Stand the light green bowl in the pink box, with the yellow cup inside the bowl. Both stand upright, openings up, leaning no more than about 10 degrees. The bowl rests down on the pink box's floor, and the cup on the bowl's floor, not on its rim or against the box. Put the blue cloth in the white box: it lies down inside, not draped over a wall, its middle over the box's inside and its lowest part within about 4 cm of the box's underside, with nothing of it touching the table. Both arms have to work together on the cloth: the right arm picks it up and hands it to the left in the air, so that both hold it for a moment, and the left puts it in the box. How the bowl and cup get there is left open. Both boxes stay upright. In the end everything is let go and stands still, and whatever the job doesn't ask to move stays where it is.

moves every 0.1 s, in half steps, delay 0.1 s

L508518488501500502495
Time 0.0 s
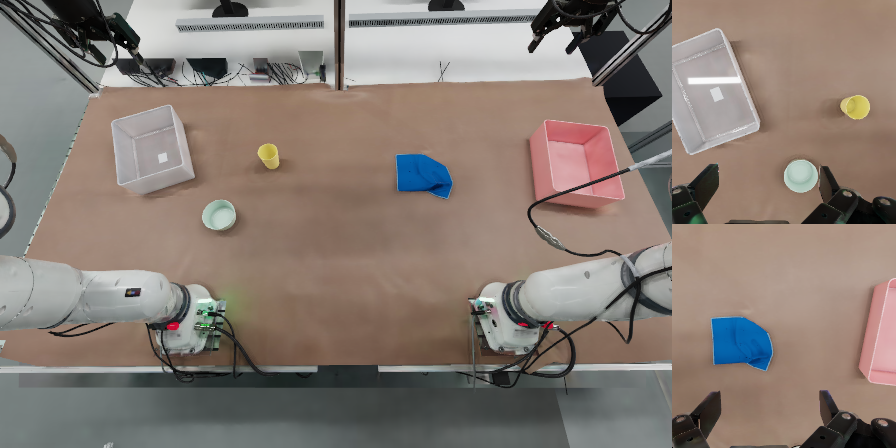C570 R625615400497600494600502498084e633569288 L368615396499600503600501500084e370565278

L517536477499498503495
L533562458500498506490
L545580438501496508495
L556598415502494512490
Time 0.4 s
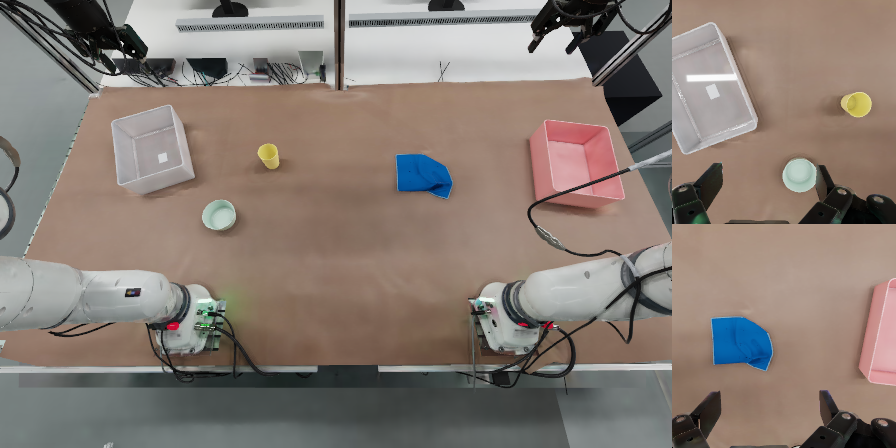C570 R625615400497600494600502498084e633569288 L370621395499600501600501500077e371565276

L558608399502494516495
L557616389503494518490
L554620388504492518495
L550622389504492518490
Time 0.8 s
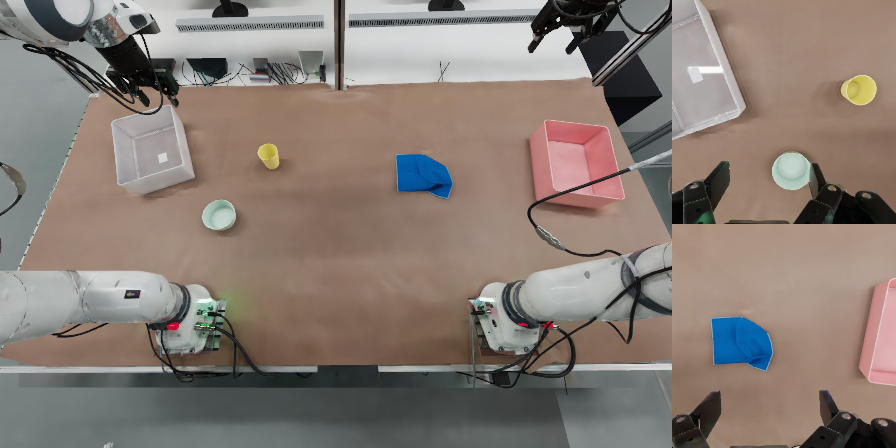C570 R625615400497600494600502498084e633569288 L381639384495600499600505501067e373564267

L548622390505492519495
L548620394505494519490
L549618398505494519494
L548618401507494519490
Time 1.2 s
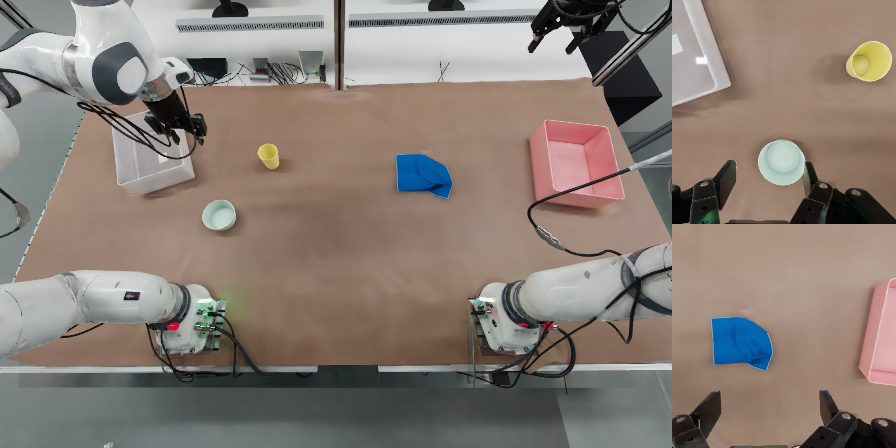C570 R625615400497600494600502498084e633569288 L391659369489599497599511504057e374564258

L547616403507494519495
L542618407507494519490
L540618412506494517494
L529620423506496517491
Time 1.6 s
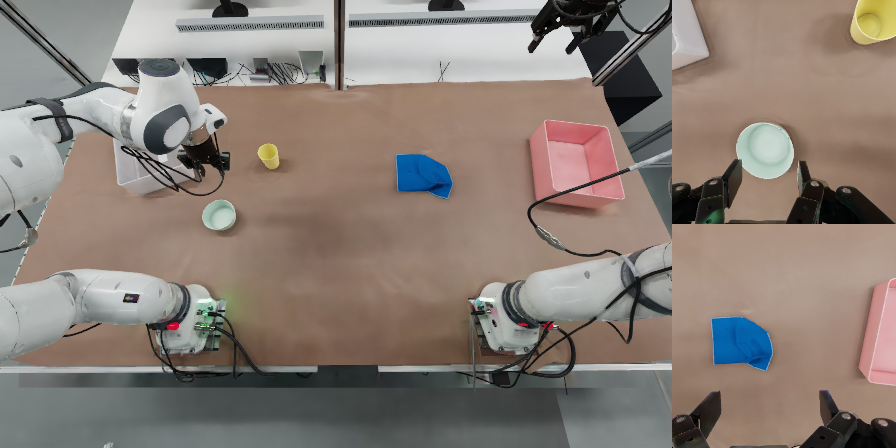C570 R625615400497600494600502498084e633569288 L401679355482598496598518506047e376564255

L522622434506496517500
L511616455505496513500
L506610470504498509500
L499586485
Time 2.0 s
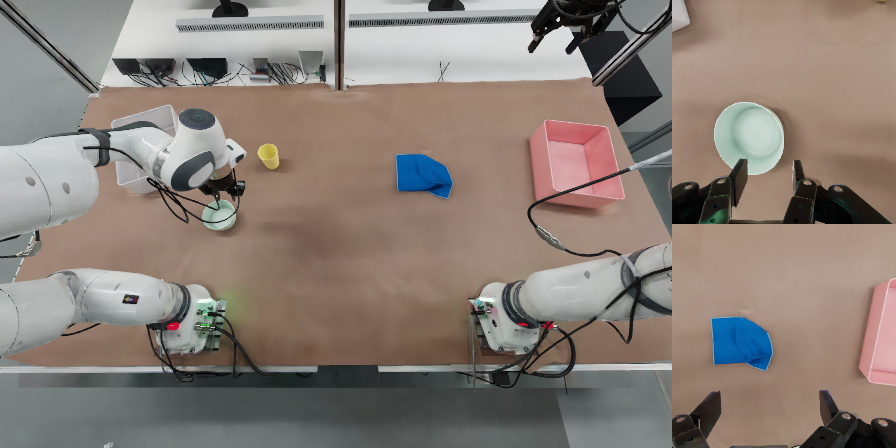C570 R625615400497600494600502498084e633569288 L405697344476597497597524508040e378564258

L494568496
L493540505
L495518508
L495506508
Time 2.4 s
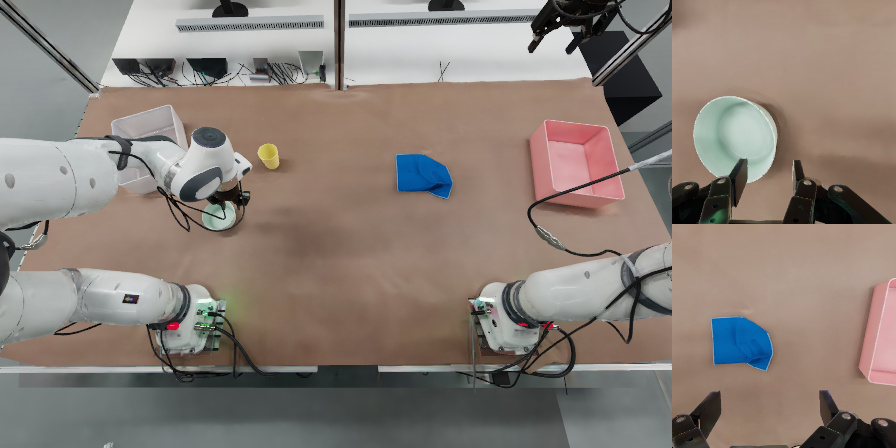C570 R625615400497600494600502498084e633569288 L404707342475597496596525508040e379564265

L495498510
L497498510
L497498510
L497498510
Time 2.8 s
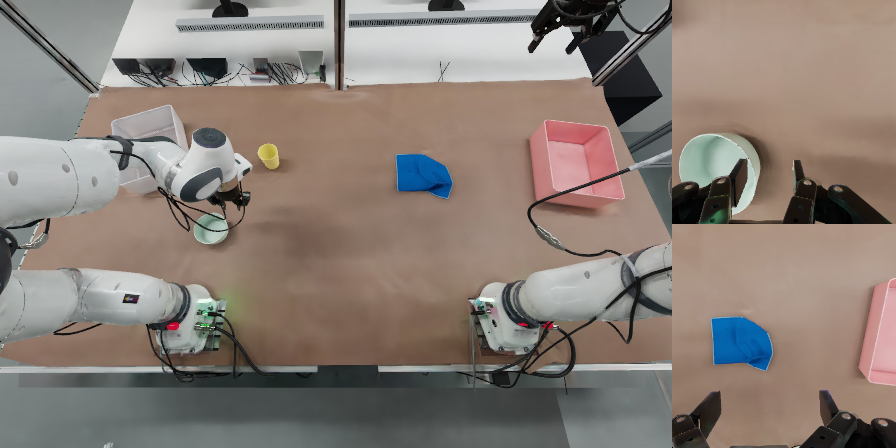C570 R625615400497600494600502498084e633569288 L404708342475597496596525508040e380564266

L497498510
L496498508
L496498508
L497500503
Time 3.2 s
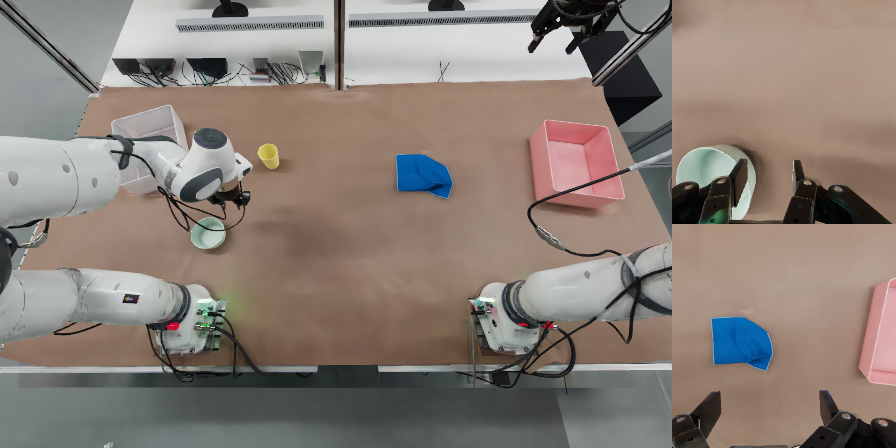C570 R625615400497600494600502498084e633569288 L404708342474597497596526508040e380564266

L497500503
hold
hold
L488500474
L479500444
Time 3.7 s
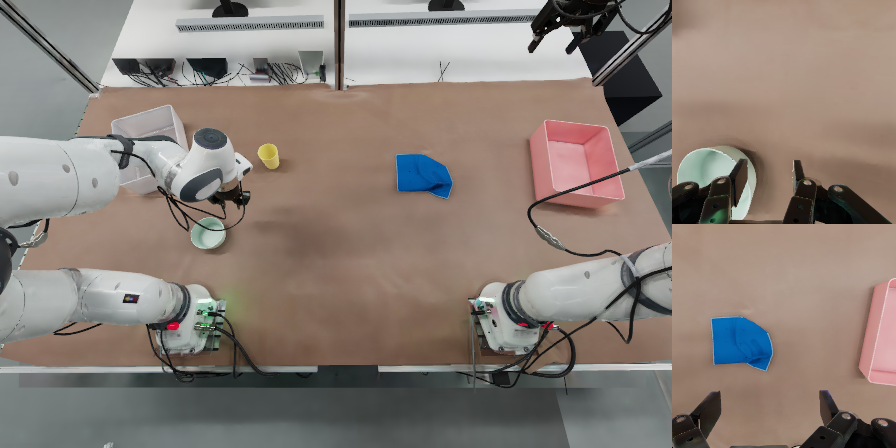C570 R625615400497600494600502498084e633569288 L404708342474597497596526509040e380564266

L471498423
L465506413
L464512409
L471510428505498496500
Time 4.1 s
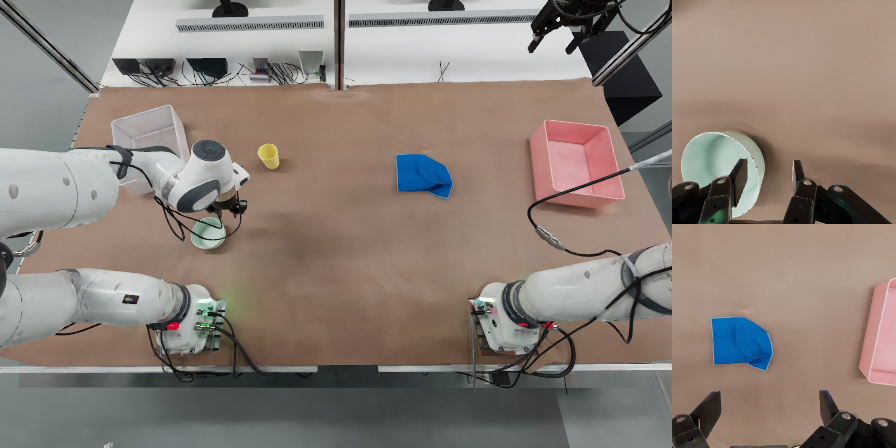C570 R625615400497600494600502498084e633569288 L400711334472596496596528507040e379564262

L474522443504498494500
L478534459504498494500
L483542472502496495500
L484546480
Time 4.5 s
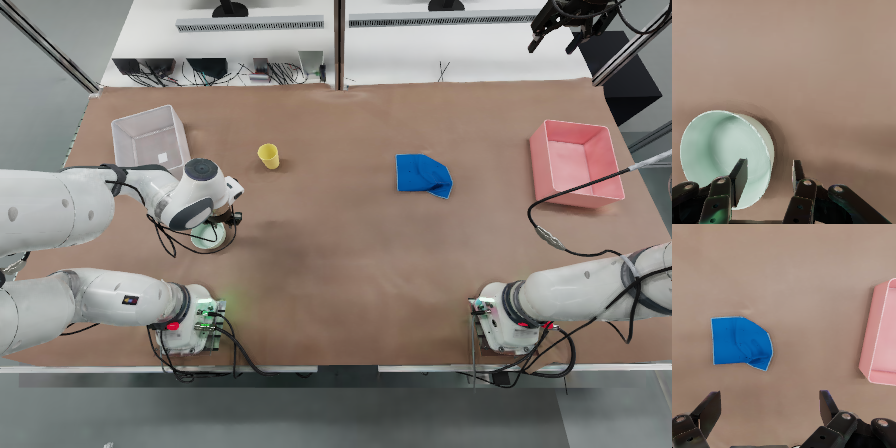C570 R625615400497600494600502498084e633569288 L396715327473596498596527508040e379564258

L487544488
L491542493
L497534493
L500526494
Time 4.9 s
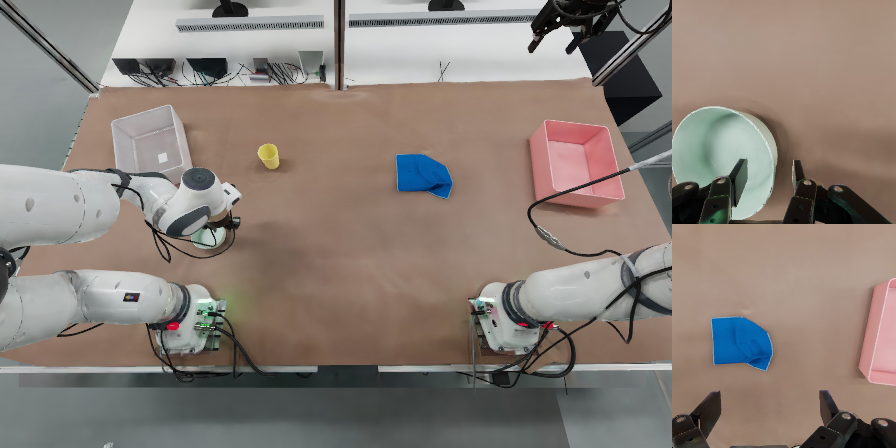C570 R625615400497600494600502498084e633569288 L393721325473596499596527509040e380564262

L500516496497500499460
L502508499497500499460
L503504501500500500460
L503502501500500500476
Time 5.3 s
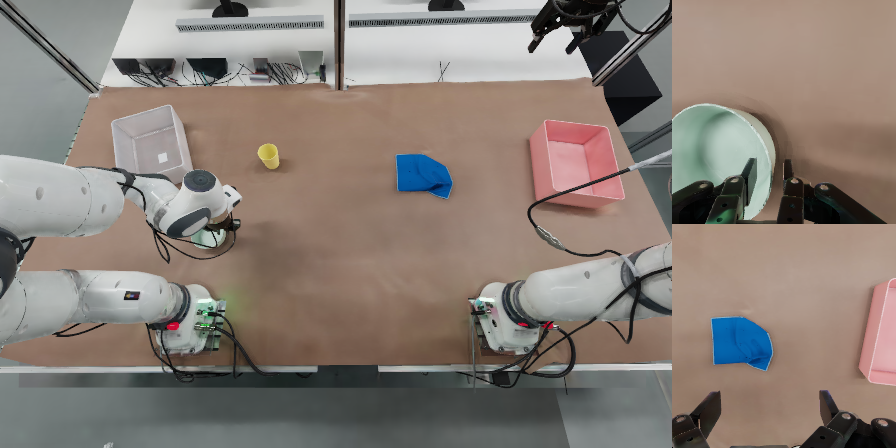C570 R625615400497600494600502498084e633569288 L393723324474597498596526509015e380564266

L503502501500500500493
hold
hold
hold
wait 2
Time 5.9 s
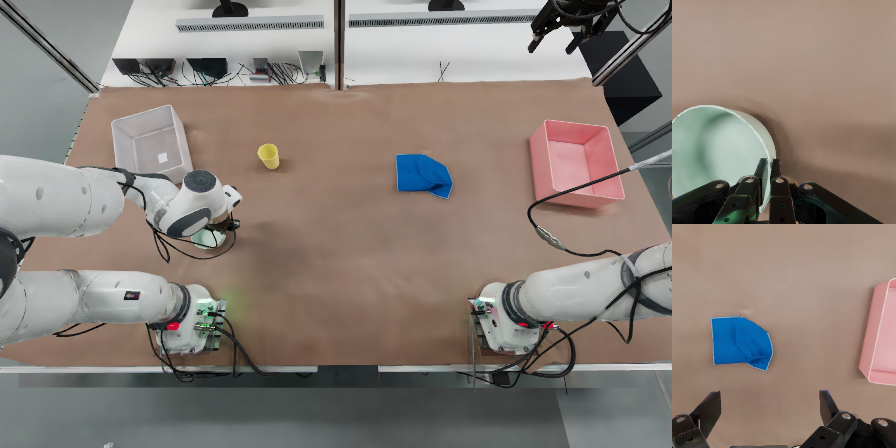C570 R625615400497600494600502498084e633569288 L393723324474596498596526509003e380564266

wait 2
L503478501
L503454501
L500418500
L497384499
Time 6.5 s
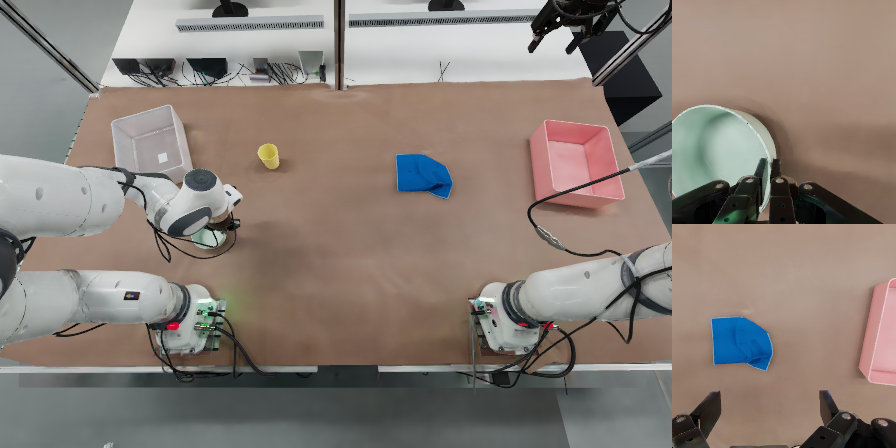C570 R625615400497600494600502498084e633569288 L394722325474596497596526510003e380564264

L496394500
L497418497505504496497
L498450488502504495497
L497474482498504494497
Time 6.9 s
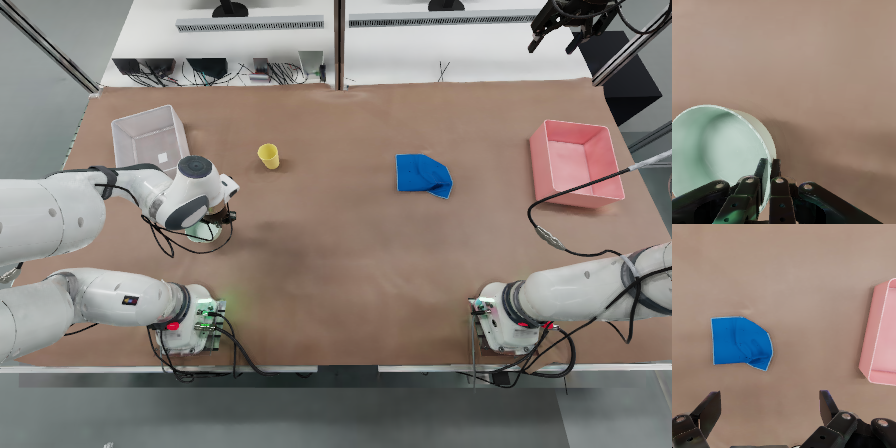C570 R625615400497600494600502498084e633569288 L394711327472596498595528511003e378564252

L498486477496502495497
L498488477495502493497
L500488478495502493497
L500488478495502493497
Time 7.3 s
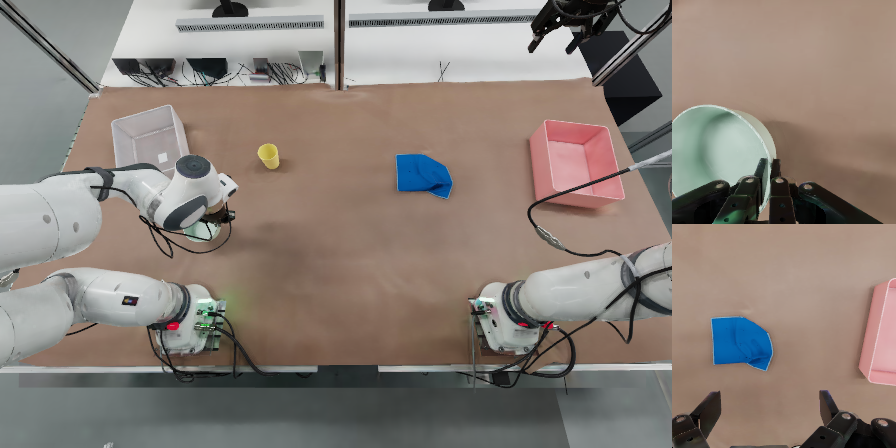C570 R625615400497600494600502498084e633569288 L393710327471596499595529511003e377565249

L501486480495502493497
L501486480495502493497
L501486480495502493497
L501486480495502493497
L501486480495502493497
L501486485498504494497
L500486489
L499488496
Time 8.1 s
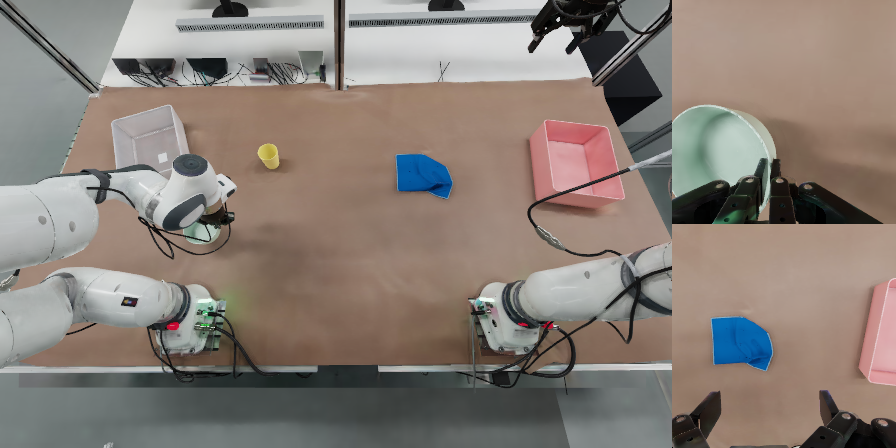C570 R625615400497600494600502498084e633569288 L394710325473596496596527510003e376565249

L499490498
L500492500
L500492500
L500492500
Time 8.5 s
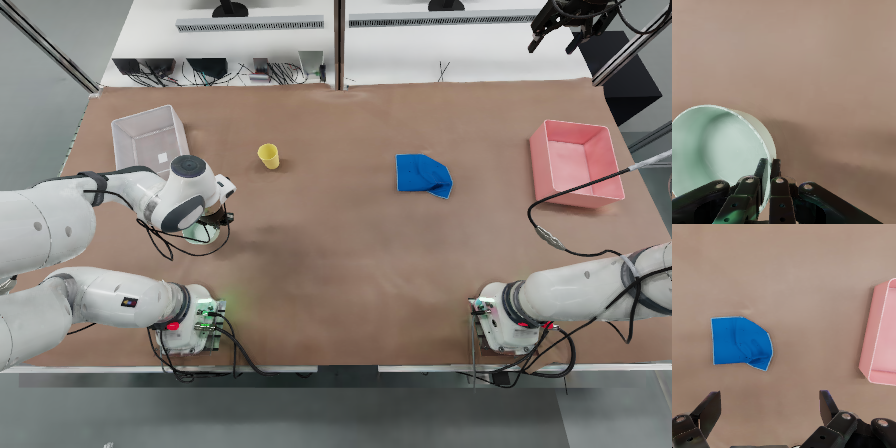C570 R625615400497600494600502498084e633569288 L393709325474596496596527509003e376565247

L500492500
L500492500
L500492500
L500494500
L500496500
hold
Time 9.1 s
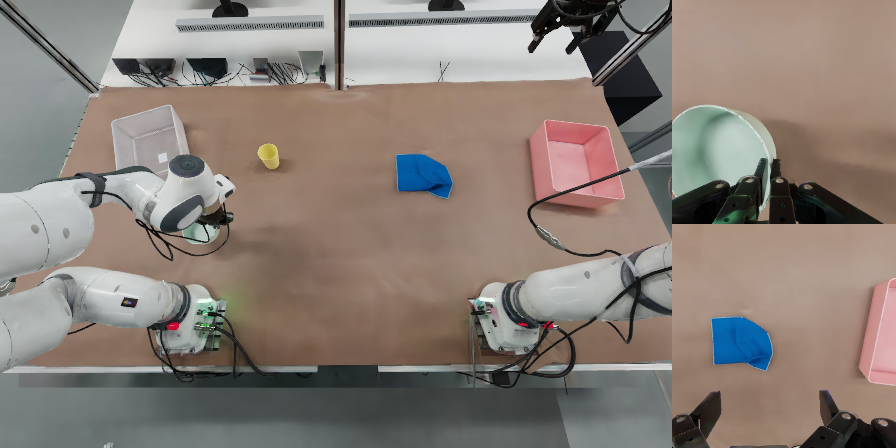C570 R625615400497600494600502498084e633569288 L393708325474597497596526509003e375565245

hold
hold
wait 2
L530500501
L561500503
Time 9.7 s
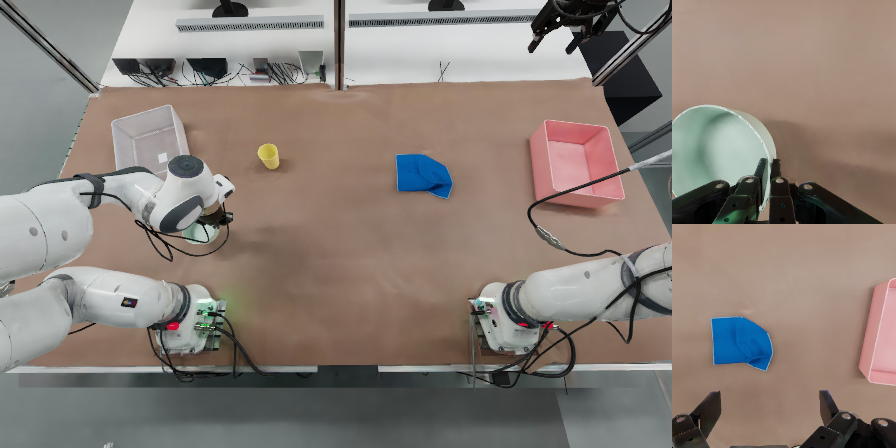C570 R625615400497600494600502498084e633569288 L393708324474597497596526509003e375565245

L559500503
L575502506
L588506507
L601510507497494503497
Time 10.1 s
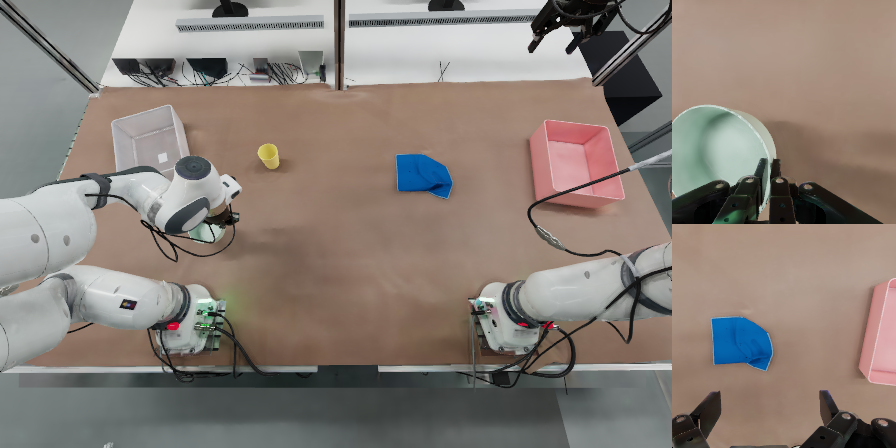C570 R625615400497600494600502498084e633569288 L400707325475597500597525507003e375565245

L613514505494494502497
L619520504494494500497
L621522504492494501497
L622522505492492501497
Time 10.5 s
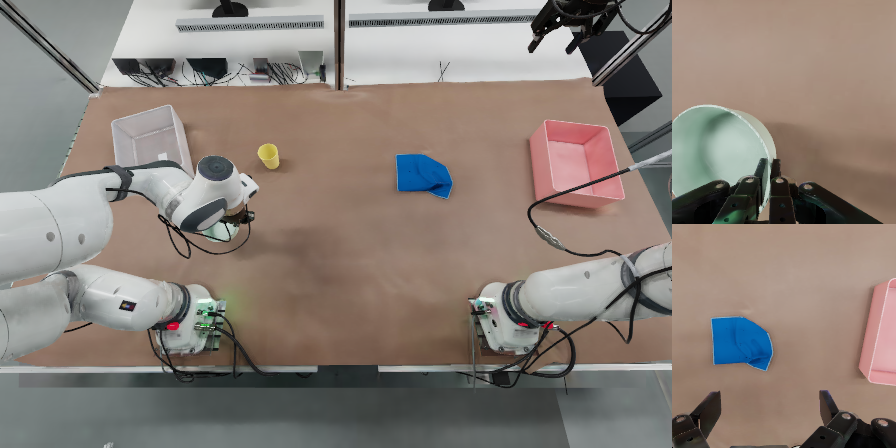C570 R625615400497600494600502498084e633569288 L413705325474597502596525507003e378565250

L622522505492492501497
L621522508494494500497
L618522511494496502497
L614522513495496504497
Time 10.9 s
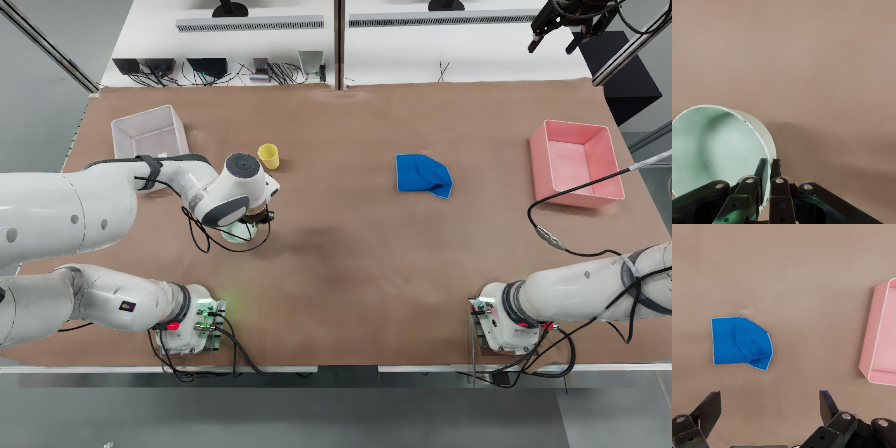C570 R625615400497600494600502498084e633569288 L429706325476597500597524508003e382564259

L614522515495496504497
L614534515497496503497
L613546515
L606554514
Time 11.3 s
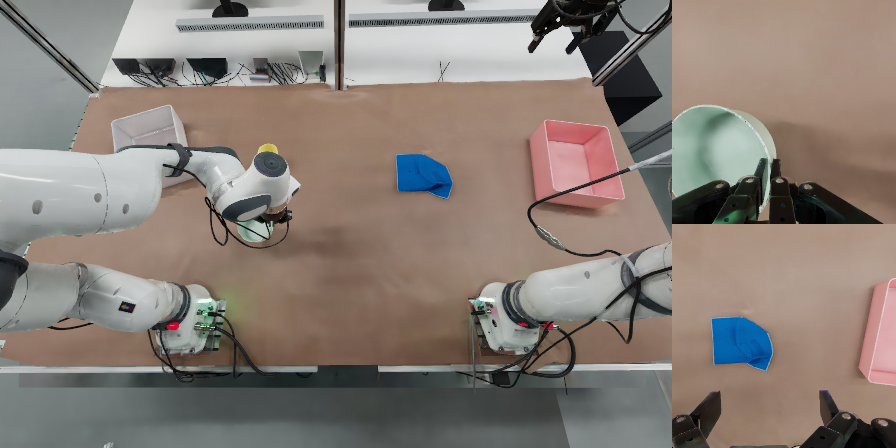C570 R625615400497600494600502498084e633569288 L443706325475597500597525508003e386565269

L581550512494496502497
L558560512494496502497
L539564513
L529564515
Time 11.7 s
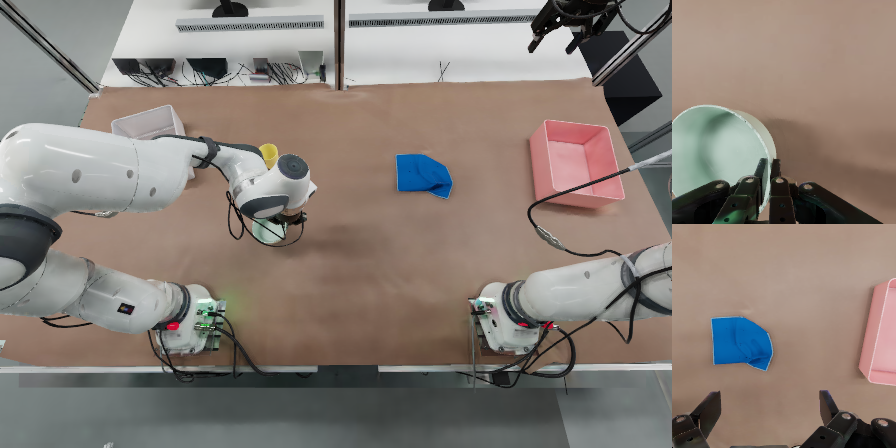C570 R625615400497600494600502498084e633569288 L453710325475597498596526507003e390568281

L526562514
L527556515
L529552515
L529548515
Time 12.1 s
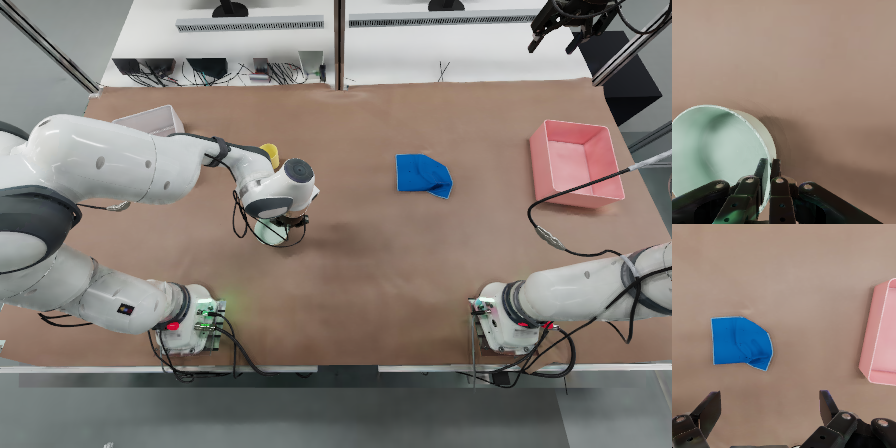C570 R625615400497600494600502498084e633569288 L453716325473596497596527507003e392570287

L529548515
L527548515
L527548515
L526542514
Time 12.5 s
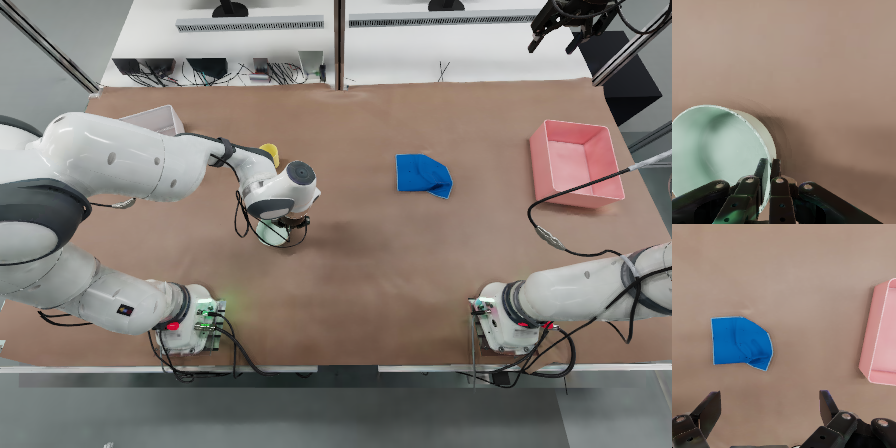C570 R625615400497600494600502498084e633569288 L454718325473596497596527507003e393572290

L525538514
L524532512
L525530514503496497497
L524528512503496497497
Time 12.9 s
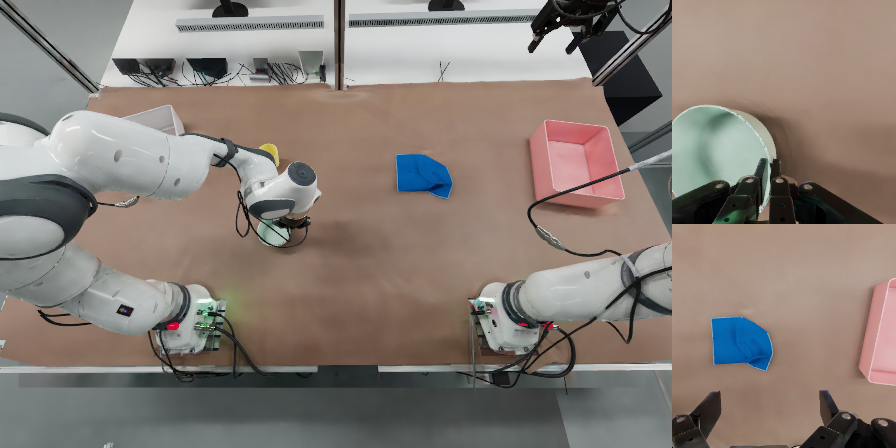C570 R625615400497600494600502498084e633569288 L454720325473596496596527507003e394572291

L522528513503496497497
L522530513504496499497
L522530513
L522530513
L522528513
L522528513
L518528508
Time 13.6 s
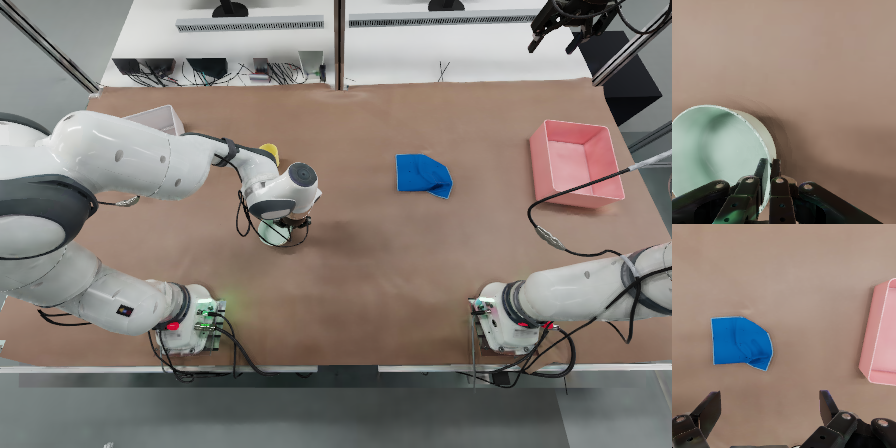C570 R625615400497600494600502498084e633569288 L455720326473596497596527508003e394573291

L515528505
L513526506
L513526506
L513524506
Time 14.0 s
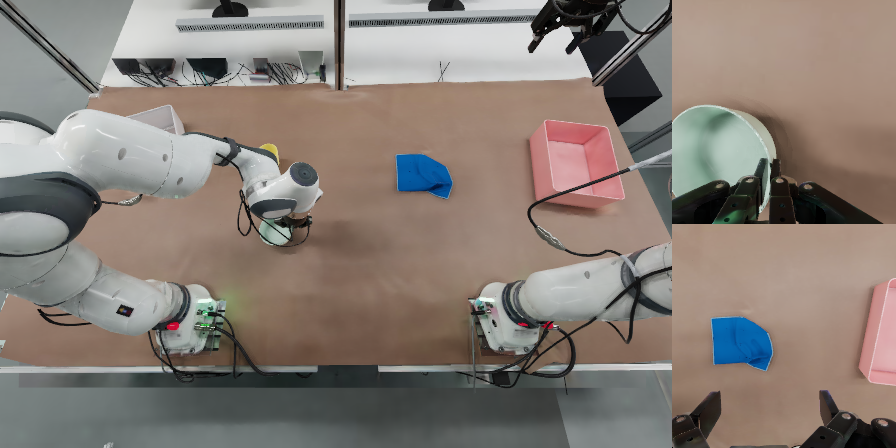C570 R625615400497600494600502498084e633569288 L455720326473596497596527508003e394573292

L512524504
L512524504
L510524505
L510524505
L510524505
L510524505
L510524505
L511522502
L510518503
L507510502
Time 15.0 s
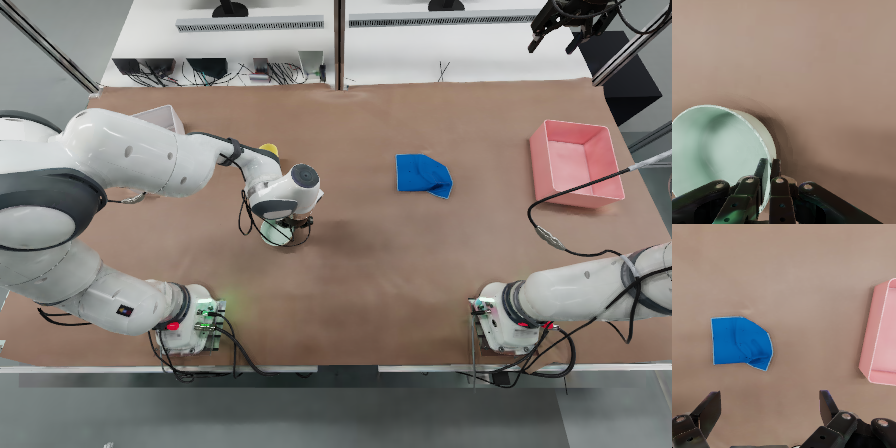C570 R625615400497600494600502498084e633569288 L456722327473596498596527509003e395574294

L503504503
hold
hold
hold
R485518499 L501502502500500500527
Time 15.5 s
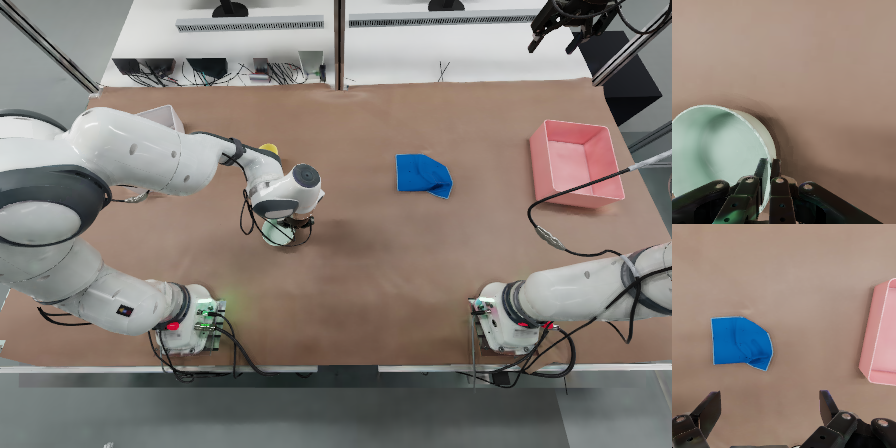C570 R625615400497600494600502498084e633569288 L457723327474596497596527509003e395575296

R470536499 L500502500500500500527
R442566498502502499492 L505480502500500500527
R422590497502502499492 L511458502499500498515
R402612490504504499489 L517422511
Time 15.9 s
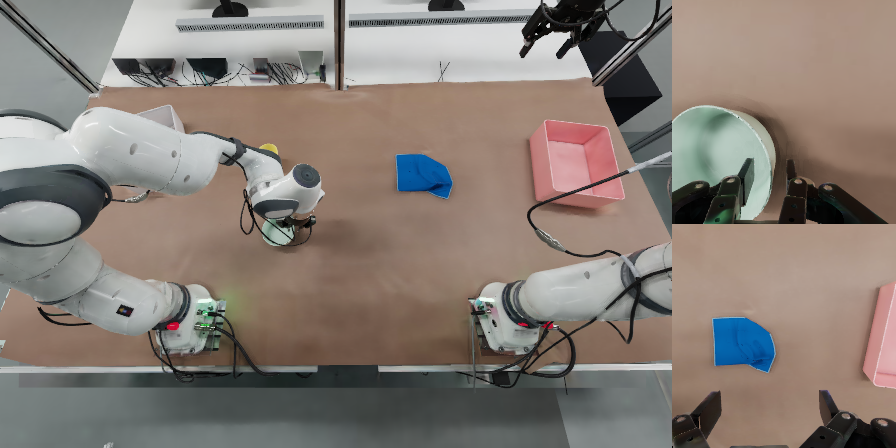C570 R621620401497600494600503499080e632569288 L457723327474597497596526509029e395575295

R392624485504506499500 L518390513
R390628480504506499493 L506360534497512499500
R391628477503506497500 L494344558497526497500
R395626477505506496492 L471360588496534495500
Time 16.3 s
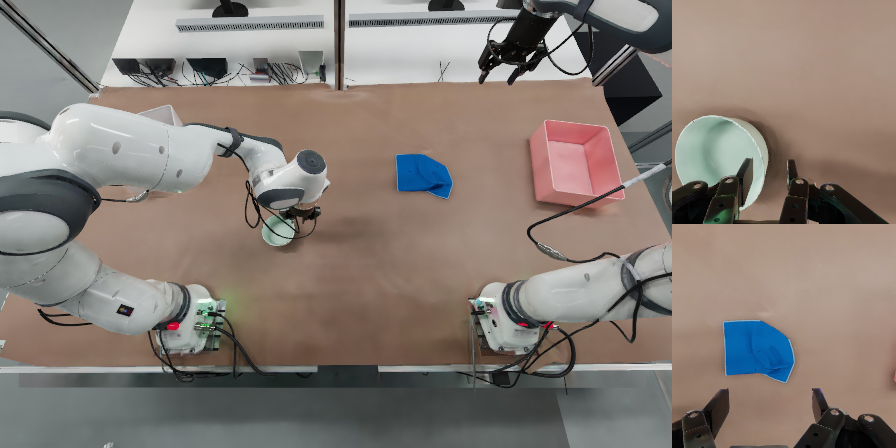C570 R604639401497600495600503499071e630569288 L462712333475597499597525507030e394573292

R397626483505506496500 L457384606495538493500
R398630489505506496492 L444420619493538492500
R400632495505504496500 L438448624491538493500
R399634498505504496493 L437464628489538493506
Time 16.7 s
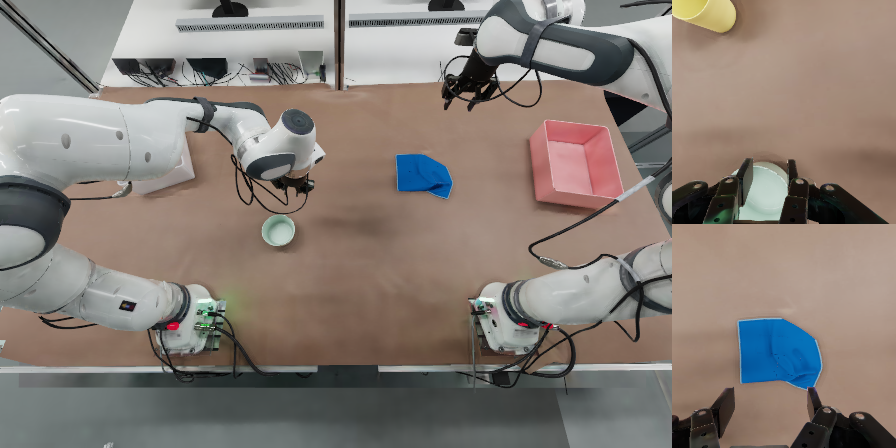C570 R586659398497600496600503497063e627570289 L457696353478597505597523490030e389570287

R399634499506504493500 L442470631491540493506
R406640501506506493492 L451478636491540493507
R413644501505506496495 L455486641493542492500
R430648503505504496493 L457504640493542492500
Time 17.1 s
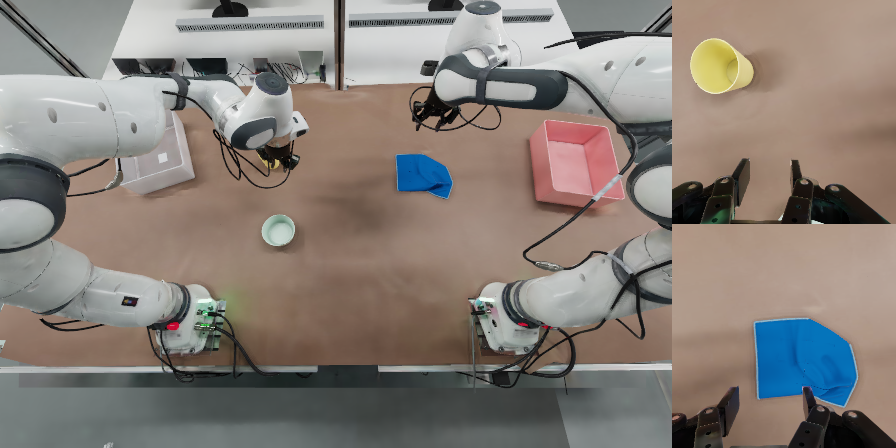C570 R570680397499600498600501496055e622574297 L446691374482598507594519472036e386571292

R446650503505504496500 L459522635493542492500
R465634504503504497500 L469544610495532491500
R478618504 L479560585495524493500
R489586506 L491558550496516495500
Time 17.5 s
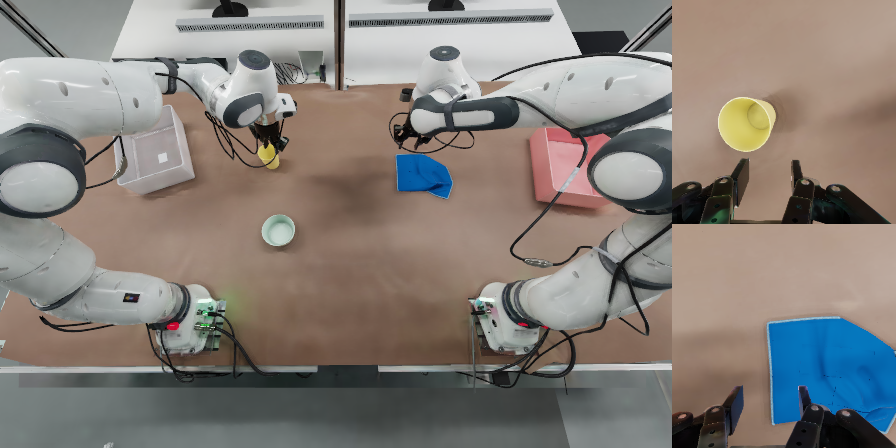C570 R561703397499600498600501495050e617580307 L438694393486599508589516457037e384575302

R498562507 L500548528497512497500
R501530508506502498500 L505522513497510499500
R501508508506502498500 L505502507499508498500
R500496506506502498500 L505488507499508498500
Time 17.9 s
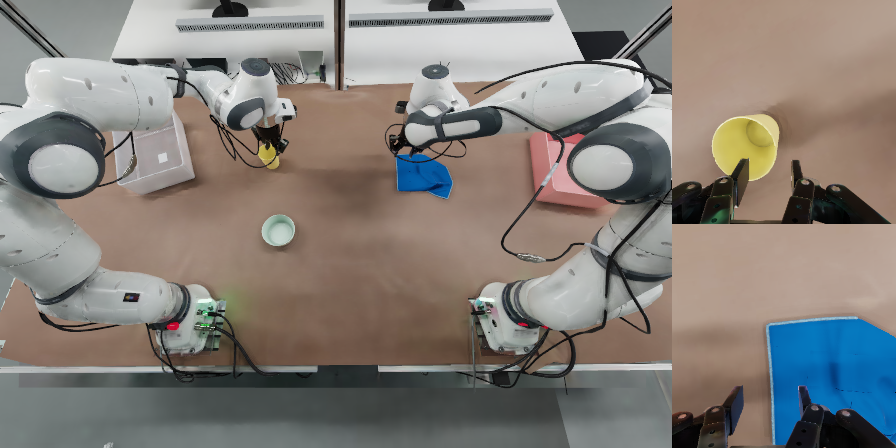C570 R561713397499600498600501494050e615585312 L437703398487599506588514454037e383580310

R501494504505502496500 L504484505501508497500
R501494504505502496500 L503486503500508500500
R501494504 L503486501500508500500
R503494503 L503488501500506500500
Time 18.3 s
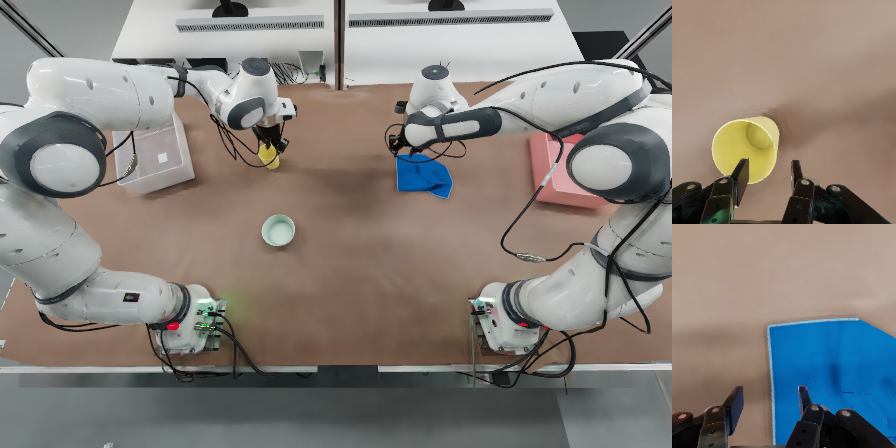C570 R560713397499600498600501495050e615585313 L437703398487599507587514454037e383581310

R503494503 L502488499499506498500
R503494503 L502488499499506498500
R503494503 L502488499499506498500
R503494503 L502488499499506498500
R503494501 L502488499499506498500
R503494501 L502488499
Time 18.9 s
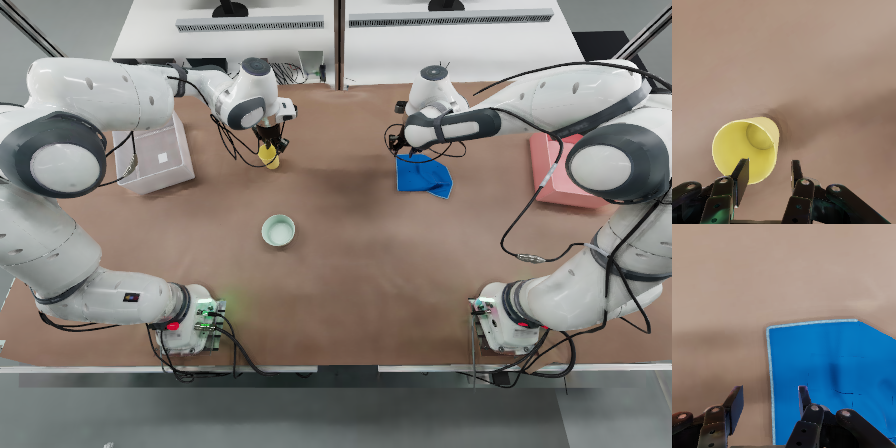C570 R560713397500600499600500494050e615585312 L437703398487599507587514453037e384581310

R502494499 L501488497
R504496499 L500490496
R504496499 L500492494
R504498499 L500494494
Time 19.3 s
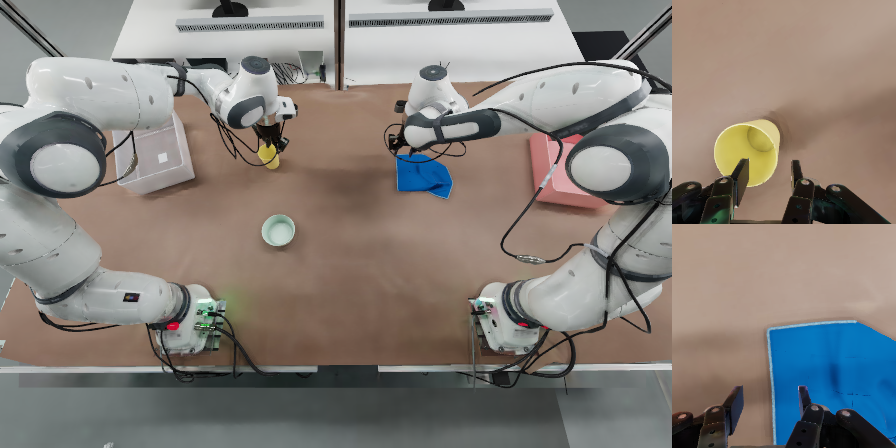C570 R560713398500600500600500494050e615585312 L438702399488599507586514451037e384581310

R503498497 L500494494
R503498497 L500494494
R503498497 L500494494
R503498497 L499494492
R503498497 L499494492
R503498497 L499496492
R503498497 L499496492
R503500497 L499498492
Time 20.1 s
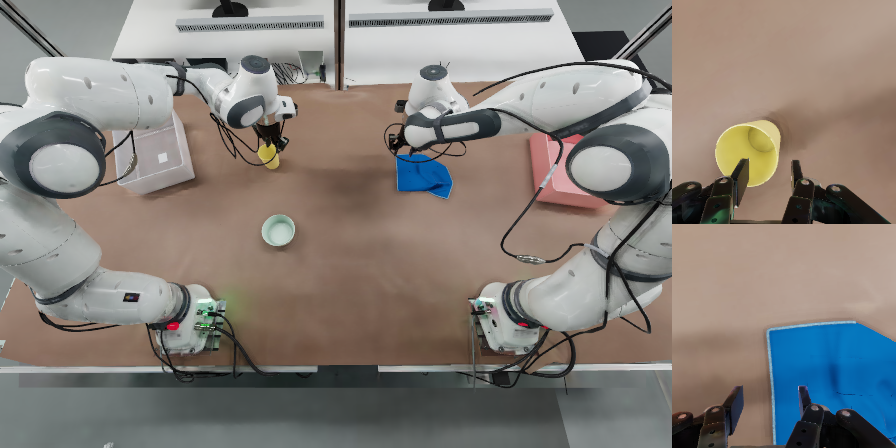C570 R561713398500600500600500494050e615584312 L438702399488599508586515451037e383580310

R503500497 L499498492
R503500497 L499498492
L499498492
L499498492
R500530494 L499518492
R500556489 L497538493
R498574488 L497552493
R495568491 L500548496
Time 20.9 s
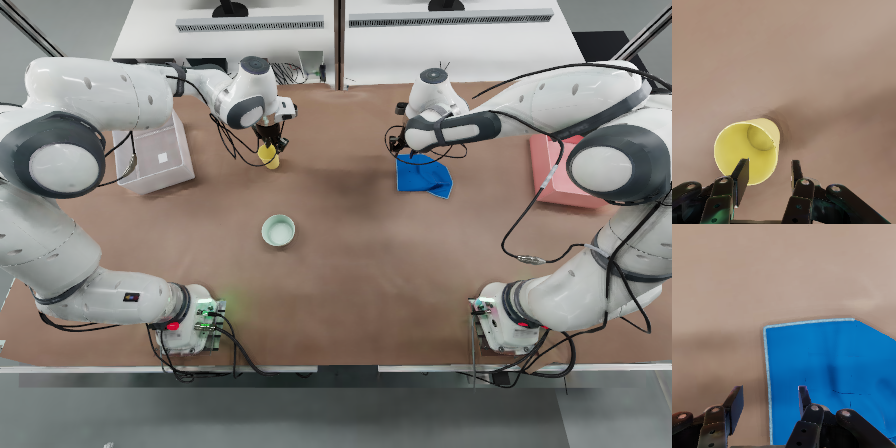C570 R561715396501600500600499494050e615585312 L437703398488599507586514451037e383580310

R491564499 L499552503
R491556505 L499550509
R493550509499498503500 L498548511
R493546509 L498546511
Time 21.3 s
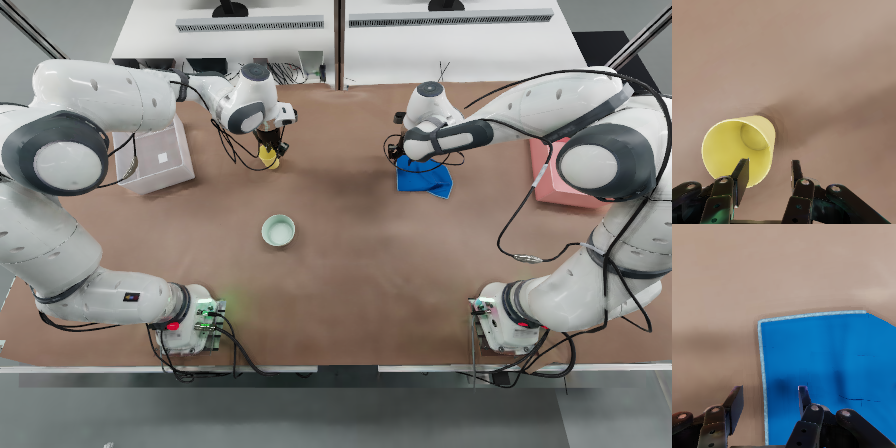C570 R561723395501600500600499494050e613587315 L437707397489599505586513451037e383581311

R493542509 L498542511
R493538509 L498538511
R492534512 L498536511
R492534512 L499536513506500504500
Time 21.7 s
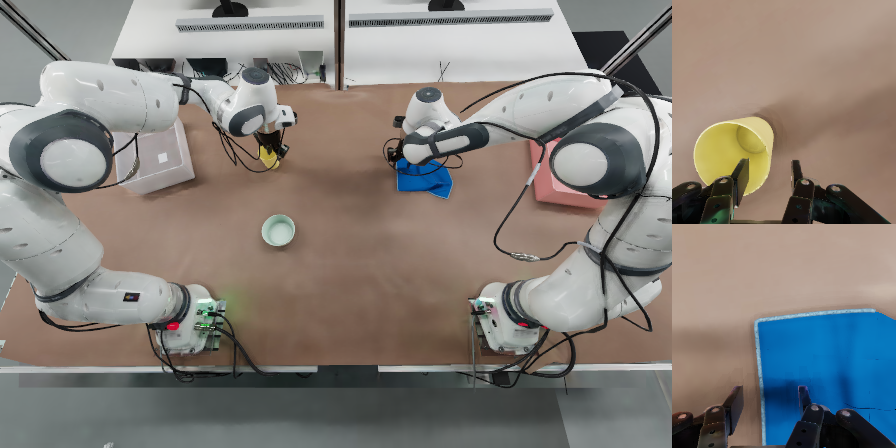C570 R562728394500600500600500494050e613589317 L437711397490599505586511451037e383583313

R492532512 L499536513506500504500
R492530512 L499534513506500504500
R490524512500498500460 L498530511504500505463
R490520512500500500460 L498526511504500505463
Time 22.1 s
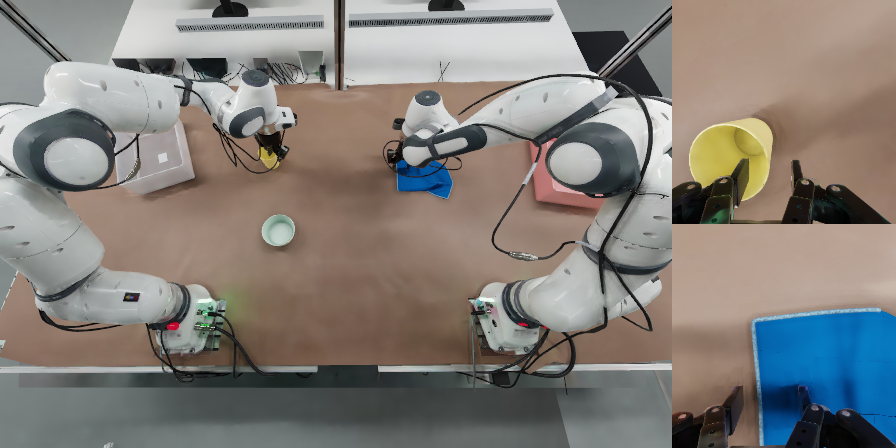C570 R562730394500600500600500494050e613590318 L437712397490599504587511451037e383583314

R490516512500500500460 L499524513506500504463
R490514512500500500466 L499522513507500506479
R490514514500500500480 L499522513507500506500
R490514514501500502491 L498522511507500506500
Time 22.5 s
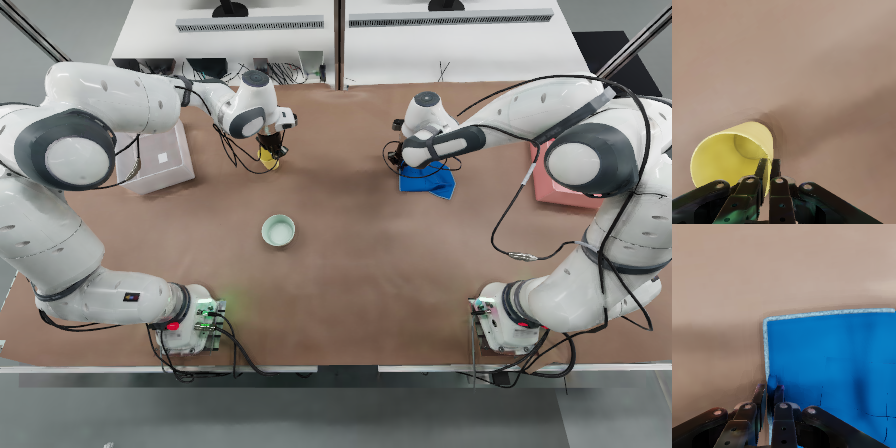C570 R562731394501600500600499495009e612591318 L437713397490599504586511451003e383584314

R490514514501500502491 L498522511506500504500
R490514514501500502491 L498522511506500504500
R492514512 L498522511506500504497
R492514512 L498522511506500504497
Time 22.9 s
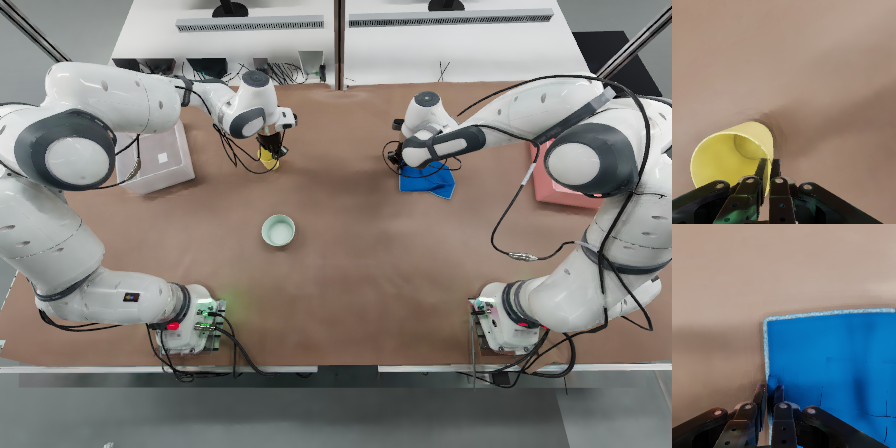C570 R562730394500600500600500495009e612591318 L437713397490599504586511451003e383584314

R492514512 L498522511506500504497
R492512512 L498522511504498505497
R492512512 L499522509
R492512512 L497522510
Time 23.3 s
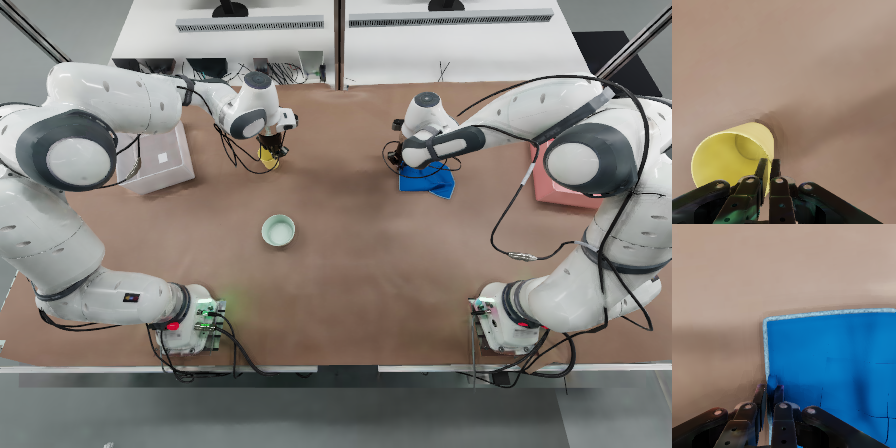C570 R561731394500600500600500495009e612591318 L437713398488599506586513451003e384584314

R492512512 L496520508
R493512511 L496520508
R495510508 L496520508
R495508504 L496520508
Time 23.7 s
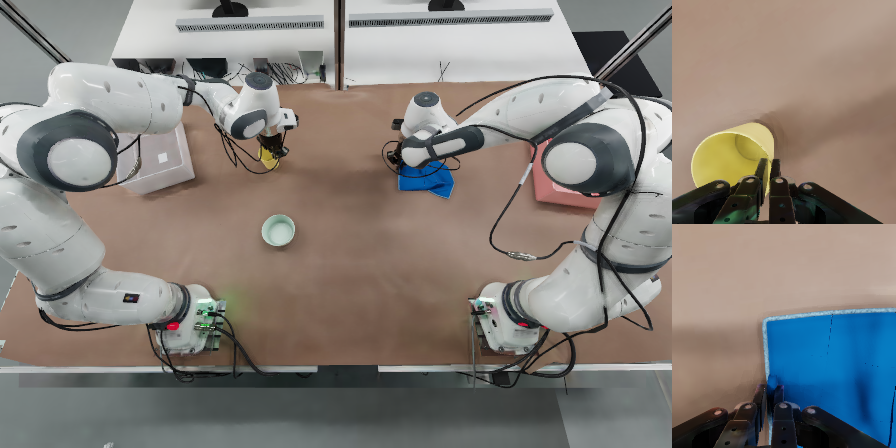C570 R561731395500600501600500495009e612591318 L437713398488599507586514451003e384584314

R496506501 L496520508
R498506501 L496520508
R498506501 L496520508
R498506501 L496520508
R498506501 L496520508
R499506498 L496520508
R499506498 L496520508
R499506498 L496520508
R499504498 L496520508
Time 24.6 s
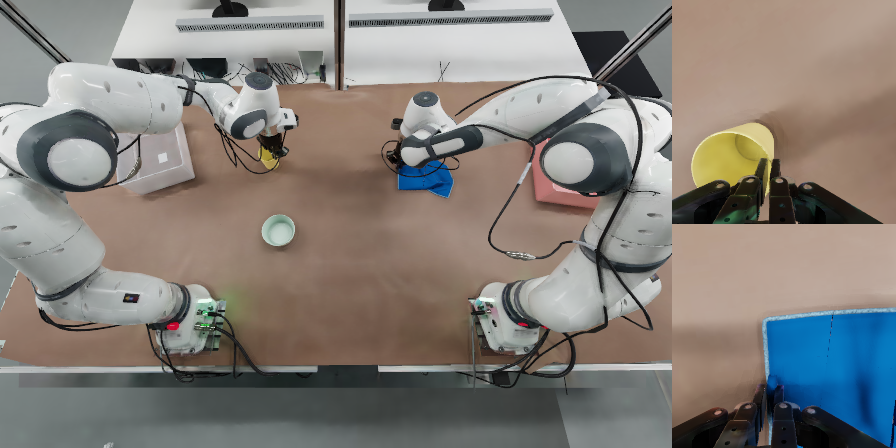C570 R561732396500600501600500494009e612592319 L437713398488599507586514451003e384584314

R499504498 L496520508
R499504498 L496520508
R505482496 L496502508
R509460495 L496482508
R518422491 L496452508
R527386486 L496420508
R535348480497492499491 L497384493500506500497
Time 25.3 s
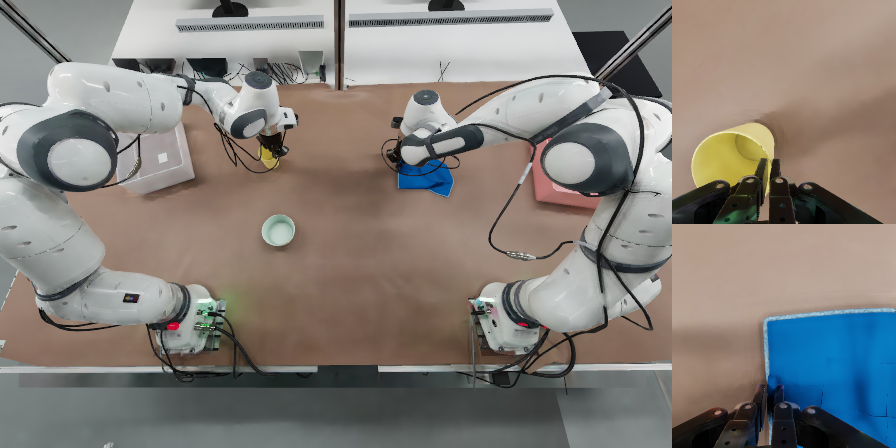C570 R561729397500600501600500494009e612591318 L437712399488599507586514451003e384583313

R539324473496482501491 L498354473498512501497
R535318461494460502491 L504360426496518500497
R529324453494444502491 L508378386494520500497
R518334446494434502491 L508420350494520500497
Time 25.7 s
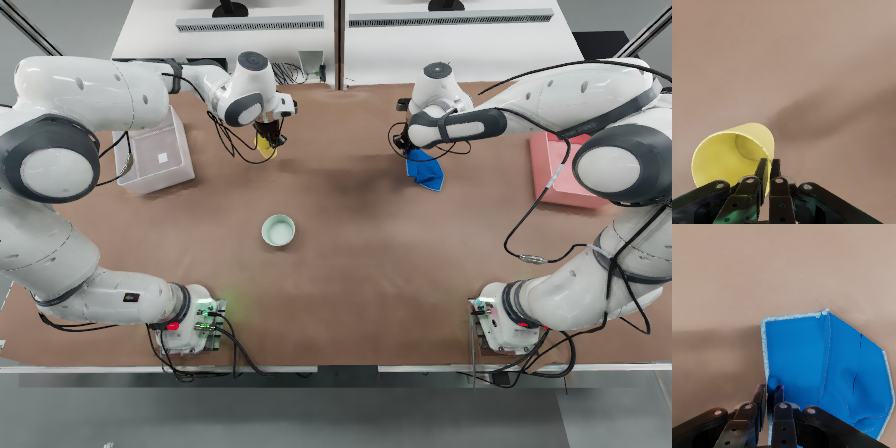C570 R564707399502600502600498506009e616582309 L438696398488599510583515447003e383578305

R507342444495430504491 L504456328494522500497
R494348445495426504491 L499476321494522502497
R485348448495426504491 L497486326496522500497
R471350451494426502491 L498486330497522499497
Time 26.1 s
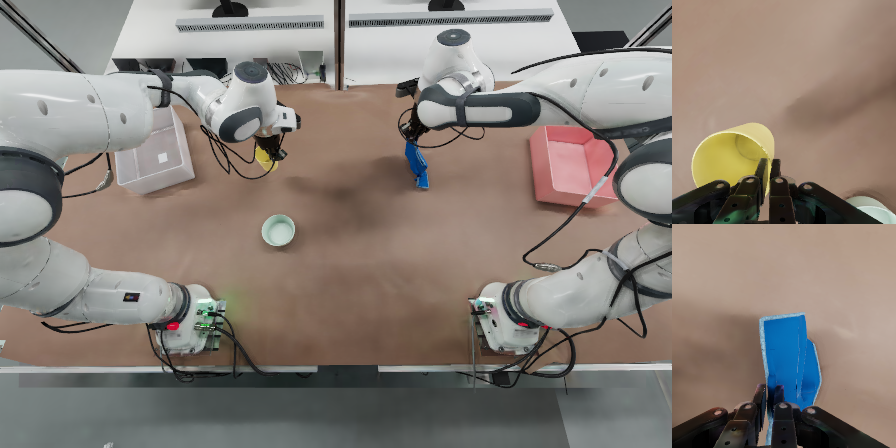C570 R563685395502600502592498540009e620575299 L442690377489599509577515438003e383569289

R459352453495426504491 L499484334500522500497
R445358457495424504491 L500482335502522499497
R434364456495424504491 L503480337502522499497
R426370457493424503491 L501480339502522499497
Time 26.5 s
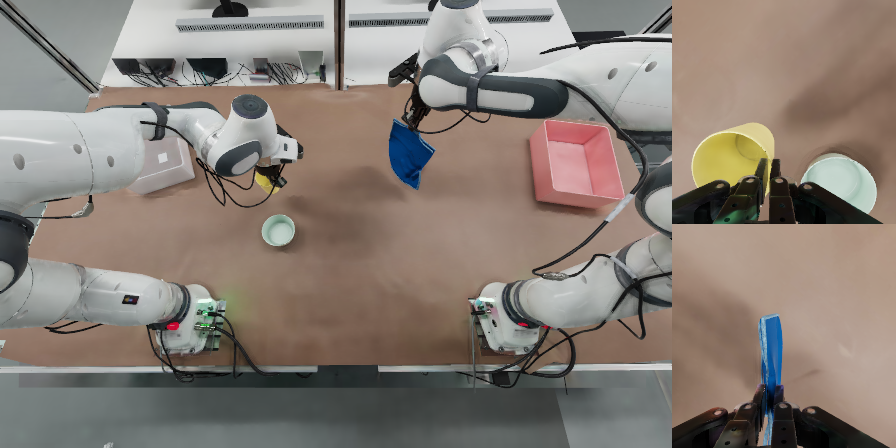C570 R556665391502600503570497571009e620571292 L444691354490599509570513430003e384565272

R417376456493424503491 L501482344504522499497
R412380458493424503491 L500490357504522499497
R406384461493424503491 L499496368504520499497
R411400467493430503491 L497512394503516497497
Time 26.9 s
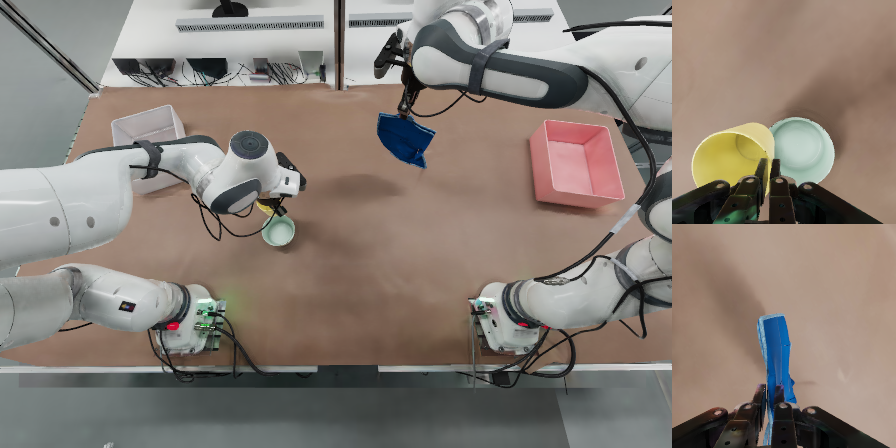C570 R545647386501600503540497592009e618571291 L447691331490599510562514423003e381564255

R420412475494436502491 L496524416501512497497
R441432484496448501491 L493528447501508497497
R457446488496458500491 L494530466
R477464489496472500491 L497516480
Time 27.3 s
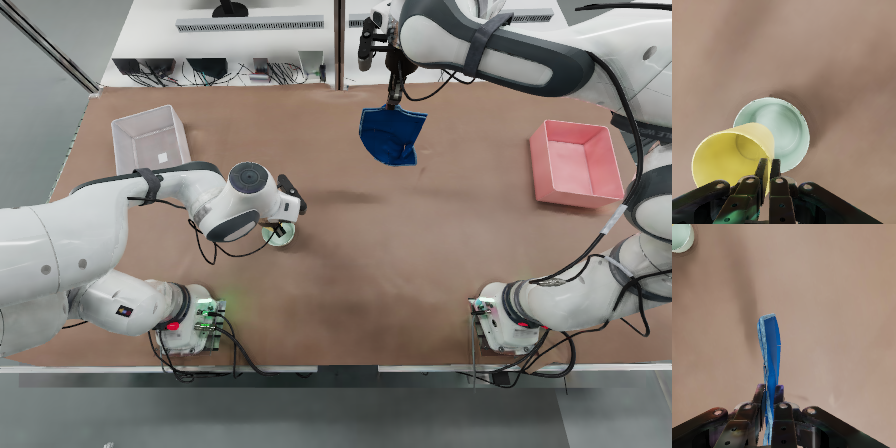C570 R533635383500600502513498599009e615574294 L447696320490599512557515419003e379565247

R488476490496480500491 L501506485
R496482489497486499491 L504500488
R500484487497488499491 L504498488
R501484485497490499491 L504498488
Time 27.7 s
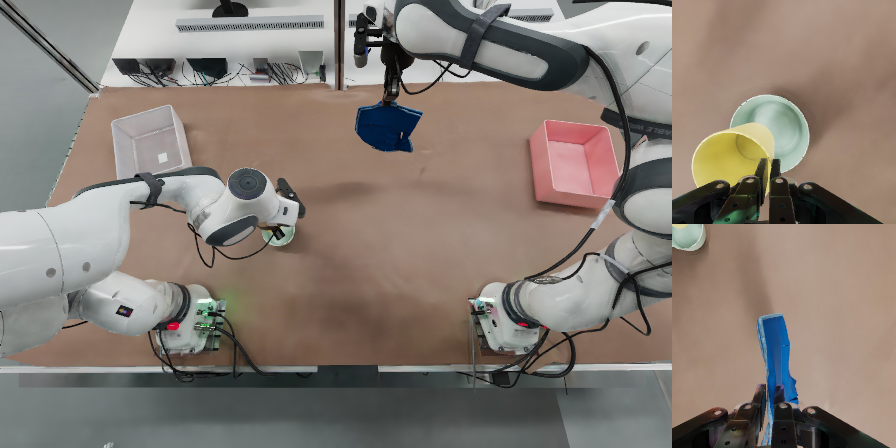C570 R531633384499600501507499600009e613575297 L446697320491599513556516419003e379565247

R502482482497490499491 L504498488
R502482482497490499491 L504498488
R502482482497490499491 L504498488
R502484482497490499491 L503498490
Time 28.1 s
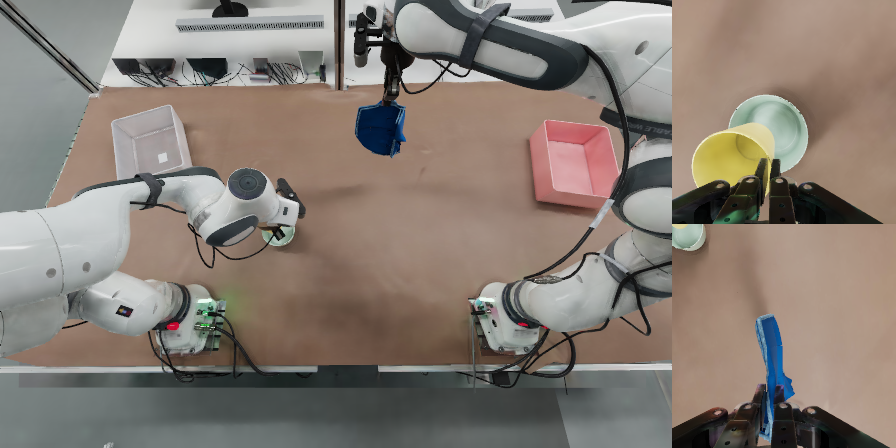C570 R531633384499600501507499600009e613575297 L446697319491599512557515419003e379565247

R500484483497490499491 L500496496
R500484483497490499491 L496496500
R500484483497490499491 L494494502
R500484483499490498491 L494494502
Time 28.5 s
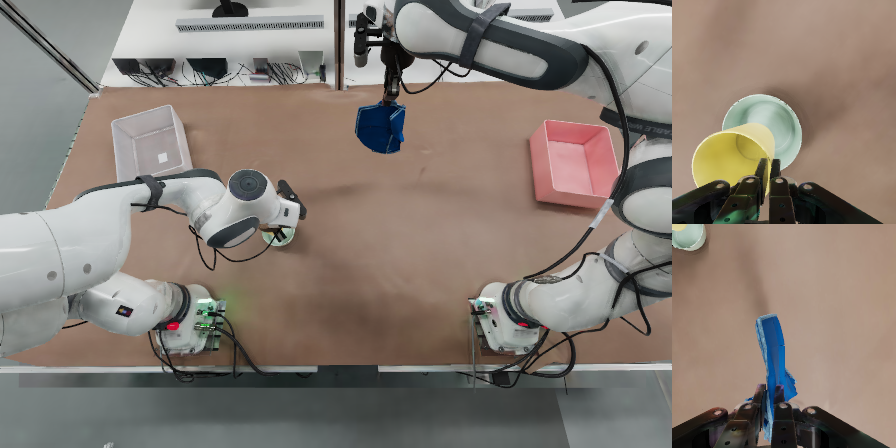C570 R531633384499600500507500600009e613575297 L447698318492599511558514419003e379565247

R500484483499490498491 L494494502
R501484487499492498491 L494494502
R504486488499494498491 L494494502
R505488490500494500491 L494494502
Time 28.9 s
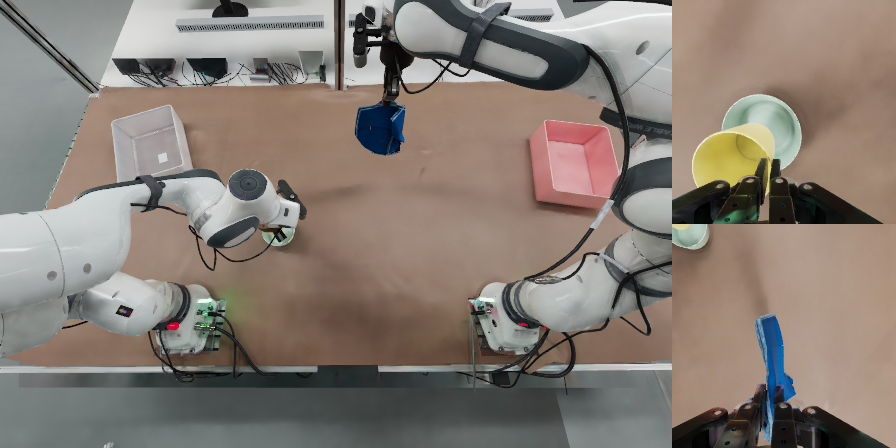C570 R530633383500600500505500600009e613575297 L447698318492599511558514419003e379565247

R503490490500494500491 L494494502
R503490490500494500491 L494494502
R503490490500494500491 L494496500
R503490490500494500491 L496498500
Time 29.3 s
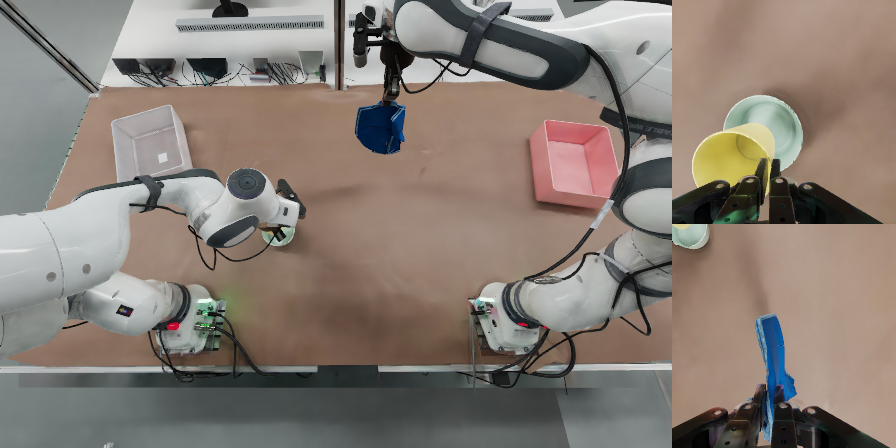C570 R530632383500600500505500600009e613575297 L447697318492599512557514419003e379565246

R503490490 L497500499
R503490490 L497500499
R505490490
R507492491
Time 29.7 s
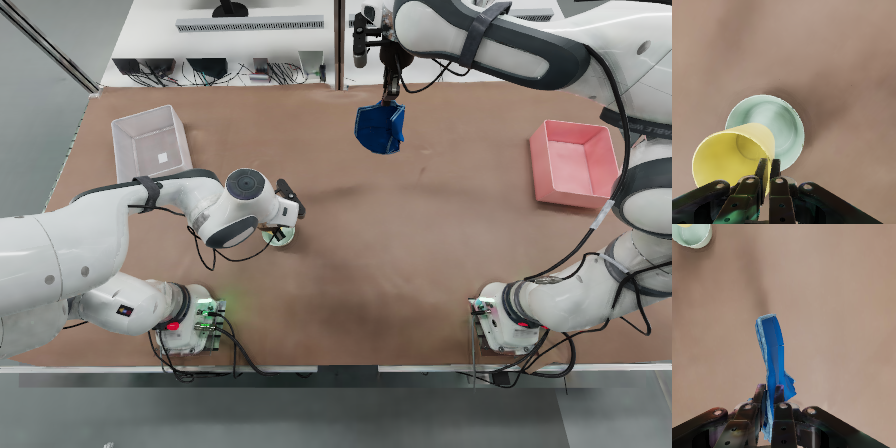C570 R530632383500600500503500600009e613575297 L447697318492599512557514419003e379565246

R508494493
R507496495
R507498495
R507500495
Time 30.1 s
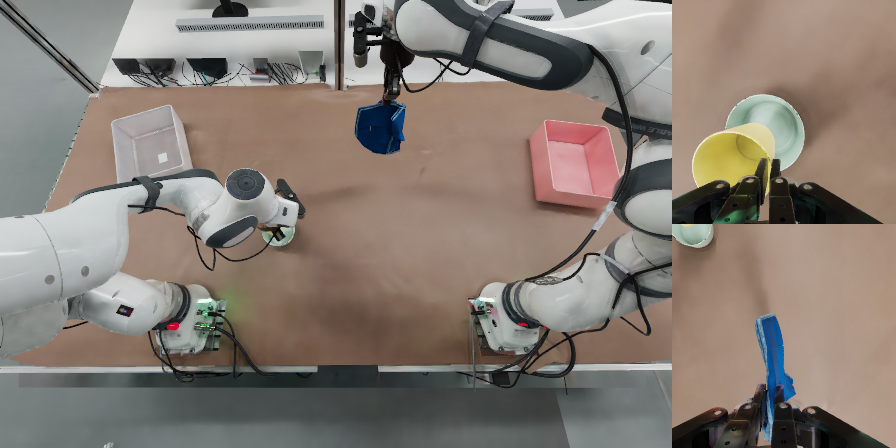C570 R530631382500600501502499600009e613575297 L447697318492599512557514419003e379565246

R505500496
R505500496
R505500496
R505500496
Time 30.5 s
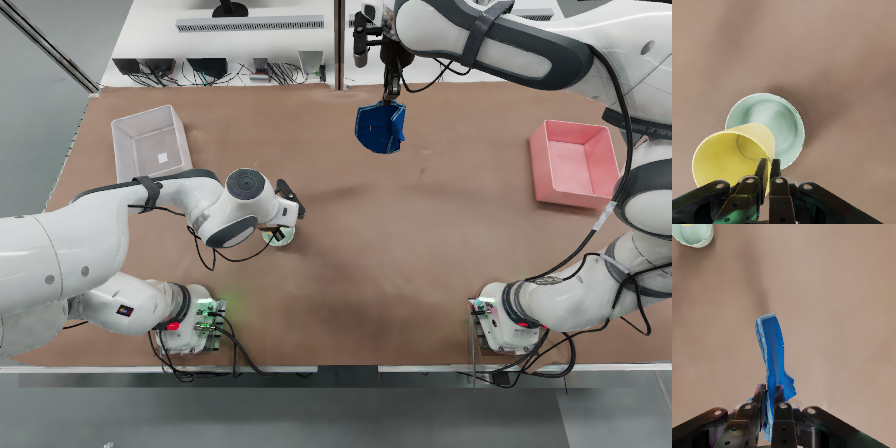C570 R530631382500600501502499600009e613575297 L446697318492599512557514419003e379565246

R505500496
R505500496
R505500496
R505500496
R505500496
R504500499
R504502499
R504502499
R504502499 L503522497497498497497
R504502499 L502540495496498495497
R504502499 L502554495493500494497
R503502497 L504552494494500496497
R503502497 L509556495494500496497
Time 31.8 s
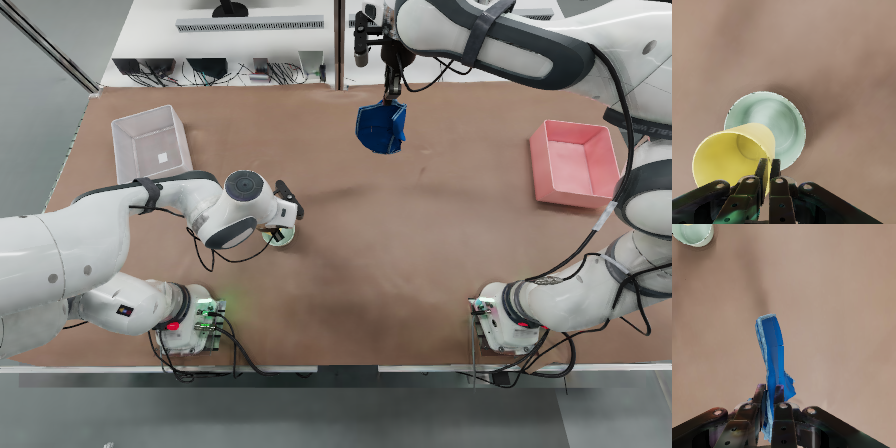C570 R531631382500600501502499600009e613575296 L445699318492599512557514419003e379565246

R500502496 L513554495494500496497
R500502496 L514552497494500496497
R500502496 L514550497494500496497
R500502496 L512548498
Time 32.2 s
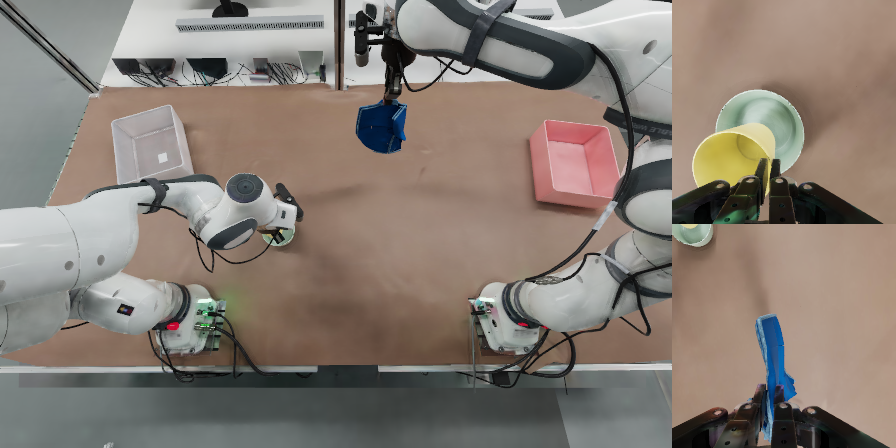C570 R531631383500600501502499600009e613575296 L445704318493599510558512419003e381565250

R500502496 L512546498
R500502496 L509544496
R500502496 L510542498
R500502496 L508536499
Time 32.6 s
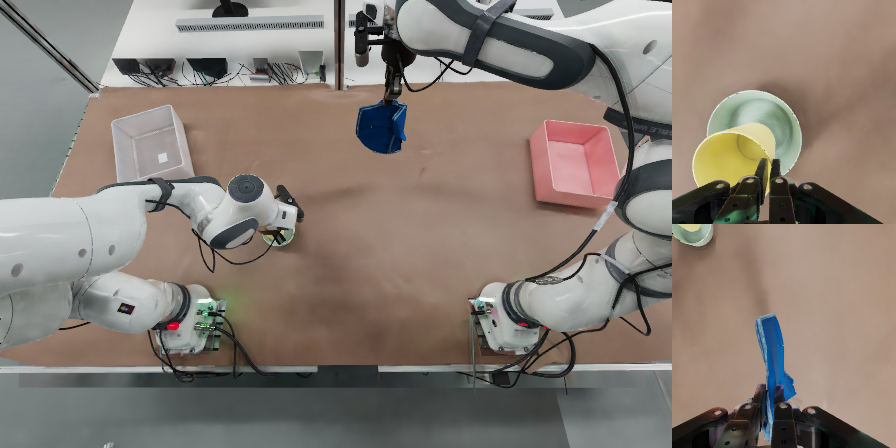C570 R531631382500600501502499600009e613575296 L446707317495600508558510419003e383565254

L510530498
L510526498
L510524498
R496500500 L510522498
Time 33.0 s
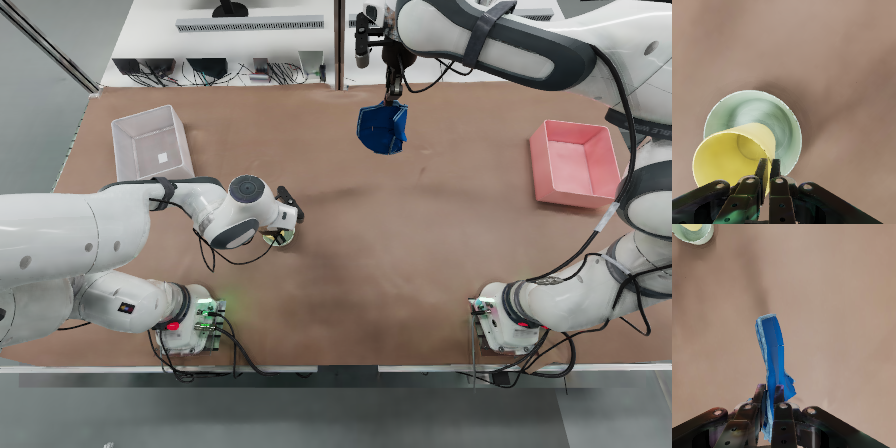C570 R531631382500600500502500600009e614575296 L445709317495600507558509419003e383564256

R496500501 L510522498
L510522498
L510522498
L510522498
L507520497
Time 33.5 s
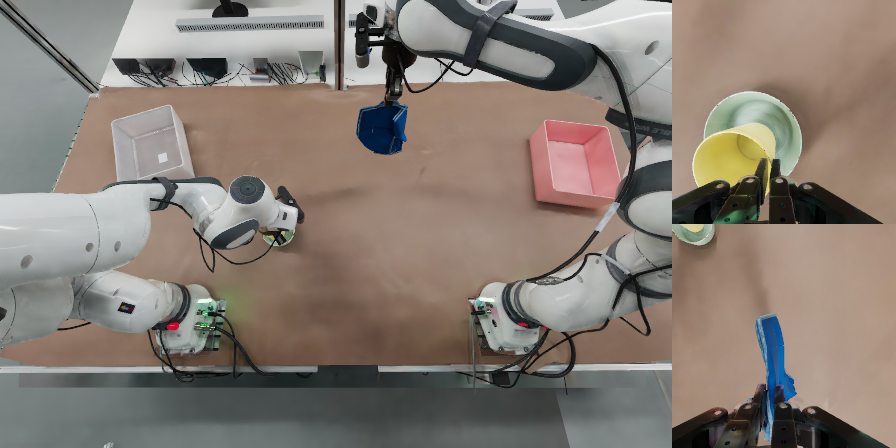C570 R531631382500600500502500600009e614575296 L446709318495600508558510419003e384564257

L506516498
L504510499
L503504501
hold
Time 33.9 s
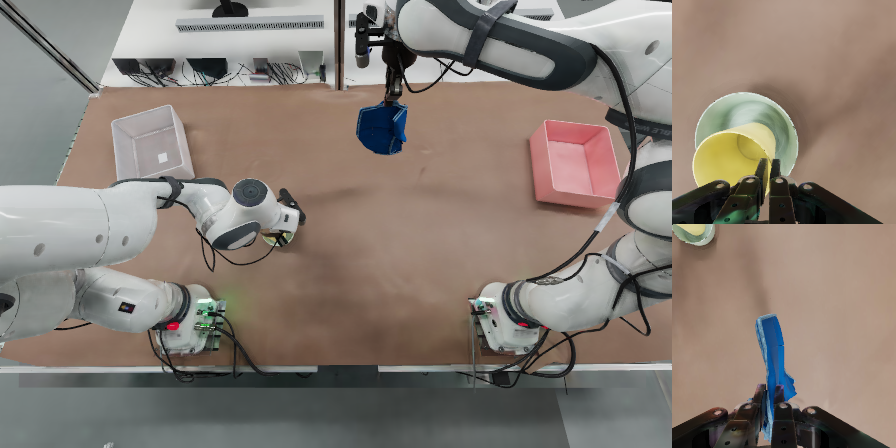C570 R531631382500600500502500600009e614575296 L446711317495600508558509419003e385564260

hold
hold
hold
hold
hold
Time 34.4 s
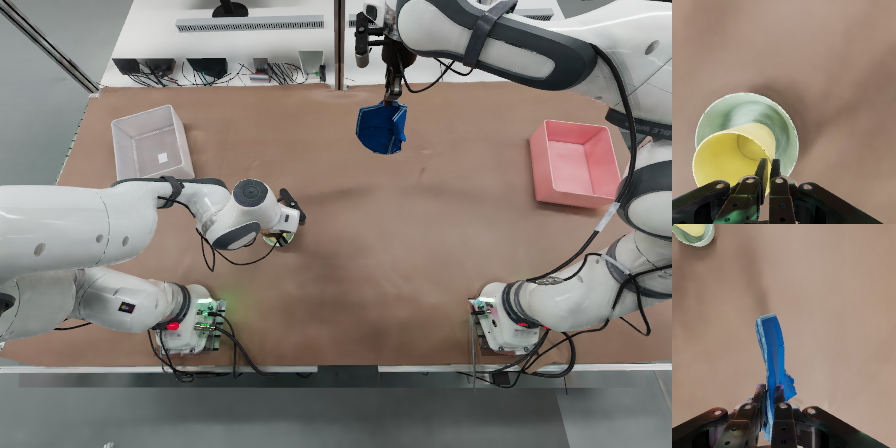C570 R531631382500600500502500600009e614575296 L447711317495600508558510419003e385565260

hold
hold
hold
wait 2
L501498502500500500528
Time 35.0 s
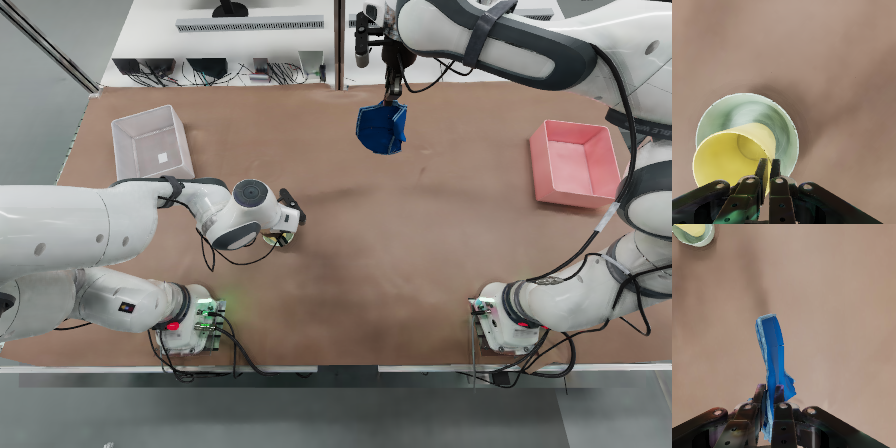C570 R531631382500600500502500600009e614575296 L447711317495600508558510419003e385565260

L500498500500500500528
L500498500500500500528
L500500500500500500516
hold
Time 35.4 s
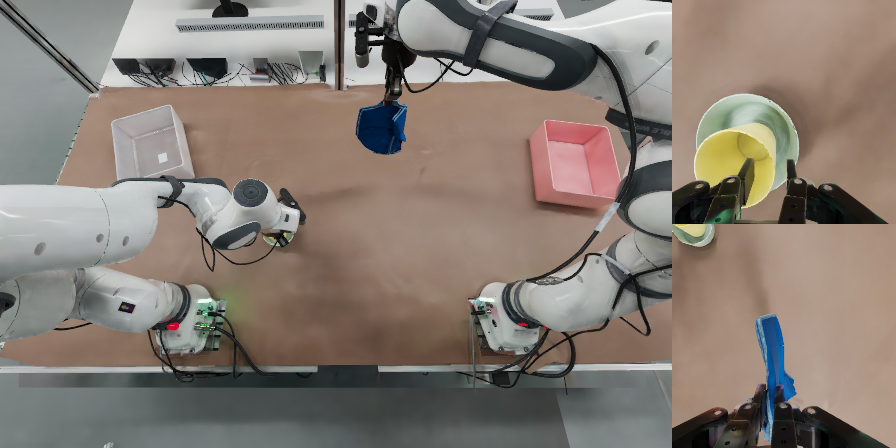C570 R531631382500600500502500600009e614575296 L447711317495600508558510419029e385565260

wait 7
L501476497
L502454495
L505418496499502498500
L507384497
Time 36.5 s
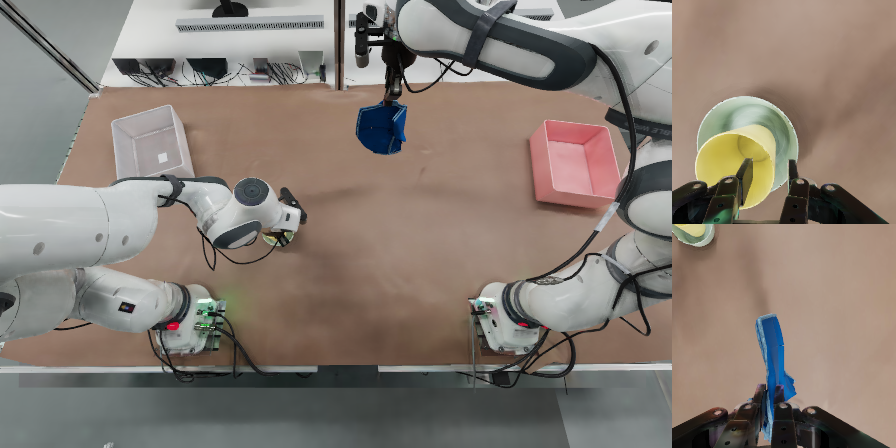C570 R531631382500600500502500600009e614575296 L448710318495600508558509419031e384565259

L523358521507512478500
L538344544513520461500
L551354566516528447507
L558370581517530442507
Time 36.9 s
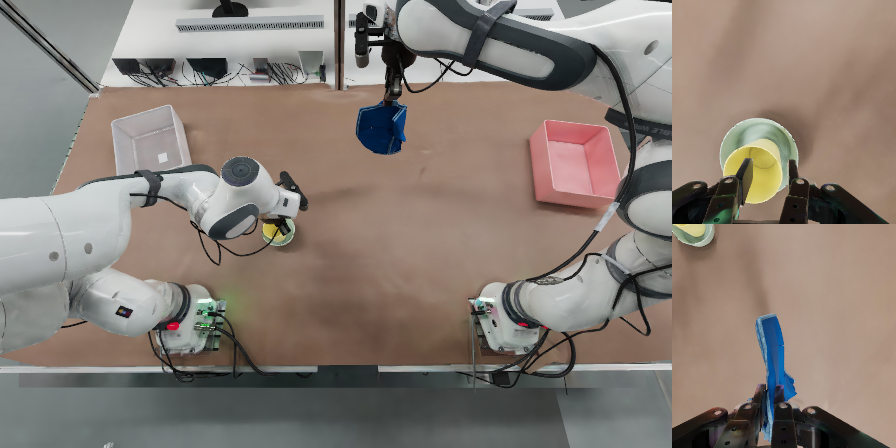C570 R531631382500600500502500600009e614575296 L454693324505599511555506417031e378564251

L569386592515530439516
L578398594514530439510
L585402596514532439518
L593406600514532439510
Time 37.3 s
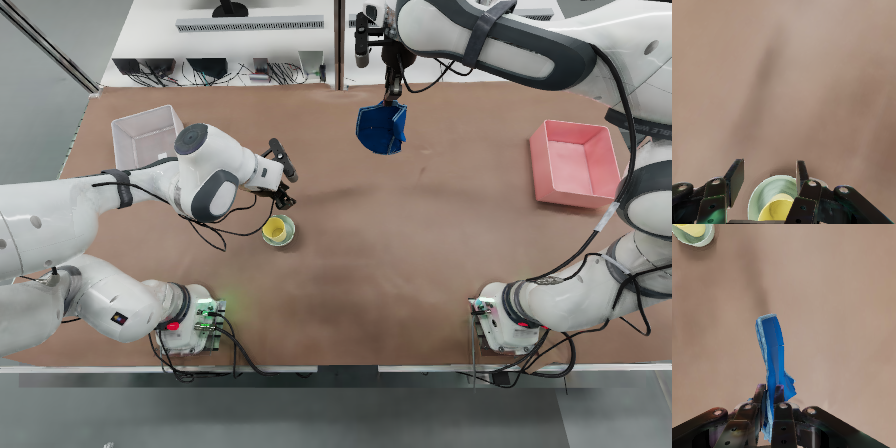C570 R531631382500600500502500600009e614575296 L463676339536592517544500410047e371564250

L599410604514532439518
L601412609514532441510
L603410615516532441518
L606406616516532441510
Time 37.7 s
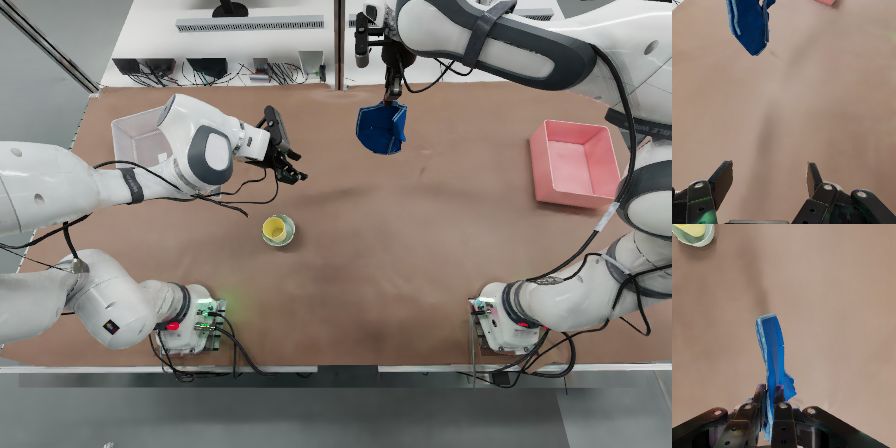C570 R531631382500600500502500600009e614575296 L474662355564575516529495405065e371564262

L614404615517532438518
L620404615517532436510
L641428601518528440510
L656450591517524444500
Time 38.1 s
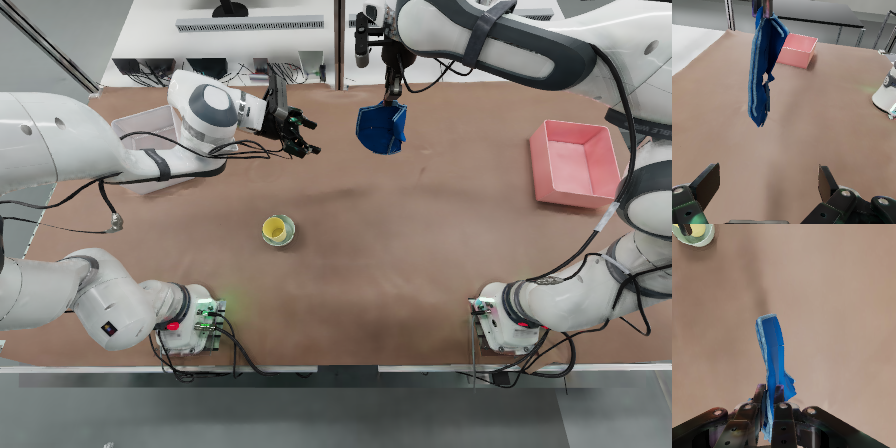C570 R531631382500600500502500600009e614575296 L488651371584553508513494401083e380565275

L666482566515516460500
L667504546512510474500
L652508528509504484500
L634500516508502486500
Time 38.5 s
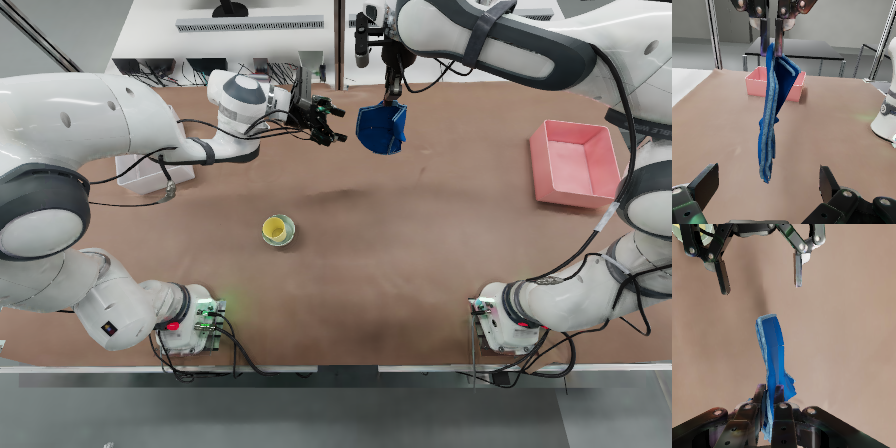C570 R531631382500600500502500600009e614575296 L509652379592540502504496400084e393572289

L601490513508498488500
L578482513508498488500
L550474513508496488460
L530468512508496488460
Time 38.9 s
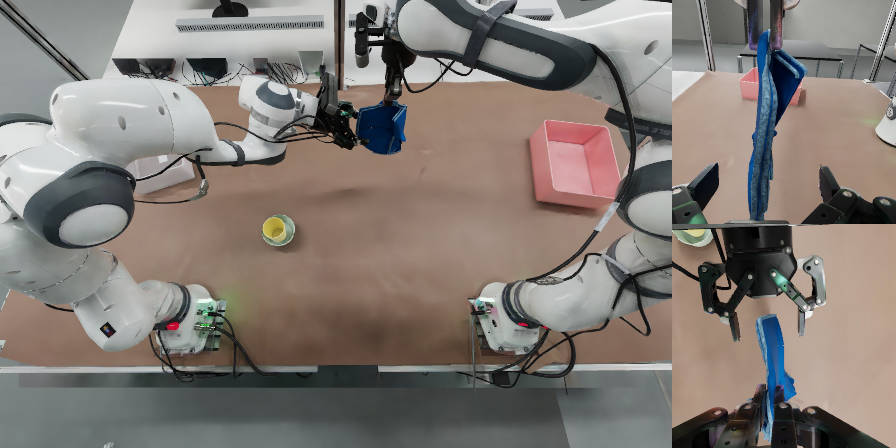C570 R531631382500600500502500600009e614575296 L523657380592539500502497400084e402577295

L520466507508496488460
L517466504507498489460
L516466503507498489460
L516466503507498489460
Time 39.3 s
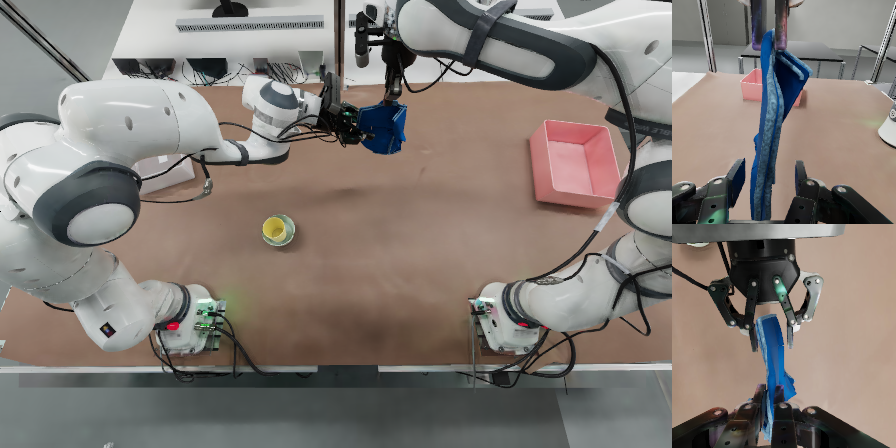C570 R531631382500600500502500600009e614575296 L524657381592539501502497400037e403578296

L516466503507498489469
L516466503507498489485
L516466503507498489494
L513472501507498491494
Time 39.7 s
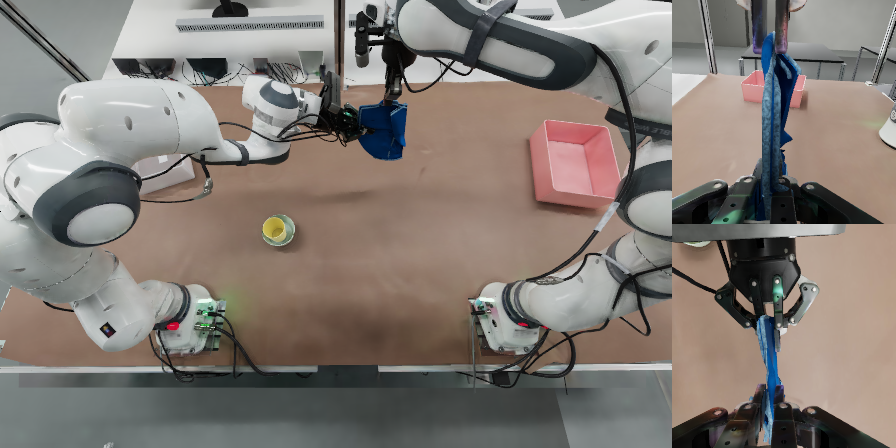C570 R531631382500600500502500600009e614575296 L524656381593538502503498400006e403578296

L510478498504498492494
R496502495 L507482497
R496504495 L507482495
R496504495 L507484495
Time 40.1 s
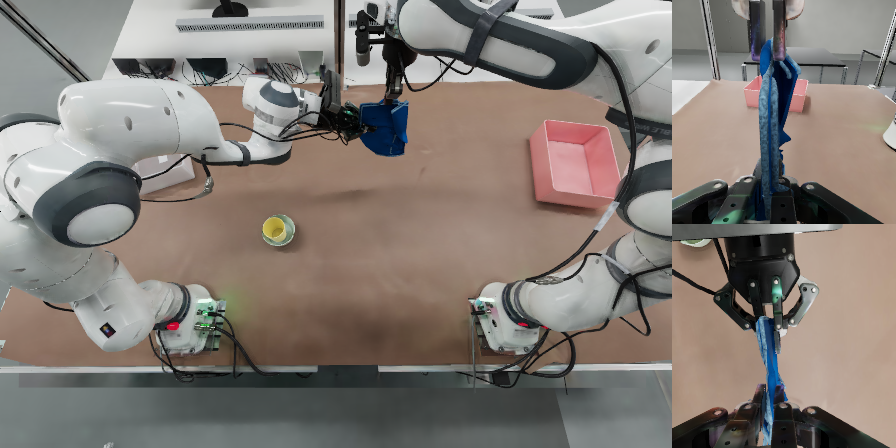C570 R531631383499600501503499600009e614575296 L525655382593536503503499400006e403578296

R496504495 L507484495
R496504495 L507484495
R496504495 L507484495
R498504494 L507484495
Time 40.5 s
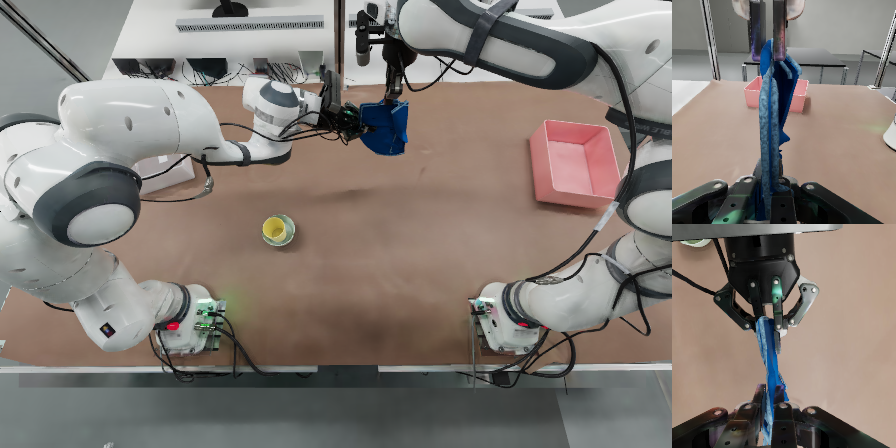C570 R531631383499600501503499600009e614575296 L525655382593536503503499400006e403578296

R496504495 L505484496
R496504495 L505484496
R497504497 L503484497
R497504497 L503484497
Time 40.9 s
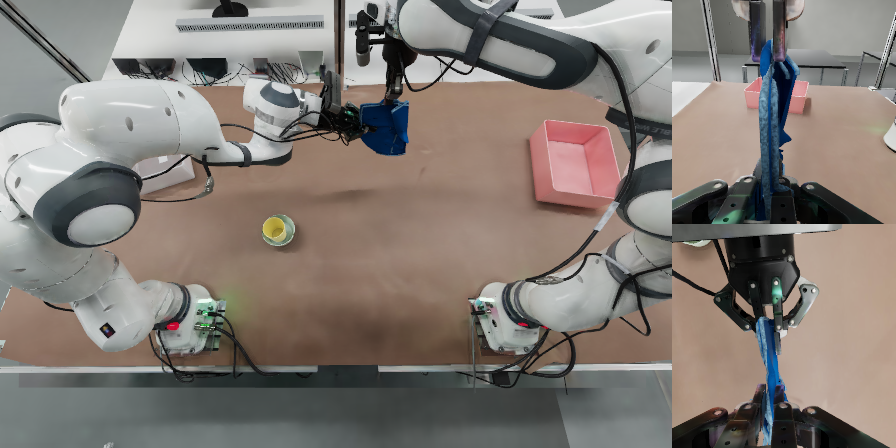C570 R531631382500600500502500600009e614575296 L526654382594535503504499400006e403578295

R497504497 L503484497
R497504497 L503484497
R497504497 L501486497
R497504497 L501486497
R497504497 L501486497
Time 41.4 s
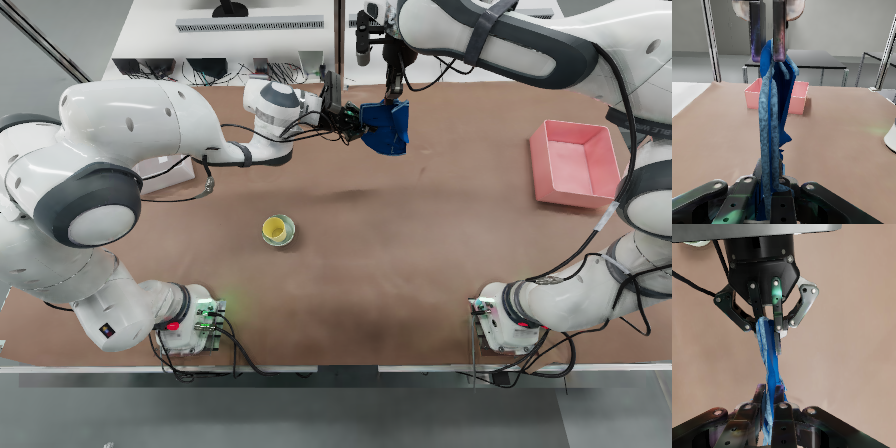C570 R531630382500600500502500600009e614575296 L526654382594535503504499400006e403578295

R497504497 L501486497
R497506497 L501486497
R497506497 L501486497
R497506497 L501488497
R496508495 L501490497
R496510495 L501490497
R497512497 L501492497
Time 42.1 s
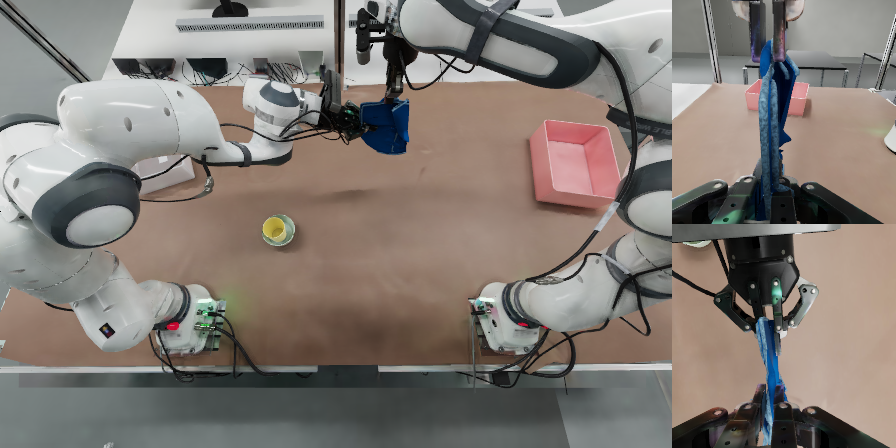C570 R531630382499600501503499600009e614575296 L526653382594534504504500400006e403578295

R497512497 L501494497
R497514497 L501496497
R497514497 L501496497
R497514497 L501496497
R497514497 L501496497
R497514497 L501496497
R497516497 L501496497
R497516497
R497516497
R497516497
R497518497
R495518498
R495518498
R495518498
R495518498
R495518498
R495518498
R495520498497500499521
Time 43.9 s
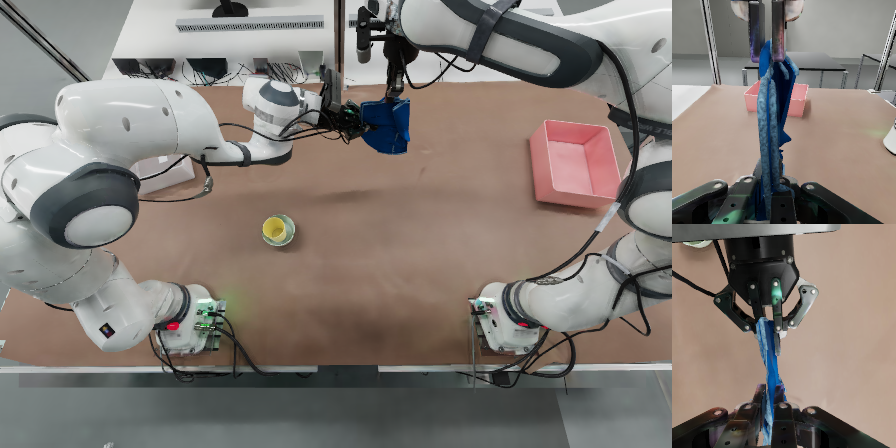C570 R531629382499600501502499600009e614575296 L526652381594534503504500400006e403578295

R495520498497500499521
R495520498497500499521
R495520498497500499512
R496520500 L497506503
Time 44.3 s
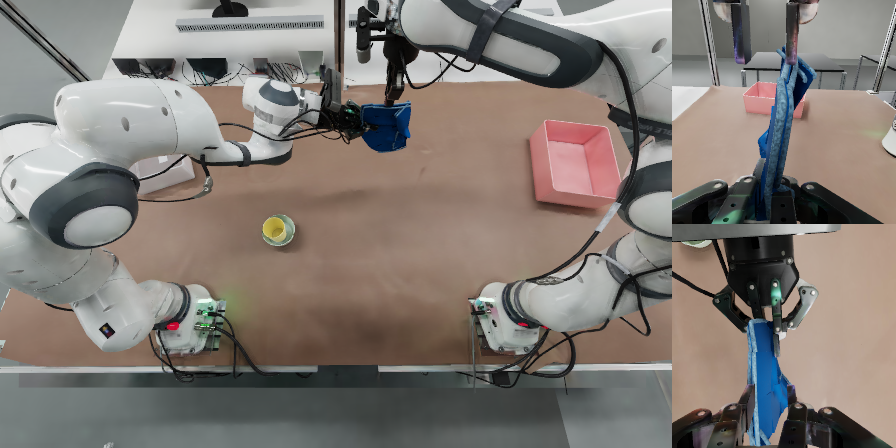C570 R531629382500600501502499600029e614575296 L526652381594533503503500400006e403578295

R496520501 L497506503
R497520503 L497506503
R497520503 L497508503
R500520504 L497508503
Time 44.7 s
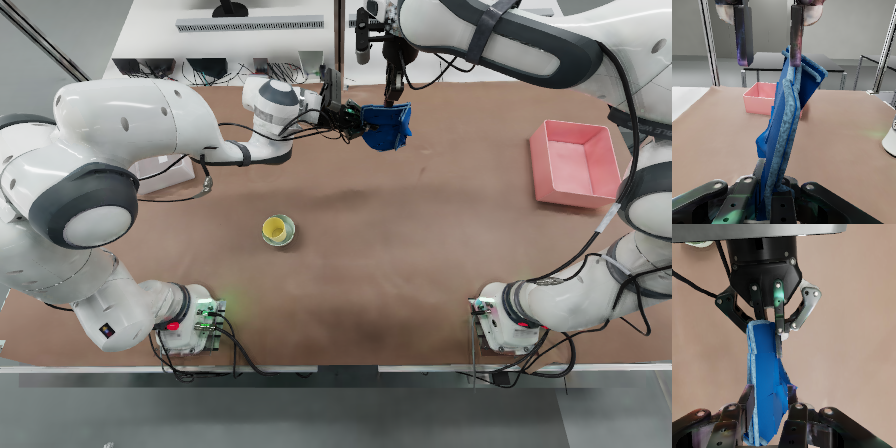C570 R531629381500600501502499600030e614575296 L526652381594533503503500400006e403578295

R500520504 L497508503
R500520504 L497508503
R500520504 L474506504
R500520504 L452504503
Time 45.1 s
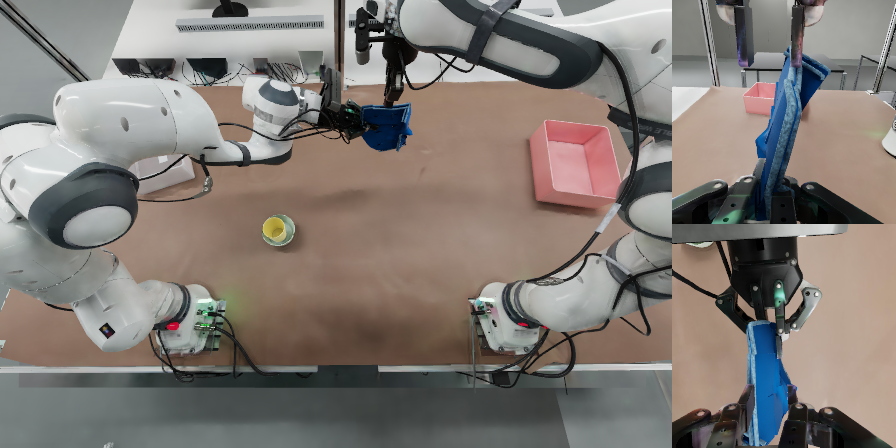C570 R531629381500600501502499600030e613575296 L526652381594533503503500400006e402577295

R500520506 L414502505496492506494
R503520507 L379502503491486510494
R509516514 L339506505480476516494
R515510516 L311514503474468521494
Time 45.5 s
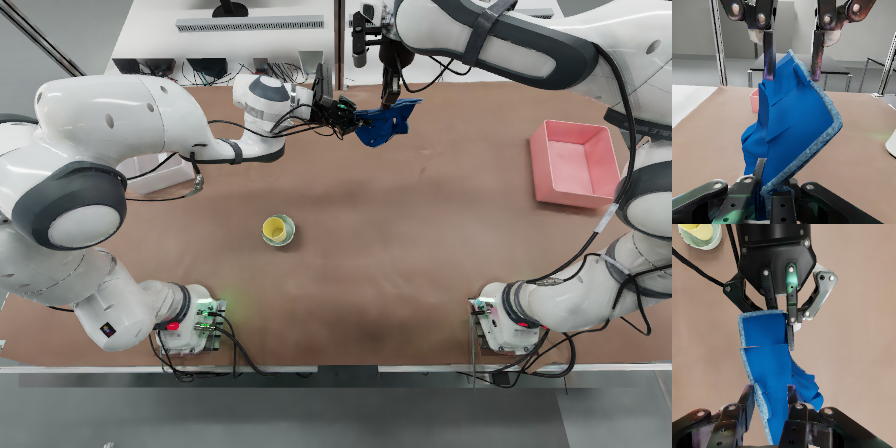C570 R529630380499600499501501600030e613575296 L519648384594533507508497400006e399575292

R510512509502508499500 L294528503470462528494
R502516499502514499500 L288538505468460529494
R488528485499520498500 L288540511469458531494
R475538473497526499500 L290546515469458531494
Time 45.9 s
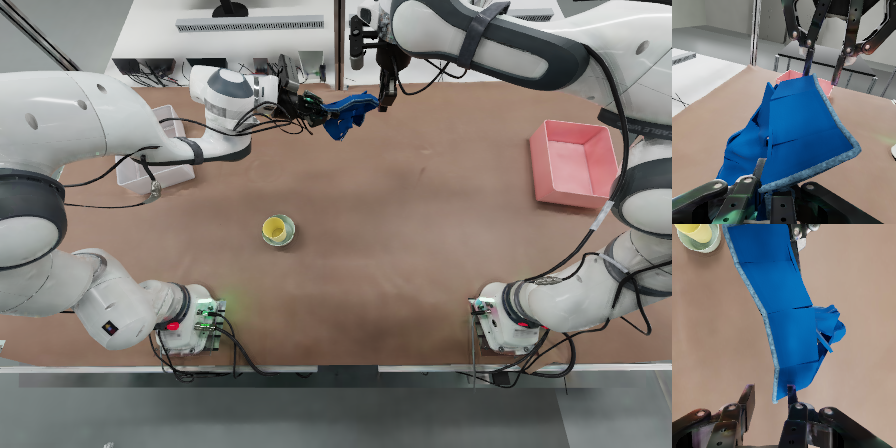C570 R527633381498600498502502600030e612576297 L494645387589542517526484405006e387568283

R457548460496530501500 L293554518467456532494
R447552456495534504500 L298558518467456532494
R440558450495538504500 L301558522467458532494
R435562447495542504500 L303556523467458532494
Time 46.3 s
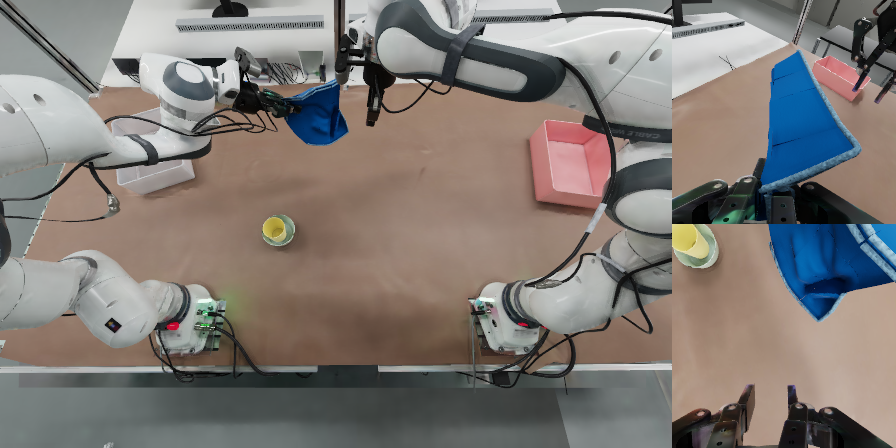C570 R520641375497600495515506599030e610577298 L467645392579555527548473417006e376565275

R433564446495542504500 L304552525469458531494
R433564446493542505500 L305550526469456531494
R433564446493542505495 L307548526468456529494
R433564448494544507495 L310546522468458529494
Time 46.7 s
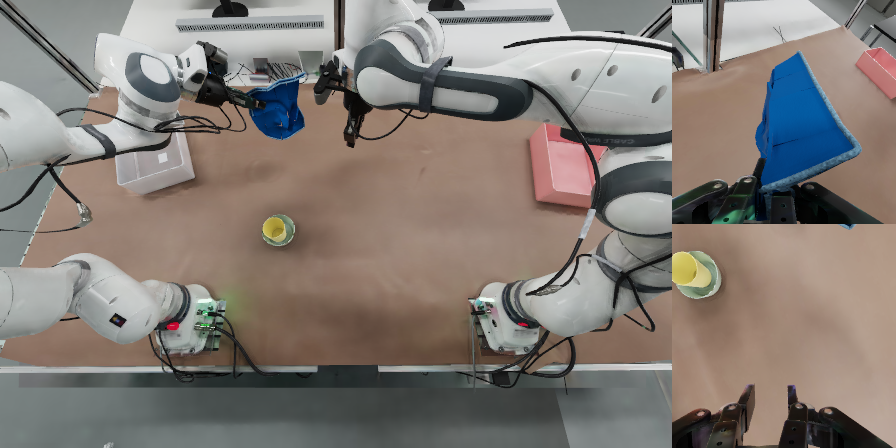C570 R507653366493599491533511594030e607579299 L440647397565568533568467434006e370564269

R433564448494544507494 L312546522467460527494
R435564447493544505500 L312544524466460528494
R435562447493542505500 L314542527466460528494
R433562448493542505500 L315538531466460528494
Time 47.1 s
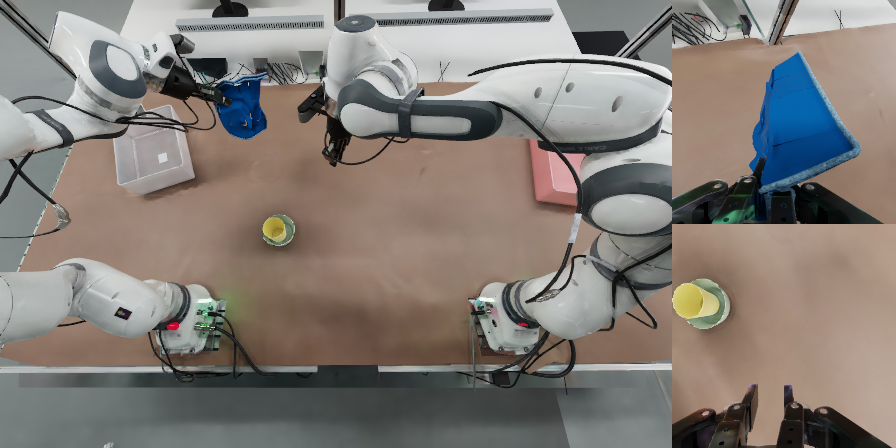C570 R495664357488599488550516585024e603581300 L414648401550580534584466457006e368564267

R432562449493542505500 L317538537466458528494
R432562451493544505500 L317542541466458528494
R431564453493544505500 L315548548464460529494
R432564455493542505500 L315552553464460530494
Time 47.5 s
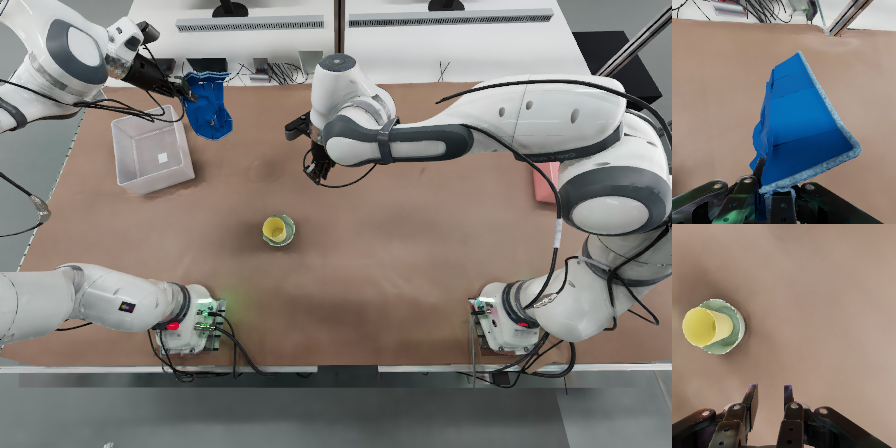C570 R483676348483598486565521573024e597585302 L388647404535588530593469481006e367564269

R433566457493542505500 L312554556463460531494
R436568460493542505500 L312552558463460531494
R440570465494542507500 L310552557460460530494
R443570468494540507500 L308550557460460530494
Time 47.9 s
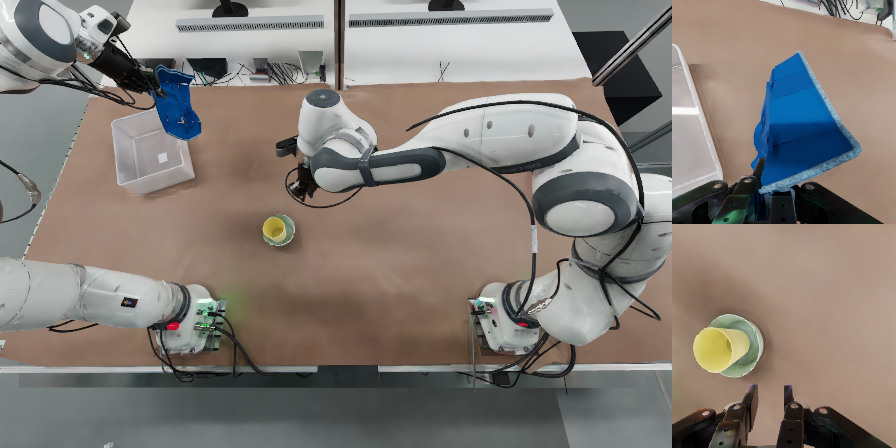C570 R471688340478596485577526558024e591590303 L363648409521595522597477506006e367565278

R455566476495534504500 L312550556463460531494
R463560482497528503500 L317550554463462531494
R471548492499520503500 L339550548467470527494
R476540498501512502500 L356548543472478523494
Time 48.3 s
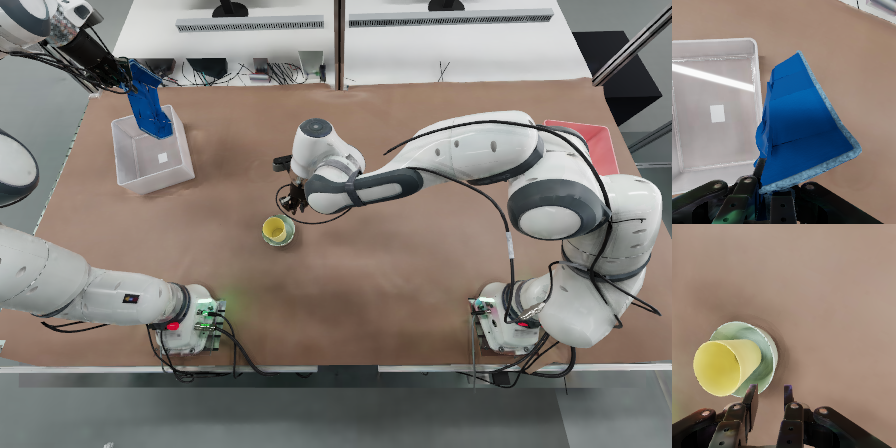C570 R463701334474595485584530545024e585596304 L340649414510599510595488529006e366570293

R482526504503508501500 L383546535480488520494
R486514509504506500500 L403544526485494516494
R489500515504506500500 L429542516488498513494
R492490518504506500500 L448540509490500512494
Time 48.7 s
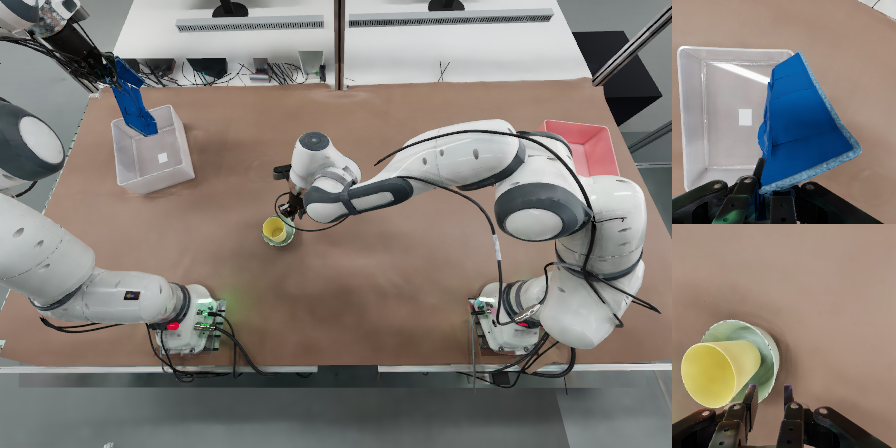C570 R461708331473595484585531543024e582599304 L327650419505600504593494537006e364576304

R493484520504506500500 L461538504491502510494
R494482519504506500500 L466540500491502510494
R496484518504506500500 L466542500491502510494
R497484516504506500500 L466544500491502510494
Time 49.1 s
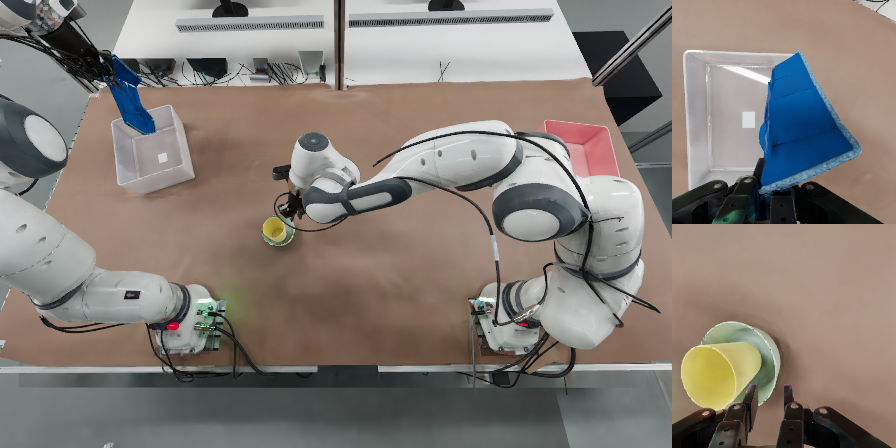C570 R461708331473595485585531543024e582600304 L325649420504600504593495537006e364577306

R497484516504506500500 L466544500491502510494
R497484516504506500500 L466544500491502510494
R497484516504506500500 L466544500491502510494
R497484516504504500500 L466544500491502510494
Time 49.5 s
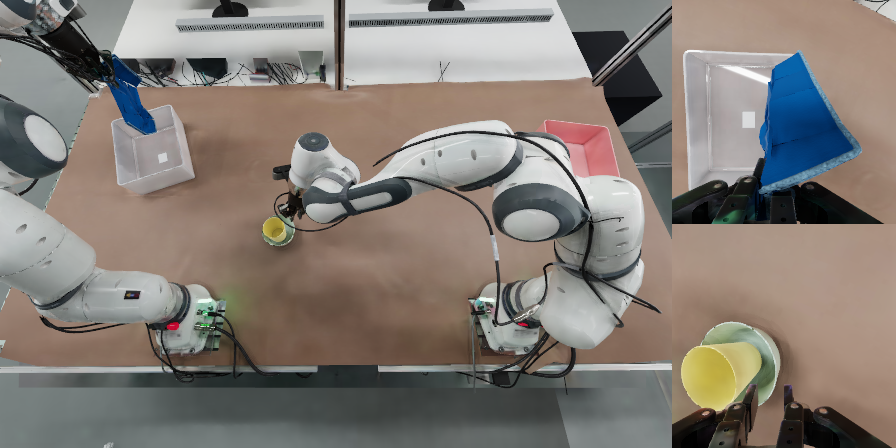C570 R461708332473595485585531542024e582600304 L325649420504600504593495537006e364577306

R499486513 L468538501491502510494
R500490511 L477526502494502507494
R503492507 L486512503
R502494506 L490500502
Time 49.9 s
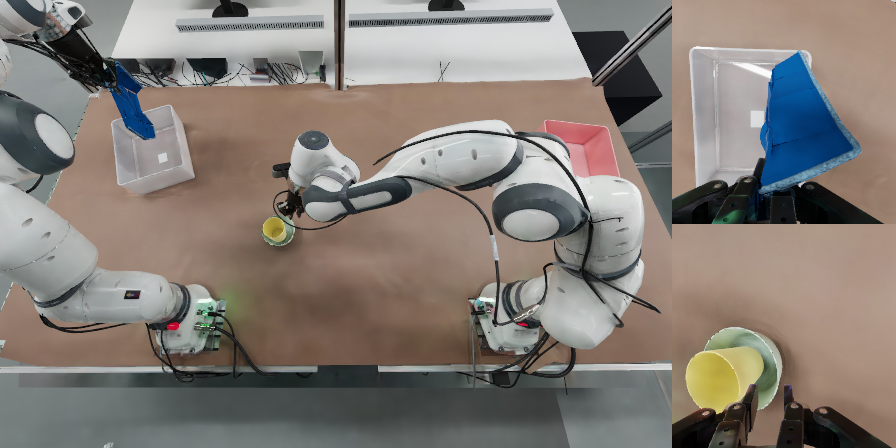C570 R460707333472595485585531541024e582600304 L322655419501600500593499537006e363579309

R502494506 L493496498
R502494506 L493496498
R503492507 L494498496
R503492507 L494498496
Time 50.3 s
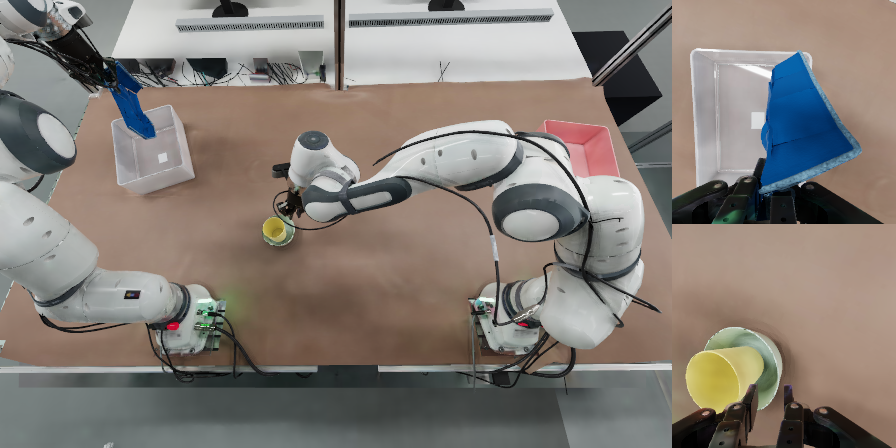C570 R460707333472595486586531541024e582600304 L322655420501600500593499538006e363579309

R505494507 L494500496
R504494505 L494500496
R506496504 L494500496
R506494504 L494500496
R506494504 L494500496
R506496504 L497500497
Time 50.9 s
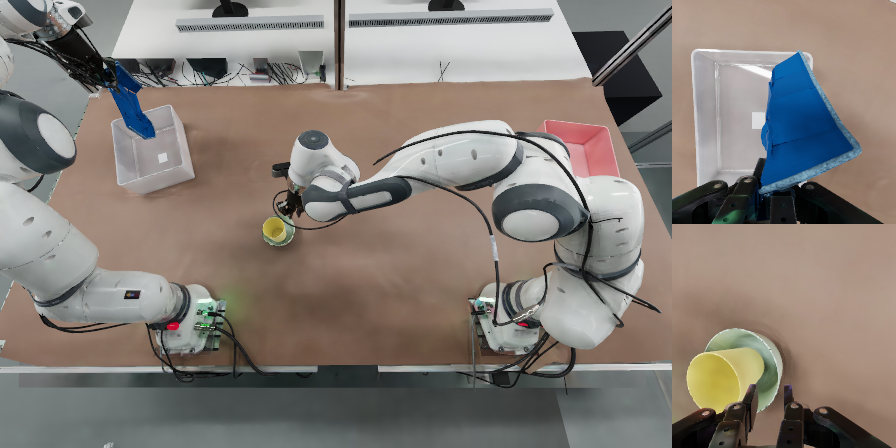C570 R460707333472595486586531541024e582600304 L322655420500600500593500537006e363579309

R506494504
R506494504
R506494504
R506494504
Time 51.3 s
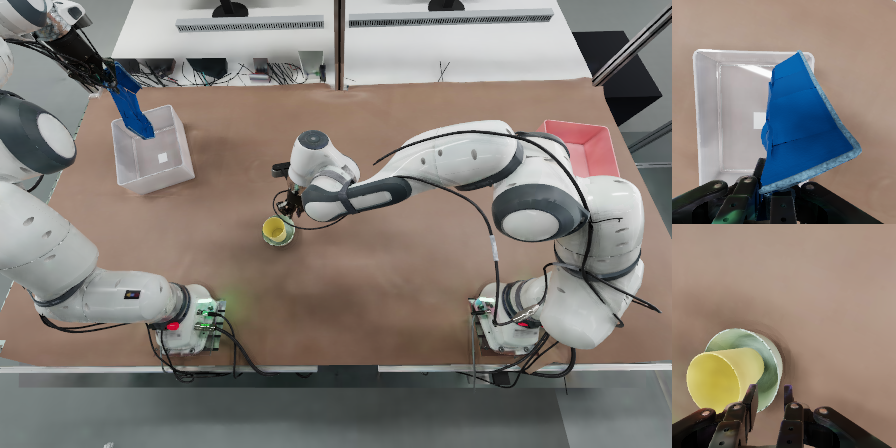C570 R460707333472595486586531541024e582600304 L321655420500600500593500537006e363579309

R506494504
R505494502
R505496502
R504496500
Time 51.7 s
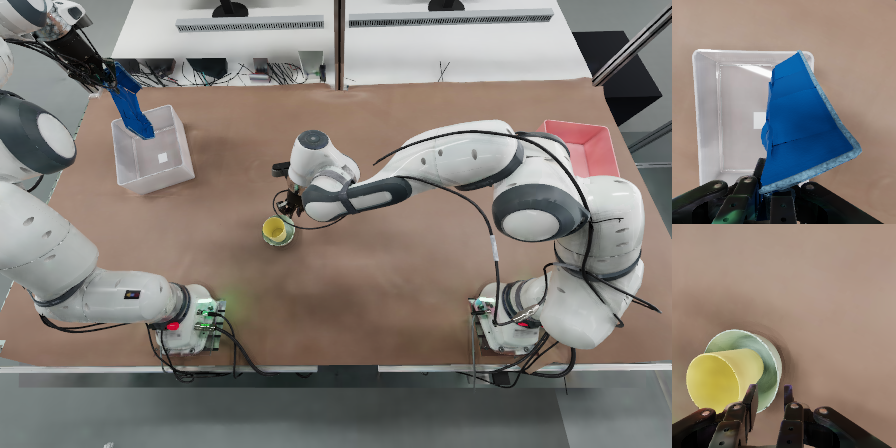C570 R460707333472595486586531541024e582600304 L321655420500600500593500537006e363579309

R504498500
R504498500
R501514497 L502528499
R499530496 L504558500
R496542495 L506580500
R493550494 L510598503
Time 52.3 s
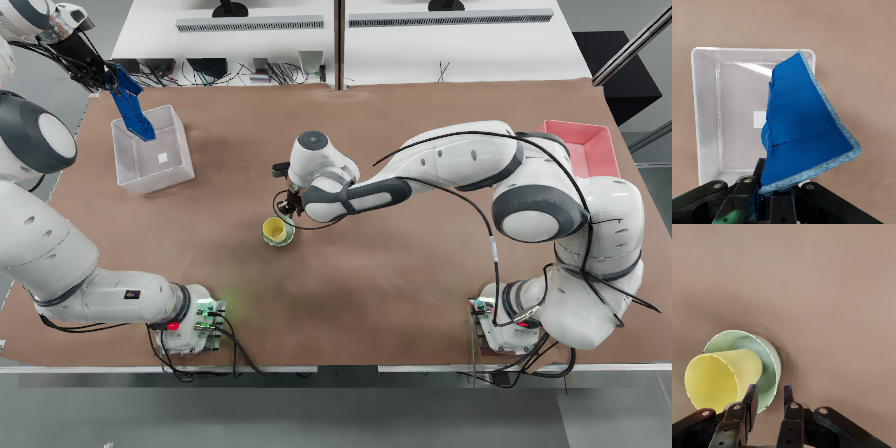C570 R460708333473595487586530541024e581600304 L321658419500600499593501537006e363580310

R492552495 L514604503
R490552495 L518606502
R489540498 L518578502
R487534499 L506574498
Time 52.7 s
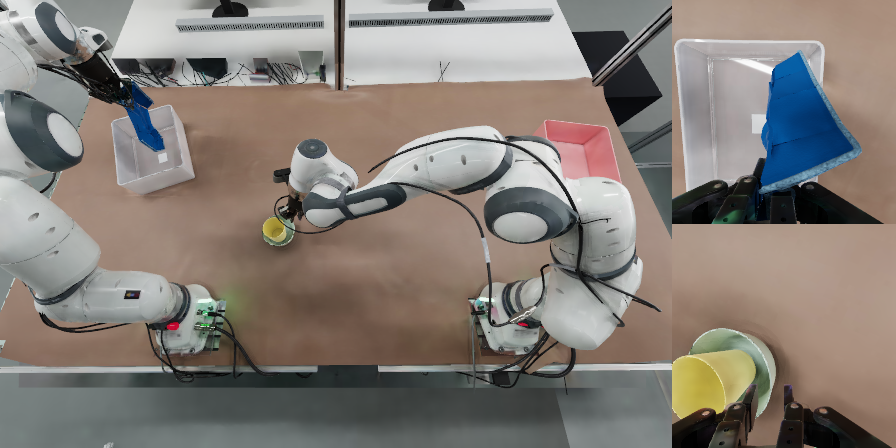C570 R460714332473596487586530542024e580603304 L321673419499600497593502536006e364581312

R485532499 L493574494506500498494
R483532500 L484582491507498497494
R485528501 L486566492507498495494
R485528501 L476562488506498493494
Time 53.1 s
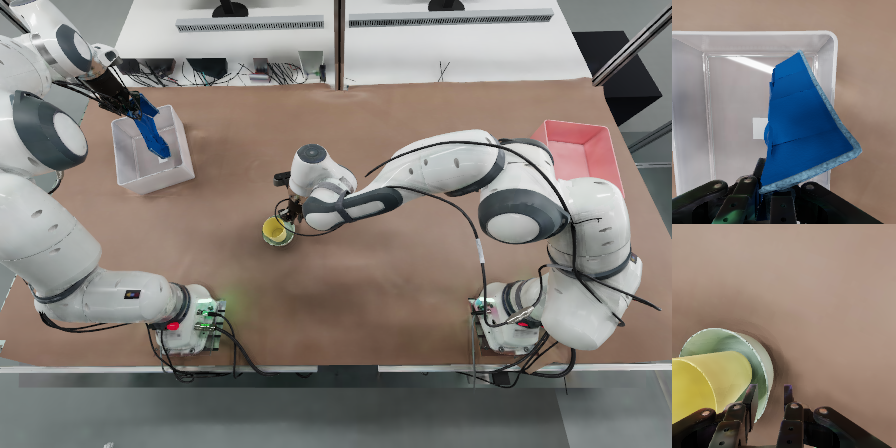C570 R459718332474596487586530542024e578605305 L318683418497600497594504535006e363583314

R485528501 L465558486506498493494
R485528501 L455562483508496493494
R485524501 L468554489508496493494
R485522501 L468562489508496493494
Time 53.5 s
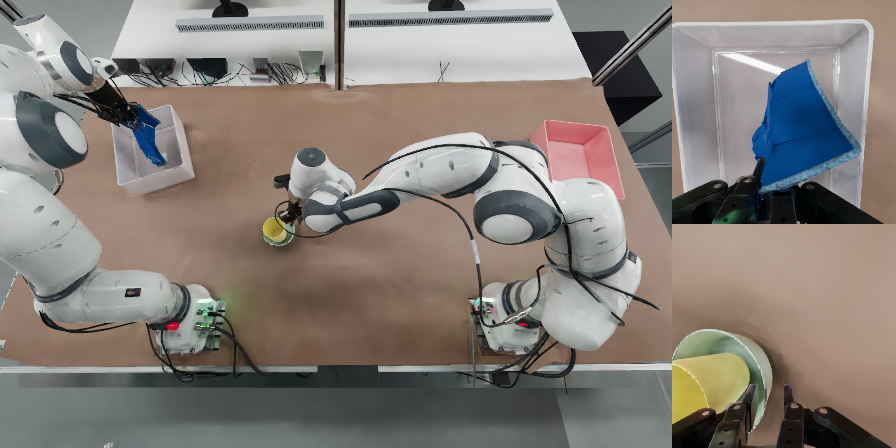C570 R459721331474596487586530542024e577607305 L311691414497600497594504535006e361585315

R485522501 L470568488506496493494
R485522501 L465576486505496492494
R488520502 L475564490505496492494
R488520502 L486574497508496493494
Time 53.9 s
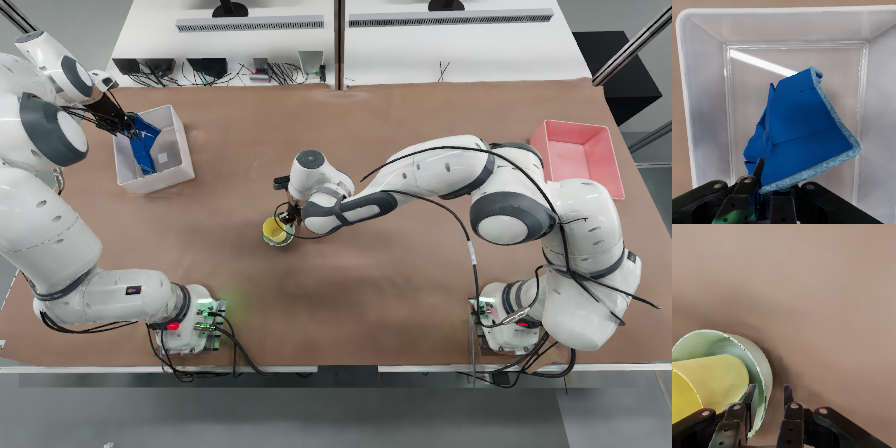C570 R458722331474596487586530542024e576608305 L303700411497600496594504534006e359587318

R488518502 L496582501509496495494
R488518502 L501582504509496495494
R488516502 L508584504506494493494
R490514502 L510582505506494493494
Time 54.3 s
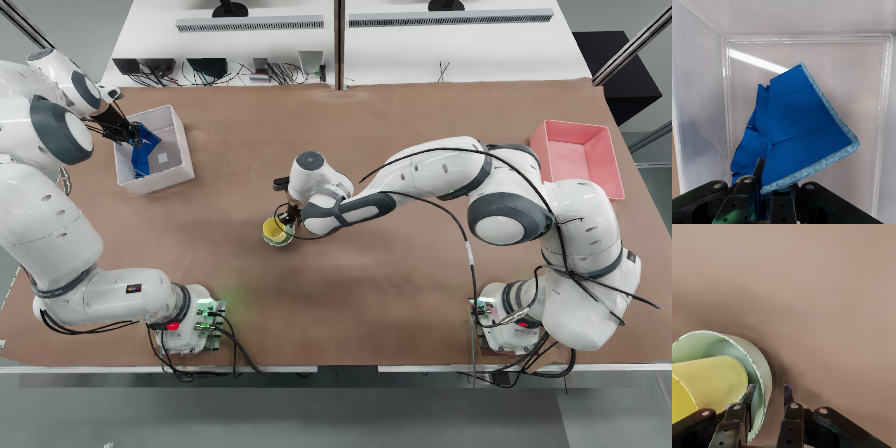C570 R458724331474596487586530542024e576609305 L301710411497600497594503534006e357591321

R491512504500502500476 L510560503507496495540
R491512504500502500476 L504546500507496495540
R493510503501500502477 L500540496505494496540
R493510503500500500492 L503532497504494494540
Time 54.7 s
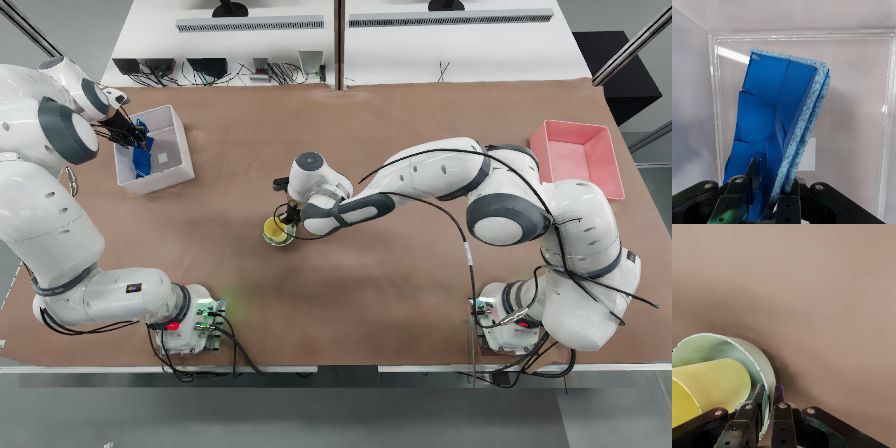C570 R457724331473596487586529541005e575610305 L301716411498600497594503534024e356593323

R494510502 L508518504507494495529
R493510503 L512508508509494495516
R494510502 L512504510509494495500
R494510502 L512504508509494495500
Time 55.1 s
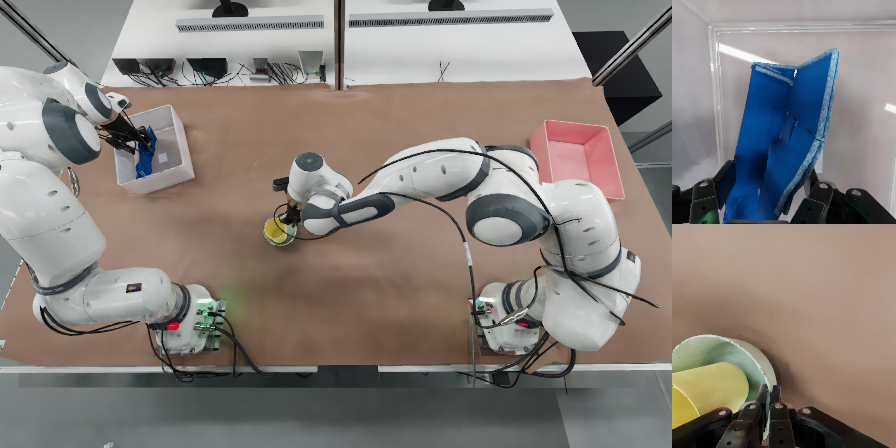C570 R457724331474596487586529541003e575610305 L301718410497600496594504534060e356594324

R494510502 L512504508509494495500
R494510502 L512504508509494495500
R494510502 L514504508509494495500
R494510502 L514504508509494495500
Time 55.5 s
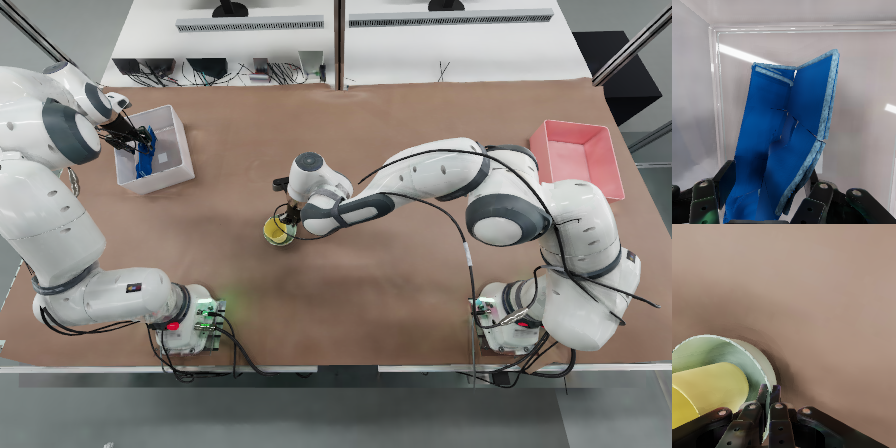C570 R457724331474596487586529541003e575610305 L301718410497600497594504535060e356594324

R496510500 L512506504507496495500
R497510499 L511506502505496496500
R499488498 L509472501505498496500
R501466497 L509438501505496496500
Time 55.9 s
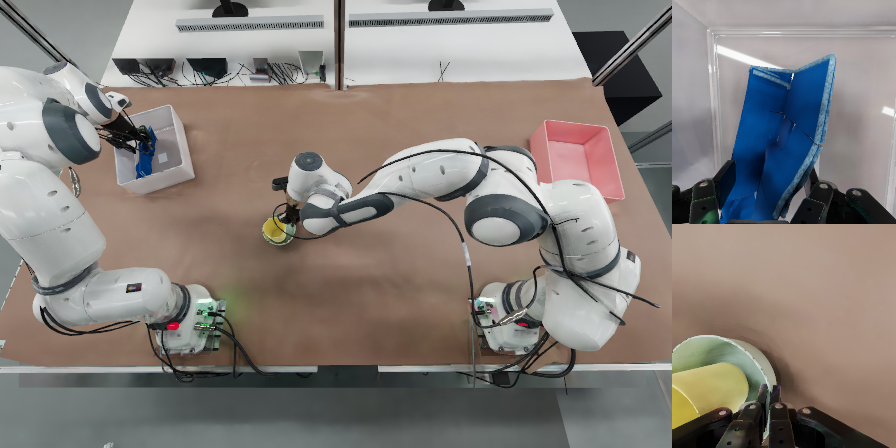C570 R456724332473596488586530541003e575610305 L301718411498600498594503535060e356594323

R501432497 L509394501505496496500
R505398496 L509356496502496495500
R519366495 L509332490
R537348495 L505324485
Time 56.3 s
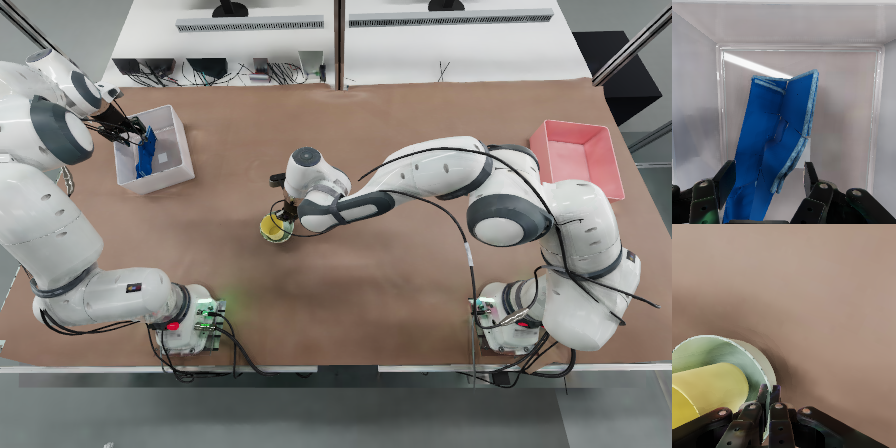C570 R455718333473596488586530541003e576608304 L302706413500600500594500535060e356590320

R561344496 L504328483
R582352497 L504334483
R577400490493500498497 L505388485497494503500
R564444482493498498497 L504438488497494503500
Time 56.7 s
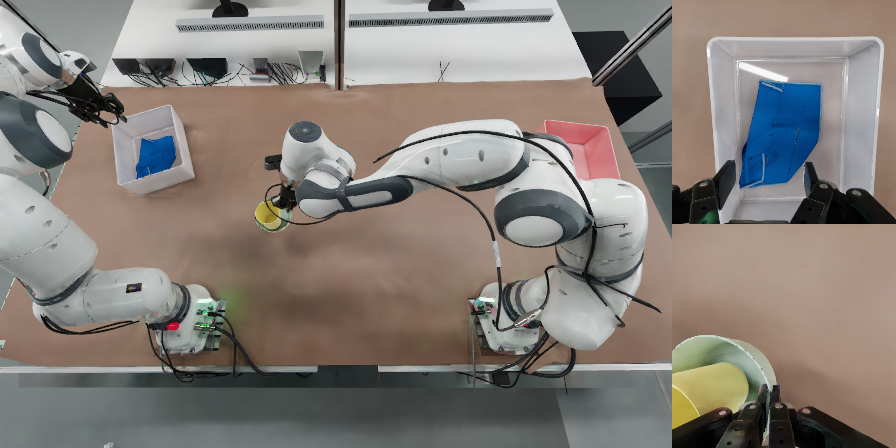C570 R458696336473596490587529541003e582598302 L302680413502600501594498534060e357583312

R546480474494496500497 L504482488495494504500
R532498471492494501498 L504502488495494504500
R524500472492494501498 L502504489495494504500
R519494478493496503497 L502504489495494504500
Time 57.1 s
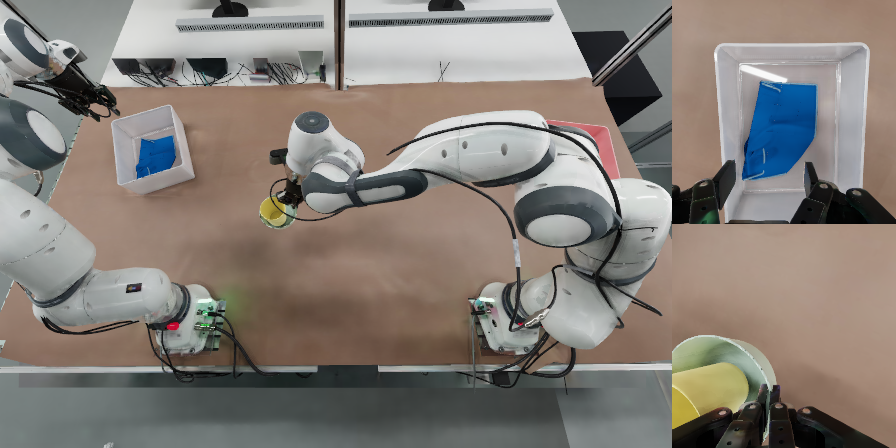C570 R463692335474596490587527540003e586593300 L302675413502600502594498534060e357581310

R516490481493496505497 L500504489495492504500
R515488484493496505497 L500504489495492504500
R515488484495496504497 L500504489495492504500
R515488484495496504497 L500504489495494504500
R515488484495496504497 L500504489495494504500
R515488484495496504497 L503502490497494503500
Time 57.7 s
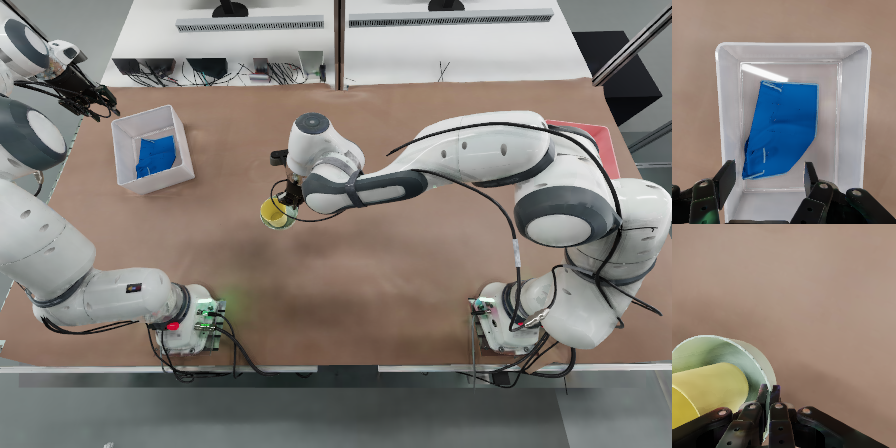C570 R463693335474596490587527540003e586593300 L302675412501600501594498534060e357581310

R515488484495496504497 L501502491497496503500
R516490485495494504497 L501502491497496503500
R515492490 L501502491497496503500
R511496494 L501502491497496503500
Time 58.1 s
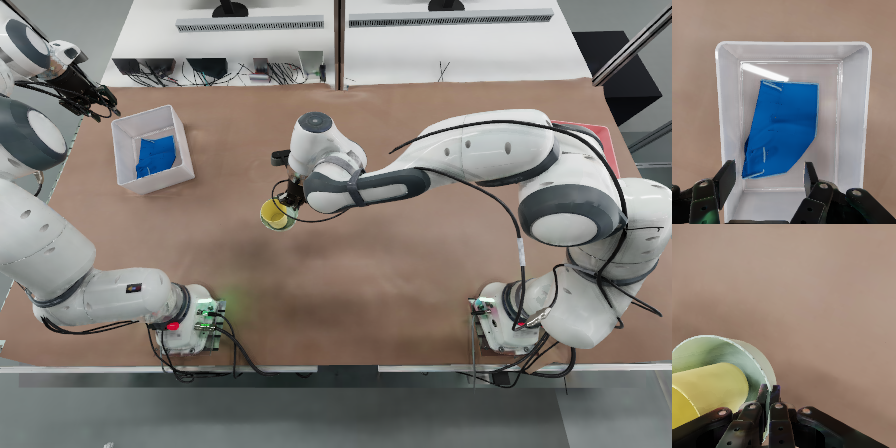C570 R464692334473596488587529541003e587592300 L302675412501600501594499535060e357581310

R507498495 L499500492497496503500
R502500495 L499500492497496503500
R500500496 L499500492497496503500
L499500492497496503500
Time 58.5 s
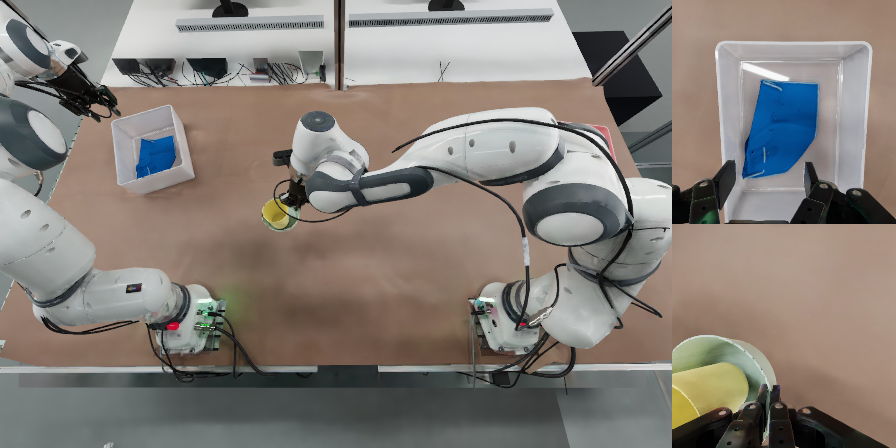C570 R465692333473596487586530541003e588591300 L302675412501600501594499534060e357581310

L499500492
L502500493
L502500495
L502500495
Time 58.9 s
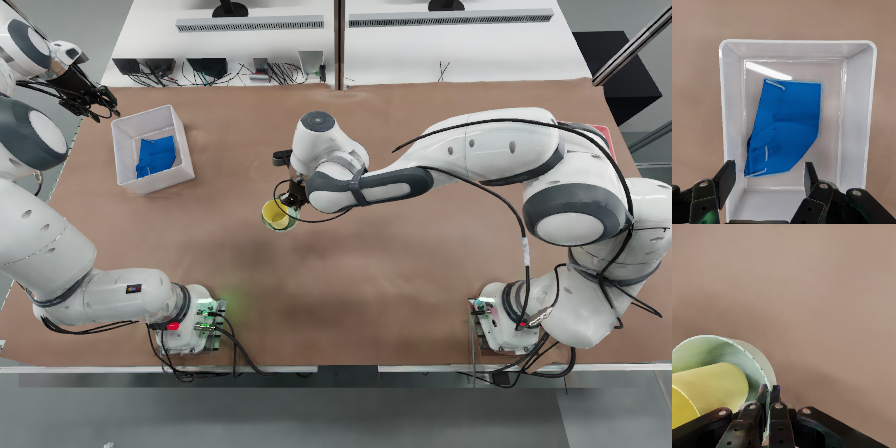C570 R465692333473595487586530541003e588591300 L302675412499600500593501536060e358581310

L500500496
hold
hold
hold
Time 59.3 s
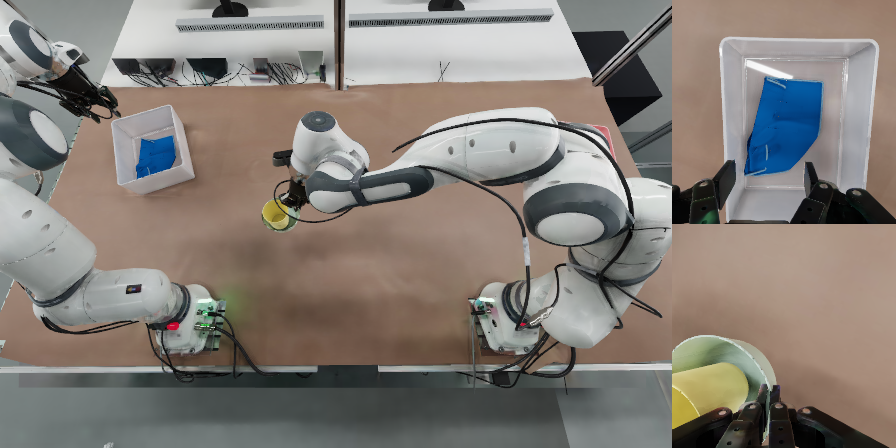C570 R465691333473595487586530541003e588590300 L302675411499600499593501536060e358581310

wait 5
R523500504500506500497
R546500508500512500497
R585500517500520500497
R615498521501526497497
R648496525501532497497
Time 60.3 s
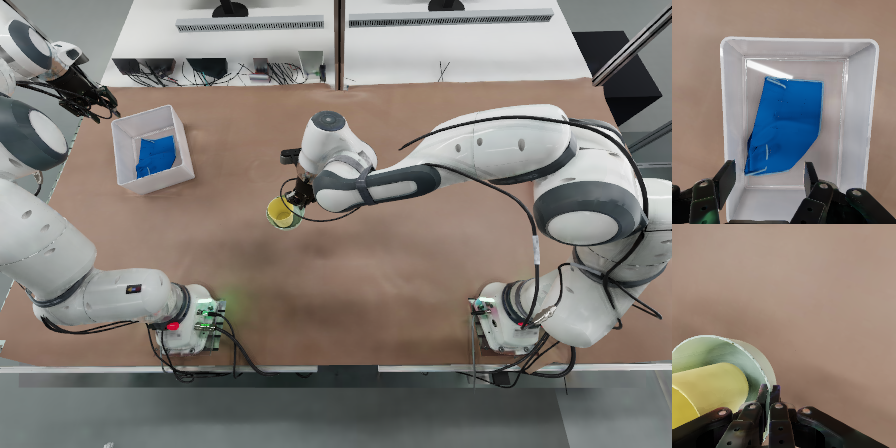C570 R470692335471595488588532536003e592587299 L302675411499600499593501536060e358581310

R669492524501538497497
R682492523503540497497
R688490523503542497497
R686490522503542497497
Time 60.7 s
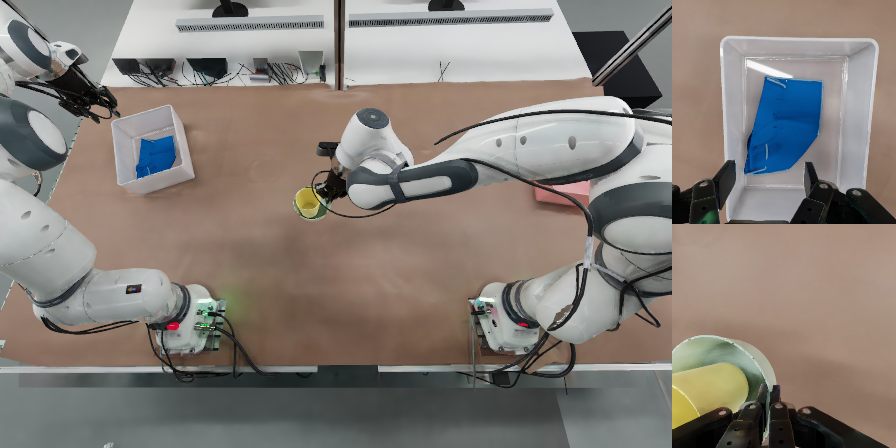C570 R493693340470595492593531519003e604577292 L302675411499600499593501536060e358581310

R682488523503540497497
R678488525504540499497
R674486526504540499497
R671484530504538499497
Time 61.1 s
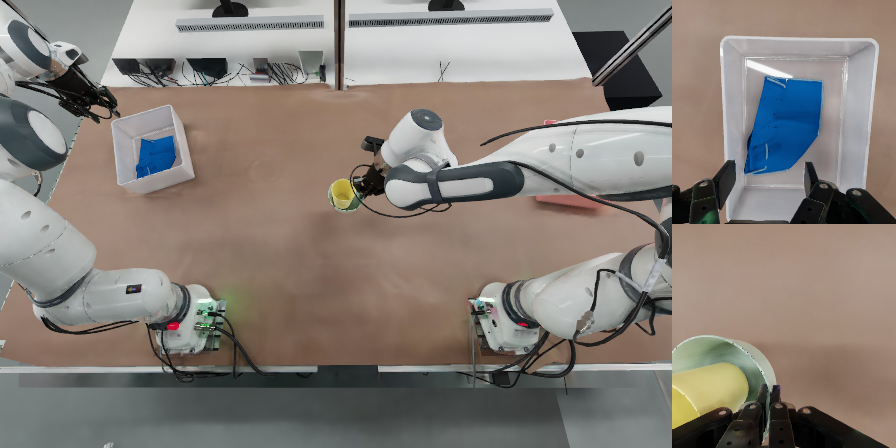C570 R521693345470595499595530498003e616569280 L302675411499600499593501536060e358581310

R669482528504538500497
R665482530504538500497
R663480530504538500497
R661480531503538501497
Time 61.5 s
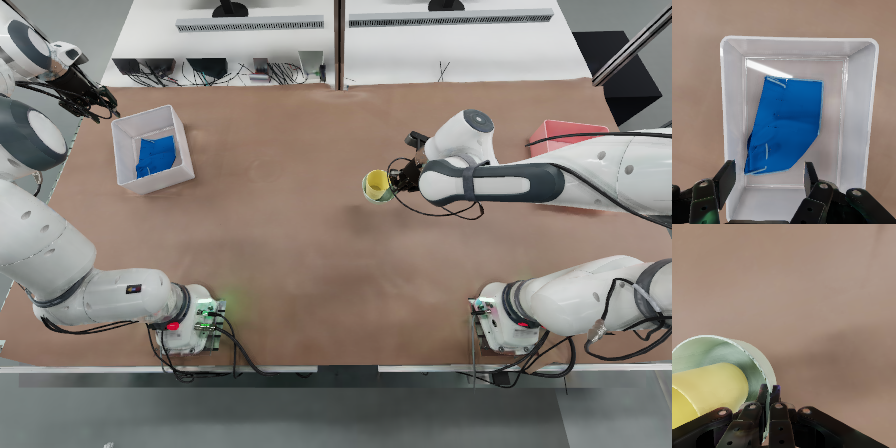C570 R549693350472596506593529478003e624565268 L302675411500600499593501536060e358581310

R659480530503538501497
R658478533503538503497
R655478531503538503497
R654478534503536503497
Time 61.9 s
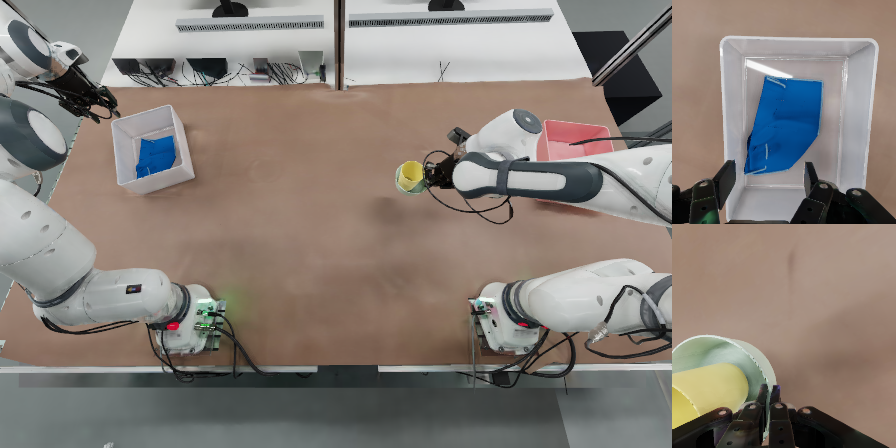C570 R576694355474596512587528459003e630565259 L302675411500600499593501536060e358581310

R654478534503536503497
R655480536503536501497
R655480538503536501497
R658480539502536499497
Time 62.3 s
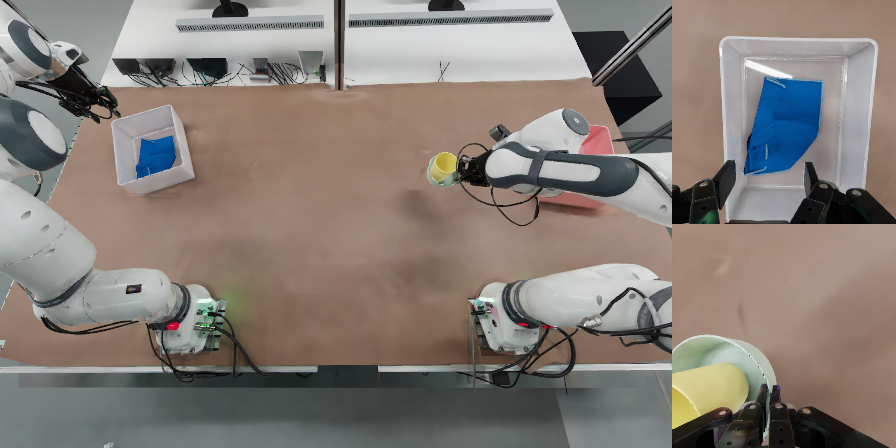C570 R602693359476595518575530441003e633565253 L302675411499600500593501536060e358581310

R660480540502536499497
R661482542499534498497
R661482542499534498497
R663482546499534498497
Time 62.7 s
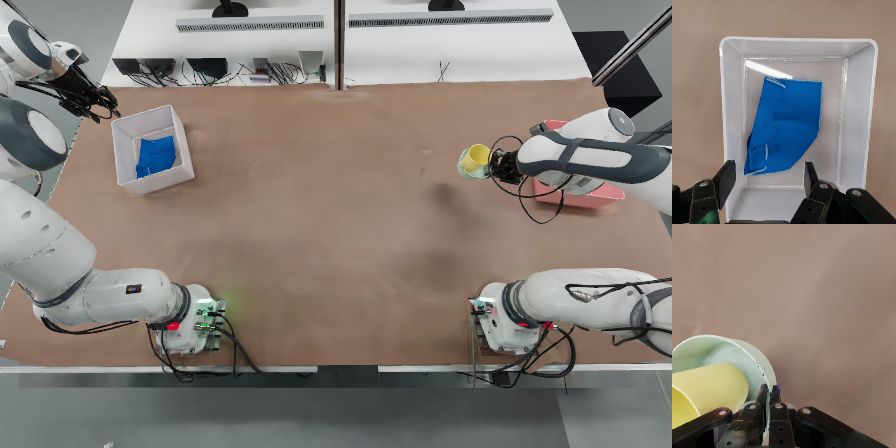C570 R627693364480595523561530427003e633565252 L302675411499600500593501536060e358581310

R663484552499534498497
R667486559499534498497
R671492564497534499497
R677496566495534498497
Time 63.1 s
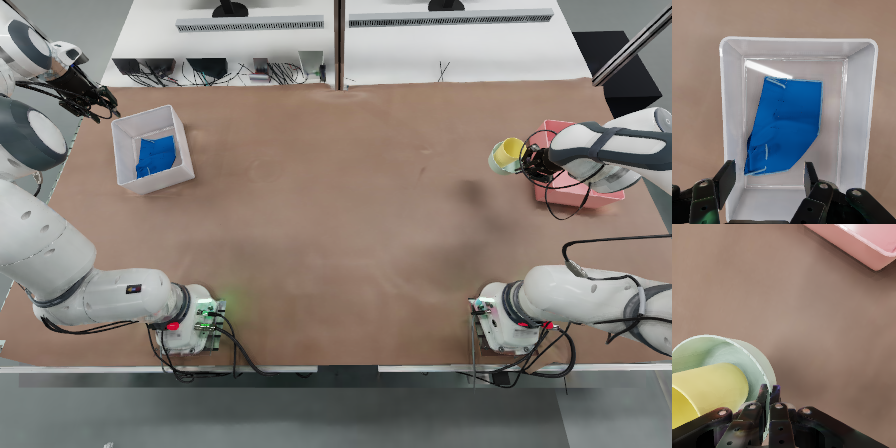C570 R652691366485595528544532416003e635565254 L302675411499600500593501536060e358581310

R682500568495534498497
R684502568495536498497
R684504568495536498497
R685504567493538498497
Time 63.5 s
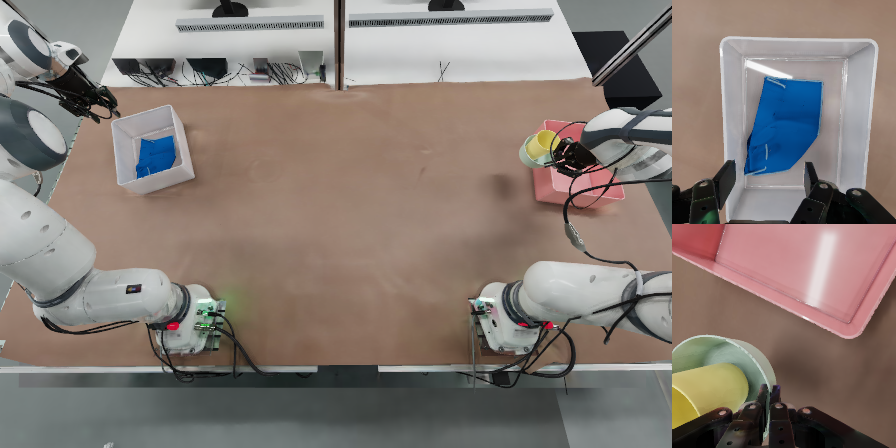C570 R677690372491595531527533409003e638565264 L302675411499600500593501536060e358581310

R684502568493538498497
R677502566494538500497
R670502564494538500497
R647502560494534502497
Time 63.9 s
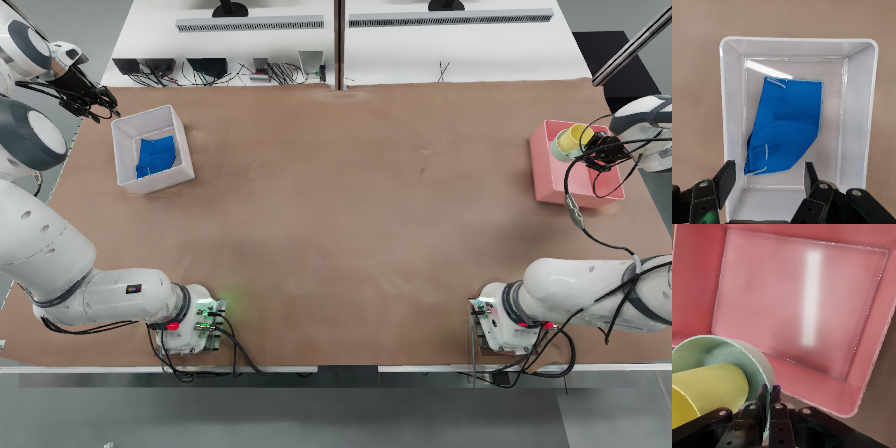C570 R704690377498595532510532406003e645566277 L302675411499600500593501536060e358581310

R628502557495530504497
R596502551495524504497
R573500545497518503497
R545500539497512503497
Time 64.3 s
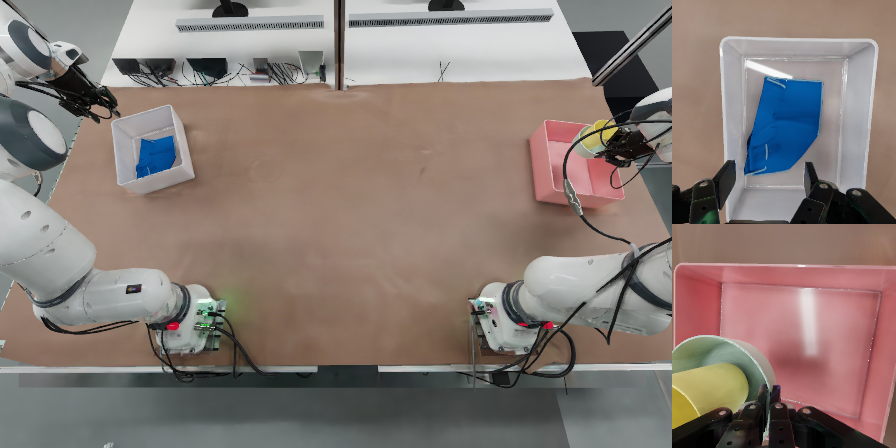C570 R721691380502595531497531405003e650569286 L302675411499600500593501536060e358581310

R527498533497508503497
R516496526497506503497
R514494525
R511494524
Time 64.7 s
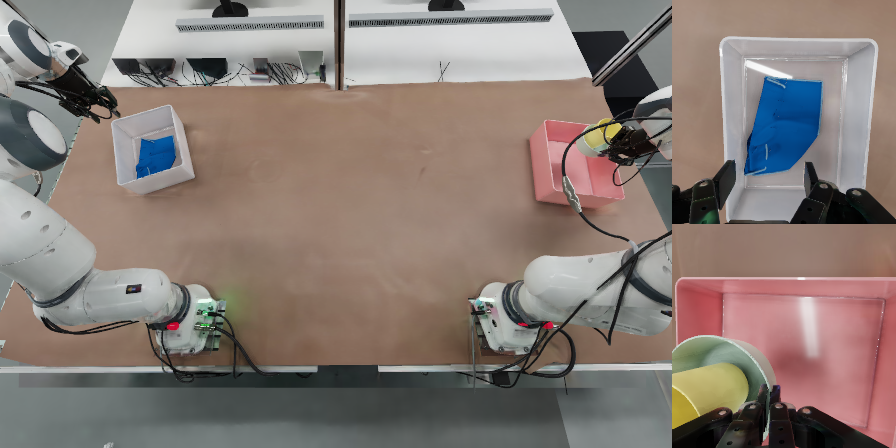C570 R724691382503595531494531405003e651571289 L302675411499600500593501536060e358581310

R511494524
R511494524
R511494524
R511494524
R512494521
R513498517
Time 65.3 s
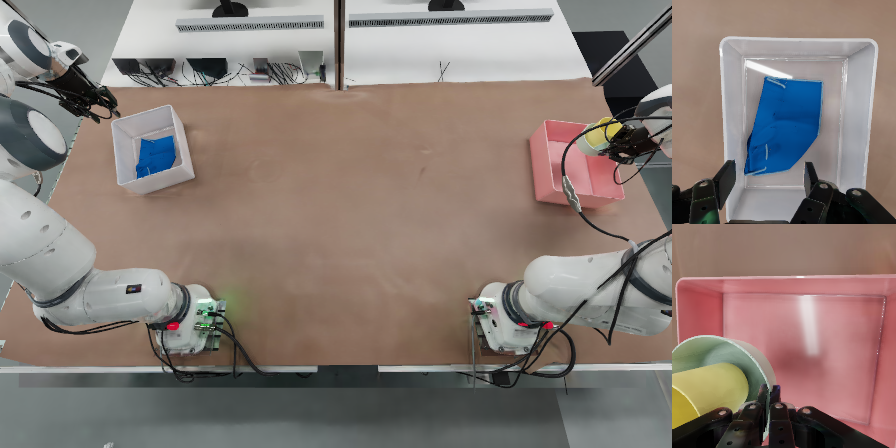C570 R724691383502595531493531405003e652571289 L302675411499600500593501536060e358581310

R509500512
R505502507
R501500504
hold
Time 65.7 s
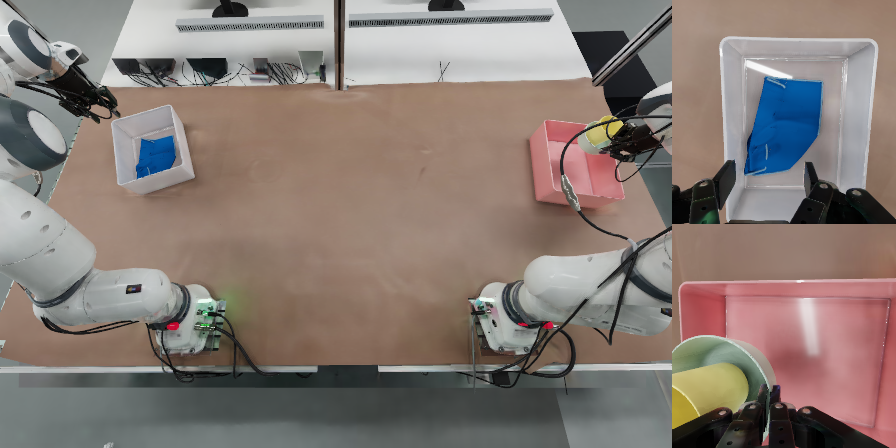C570 R726691385502595530492530405003e652572291 L302675411499600500593501536060e358581310

R499496503
R499496503
R499496503
R499496503
R499496503
R499496503
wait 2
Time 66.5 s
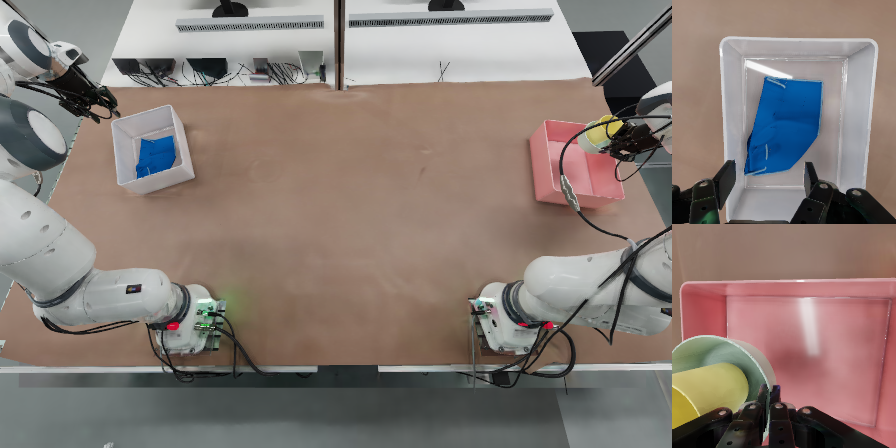C570 R725691385502595530492530405003e652572291 L302675411499600500593501536060e358581310

hold
hold
hold
hold
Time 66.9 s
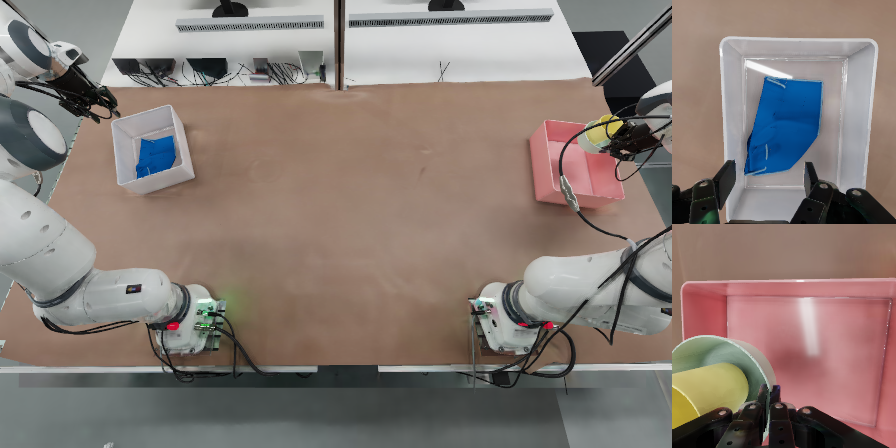C570 R725691385502595530492530405003e652572291 L302675411499600500593501536060e358581310

hold
hold
R499530496
R498560494
R498580494
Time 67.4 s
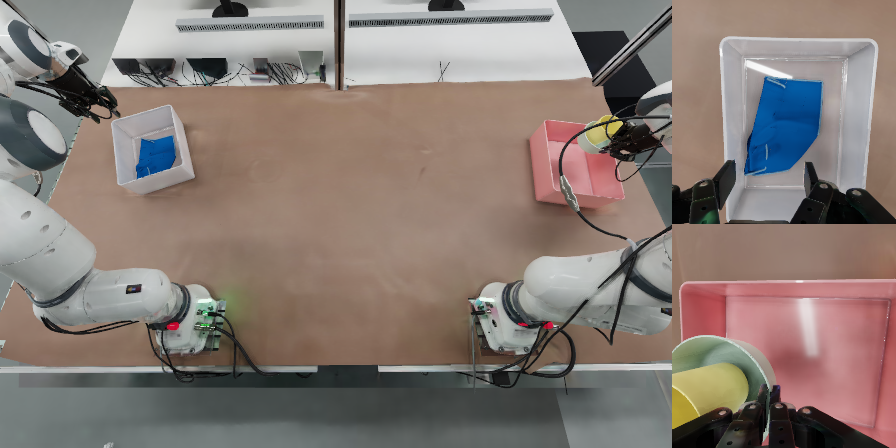C570 R725692385502596529492529405003e653572292 L302675411499600500593501536060e358581310

R499598496
R499608498
R499604498505496496497
R502582495505496496497
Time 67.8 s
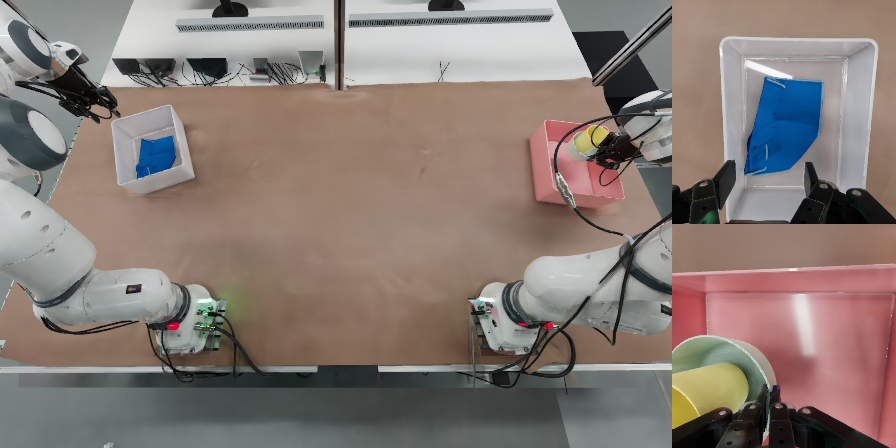C570 R725704384502596528491528404003e655576298 L302675411499600500593501536060e358581310

R504568494506496498498
R505554496
R506544498506498498497
R506538500506498498497
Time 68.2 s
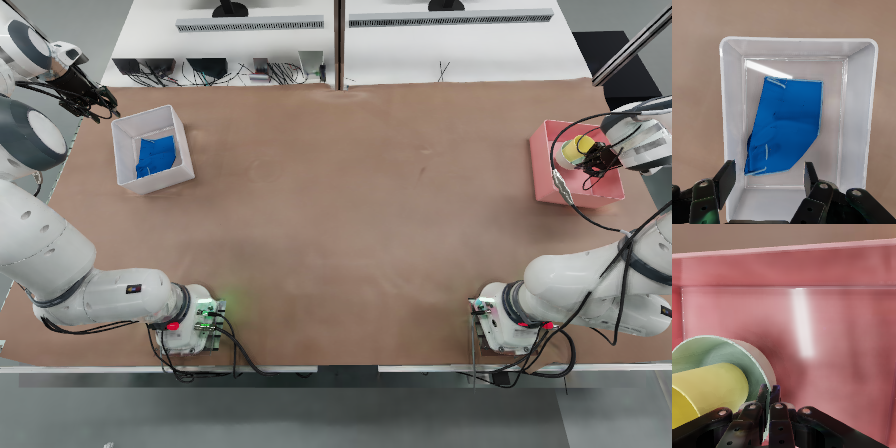C570 R724715384502596527492527404003e658580304 L302675411499600500593501536060e358581310

R507534502506498498498
R507530502506498498497
R510528503506498498497
R510526503506498498497
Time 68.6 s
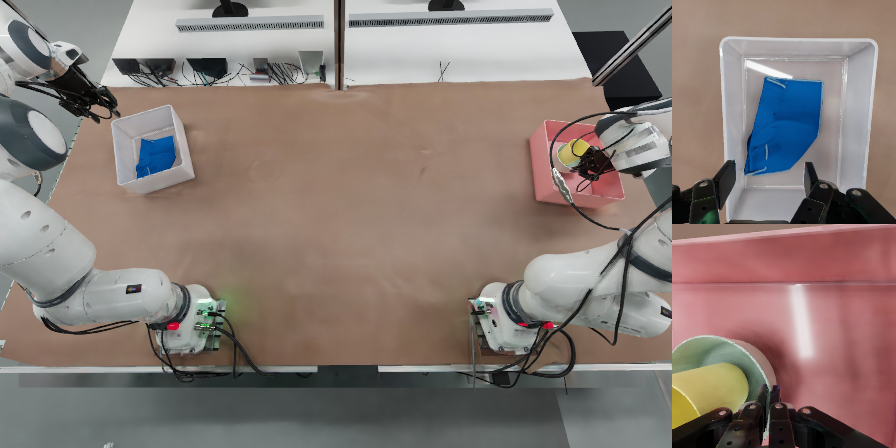C570 R724720383501596527491527404003e659581306 L302675411499600500593501536060e358581310

R510524505506498498498
R510526505506498498497
R511520502506498498497
R511514502505498496498
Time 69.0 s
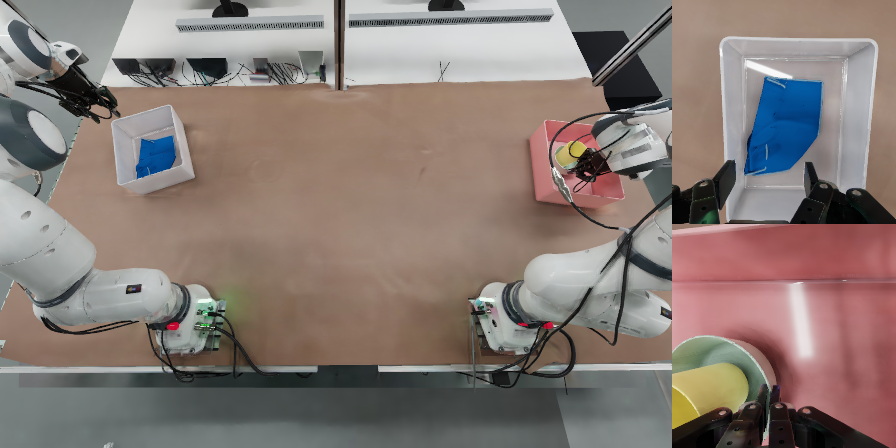C570 R724723383501596527491527404003e660583307 L302675411499600500593501536060e358581310

R511510502507498495497
R510506503507498497498
R507506502506498498497
R508506499506498498497
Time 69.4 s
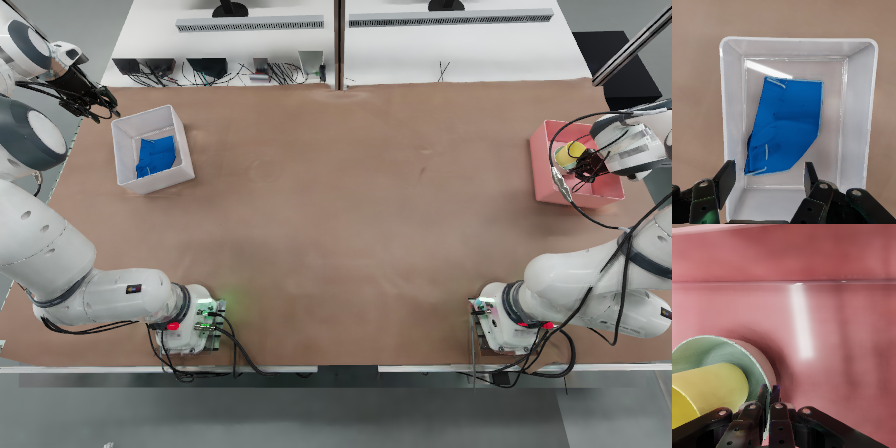C570 R724723384502596527492527404003e660583308 L302675411499600500593501536060e358581310

R508506499506498498498
R508506499506498498498
R506506500506498498498
R507506502506498498498
R507506502506498498498
R507506502
R507506502
R506506500
R508506499
R506504498
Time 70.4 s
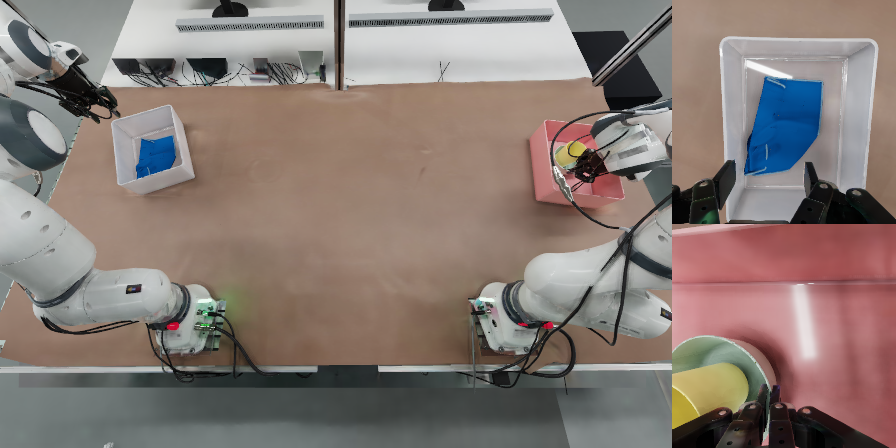C570 R724724384502596529492529405003e661584308 L302675411499600500593501536060e358581310

R504502499
hold
hold
R503500501501498497514
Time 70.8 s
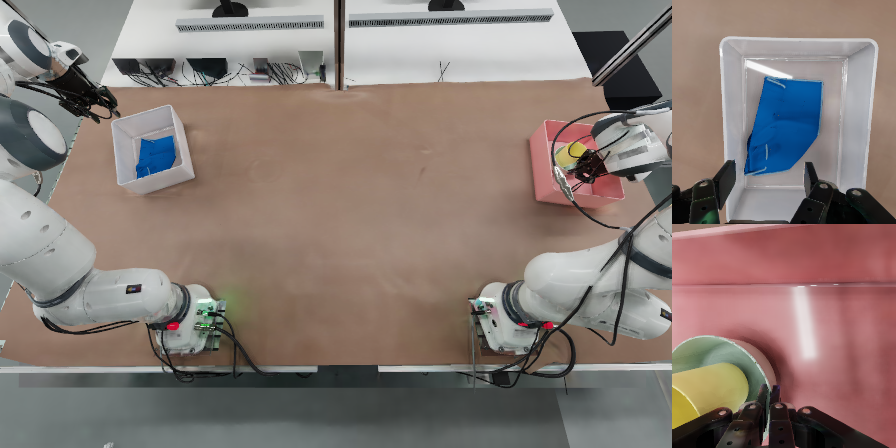C570 R725724384502596529492529405003e661584308 L302675411499600500593501536060e358581310

R502502499502498499514
R499502498500498500513
R499502498
hold
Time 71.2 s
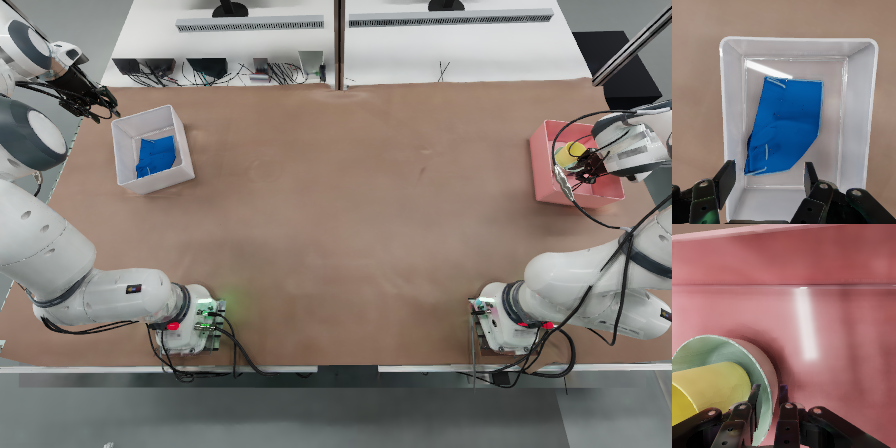C570 R725724384502595530492530405016e661584308 L302675411499600500593501536060e358581310

hold
R499502496
R499504496
R499504496
R499504496
R499504496
R498482490
R498460484
R496424474
R492394467
R484366463
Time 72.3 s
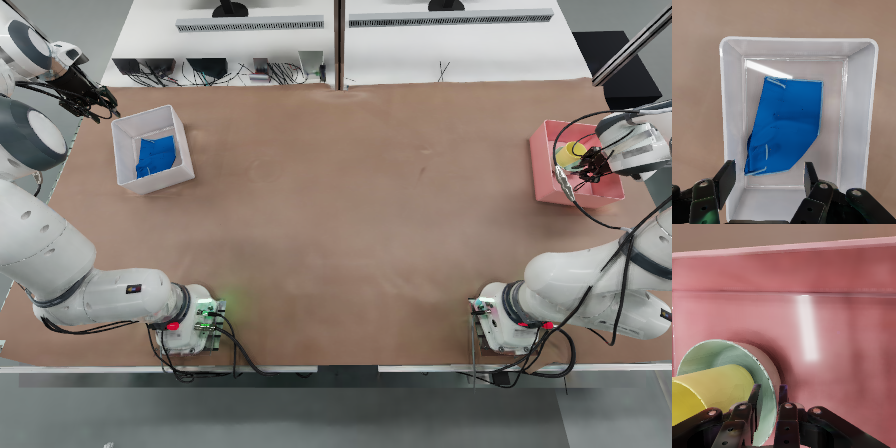C570 R727720384503595530494530405016e660582305 L302675411499600500593501536060e358581310

R475354462
R466360466
R465374468497504503500
R466400472497506503500
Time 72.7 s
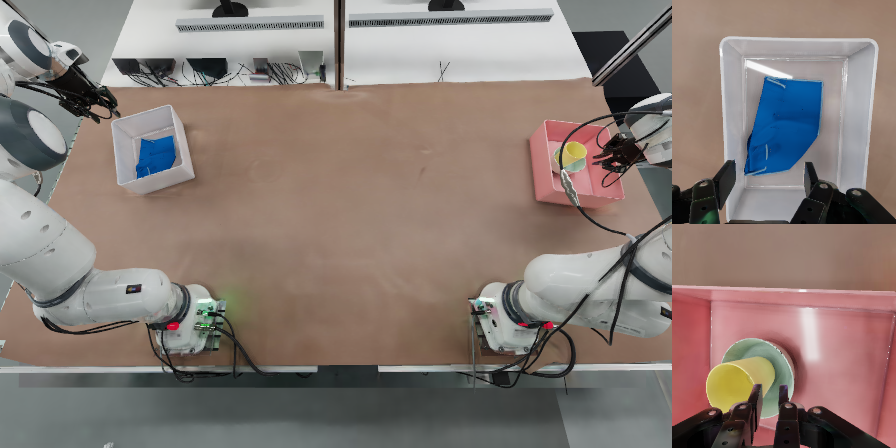C570 R729699382503595531495531405016e655574295 L302675411499600500593501536060e358581310

R469422475497506503500
R474456476494506502500
R476482477494504502500
R479498478494504502500
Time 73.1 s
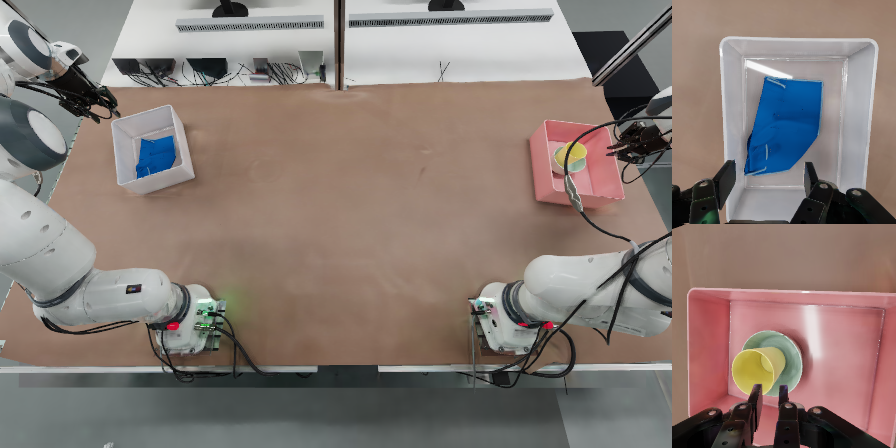C570 R727687382503595532495532406016e652570287 L302675411499600500593501536060e358581310

R479504478494504502500
R480502480494504502500
R482500481494504502500
R483498483494504502500
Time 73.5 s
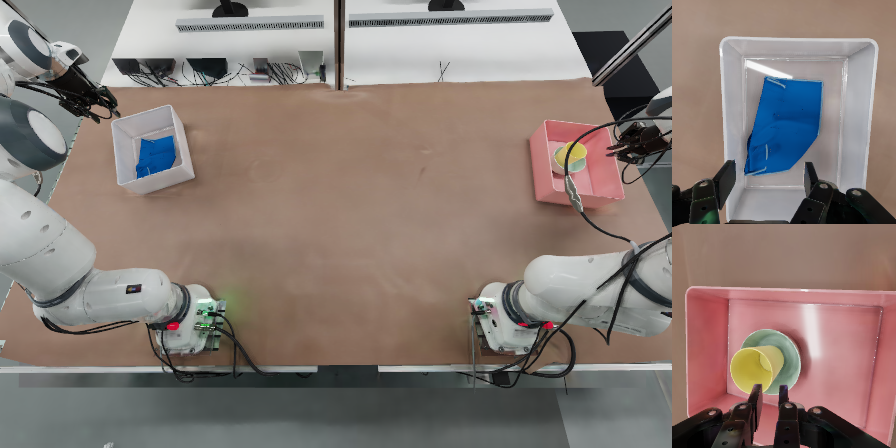C570 R727687381502595532495532405016e651570287 L302675411499600500593501536060e358581310

R483498483494504502500
R483498483494504502500
R483498483494504502500
R483498483494504502500
R484496485496504501500
R487496488
R490496491
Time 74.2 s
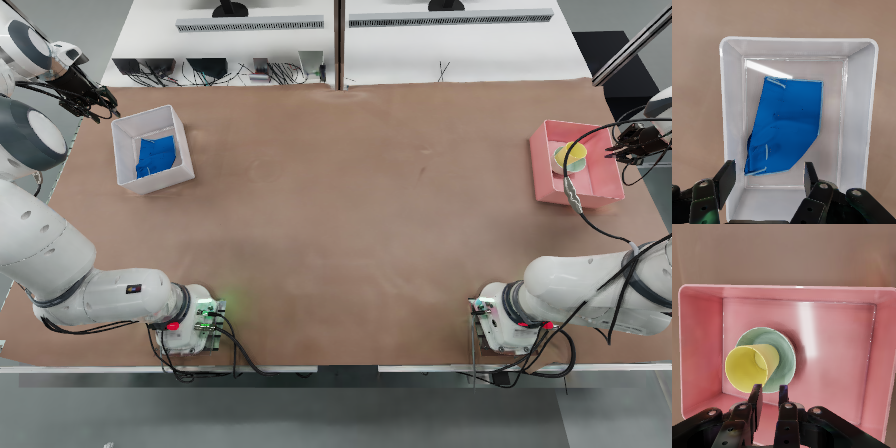C570 R726688380502595530494530405016e651570287 L302675411499600500593501536060e358581310

R495496493
R498498494
R499498496
R499498496
R499498496
R499498496
R497498497
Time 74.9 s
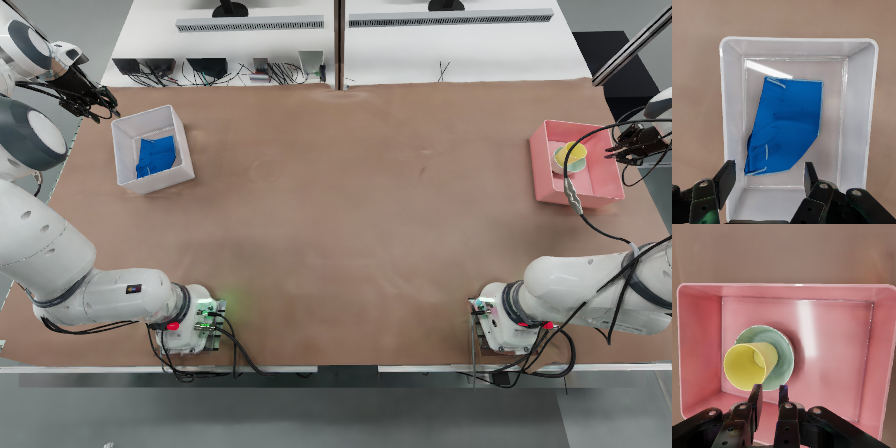C570 R725688379502596530493530405016e651569286 L302675411499600500593501536060e358581310

R497498499
hold
hold
hold
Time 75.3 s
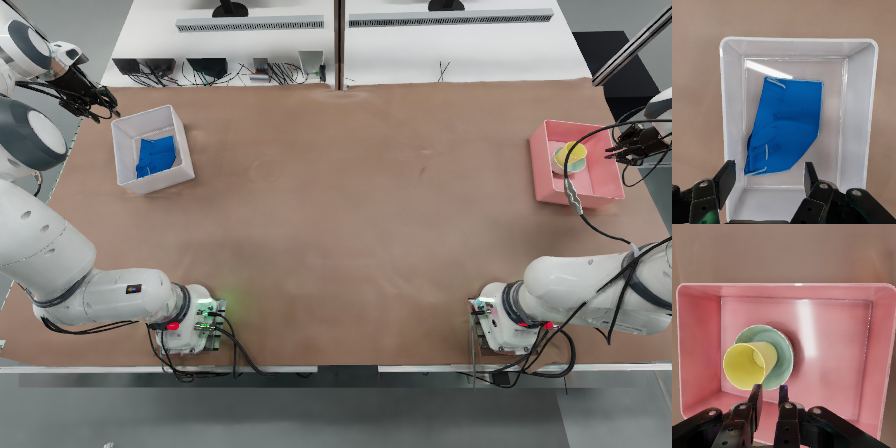C570 R725687379502596530493530405016e650569285 L302675411499600500593501536060e358581310

hold
hold
hold
hold
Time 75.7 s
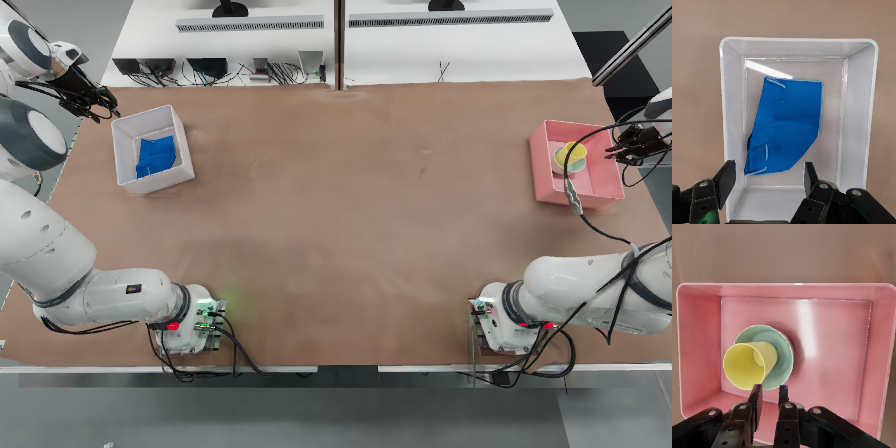C570 R725687379502596529493530405016e650569285 L302675411499600500593501536060e358581310

hold
hold
hold
hold
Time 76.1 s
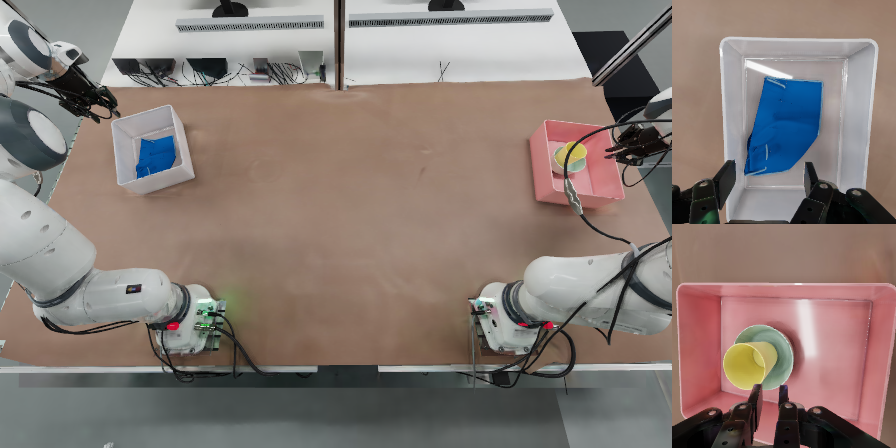C570 R725687379502596529493530405016e650569285 L302675411499600500593501536060e358581310

hold
hold
hold
hold
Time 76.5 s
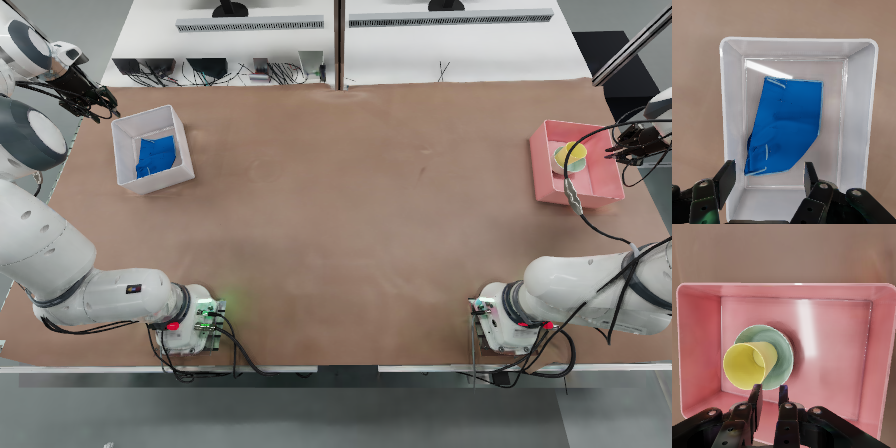C570 R725687379502596530493530405016e650569285 L302675411499600500593501536060e358581310

done
